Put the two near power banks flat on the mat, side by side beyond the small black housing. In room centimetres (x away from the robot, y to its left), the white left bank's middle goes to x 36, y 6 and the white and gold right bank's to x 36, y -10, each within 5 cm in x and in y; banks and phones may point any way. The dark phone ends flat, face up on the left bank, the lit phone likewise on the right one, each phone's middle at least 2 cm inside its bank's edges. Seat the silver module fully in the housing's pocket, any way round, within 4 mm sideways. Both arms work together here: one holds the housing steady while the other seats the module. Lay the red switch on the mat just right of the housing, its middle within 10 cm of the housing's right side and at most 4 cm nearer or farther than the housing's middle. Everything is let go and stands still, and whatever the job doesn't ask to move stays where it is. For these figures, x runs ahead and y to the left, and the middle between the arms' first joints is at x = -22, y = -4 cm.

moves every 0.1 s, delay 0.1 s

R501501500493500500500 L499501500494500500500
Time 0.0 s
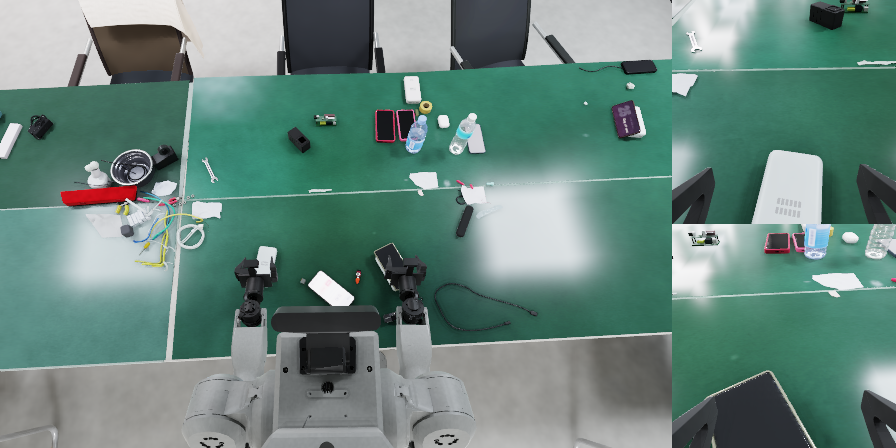C567 R559817351499537593600501501089e553804193 L434816348496538592600501504089e444803191

R501499499486500500500 L496503499487500500500
R502496501483500499500 L495500501485500499500
R502490504484500499500 L495497503485500499500
R502493503483500499500 L494498503485500500500
R502496501482500499500e631489540 L493500501484500500500e406498529
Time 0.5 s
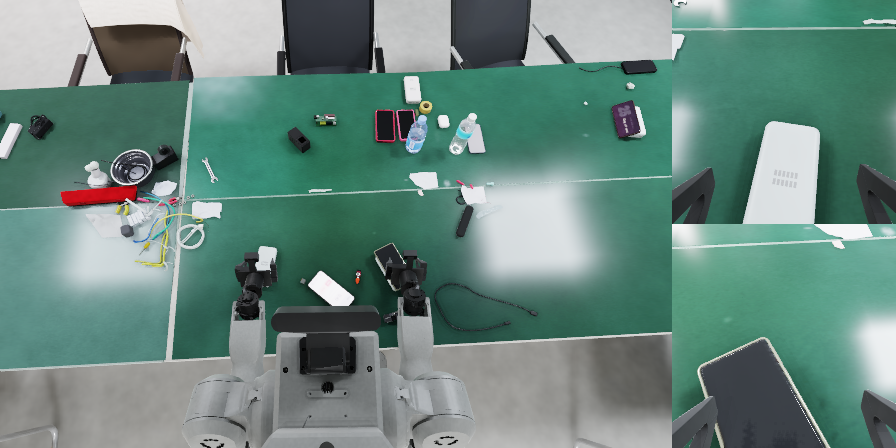C567 R560820349500562578600501500089e556806200 L434818346498560580600500503089e442806196

R501493503491499499500e634483530 L495497504491500500500e404493521
R502498499486496499500e659470541 L493506497489504502500e381483520
R505504493478495497500e672456558 L494515491485508503500e370473524
R503507489480487497500e682438556 L495525488489513503500e365461518
R503508485483480495500e689419555 L496534487493516503500e365451514
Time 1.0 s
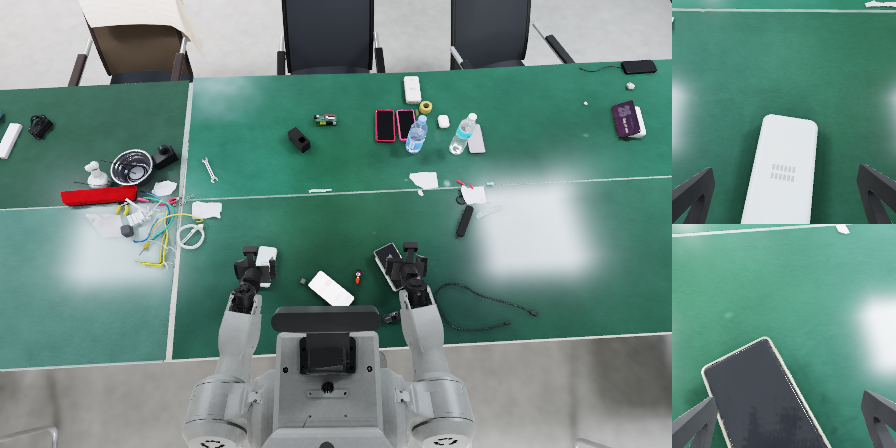C567 R559818351498568573600503501089e577806208 L434817347501567574600497501089e422805202

R507510482484482495500e675417552 L494533487494514503500e381452513
R507514477487476494500e679398549 L492538490495511503500e397456515
R507516474491472495500e678383548 L491539494495509503500e413461517
R509515474492474495500e662385546 L490534495496506503500e429466517
R509519472495470495500e656376545 L489526497497504503500e445472515
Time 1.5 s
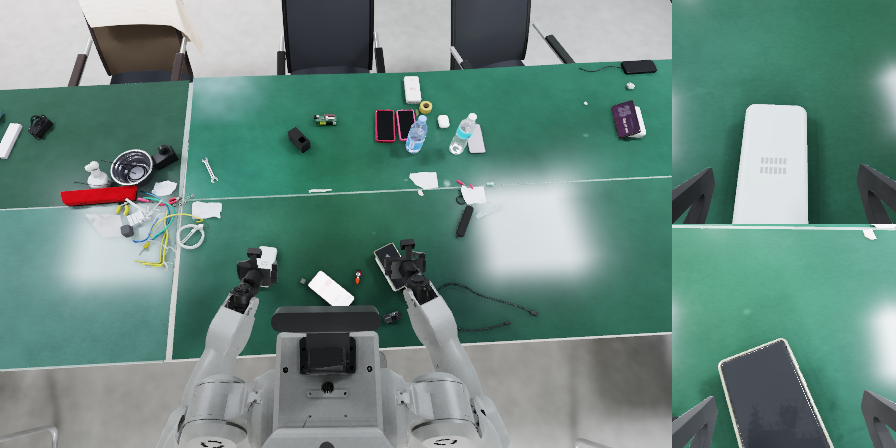C567 R556817352489570571599502513089e601798215 L436824346509569572599498489089e398798205

R509522471497466496500e647372544 L488516498498502503500e459478513
R509521472498469497500e629381540 L489505501e474485510
R509524474497472497500e611393537 L493499503
R510524477497475497500e593406534 L497500503
R510523481498479498500e576420530 L498501501e488493506
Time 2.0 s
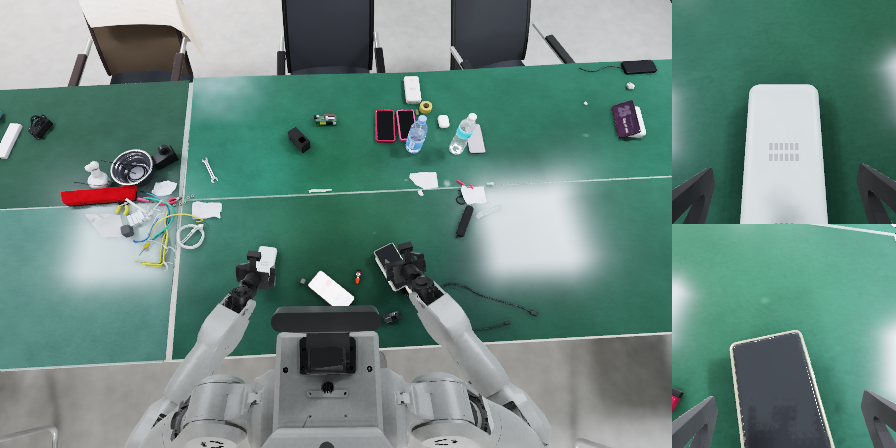C567 R555819349479570569596500529089e623784220 L434829345510571570599500486089e383790209

R510522485498482498500e559434526 L497500501e485491507
R509520489499486498500e543450521 L495499502
R507516493500490498500e529465516 L494499503
R505509497500494499500e515480509
Le492495504
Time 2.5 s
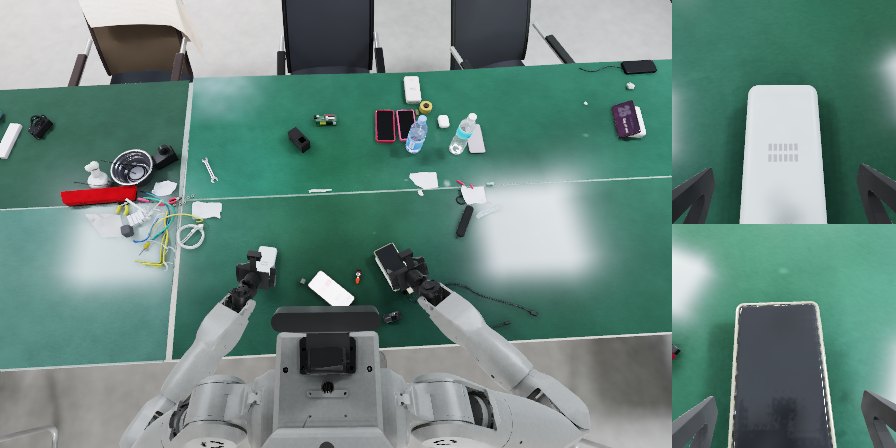C567 R558827345469572563589499545089e639768227 L434829345510571570599500486089e380788211

R497497500 Le492495504
R496497499
R496497499
R497498499
R498499499
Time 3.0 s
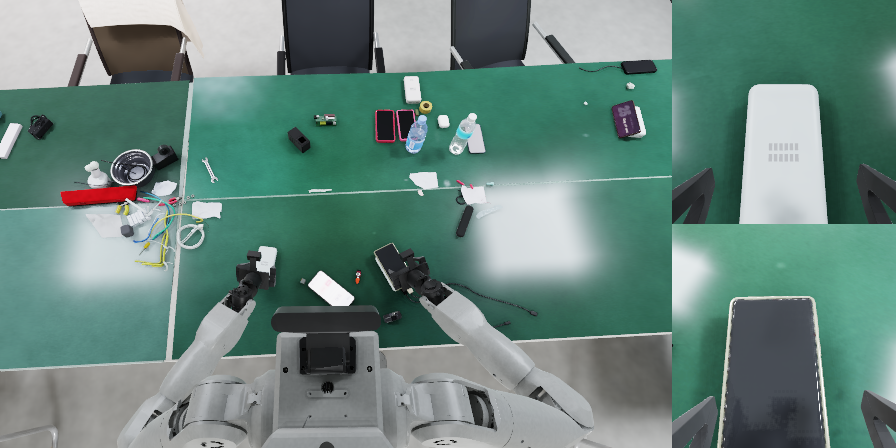C567 R559828346469572562589499546089e640766228 L434829345510571570599500487089e379788211

hold
hold
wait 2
R494505502503500494500 L501510502
R489510504506500489500 L501519505
R483511505506500488500 L500524507
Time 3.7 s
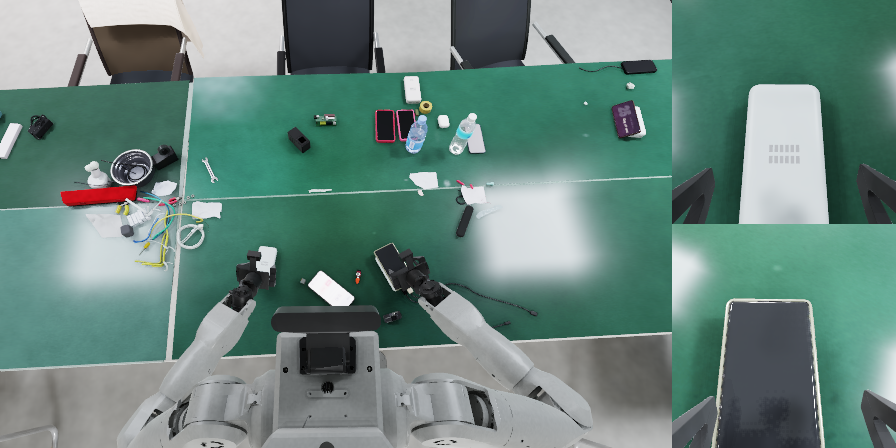C567 R558829346473571565589492546089e639768228 L433832346509571570599500487089e379788212

R484509507506500489500 L500521509e500503510
R491507509504500493500 L502518509e500503511
R496508508 L501516509
R503508507 L499509507
R505508506 L499504504
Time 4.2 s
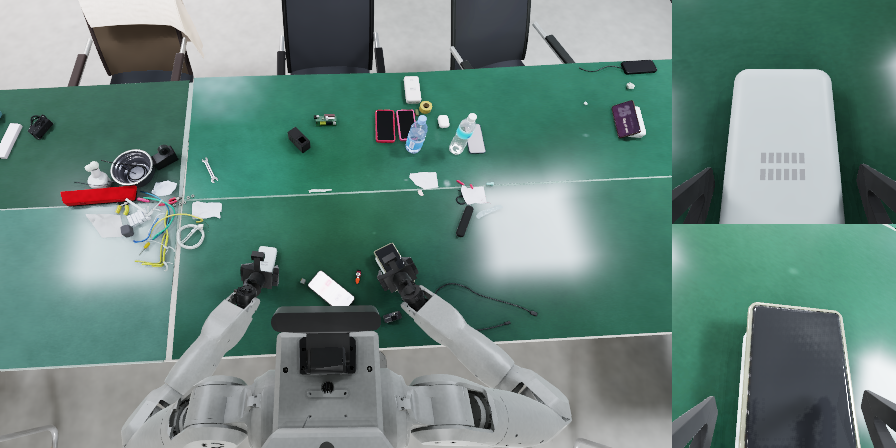C567 R552833348480569569586479546089e633776230 L434842349509572569599500487089e379789216

R504507504499500503500 L501501501500501500460
R504506504498501506500 L502500500500501500460
R504507502495501508500 L501500500500501500460
R504506502495501509500e504495502 L501499501500500500460
R502507500495500509500 L501486501500500500460
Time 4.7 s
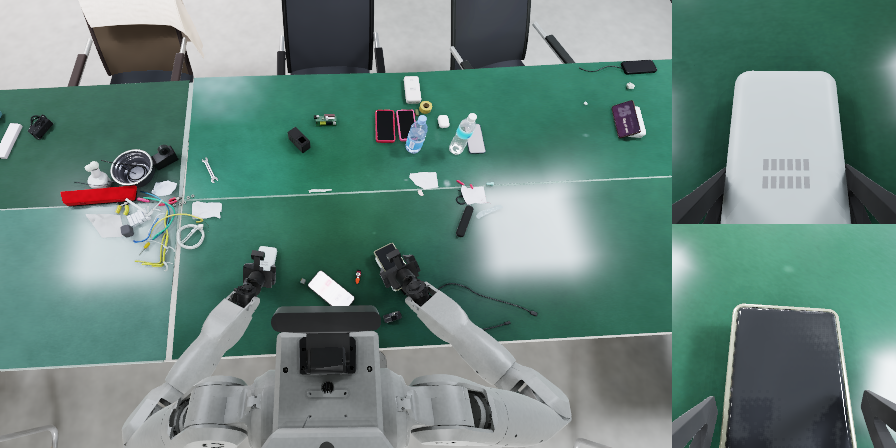C567 R553835350474570567588488546089e633776231 L434842350510571569599500486069e380790217

R503506500495500508500 L502472502501500500460
R503504500497500505500 L512470510501499499490
R502503499 L520471521503498499490
R502502499500500499460 L526478528503497499490e518518527
R501502499499500499460 L530482529503497498490e519517531
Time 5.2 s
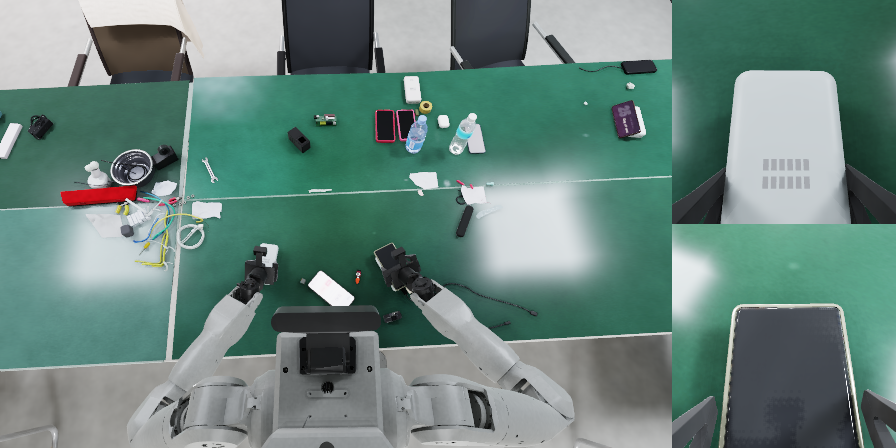C567 R553837351467570563588500547086e634775232 L437836352507573567599501488069e383792220

R501502499499500500460 L527486530503498498490
R501501499500500500460 L523488531503497499490
R498488502500501500460 L525489531503496499490
R494476504 L529489529503497499490
R485478511500502499490 L530489528503497499490e525513530
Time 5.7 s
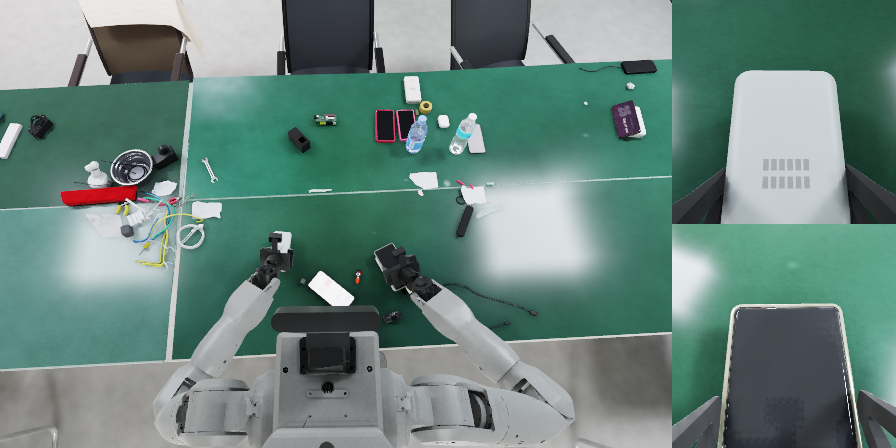C567 R553836350468572562589500546083e633776232 L450835363505573568600501493069e394801233

R472480519502503501490 L527489529503497499490e524510530
R465485525502504502490 L526488531503497499490
R461488526502504503490 L524488532503496499490
R465492526502504502490 L529490529502497499490
R466492525502504501490e471524525 L529492527502497499490
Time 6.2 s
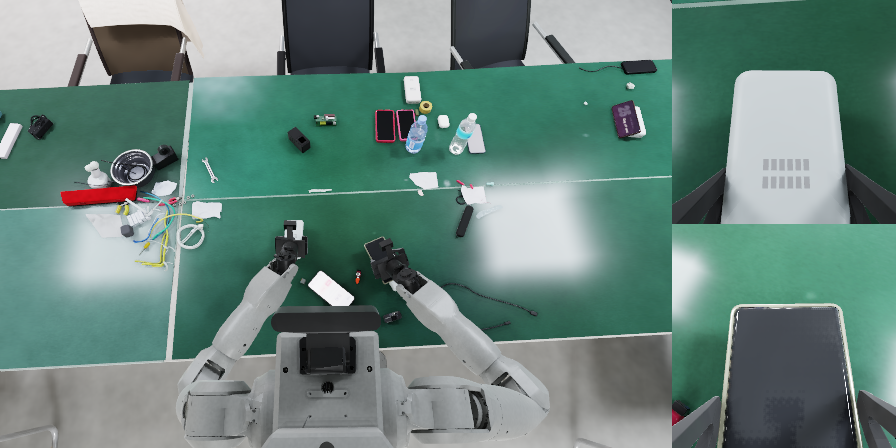C567 R541833356473573562591499541083e624786238 L462835375501573569600501498069e406806245

R478491519502502501490e486510522 L518492519502498499490
R482489519503502502490 L511495513502499498490
R486491519503503500490 L504499510503499499490
R481493516502503501490e486508519 L503502510
R481494511e493503519 L504499508
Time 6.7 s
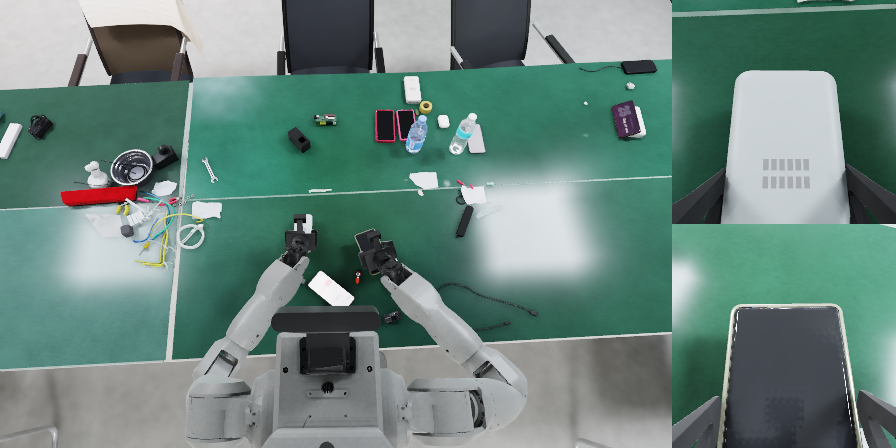C567 R532832364476573565593498536083e615793245 L469837381500573569600500500069e415808251

R486491512 L504493506
R495491515502502500490 L503490506e507502501
R493492512 L501490506e507502501
R488493508e499498515 L501491505
R489494507502501501490e502496516 L502493502
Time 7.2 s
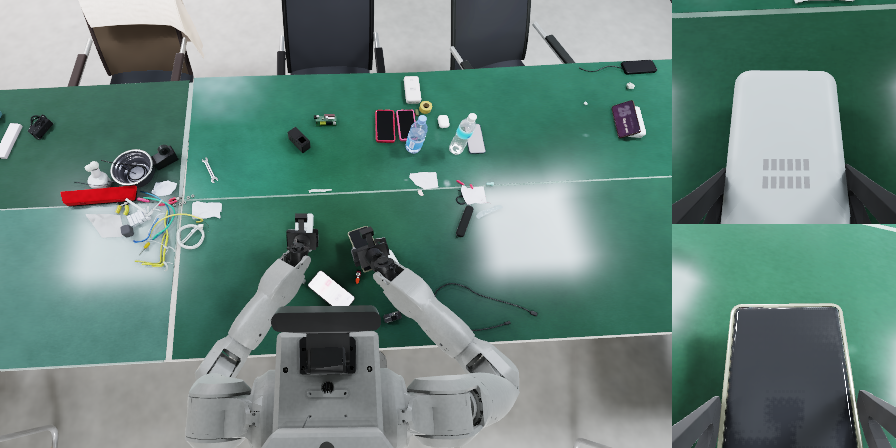C567 R526832366476573564593499536083e612794251 L470838382500572569600500500069e416808251

R494492510 L501494502
R498491512503502499490 L500494502
R497493509 L500495502
R496494505e503496510 L500497502
R496494503e505495509
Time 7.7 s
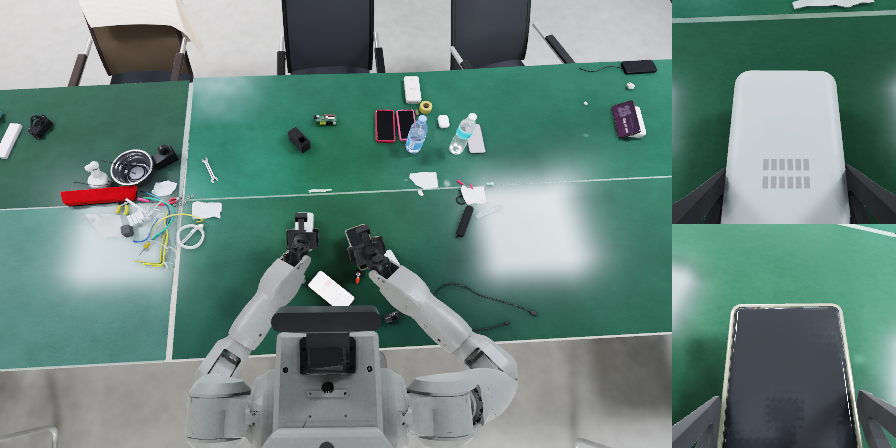C567 R524832368477572565594498535083e611794255 L470836382500572570600500500069e416809251

R499492505
R503492507
R501493505
R499496502
R499497501
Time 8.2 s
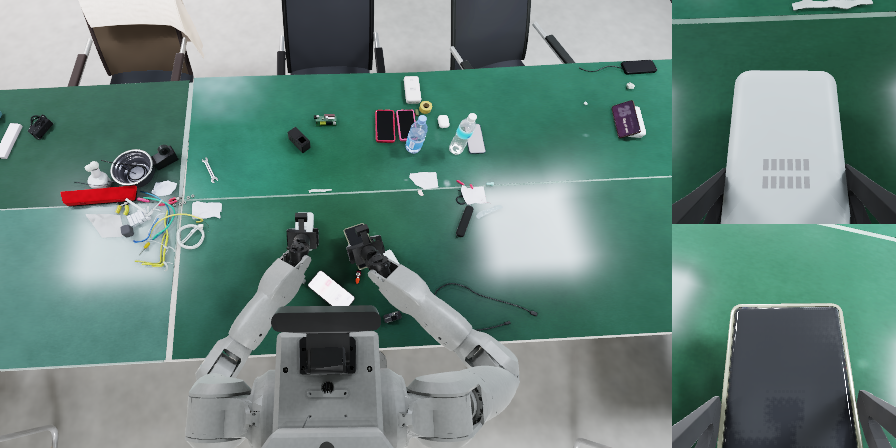C567 R523831369477572566594499535083e612793256 L470836383500571570600500500069e417809251

hold
hold
hold
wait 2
L500507500
L500516500
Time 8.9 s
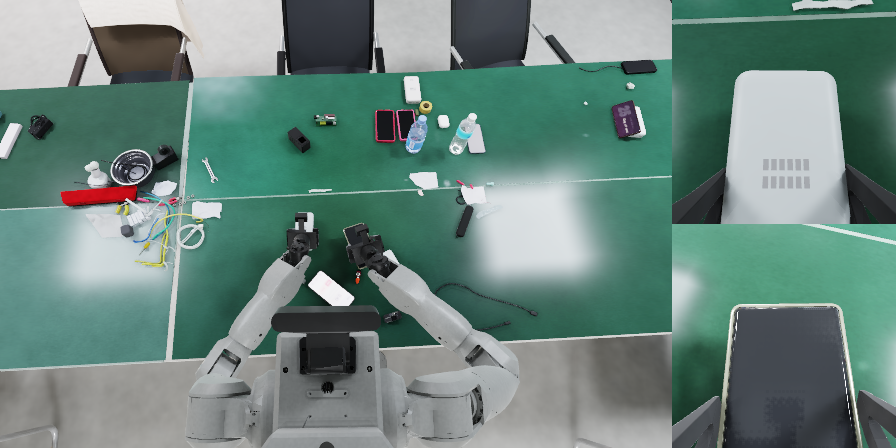C567 R523831369476571566594499535083e612793257 L470836383500571570600500500069e417809251

L500519499
Re507494507 L499518498
Re508492509 L500511498
R502498503 L498507499e504502497
R502498503 L498504499499499501522e505502497
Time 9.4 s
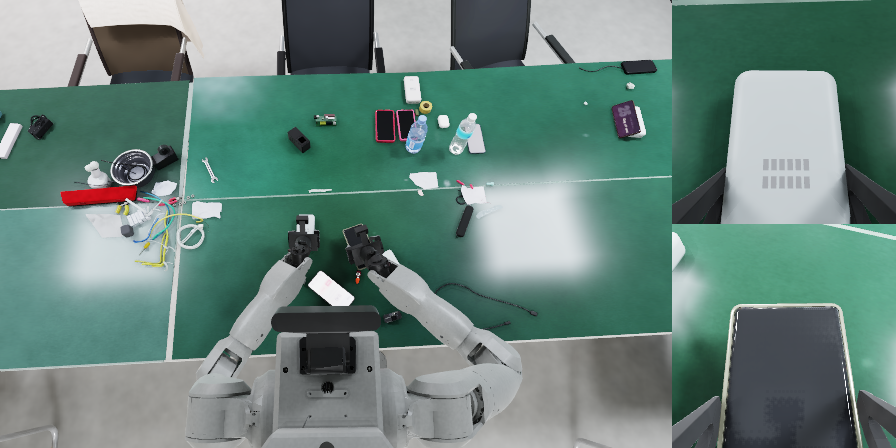C567 R523831369476572566594499535083e614791258 L471842383500571570600499500069e417809251

R499501499 L499504498499499501522
R498503497 L502504497499500500520
R498502498 L501507496
L500509494
R501499502 L500507495
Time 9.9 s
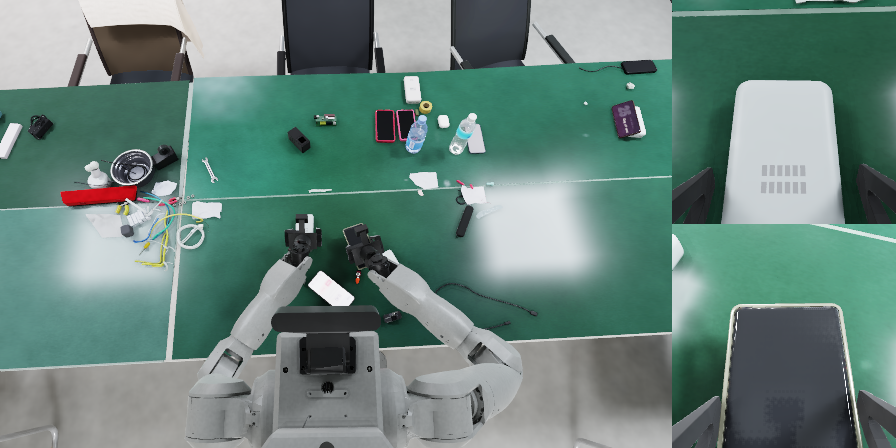C567 R522831369476572566594499535083e614791259 L470841384499570572600500501089e418809251

L499505497
L500488498
L500473498499501500500
L501474499
Re506494506 L504481495501508500500
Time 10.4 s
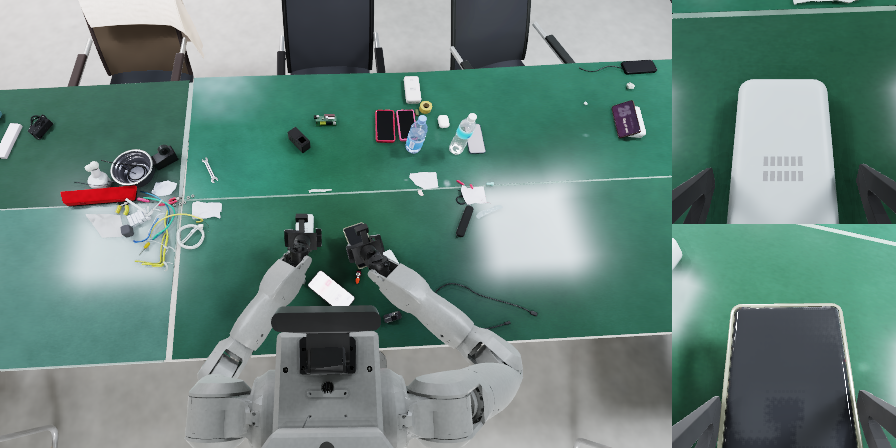C567 R523830369476571566594499535083e614791259 L470836383500571570600500500089e416809251

Re507493507 L506488488500514500500
R502498502 L503490485500518501500
R502498502 L499492486501519502500
R499501498 L499494487501519502500e442472514
R498502497 L500495486501519502500e443468518
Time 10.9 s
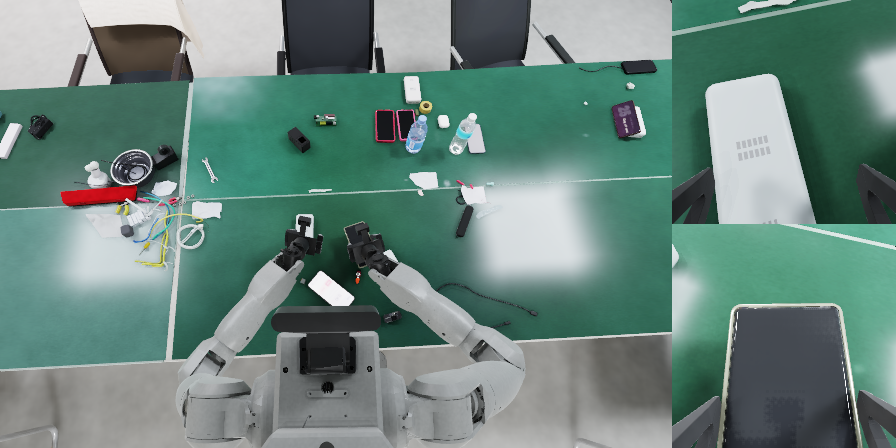C567 R523830370477571566594498535083e616789261 L475832376519571567597498474089e403803252

R499501498 L501495487501520501500e447466519
Re505495505 L499493488502521501500e452466518
R501498501e505494506 L497494488502520502500
R501498502 L497494489502519502500
R500499502 L500494488501518501500
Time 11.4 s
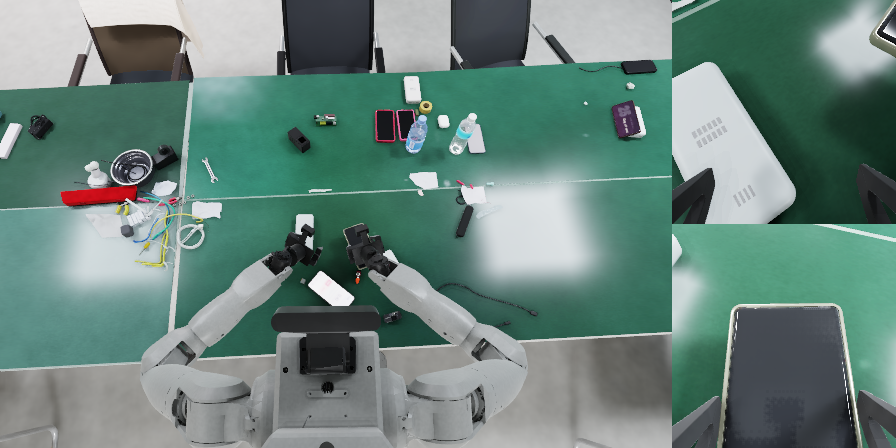C567 R523831369476572566594499535083e617788262 L478832368542571556581498442089e381789259

R499501499 L502495488501519501500
R499502498 L503495488502519501500e477472518
L501495489502518501500e480473518
L500493491502518502500
L500493492502518501500
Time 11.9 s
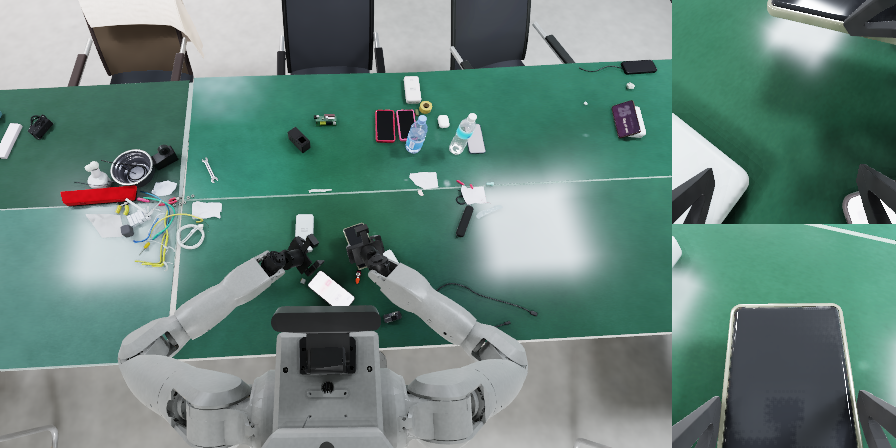C567 R523831369476571566594499535083e617788262 L482831358559571538556498417089e371778265

L502494491502519501500
Re503496504 L502497488501519501500
Re504496504 L503497488501518501500
R502498502 L503496490501518500500
R501499502 L503496490501519500500
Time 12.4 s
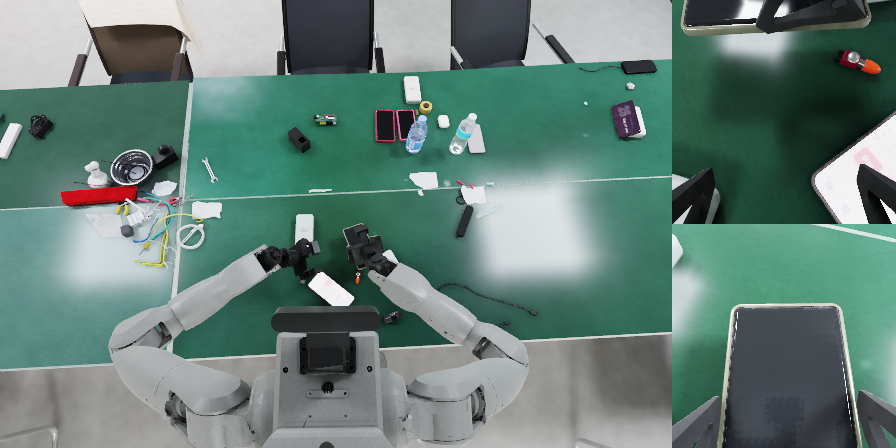C567 R523831369476571566594499535083e618787263 L485829351569571517525499403089e367771272

L503497489501519501500
R499501499 L504496490502518501500
L506496489501518500500e506499512
L506497488501519500500e507501512
L508498486501519500500
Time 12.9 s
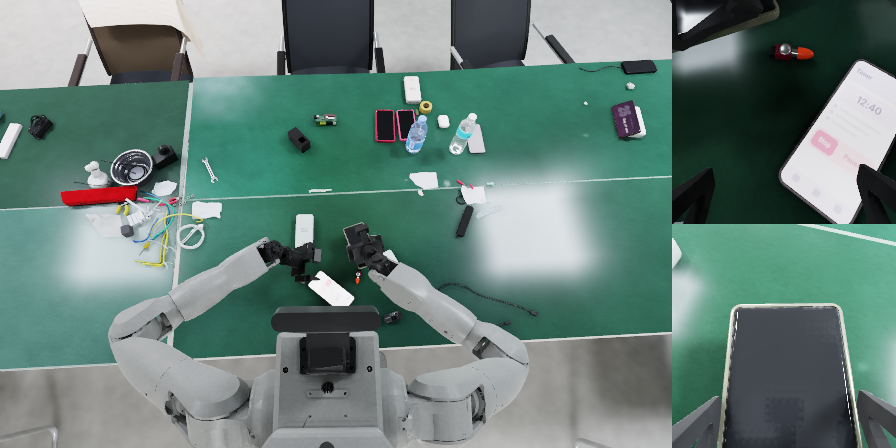C567 R523830369476571566594499535083e618787263 L486829343570571493491499400089e368767278

L508497487501519500500
L508496488501519500500
L508496488501519500500
L508497487501519499500
R490500506500502500490 L509501486501519499500
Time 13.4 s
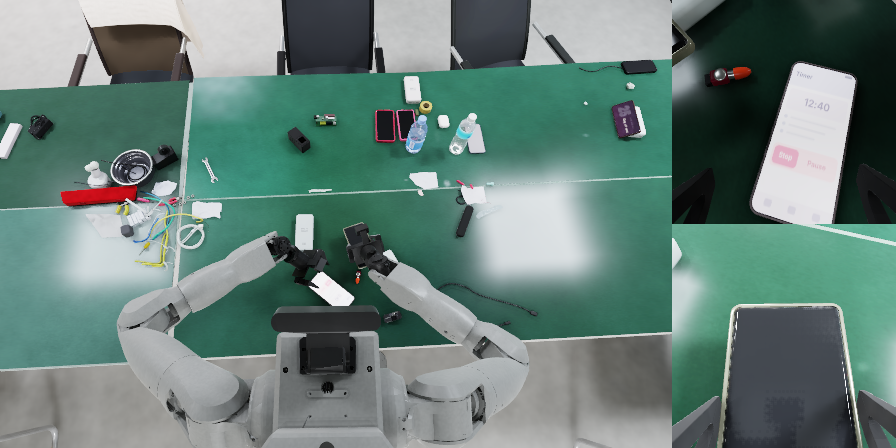C567 R523830369476571566594499535083e617787264 L490828335564571470458499409089e372768285

R481499513 L510504485501519500500
R470497518500503501490 L510510487500513500500
R464495519500502502490 L511515491500507500500
R465495520500503502490 L506512496
R467496520500503501490 L502506498e504506498
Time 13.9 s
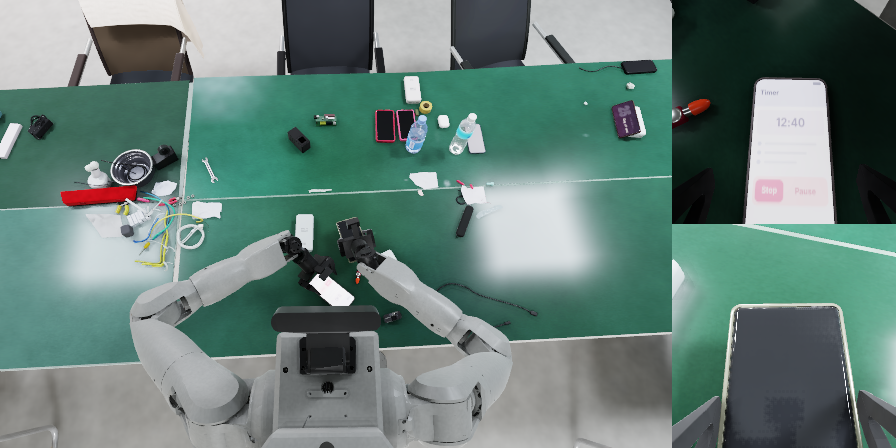C567 R514831376480572567595498530083e607792269 L494832329555571456438500421089e378769290

R468496520500503501490 Le502504497
R468496518500502501490
R478497511
R480497510500501501490 L500501498
R482498510500502500490
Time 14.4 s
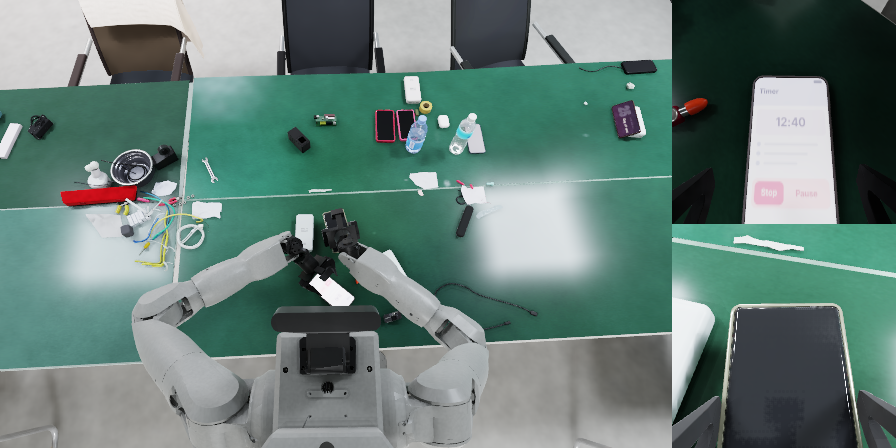C567 R502829383482572567596499526083e593797276 L494832329555571457438500421089e379771290

R483498511
R483498508
R486497506501500500490e482506501
R489498506e483507499
R489500503500501501490
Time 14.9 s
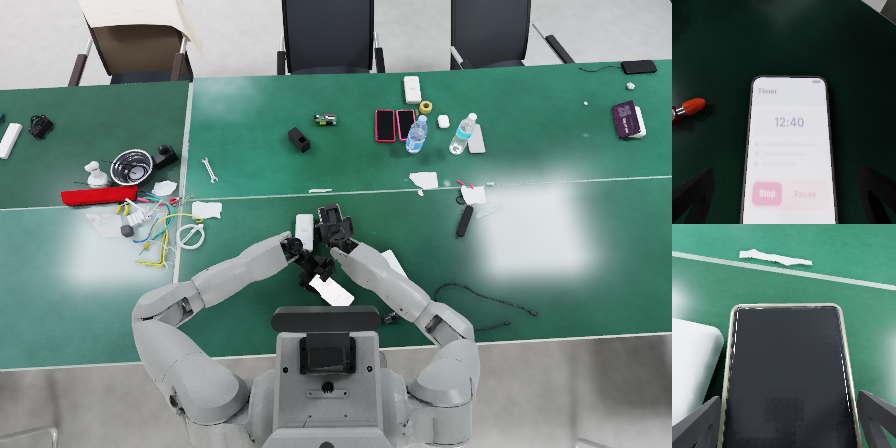C567 R497829388485571569597498523083e585799279 L494833329555571456438500422089e379771290

R488502500
R490501501
R491500503499501500490
R492498504
R493497502
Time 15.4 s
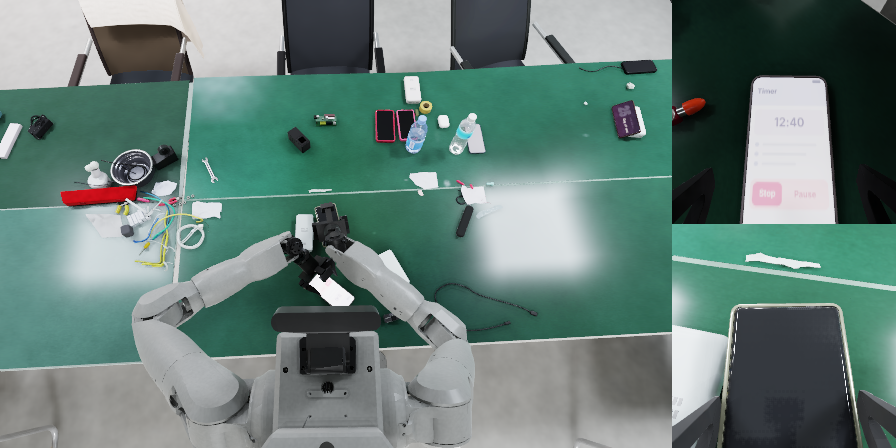C567 R493830389486572568598498522083e581800280 L494833329555571456438500422089e379771290

R496497501
hold
hold
hold
hold
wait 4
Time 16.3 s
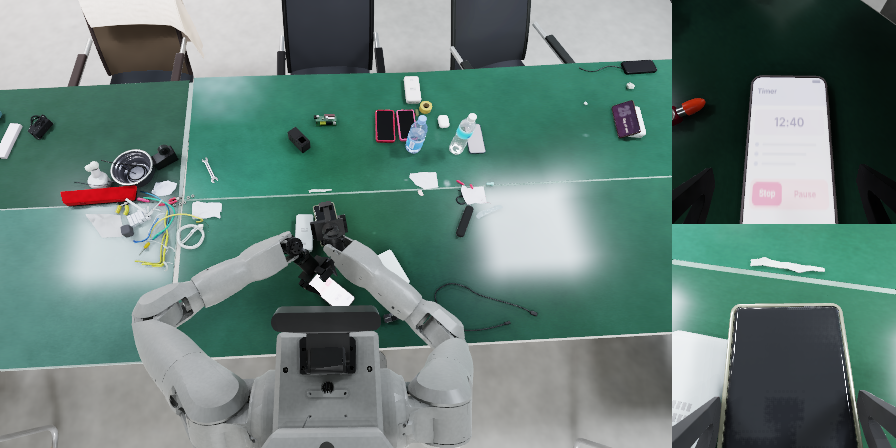C567 R492829390486572568598499522083e579800280 L494833329555571456438500422089e379771290

hold
L501504498
L502508496500501500500
L503509495
L503508495
L502505497
L501506498
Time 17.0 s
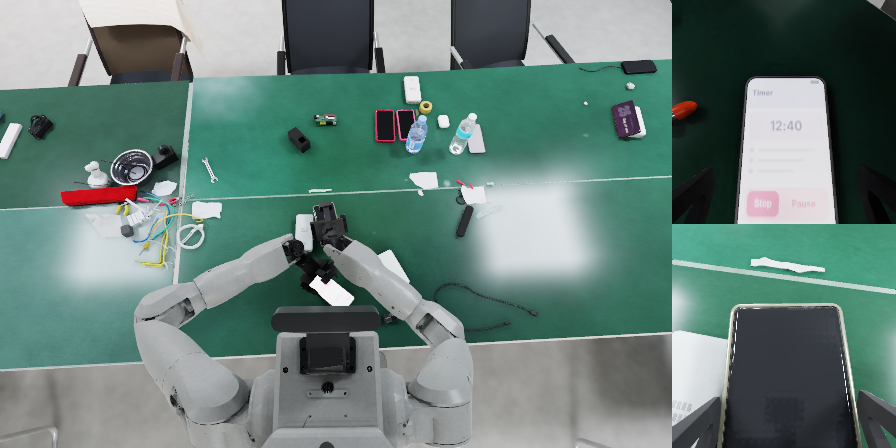C567 R492829390486572568598499522083e579800280 L495835327554571456437500422089e379772290

L502507500
L502508499
L502506498
L501503499
hold
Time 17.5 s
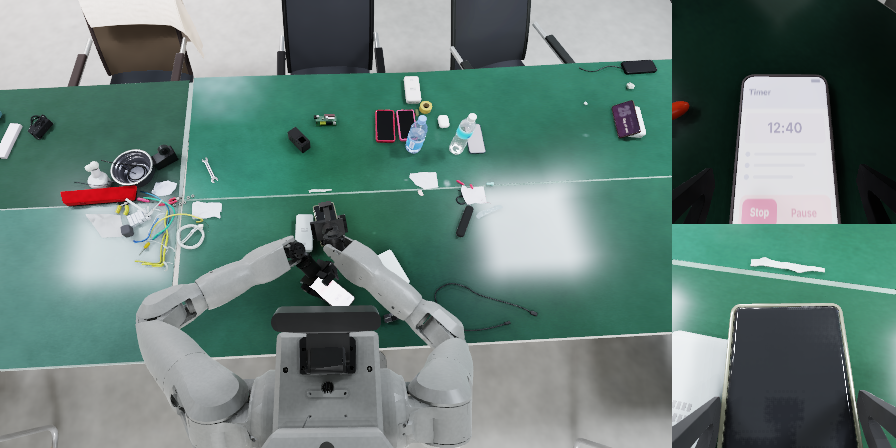C567 R492829390486572568598499522083e579800280 L495838327554571456437500422089e380773289

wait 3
L502507498
L504513496
L505515494
L505514493
L504509496
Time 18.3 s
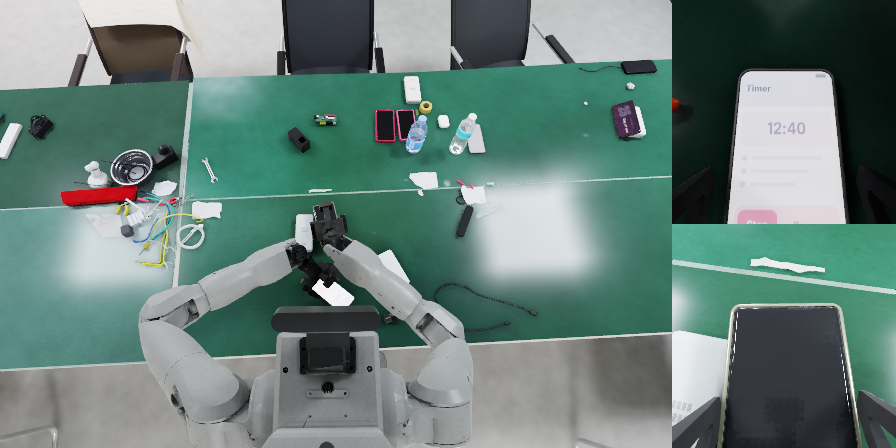C567 R492829390486572568598499522083e579800280 L497842326554571456437500422089e382775289

L502506499
L501503500
hold
L500500499500501500460
L500500499500501500460
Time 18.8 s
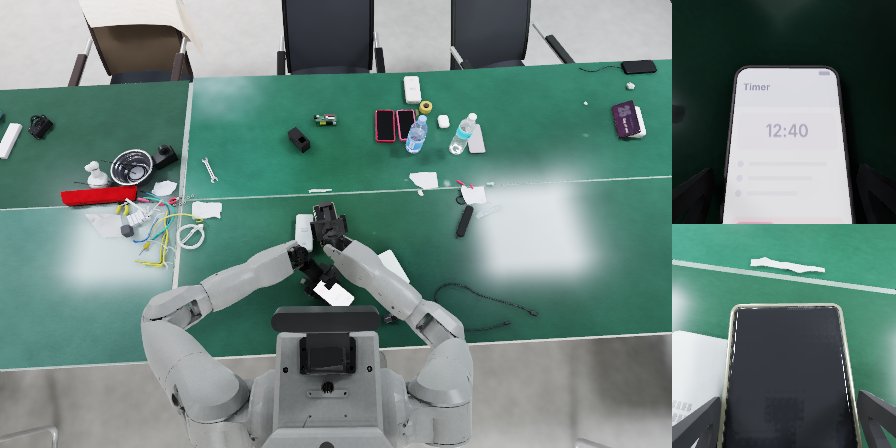C567 R492829390486572568598499522083e579800280 L497844325554571456437500422084e383776289

L500500499500500500460
L501500499500500500460
L500500500500500500460
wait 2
L498487499500498500490
L495474499500495500490
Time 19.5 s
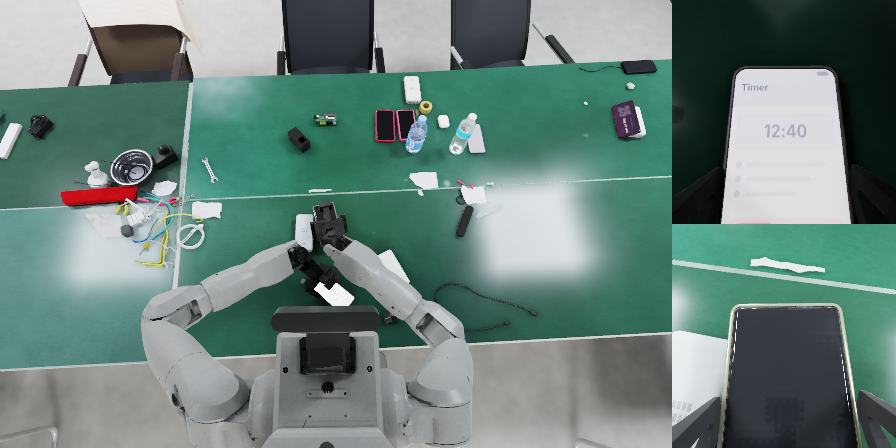C567 R492829390486572568598499522083e579800280 L497844325554572456437500422079e382775288

Re496503495 L487473497500489499490
Re496503495 L478480501500483499490
R498501498 L471491499500480500490
R498502498 L470497492499480500490
R500501499 L473497490498480500490e471491460
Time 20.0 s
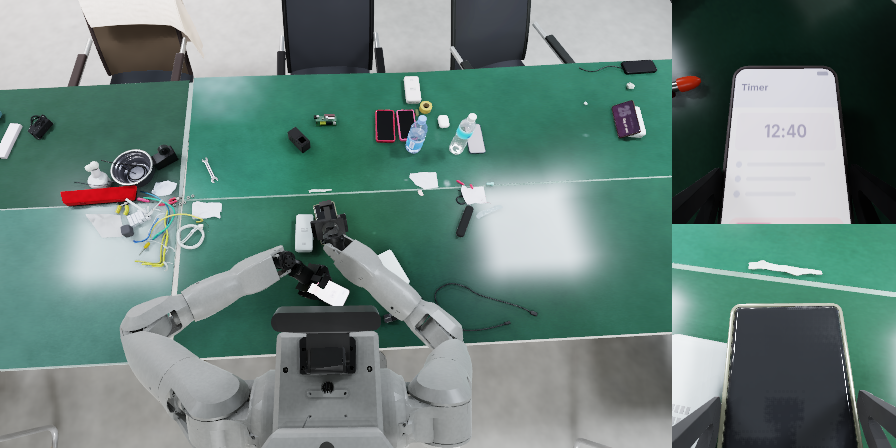C567 R492829390486572568598499522083e578801280 L490837325564572472458501409079e371770279

L474496493498480500490e474490461
R489501499 L474496495499480499490
R475502497 L473498490499481500490
R464502495 L473496493499480500490
R460501494e464509496 L474496493499480500490
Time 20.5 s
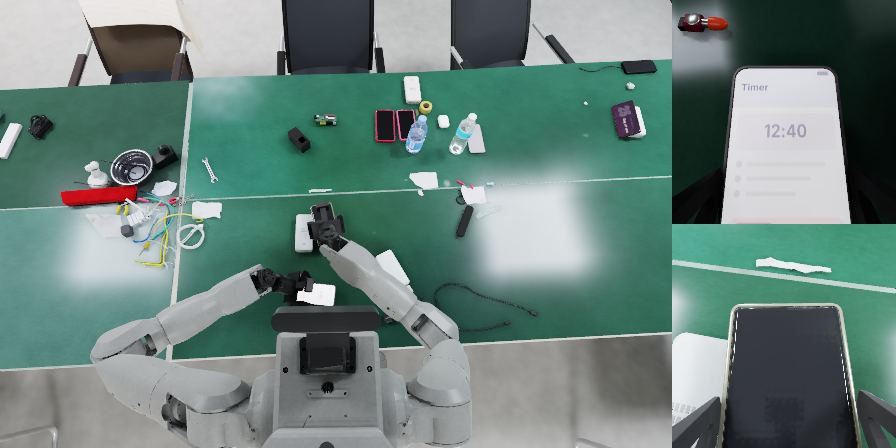C567 R488830389486572568598498521083e574802279 L479836322570571496493500400079e359765262

R462500496e462509494 L476496493499482500490
R463503494 L478497493499484500490
R469511493 L487497495500491499490
R478515496 L495497498
R490516499e485504491 L500495501
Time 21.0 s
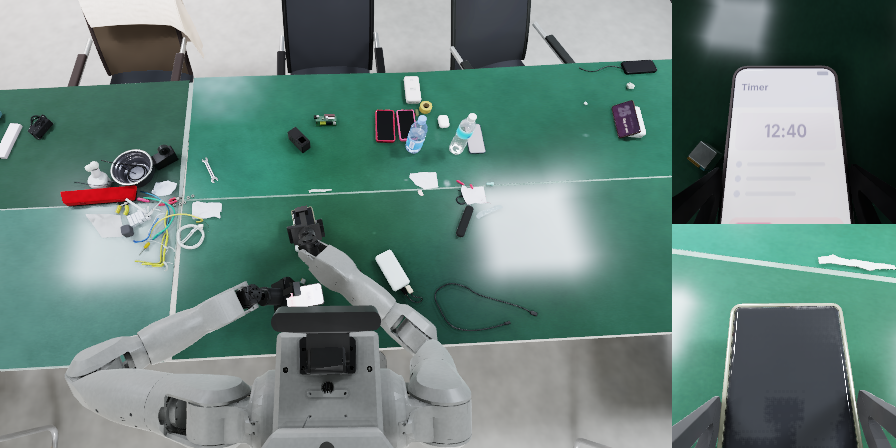C567 R470833386485572568597499522083e559805278 L469837319568572513519500402079e352758251

R498513502e489505489 L502494503
R501510500 L502494503
R499509497 L502494503
R498504498500500500514 L501495503
R499503498500499500507 L501497502
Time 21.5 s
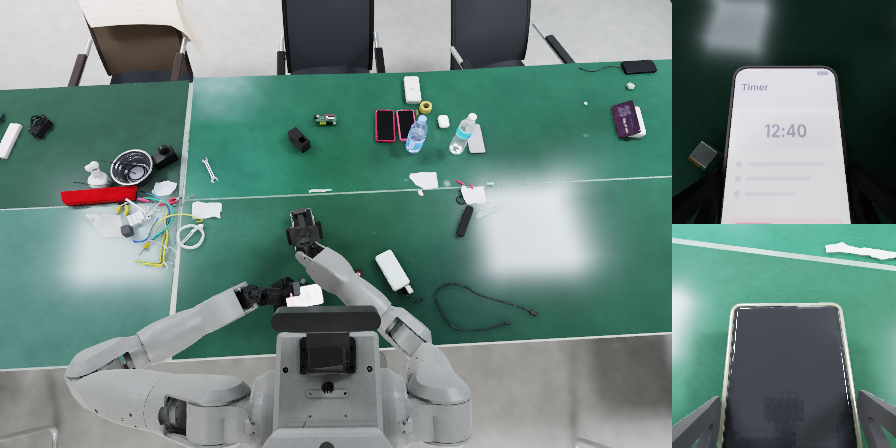C567 R470837387486571569598499521083e556806276 L469836319569571513519500402079e352758250

R498503498500499500507 L500498501
R499503498e497502496
R500503498e497502496
R499503498
R500503498
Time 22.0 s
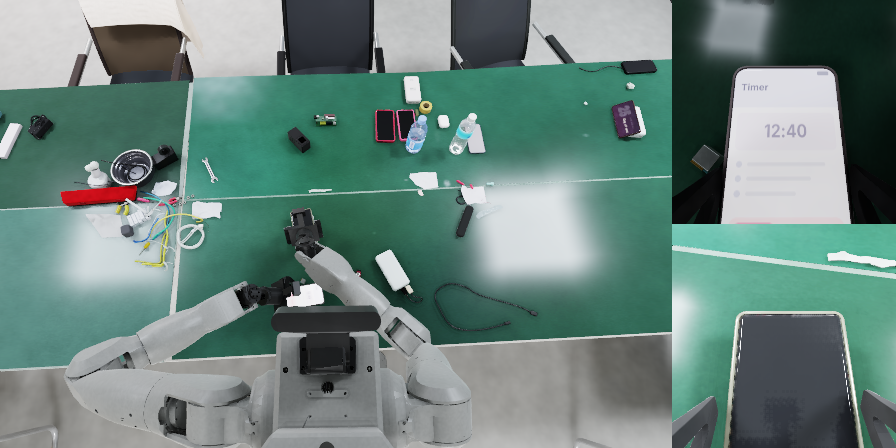C567 R469836388485570570598499522088e555806276 L469835319569571513519500402079e352757250

R501502499
R501502499
R504488498
R506475498
R516474493500499501500
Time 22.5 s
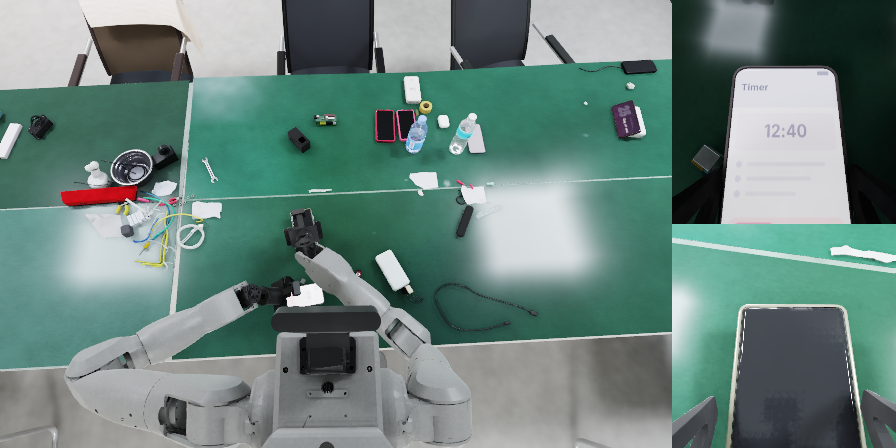C567 R469834386485571568597499523089e556806275 L469835319569571513519500402079e352757250

R526483490e518505483
R536495486500499499500e526505478
R535503482500498499500
R532505480499496499500
R536503484
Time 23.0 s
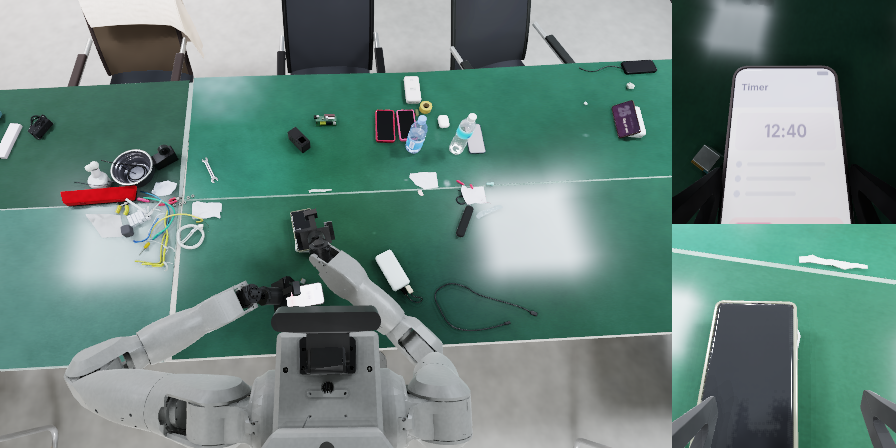C567 R481827381482571568597500526089e565808268 L469835319569571513519500402079e352757250

R535499486501498499500
R535499486501498500500
R535501484500498499500
R536501484500498499500
R535500484500497499500
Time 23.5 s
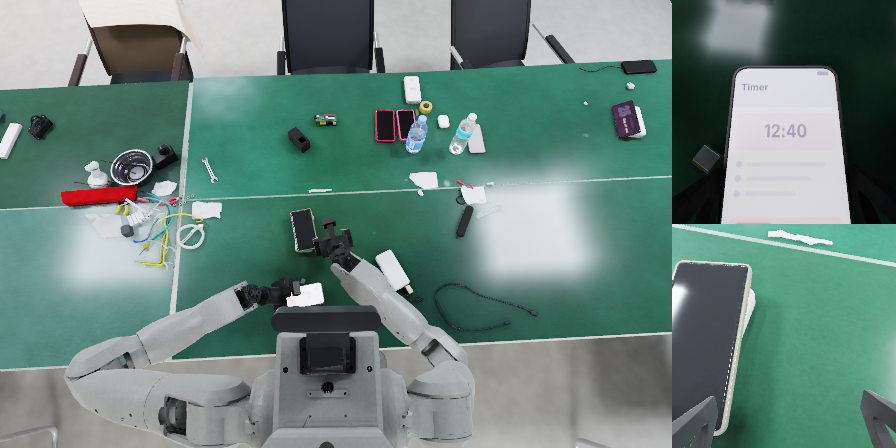C567 R496827373479571568595499530089e583806261 L469835319569571513519500402079e352757250

R535500484
R536501485500498499500
R534501484e547479492
R535501484500498499500e549475494
R539500486500497498500
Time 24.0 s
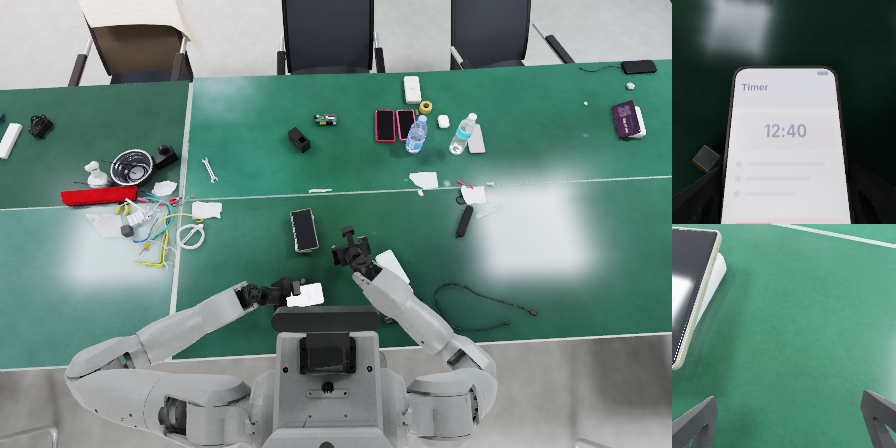C567 R511828365476571566594501534089e601800254 L469835319569571513519500402079e352757250

R538497488501497499500
R537498487
R534502483500498499500
R533503481499497499500e540467489
R535501483e541464490
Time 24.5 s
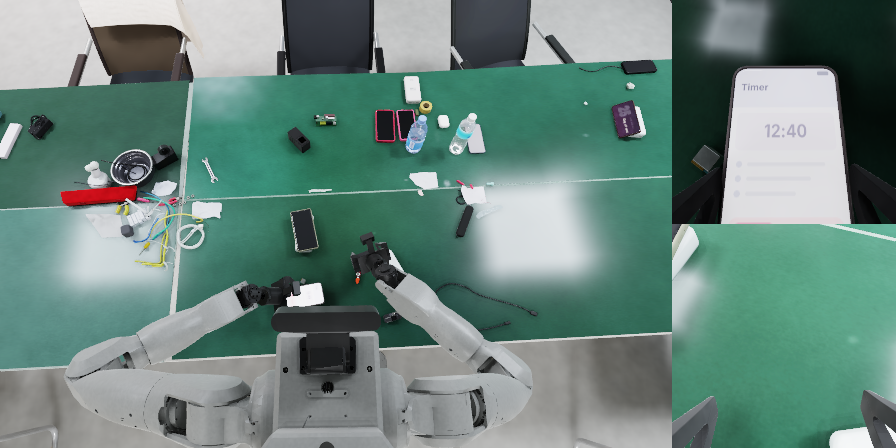C567 R528827359473571565592500538089e620788249 L469835319569571513519500402079e352757250

R539498486501498498500
R537497486501497498500
R536501483500497499500
R535502483499498499500
R533502484499498498500
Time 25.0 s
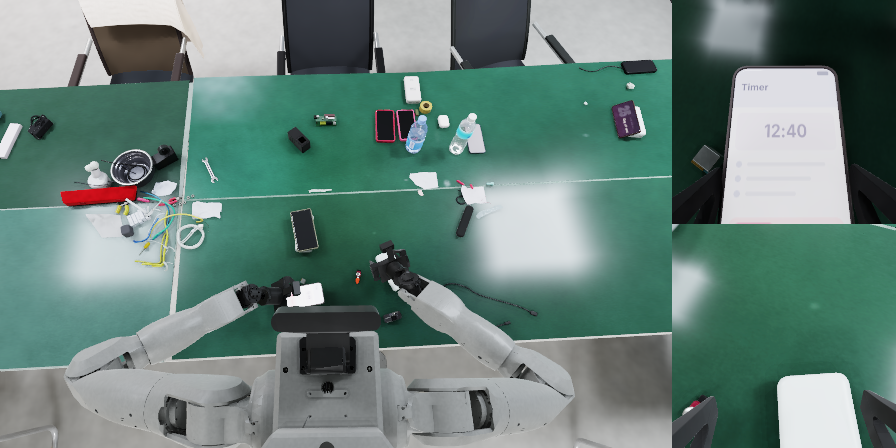C567 R544826352470570564591500542089e637771244 L469835319569571513519500402079e352757250

R522501490
R518502492500498499500
R515502493
R517503493e509483492
R517502495e508486493
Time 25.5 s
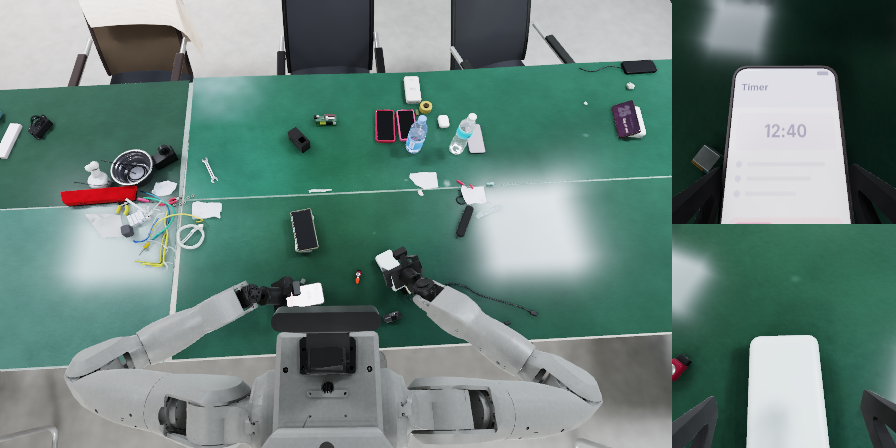C567 R554827347469571563589499545089e645759240 L469835319569571513519500402079e352757250

R510503495500499500500
R505506497
R503506501
R502506502
R502507503
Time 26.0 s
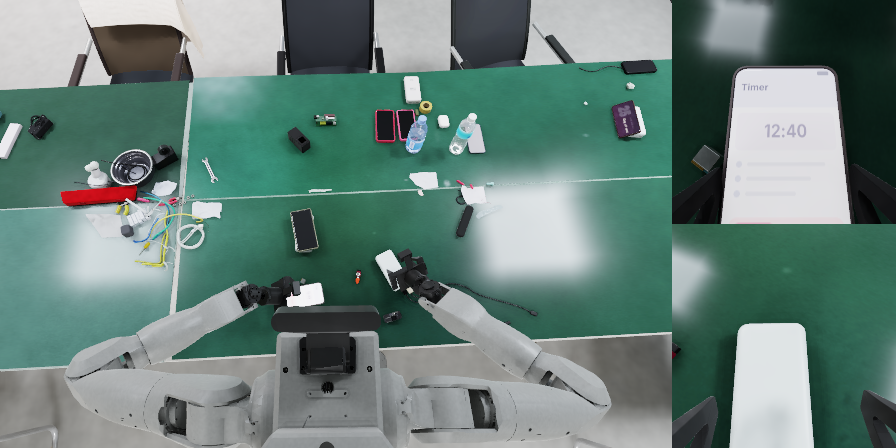C567 R557828346468571563589499546089e647756238 L469835319569571513519500402079e352757250

R500507503
R500505502
R499502502
hold
R500499502
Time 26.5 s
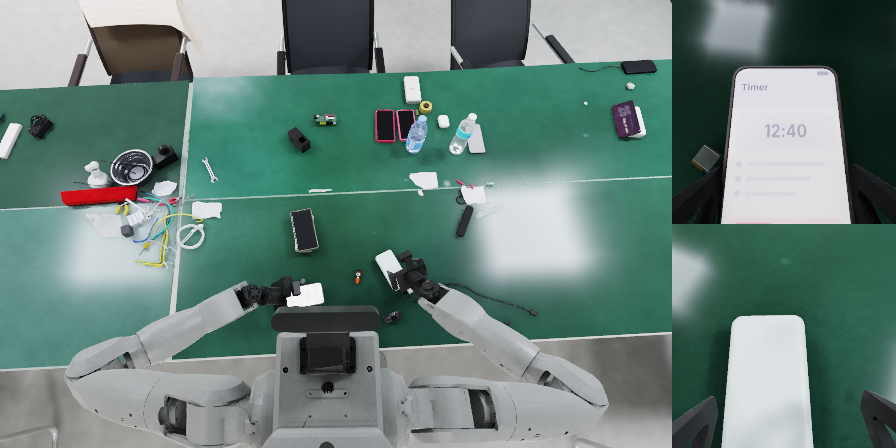C567 R557831346468571563589499546089e646758238 L469835319569571513519500402079e352757250

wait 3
R494507499
R489516497
R487521498
R489521500
R494517506
R496515509
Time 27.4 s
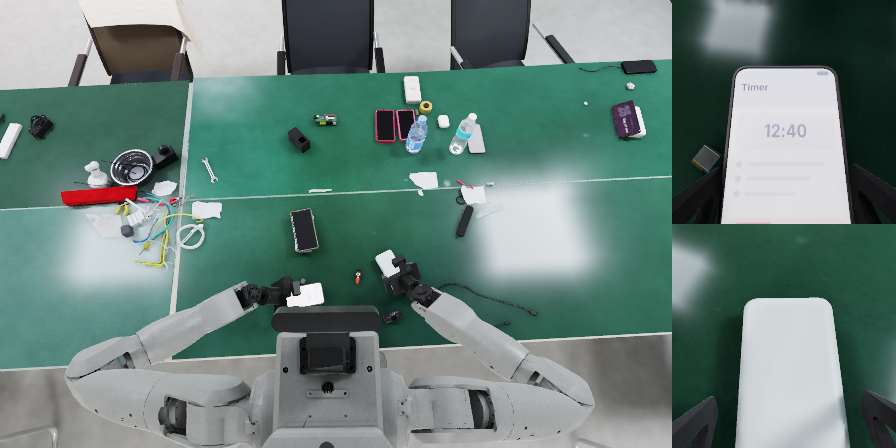C567 R553840344468572562589499546089e642764237 L469835319569571513519500402079e352757250

R498509507
R499504505
R499501501500499500460
R498500501500499500460
R499499501500500500460
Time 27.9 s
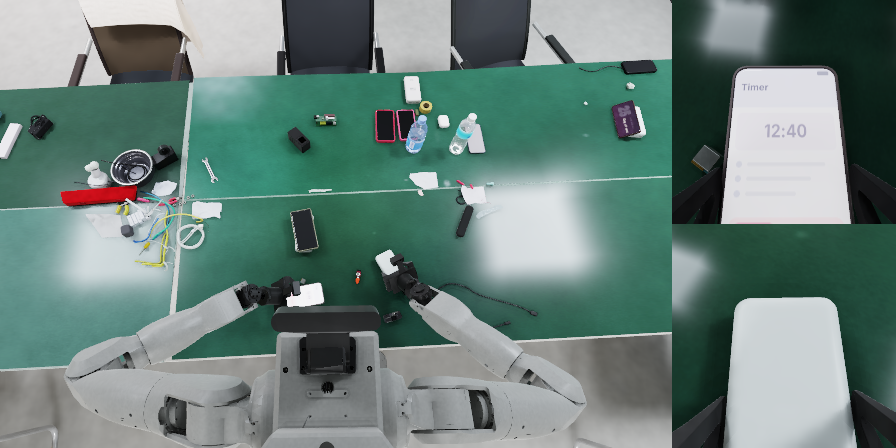C567 R553843347468571562589499546072e640768238 L469835319569571513519500402079e352757250

R500499501500500500460
R499498501501500500460
R499498501501500500460
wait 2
R500485501
R500470501
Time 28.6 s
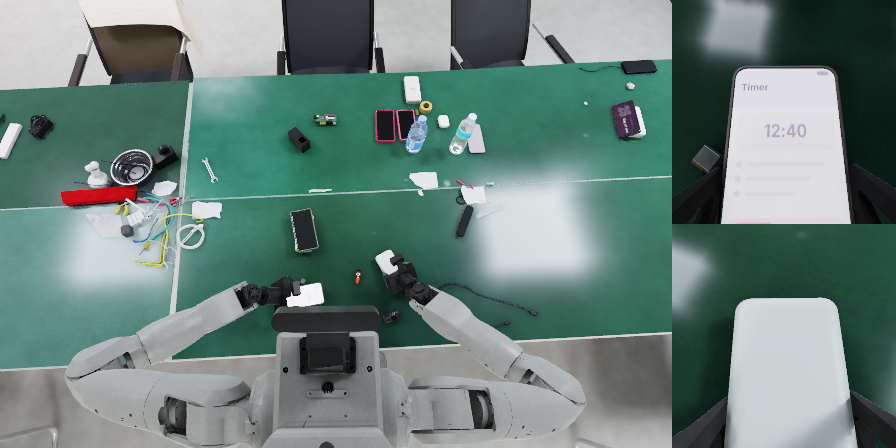C567 R553843347468571562589499546069e639768238 L469835319569571513519500402079e352757250

R494460508500502500490
R489453519502504500490e495507505
R481463526503506501490e482525507
R473475526503506503490
R470487525501506503490
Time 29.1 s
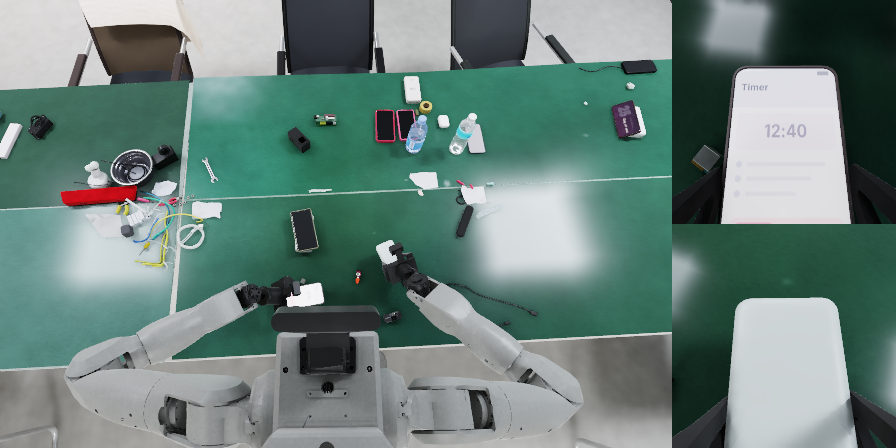C567 R550829352474573564592497540069e637771241 L469835319569571513519500402079e352757250

R471492527501507502490
R474490532503508501490
R473489532503508502490
R473491530502507502490
R473492530502507502490e466524526
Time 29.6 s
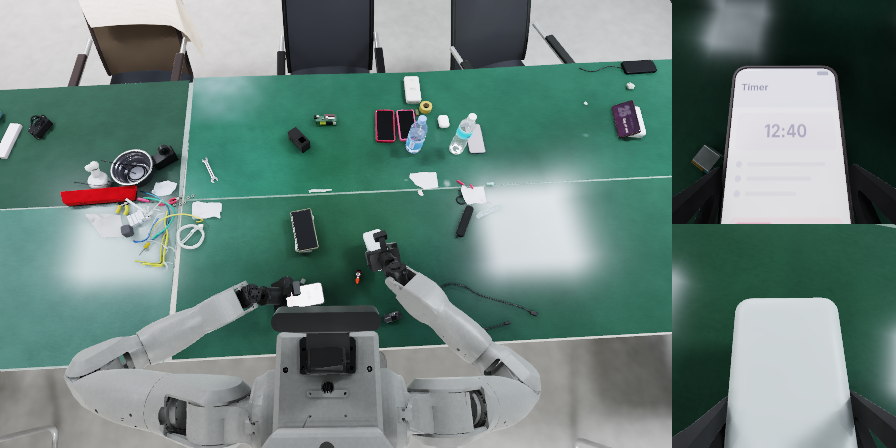C567 R537829363481573566596498529069e620788248 L469835319569571513519500402079e352757250

R473492530502508502490e465521527
R475490532502508501490
R475489532503508501490
R473490530502507502490
R472492528502507502490
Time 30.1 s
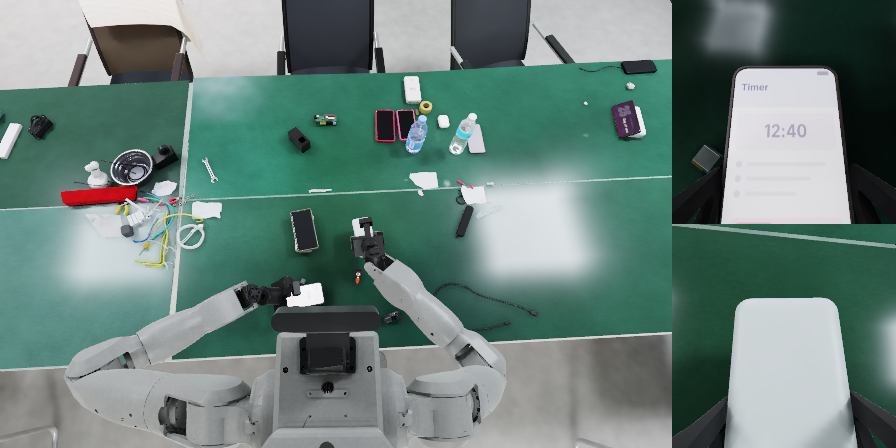C567 R525829376490573568599498517069e603798259 L469835319569571513519500402079e352757250

R474493529502508501490
R475495529502508501490
R476496527502507501490
R483495520502504501490e466509509
R489499514502503501490e473508502
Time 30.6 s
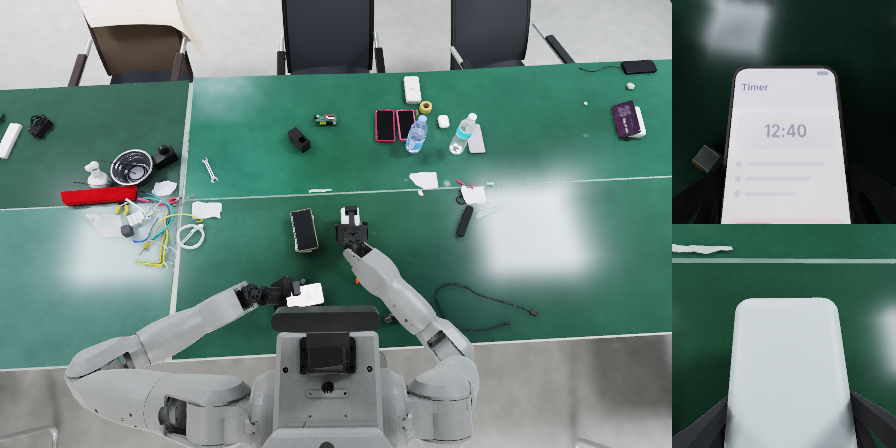C567 R514830387498572569600498505069e584804267 L469835319569571513519500402079e352757250

R493505510501503501490
R493510506
R494506506501502501490
R498500507e486505496
R499498506e486505495
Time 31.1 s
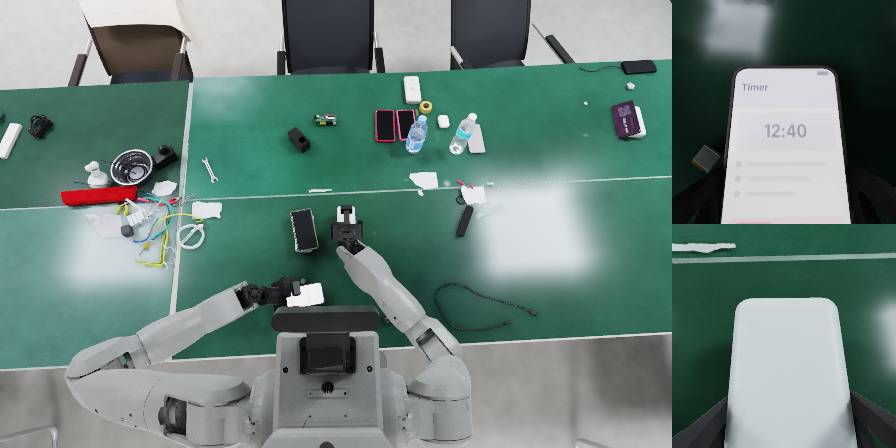C567 R511835390500573569600498502069e577806267 L469835319569571513519500402079e352757250

R498501502
R497506499
R499505500
R501501502e492503494
R501497503e492503495
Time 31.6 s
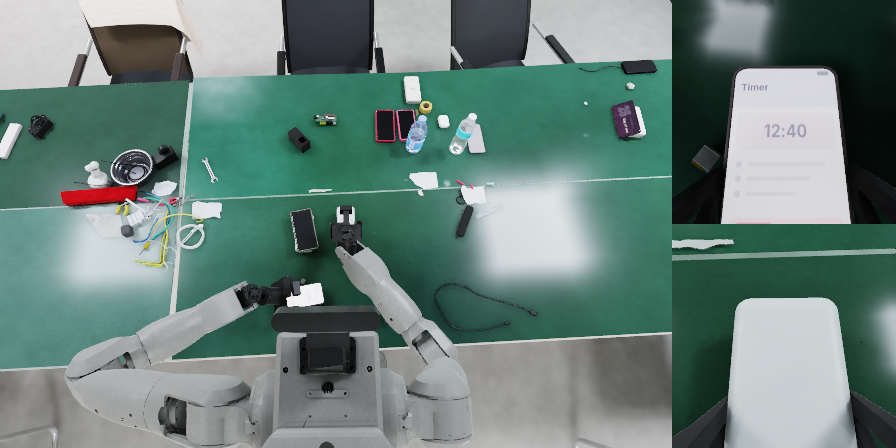C567 R511838390500572569600498502069e573807266 L469835319569571513519500402079e352757250

R499497501
R498497500
R499496501
R500495502
R500495502
R500496502
R500496502
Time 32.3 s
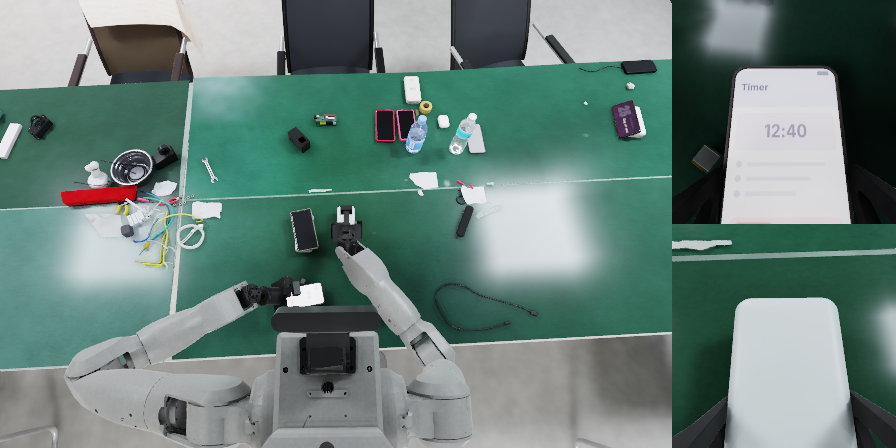C567 R511838391500572569600498501069e572808264 L469835319569571513519500402079e352757250

R500497501
R500498501
hold
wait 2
R500508500
R500517500
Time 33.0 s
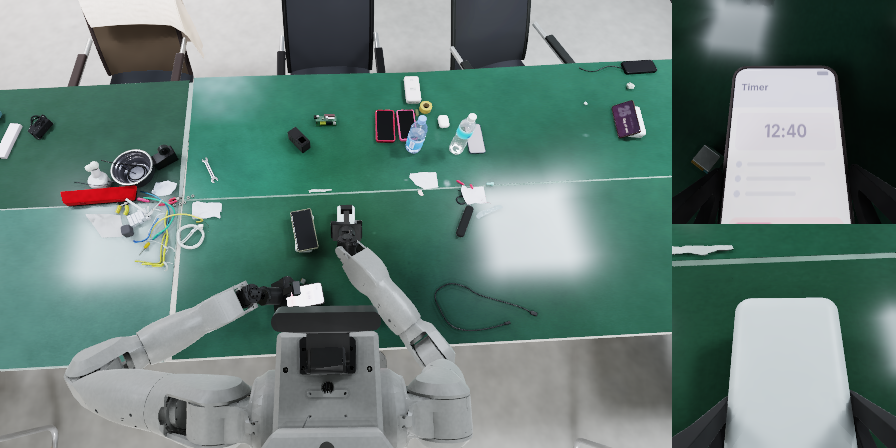C567 R511837391500571570600499501069e571808264 L469835319569571513519500402079e352757250

R500520499
R501518498e493503494
R502511499e492503493
R501508498
R499507497498499500522
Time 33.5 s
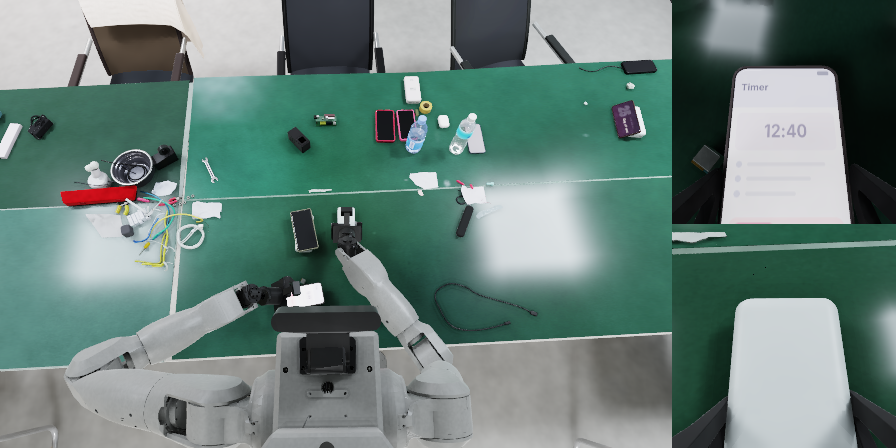C567 R511843392500571571600499501069e570809263 L469835319569571513519500402079e352757250

R499507497498499500522
R499506496498499500520
R500507496
R500508495
R500507496
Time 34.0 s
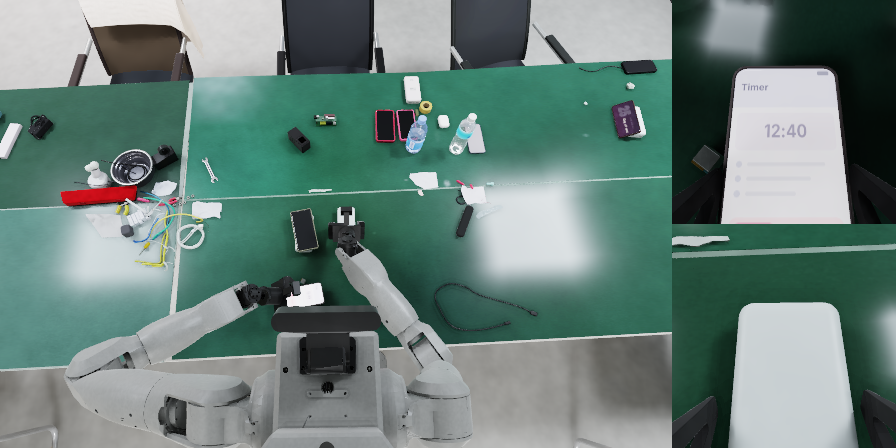C567 R510842392500570571600499501088e570809263 L469835319569571513519500402079e352757250

R500505497
R501488498
R501472497
R500474499e490503495
R501482487502502500460e490506481 L500498512499493500490
R501487472502503501460 L500496525499486500490
R502501457499502501467 L500495533501482501490
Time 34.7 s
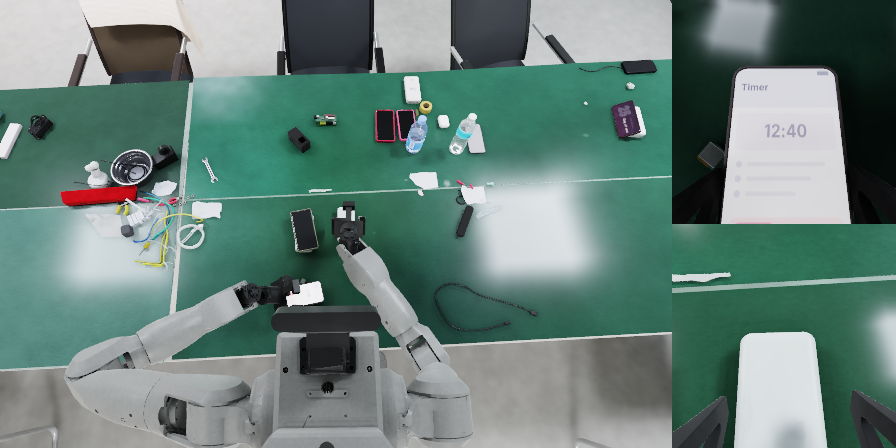C567 R512831391501569573600499499065e567810260 L469834322568571517525499403079e352758251

R505505457499502500487 L502496531500482500490
R509503461501503499500e494506454 L502498528499482499490
R510502462502504499500e489505451 L502499527499481499490
R507504458501504501500 L503499529499481500490
R500506455500502501500 L505498528499482500490
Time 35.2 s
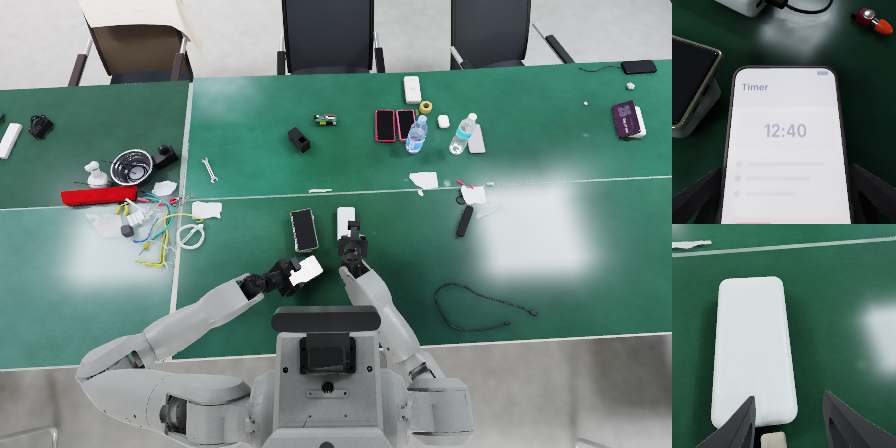C567 R517831372506567574600498493041e567812240 L468831340558571540556501417079e356765252

R505503459500503500500e489499452 L510498528499482499490e525534499
R510502462501504499500e484497450 L513499528499482499490e530538499
R508503460500504501500 L518501526499482499490
R500506456500502502500 L523504521498483499490
R504507459501503500500e488490450 L528502521499483498490
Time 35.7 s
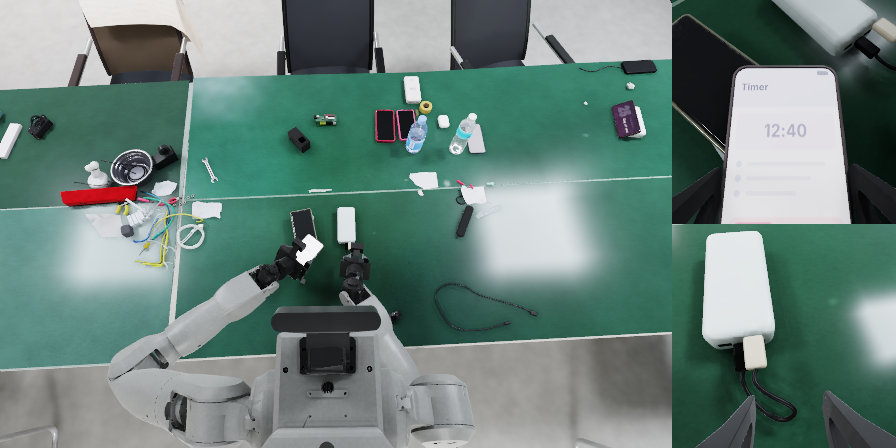C567 R519831354509566575599499488041e564811219 L471828356541572557580502440079e369780253

R510507462501503499500e490488451 L529501523500483499490
R506516472499503500500 L533502520499485499490
R500522485 L536502519499485499490e551531515
R501513497 L539503517499486498490e552528516
R504504501 L540500517501489498490
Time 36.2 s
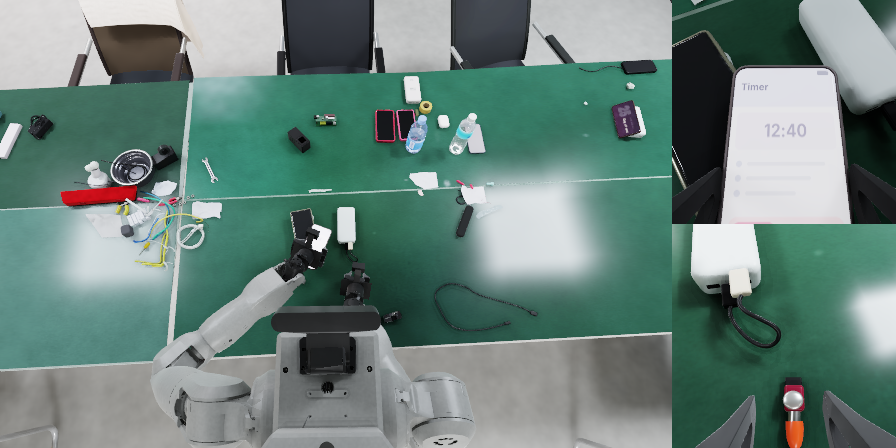C567 R520837340512566575599500485041e562807203 L482830366524572565594501465079e390796256

R503500501 L527498510501494499490
L520500508500494500490
L517502508500494501490
L517503510500493500490
L519500506500496499490
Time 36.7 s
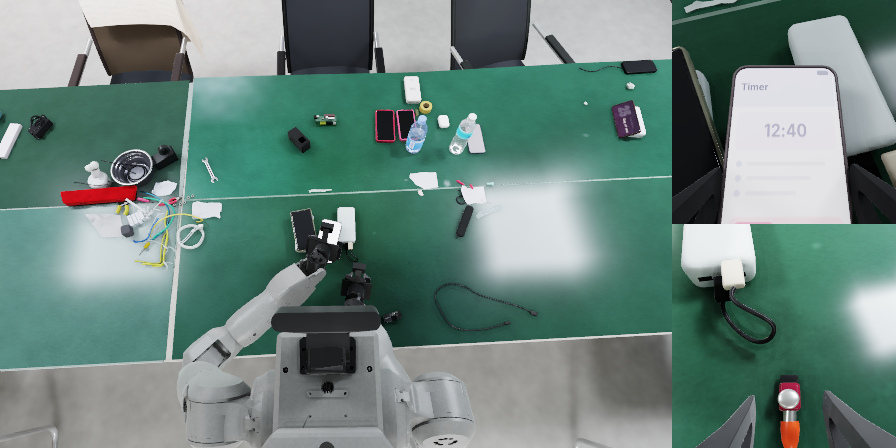C567 R521838340512566574599499485041e562807203 L494830371515572568597501478079e407804260

L514498505501497500490
L509500505501497501490e524508495
L508501505500497501490e524509493
L510502502499497499490
L511504499499498500490
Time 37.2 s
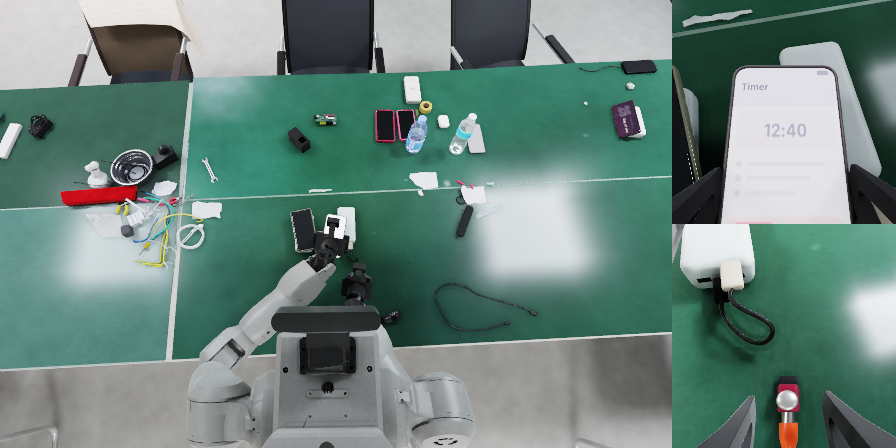C567 R521838341512566574599499485041e563807203 L499828375511571570599500484079e418807261

L509504500500497501490
L508503501e521506492
L506503499e516505492
L504502498
L502504497
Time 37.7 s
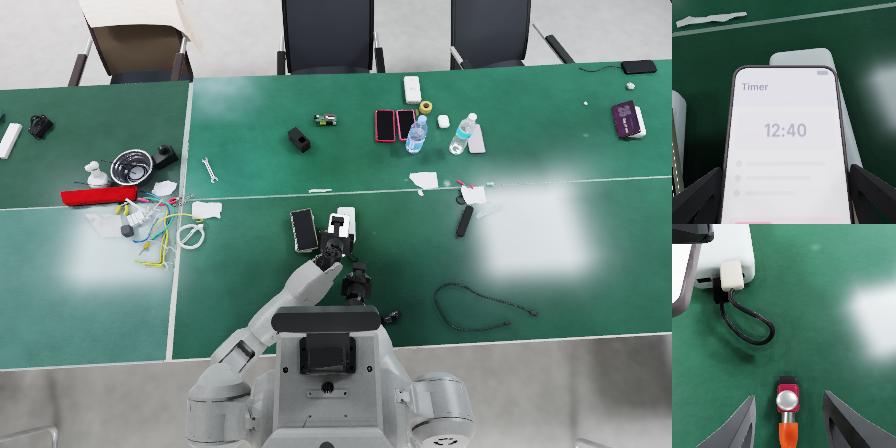C567 R521838341512566574599499485041e563807203 L502829376509571570599500487079e425809259

L500503498
L500503498
L500502498
hold
hold
hold
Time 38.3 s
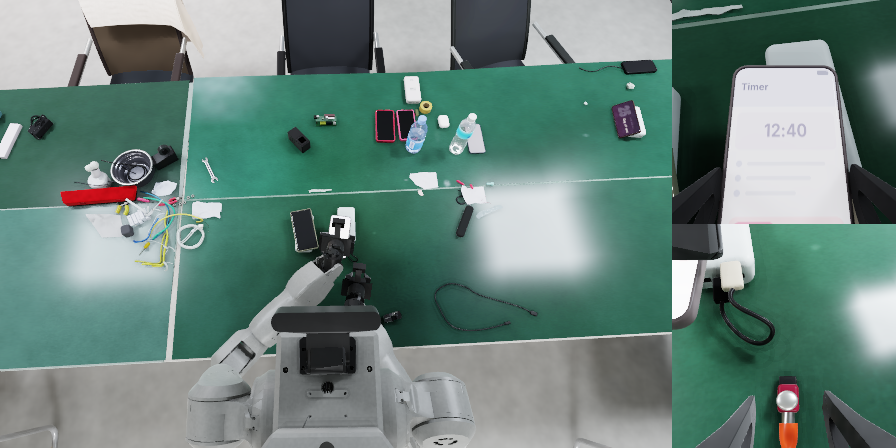C567 R521838341512566574599499485041e563807204 L503830375509571570599500487079e425809259

hold
R500508503501501500500
R501516505
R501519506
R501519505499500500500e485501500 Le509503493
R501511504e485501498 Le511504491
R498507500
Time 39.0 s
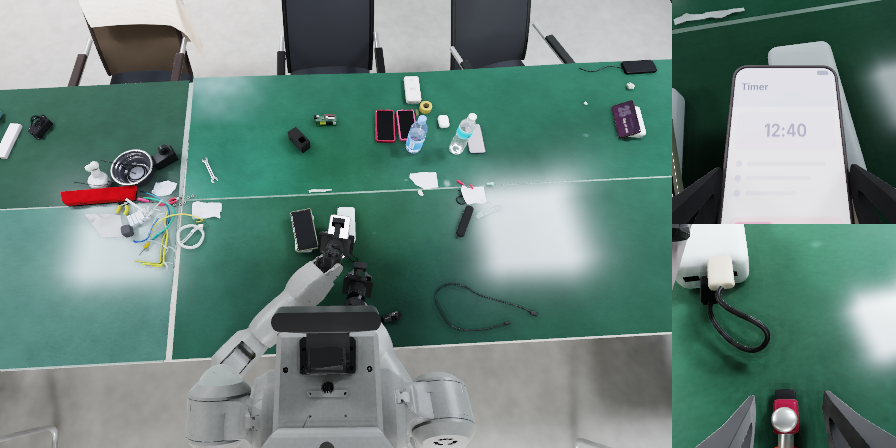C567 R524843344514563576599498484041e562808205 L501829376509571570599501487079e426809259

R493504498499500502460 L507501510
R497502499499500501460 L510501523
R498501499499500501473 L512497534e526498521
R498501499499500501485 L512493538e528497523
R499487498500499501485 L513494536
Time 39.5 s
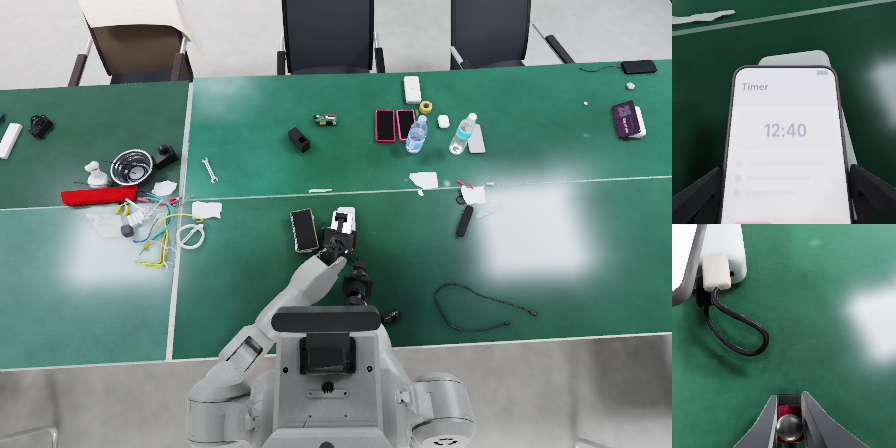C567 R523844345513564576599499483015e560808205 L505832383509572569599501487079e432809262

R501471497500497500485 L514497534
R502475497 L507497524
R508482494500492500490e513495490 L505502518
R514487488499486500490e535492488 L505510515
R520492482499482498490 L503515510
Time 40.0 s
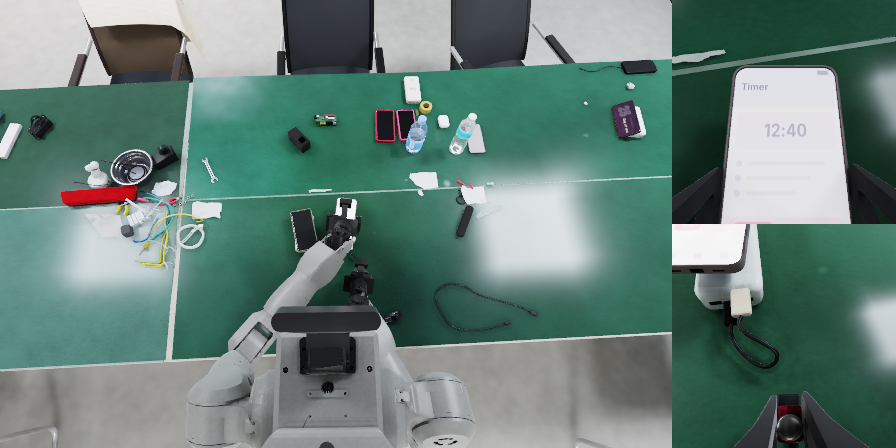C567 R523834344505564577600501492015e563807203 L509832395509571570599500487079e438807272

R521495483500480498490 L501511505
R522499483500478498490e583476500 L501505503e507502496
R524500482500477498490e589469503 L501503502e507502496
R525502479499475498490e593461506 L502503500499500499514
R526500478500472498490e597453509 L500502500499500499512
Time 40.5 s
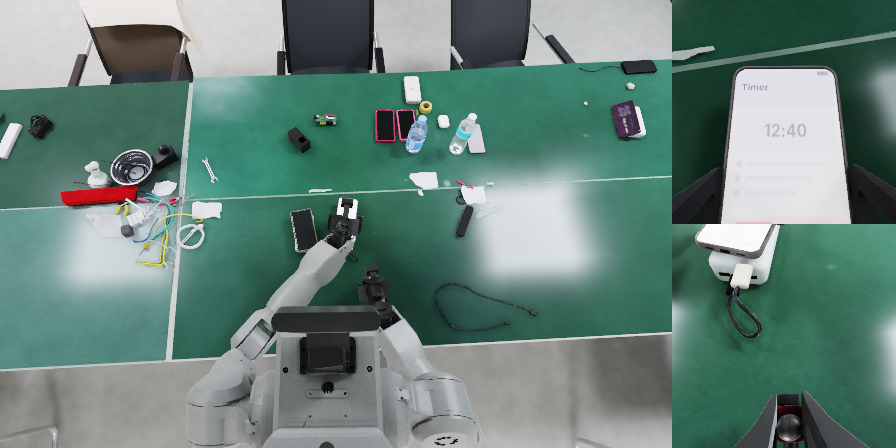C567 R530833338485564575598500519015e589800202 L510837397509571570599501487079e440807273

R529500477500470498490e600445513 L499501500500500500512
R530500474499468498490e597440515 L500502499
R529501474499468498490e593435517 L497490496
R526500477499472498490e579441517 L498490495
R527500476499471498490e576438520 L497481494
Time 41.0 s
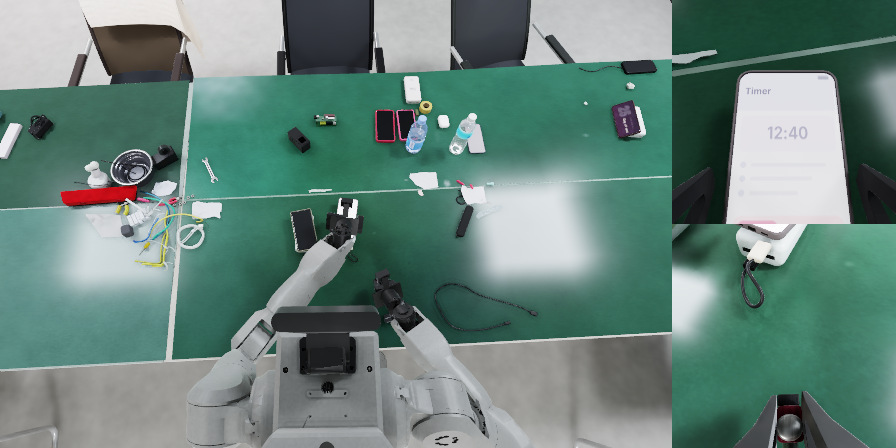C567 R538833333466564569590500544015e614787205 L510834397509570571599500487089e440807272

R529501475499470498490e572435522 L489486484500502500460
R530501473499468498490e568432525 L482489474500503500460
R531502472499467498490e564430528 L476500467500504500461
R533503472499467498490e560429532 L473508466499504501482
R533503472499466498490e553431534 L473509466499504501500
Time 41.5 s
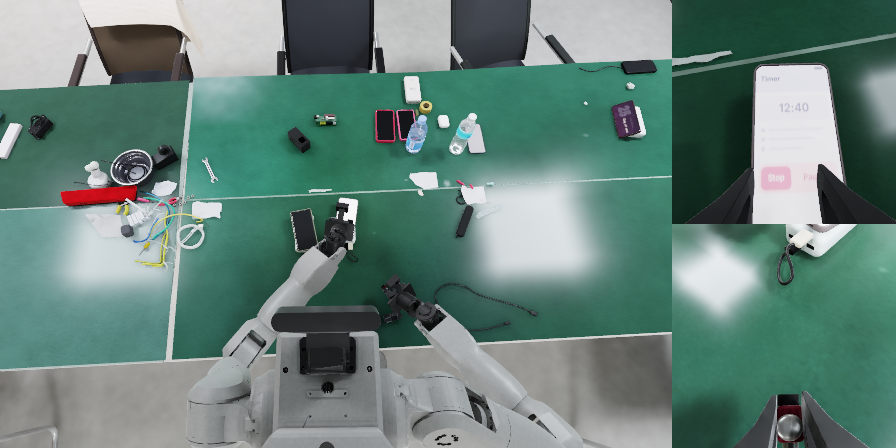C567 R544831326445563556571500570015e634769211 L505827387513569571598499482037e433808265

R533502472499466498490e546434535 L475505468500504501500
R534502473499467497490e539439535 L476504468501504501500
R534503474499468497490e532445533 L475505468500503501500
R533503476500470497490e525454530 L475506467500503501500
R531502480500473497490e518464526 L476505468500504500500e459491477
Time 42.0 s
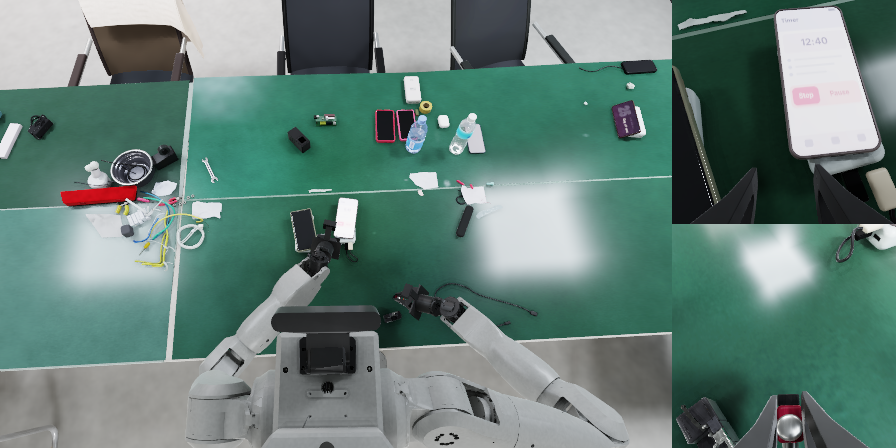C567 R554831317427563528536500593015e649749222 L495829372518569570597500476035e416808252

R527503484500478497490 L475504467500504501500e456487479
R521501487500481499490 L473504469501504502500
R519501486500481500490 L476503468501504501500
R520501488500481499490 L477506465500504501500
R521505490501481499490 L476506466500504501500
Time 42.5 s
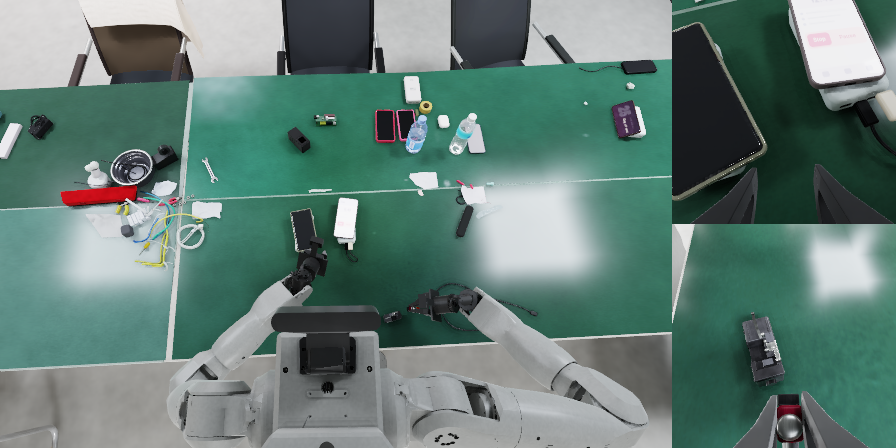C567 R566832307423564497497500600015e653739230 L484829357523568570595499470035e398802242

R521509491501482499490 L476505467500504501500
R513515497501489499490 L475504468500504501500e459474482
R504517502501496500490 L476504470500504501500e461473484
R498512503 L482503481500503502500
R498505501 L486505483
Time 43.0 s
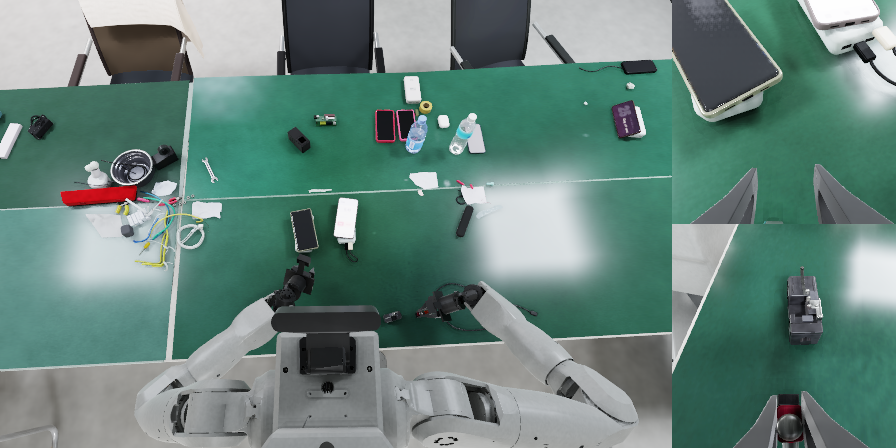C567 R572838304427565482475499597015e652744231 L474830343527567569593500464035e381793232

L490505484500502500500
L490504483
L487506486500502502500
L492504490
L496504495
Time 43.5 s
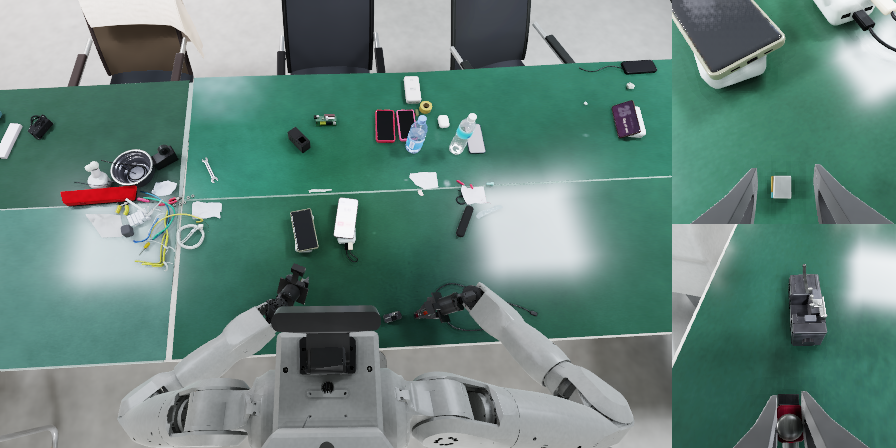C567 R572839304426565482475500597015e651746230 L470832335529568568592499461035e374787228

L498507498
L498508499
L497510499500501500500
L498511498
L497510499
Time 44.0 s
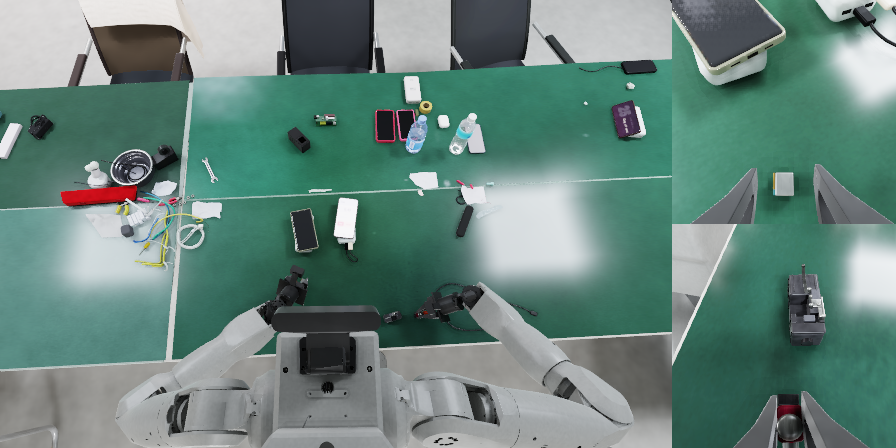C567 R572839304426565482475499597015e651746230 L470834335530567568592499460035e373786227

L498506499
L499503499
L499502499
hold
L499502499
hold
L499501499
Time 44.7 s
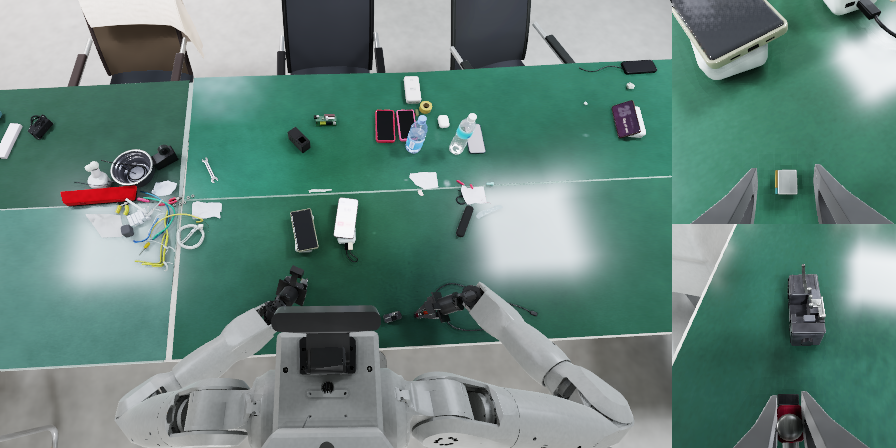C567 R572839304426565482475499597015e651746230 L470836335530567568592499460035e373786227

L499501499
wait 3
R500505500 L500505500
R500509500 L500509500
R500510501 L501510499
R498507499 L501505500
R498506499 L502504501
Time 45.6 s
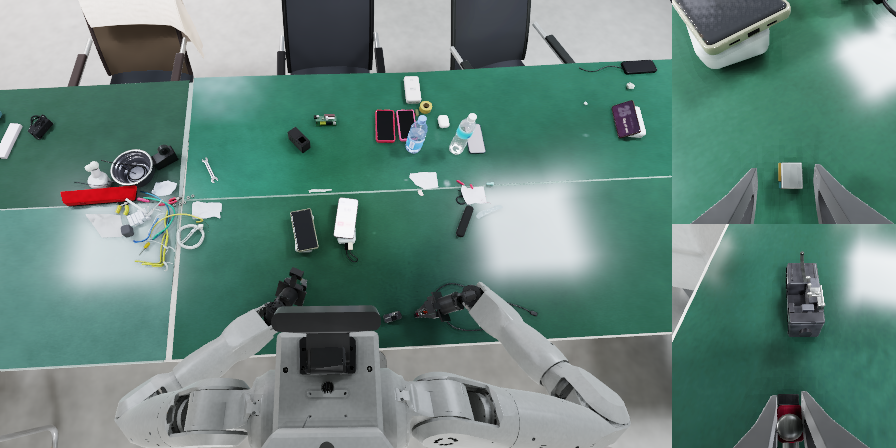C567 R573842304427565482475499597015e650749230 L469839335529568568592500460035e373786227

R498506500 L502505502
R498507501 L503506502
R498506499 L503505502
R498505499 L503504503
R499504499500501501520 L502502503
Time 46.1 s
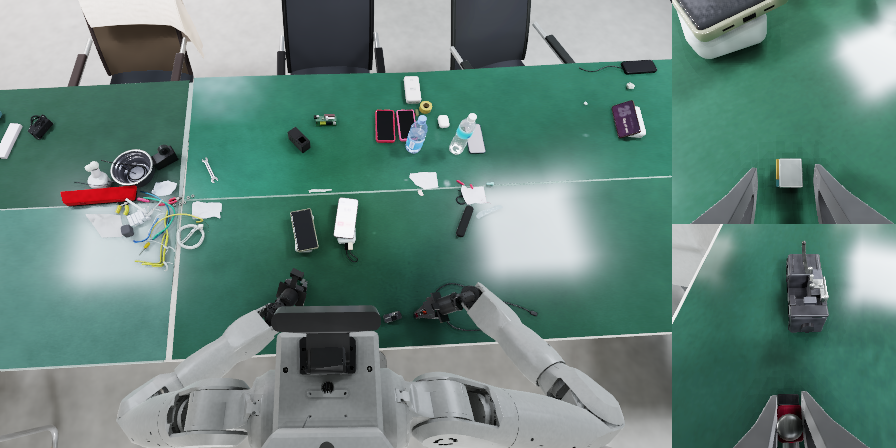C567 R573844304427565481475499597015e649751229 L469843334530568567592500460035e374787226

R499503499499501500520 L502499502
R499503499499501500517 L503498502
R498502499 L502498502
L502498502
L502498502
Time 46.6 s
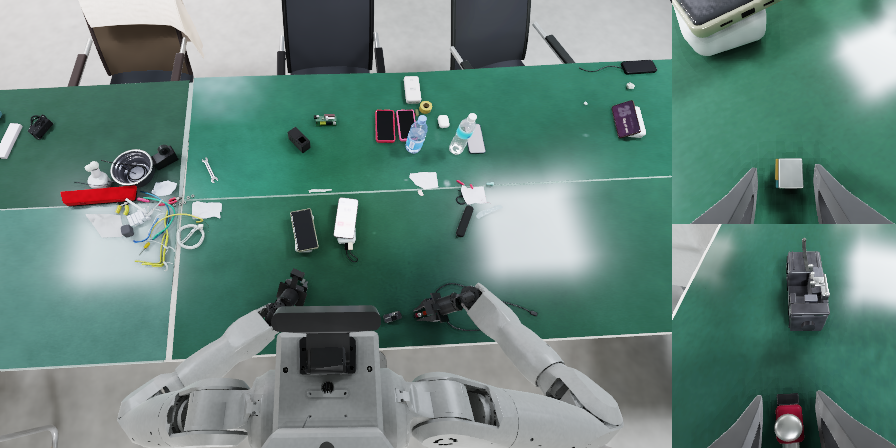C567 R572844304426565481475499597033e648752229 L469843335530568567592500460035e375787226

L502498502
L502499501
hold
hold
hold
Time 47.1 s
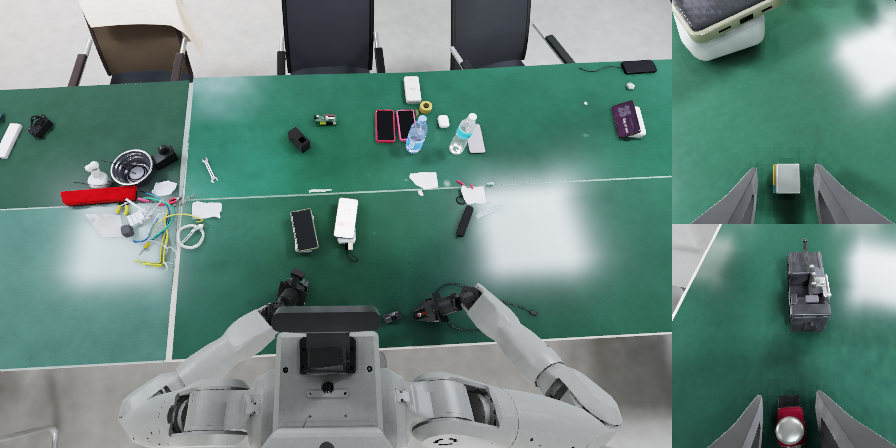C567 R572845304426565481475500597033e649752229 L470843335530568567592500460035e375787227

hold
R500488500 L499500500500499500465
R500476501 L499500500501499500465
R500469506500499503517 L500500500500500500479
R498468509499498506517 L499500500500500501486
R489485506498498506510 L504487498500501501486
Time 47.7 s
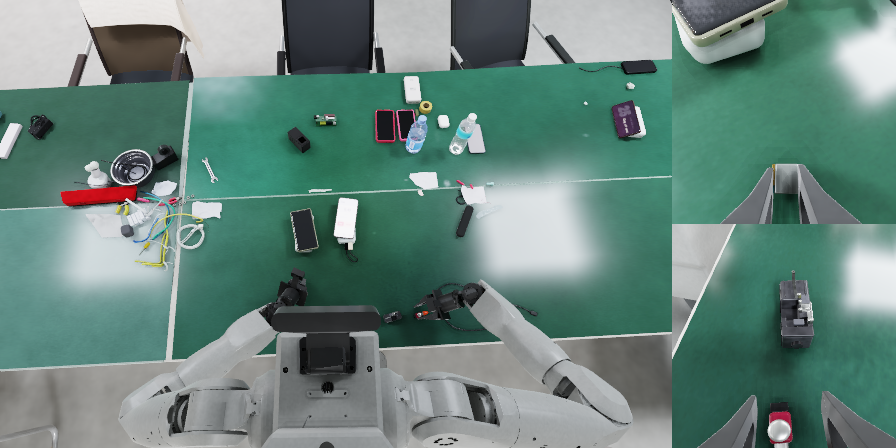C567 R571836306424562481475499597044e650747231 L470842335530567568592499460015e375787227

R483501503499498504500 L508474495500503500486
R480509500 L520472490501509500490
R482511498 L527479487502513501490
R492506499 L529488487502515502490
R498501501 L531492485501516502490
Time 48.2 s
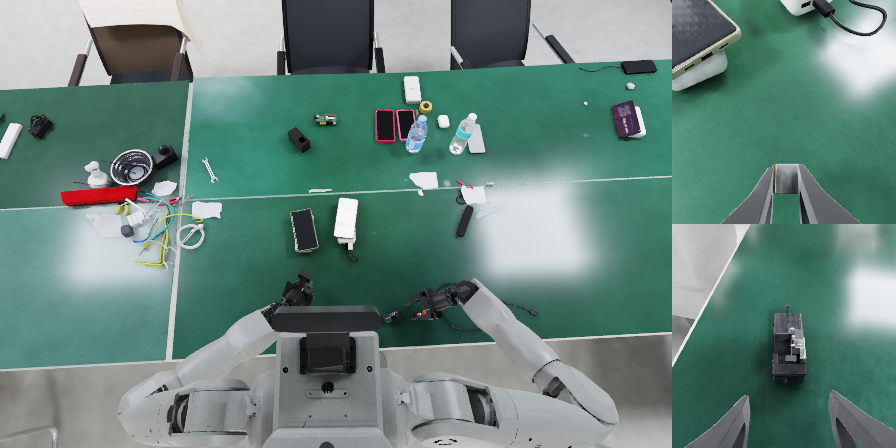C567 R564837306421557478473499596049e647754230 L478834331537567564586501449015e374787229

R501499502 L531492487502515502490
R501499502 L531492488503515502490
L532493487503515501490
L532492487503515501490
L533491488503515501490
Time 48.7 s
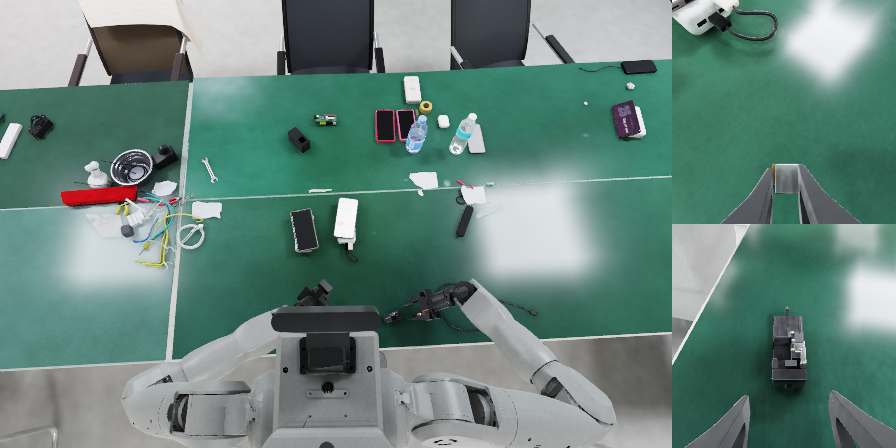C567 R563837306421557479473499596049e647755230 L494833322551567553568505427015e374787237

L533491488503515501490
L533491488503515501490
L533492488503515501490
L533493489503515500490
L533493489503515500490
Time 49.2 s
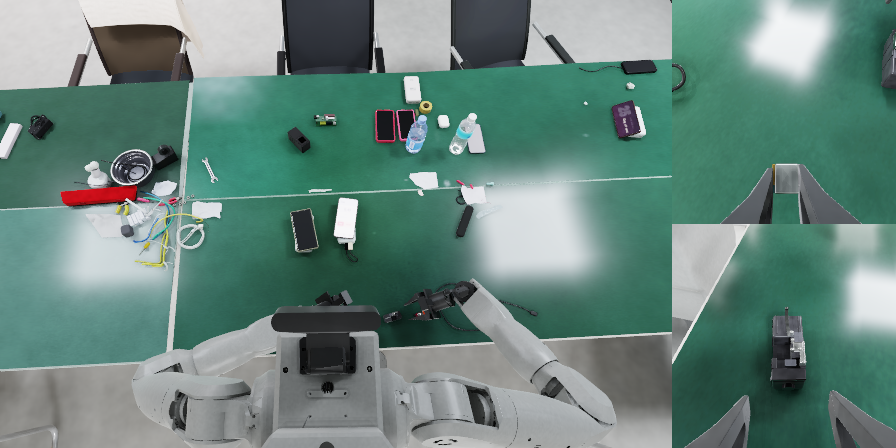C567 R563837306421557479473499596049e647755230 L511830313563567539546509412016e378790247

L533494489503515501490
L533493489503515501490
L534492489503515500490
L533493489503515500490
L533494489503515500490
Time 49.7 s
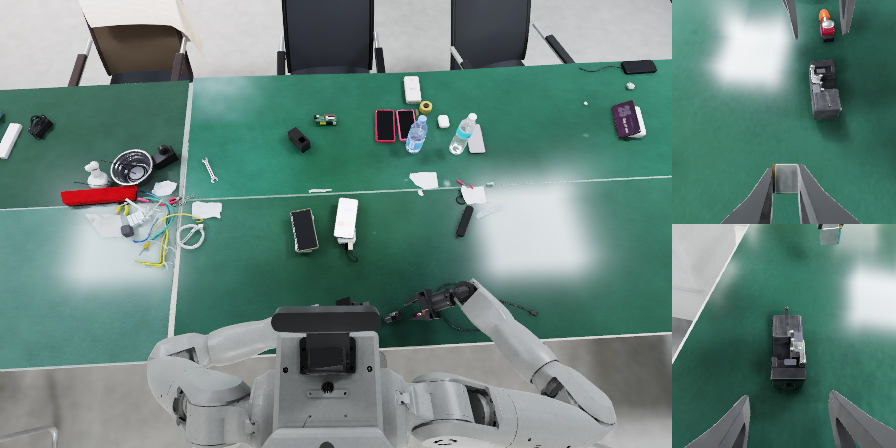C567 R563837306421557479473499596049e647755230 L527828305571566523520512403016e385792260

L532494489503514500490
L521494496503508500490
L518495496503507500490
L518498493502508500490
L517500492501508500490
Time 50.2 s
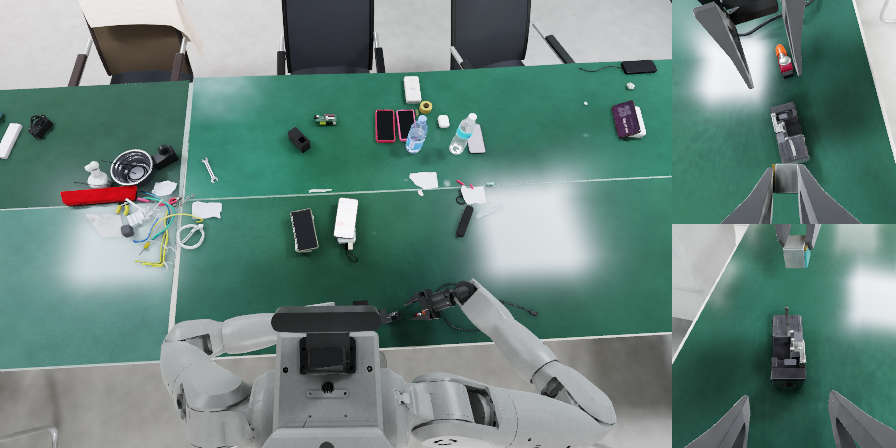C567 R563837306421557479473499596049e647755230 L539827300574566511501515401016e393793271

L516496497502506500490
L513498498501505500490e510497516
L510501499501504500490e507497514
L507502499501503500490
L507502500501503500490
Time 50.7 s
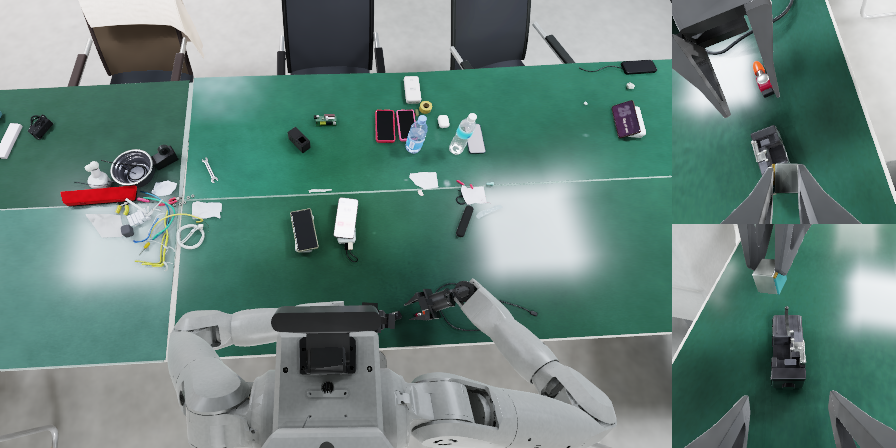C567 R563837306421557479473499596049e647755230 L545827298574567505492517402015e398793278

L507502497500503500490
L508502498500503500490
L506501500
L503501500
hold
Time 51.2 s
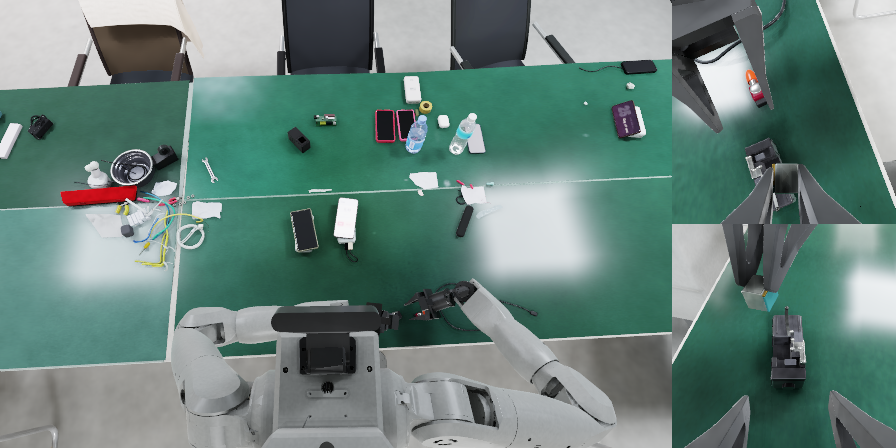C567 R563837306421557479473499596049e647755230 L548828297575567502488517402015e401793281

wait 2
R497503499500501500500
R493506499
R489509498
R485510498
R485510497
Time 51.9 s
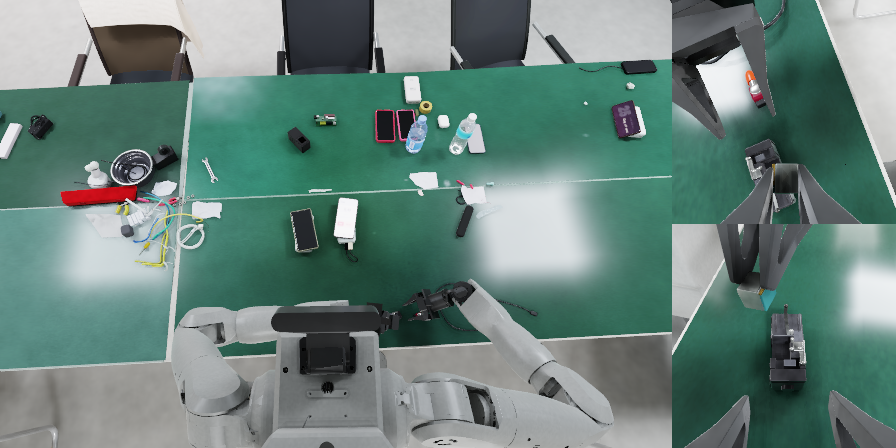C567 R562839306421558479473499596049e646757230 L549828297575566502488517402015e401793281

R488509498
R491506500
R493504501
R495503501
R497503500500501500460
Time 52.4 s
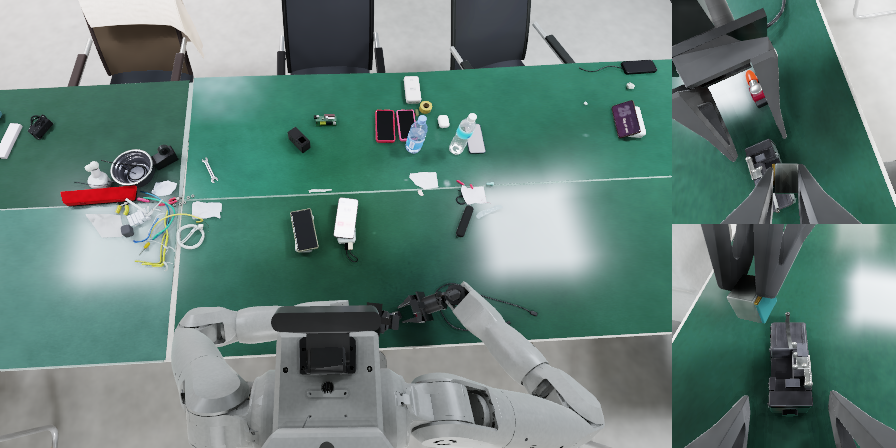C567 R558842305421558479473499596049e644761229 L549828297575566502488517402015e401793281

R497502500500501500460
R498501500500501500465
R498501500500501500475
R498501500500501500475
R498501500500501501475
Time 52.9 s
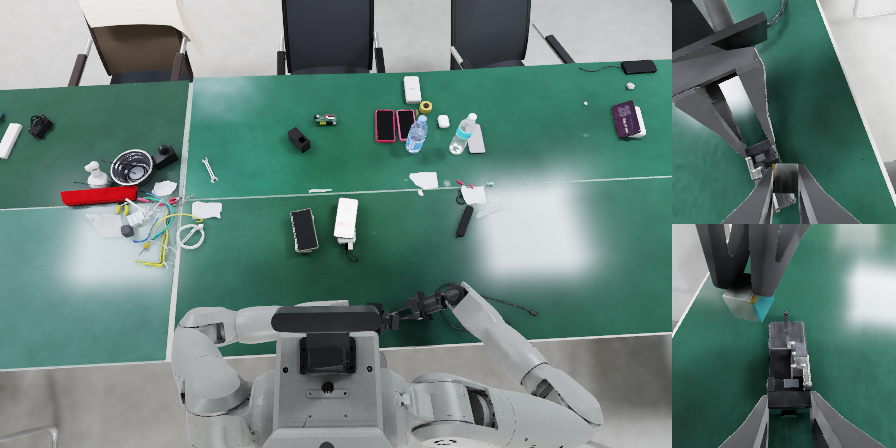C567 R558842305421558479474499597025e643761229 L549828297575566502488517402015e401793281

hold
R498500500
R500500498500507500490
R500500497500514500490
R502503490499518499490
R503503485498516499490
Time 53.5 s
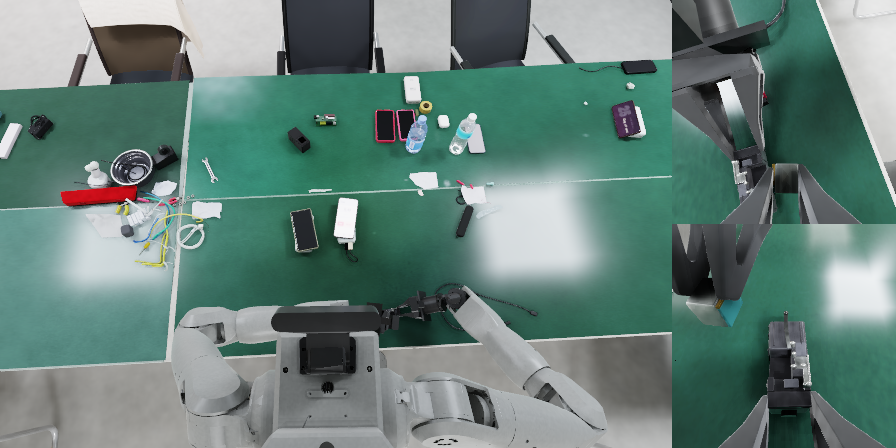C567 R557842307419558493490497599025e644759226 L549828297575566502488517402015e401793281

R502503485497516500490
R501504485497517500490
R500504487498509500490
R499503488
R500502492
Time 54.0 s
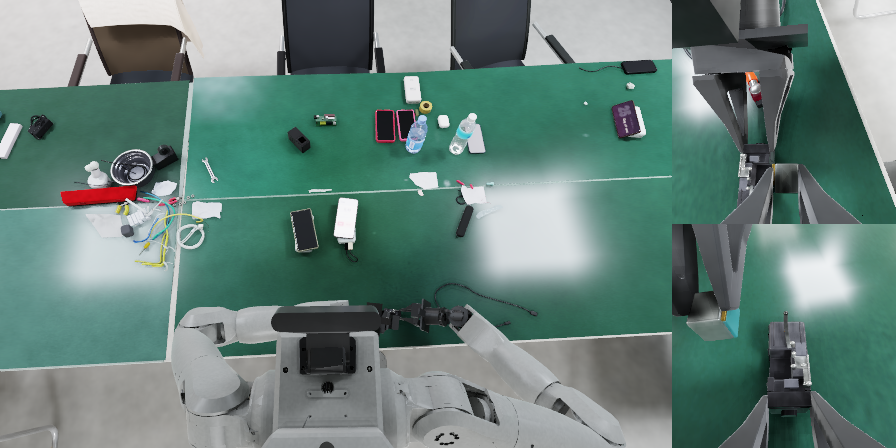C567 R557842304419557513514498599025e647752218 L549828297575566502488517402015e401793281

R501500497
R501500498
hold
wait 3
L498503504501501500490
L497506507
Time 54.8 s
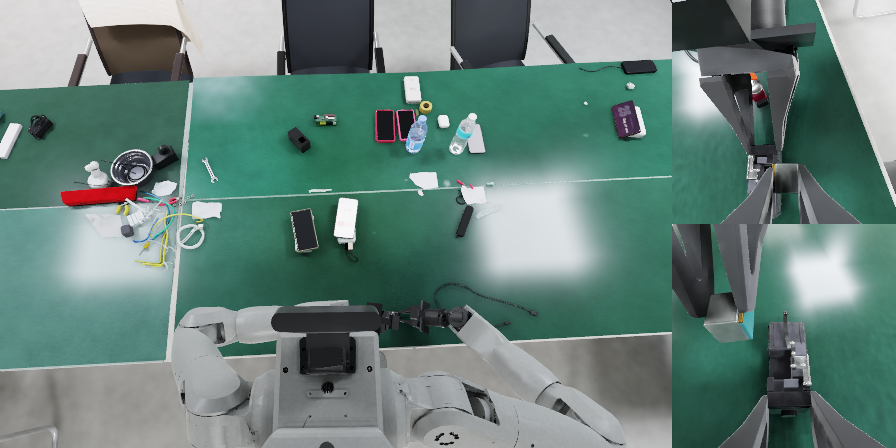C567 R557842303419557512513498599025e647751218 L549828297575566502487517402015e401793281

L497507509500501500490
L496506508
L497504505
L499504503
L501505502
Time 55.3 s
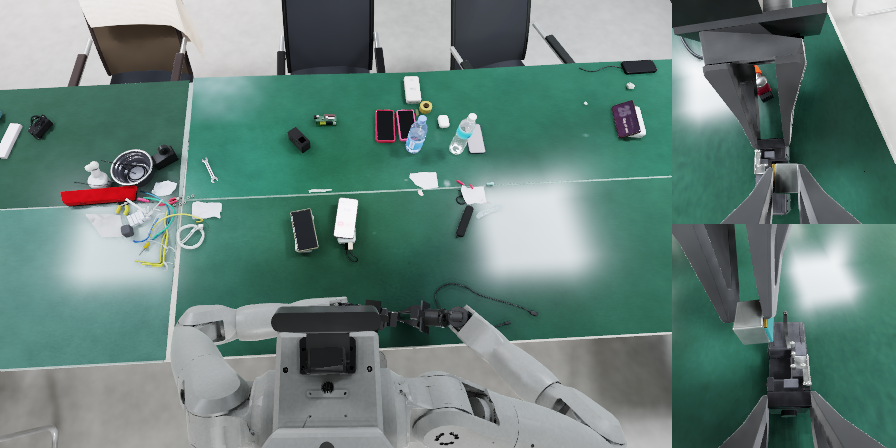C567 R557842303419557511513498599025e647751218 L548831300575566501486517403015e400792282

L502507502
L502506501
L502503499
L502500499
L502499499
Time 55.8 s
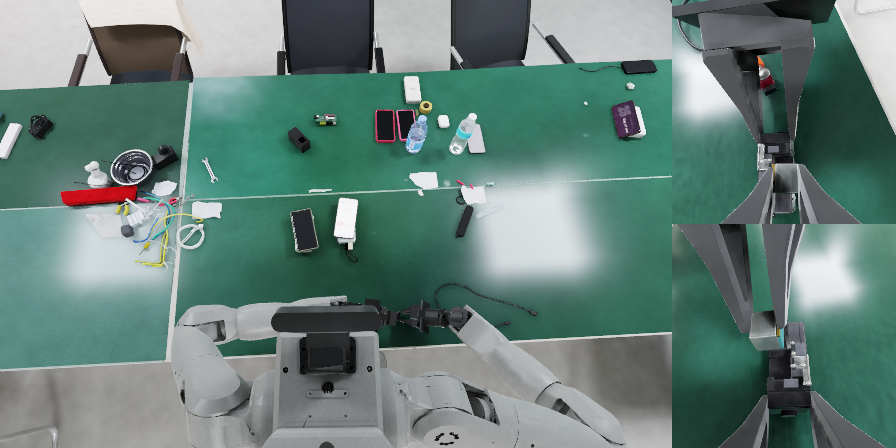C567 R557842303419557511513498599025e647751218 L548833301575566501486517402015e401792282

L501499499
L501500499
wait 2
L503503498
L505505497
L504505498
L503504498
L503506499
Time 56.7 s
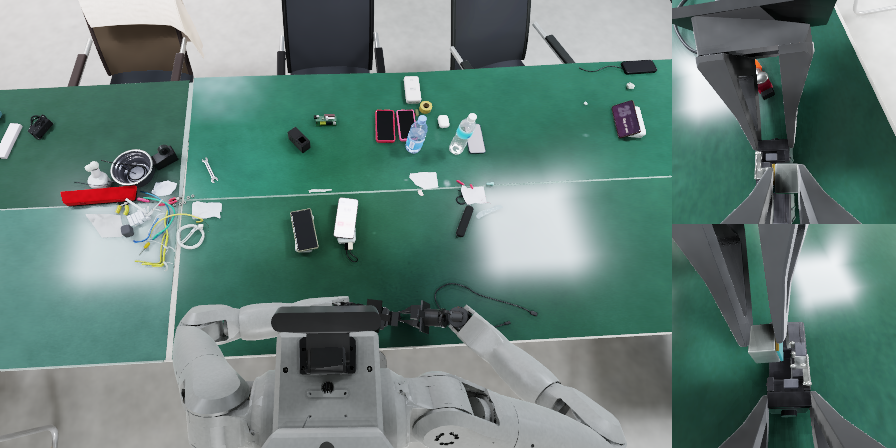C567 R557842303419557511513498599025e647751218 L549834301575566501486517403015e402793282

L502507500
L502506500
L502505501
L502505502
L502504501
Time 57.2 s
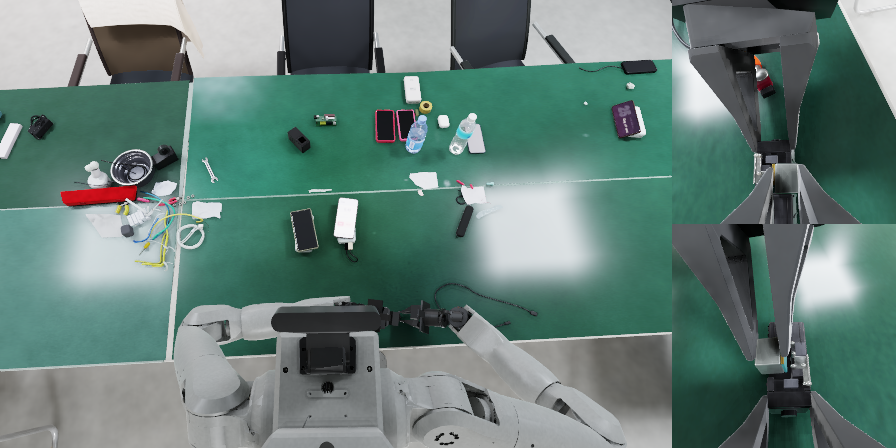C567 R557842303419557511513498599025e647751218 L550837301575566501486517403015e403793282

L501502499
hold
hold
hold
L499500498
L499500498
L499501499
L499502499
L499502499
L499502499
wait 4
L500500499500501500514
hold
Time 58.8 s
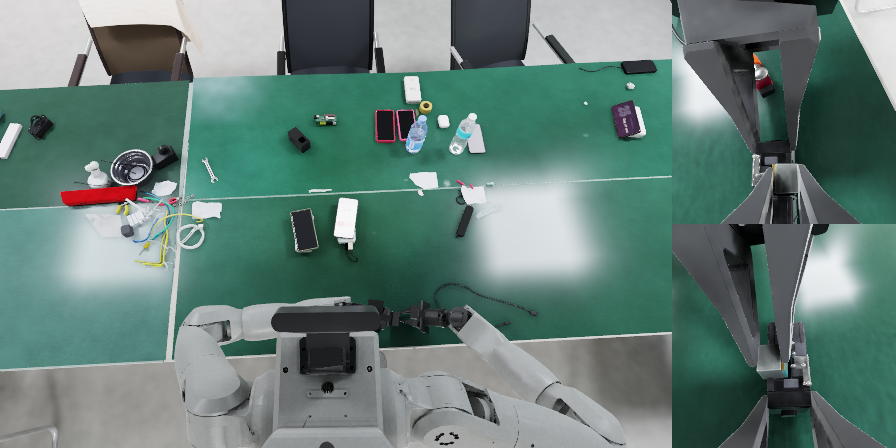C567 R557842303419557511513498599026e647751218 L551838301575566501486518403016e403794282

hold
L500500502500500500490
L500499502500500500489
L500500501500500500494
hold
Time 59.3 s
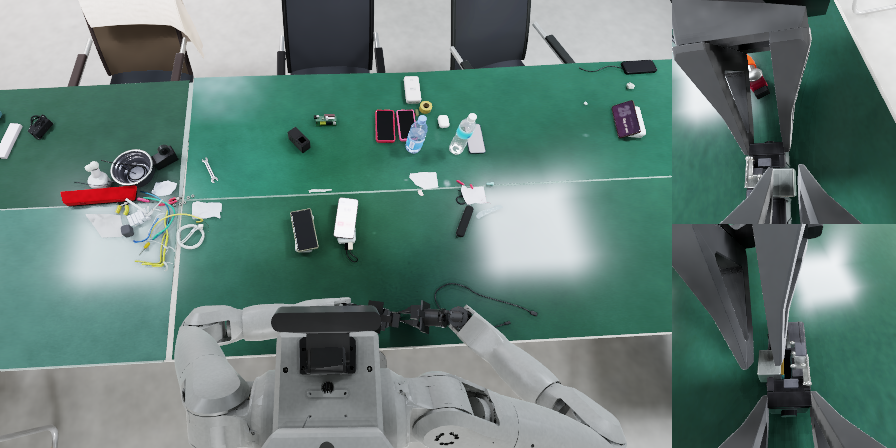C567 R557842303419557511513498599026e647751218 L551838300575566500485517403016e403794282

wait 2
L500499501
L500497500
L500497501500500500536
L501496501500500500536
L503496503500500500522
L503497505
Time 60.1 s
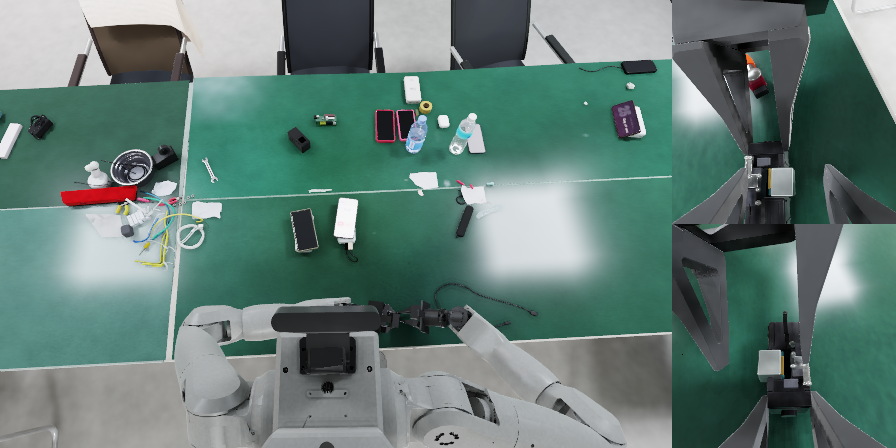C567 R557842303419557511513498599026e647751218 L551838300575566500485517403049e403794282

L503503507
L503508506
L502508504
L502503504
L502500505
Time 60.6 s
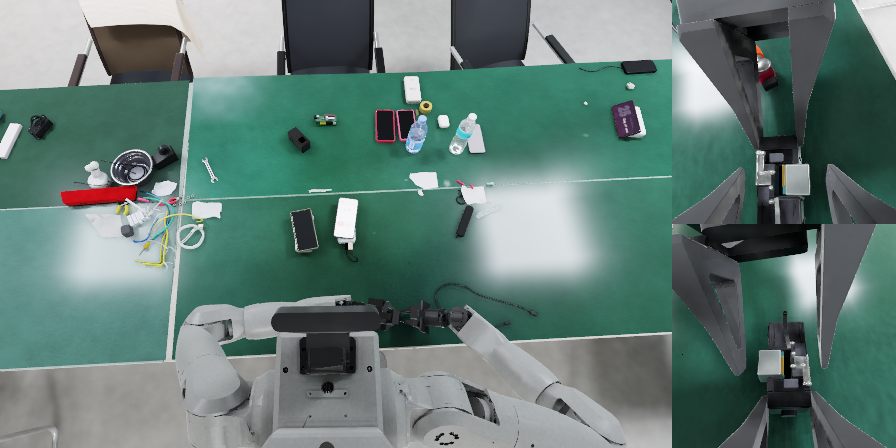C567 R557842303419557511513498599026e647751218 L551840303574567501486517402051e404794283

L502499507
L502498509
L503497510
L503497509
L503498505
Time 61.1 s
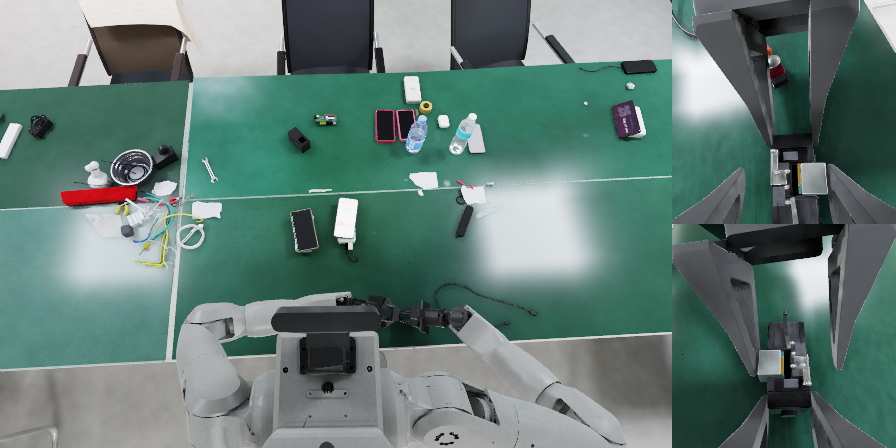C567 R557842303419557511513498599026e647751218 L551841306574567500485517403051e405793284

L502498502
L502498501
L502498501
L501498501
L501498501
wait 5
L500500500501500500515
L500500500501500500515
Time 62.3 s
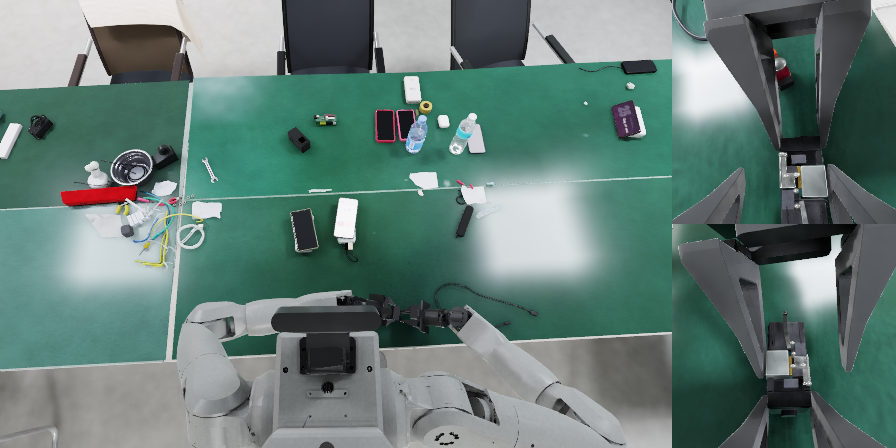C567 R557842303419557511513498599026e647751218 L552841306575567500485517403054e406793284

L500500500500500500509
hold
hold
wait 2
L498488499499501500500
L497475499
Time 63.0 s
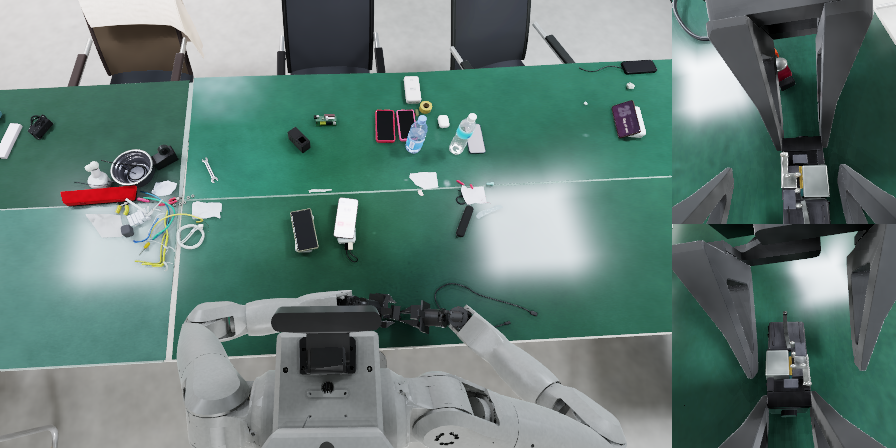C567 R557842303419557511513498599026e647751218 L552840306575567500485517403065e405793285

L490465500494503500500
L482465503491504501500
L480475505492503502500
L482481505493503502500
L484482500492503502500
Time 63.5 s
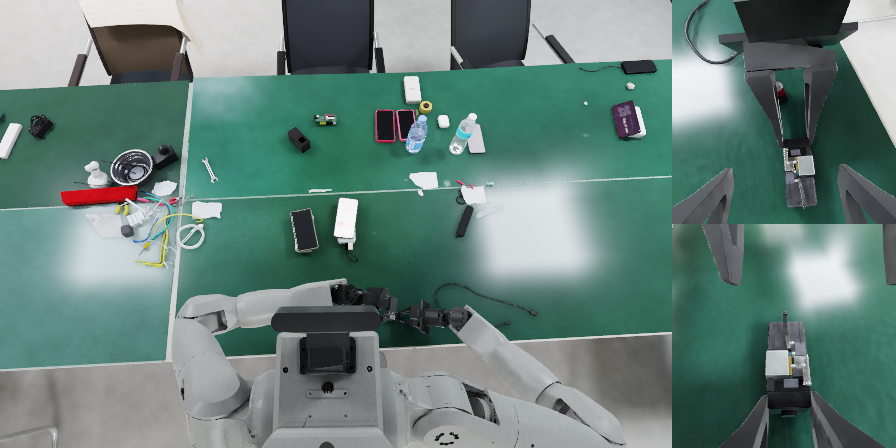C567 R557842303419557511513498599026e647752219 L547825307574566488480506402065e401788289

R500500502500493500490 L490489499496502501500
R500500503500486500490 L494497501
R501500507500482499490 L498501500
R501500511501482499490 L498501500
R501500512501483499490 L498501500
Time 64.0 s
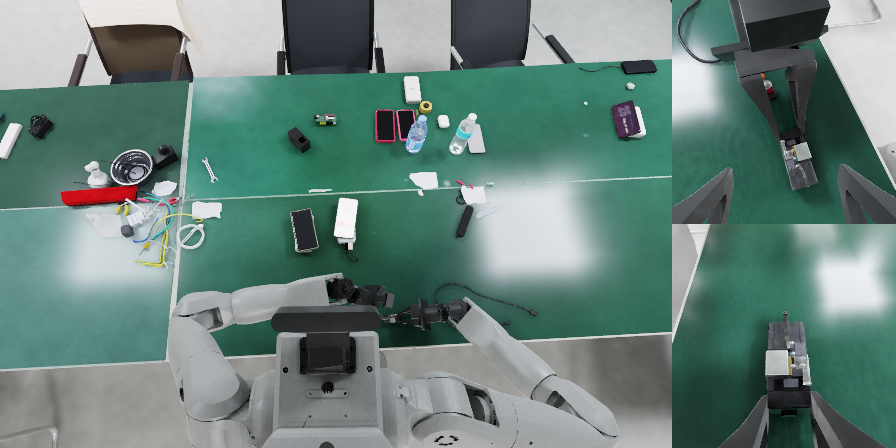C567 R557842302418557494493500600026e646755223 L544821306573566483477500403065e399786291

R500500513502483500490 L498501500
R500500511502490500490
R500500509501497500490
R499500503500501500523
R500501500500500500523
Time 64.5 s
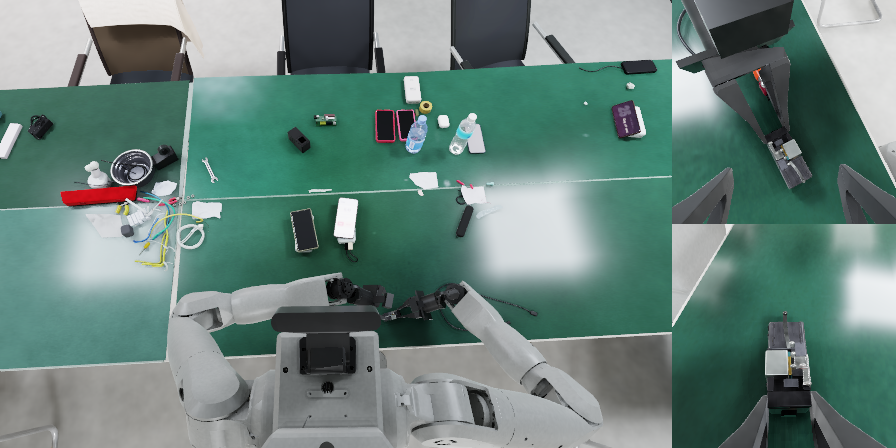C567 R557842306421558480475499597026e643762230 L544822306573566483477500403065e399786291

R499501499500500500520
hold
hold
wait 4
R502488501
R505476501
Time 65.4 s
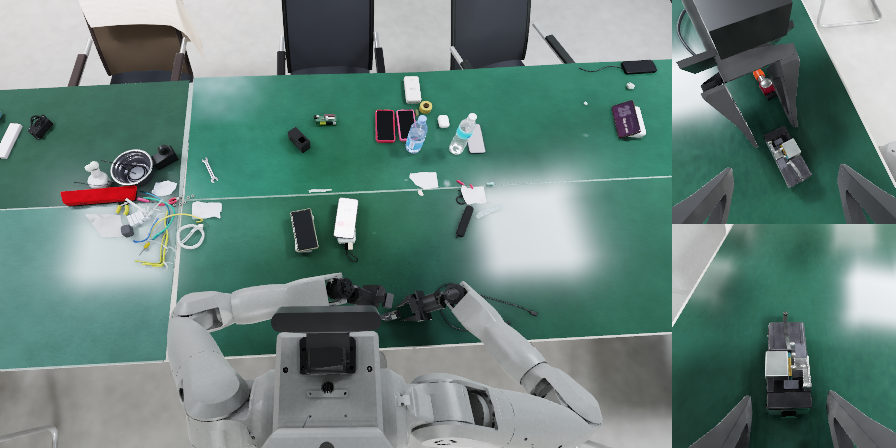C567 R557842306421558480475499597046e644761230 L544822306573566483477500403065e399786291

R512472502
R516476504
R514482502
R512486500
R509491499
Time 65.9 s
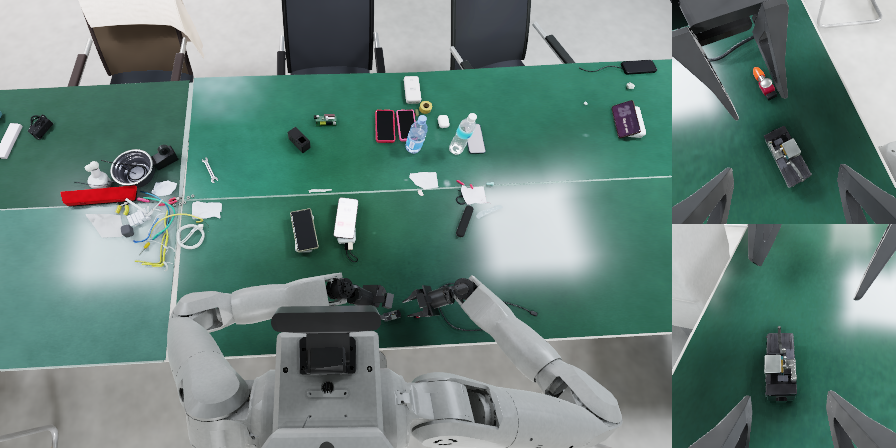C567 R562831308421558481475499597046e649752231 L544822306573566483477500403065e398786291

R507492499 Le499496505
R506492501 Le499496505
R506493501
R506494501
R505494500
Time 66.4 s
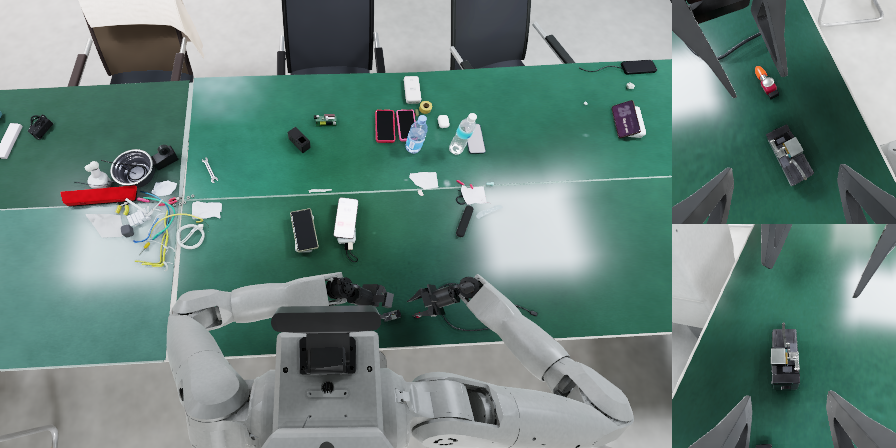C567 R565828308421558480475500597046e651746232 L543821307573567483477500403065e398785292

R505493501
R504495500
R503498500
hold
hold
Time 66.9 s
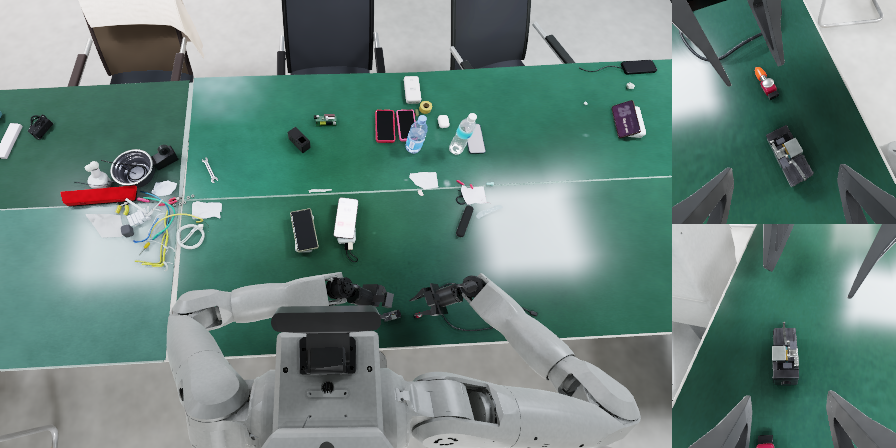C567 R567826308421558480475500597046e652743233 L544821307573566483477500403065e398785292

hold
hold
hold
hold
hold
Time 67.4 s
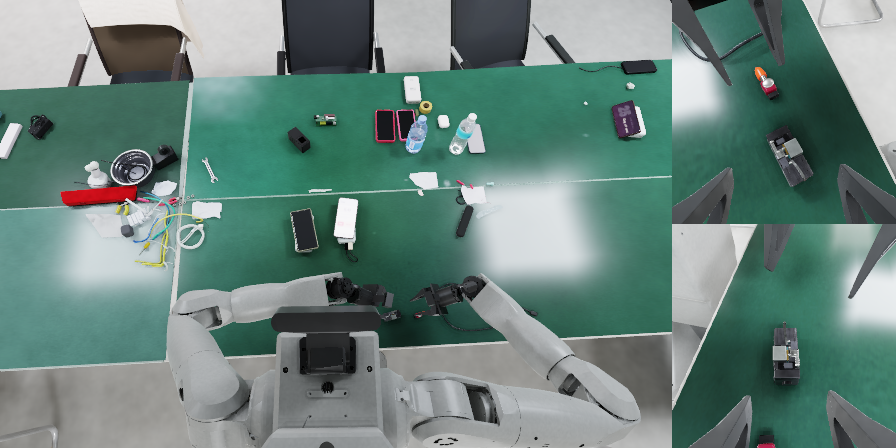C567 R567826308421558480475500597046e653742233 L544821307573566483477500403065e398785292

hold
hold
hold
hold
hold
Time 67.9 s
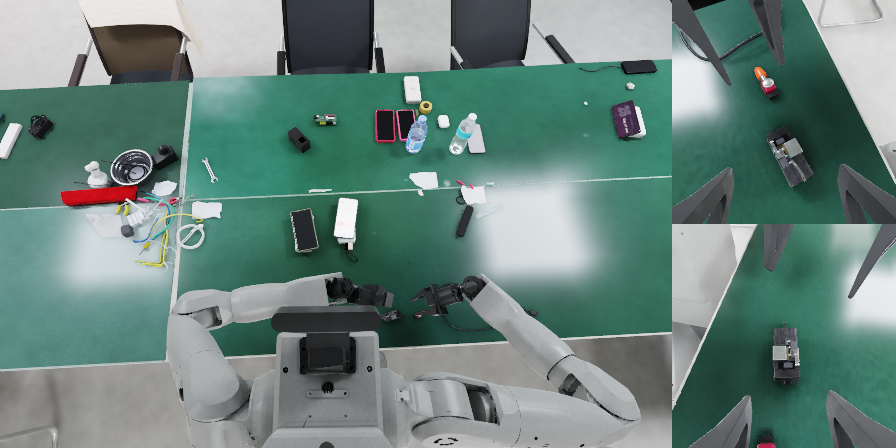C567 R567826308421558480475500597046e653742233 L544821307573566483477500403065e398785292

hold
hold
hold
hold
hold
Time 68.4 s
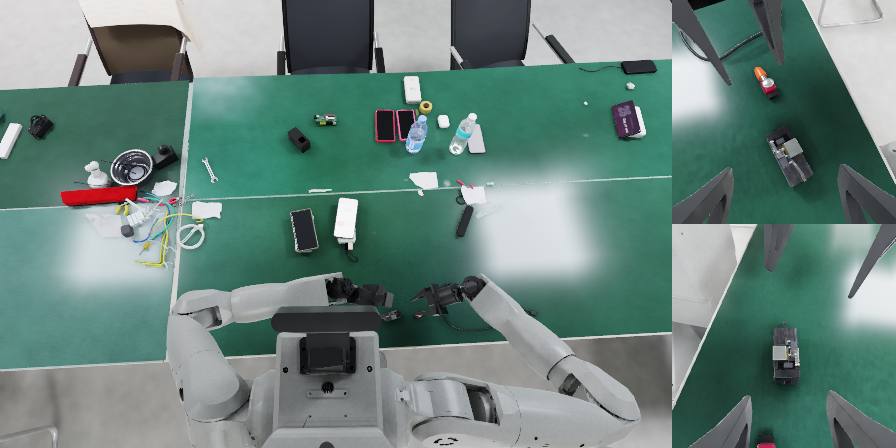C567 R567826308421558480475500597046e653742233 L544821307573566483477500403065e398785292

done
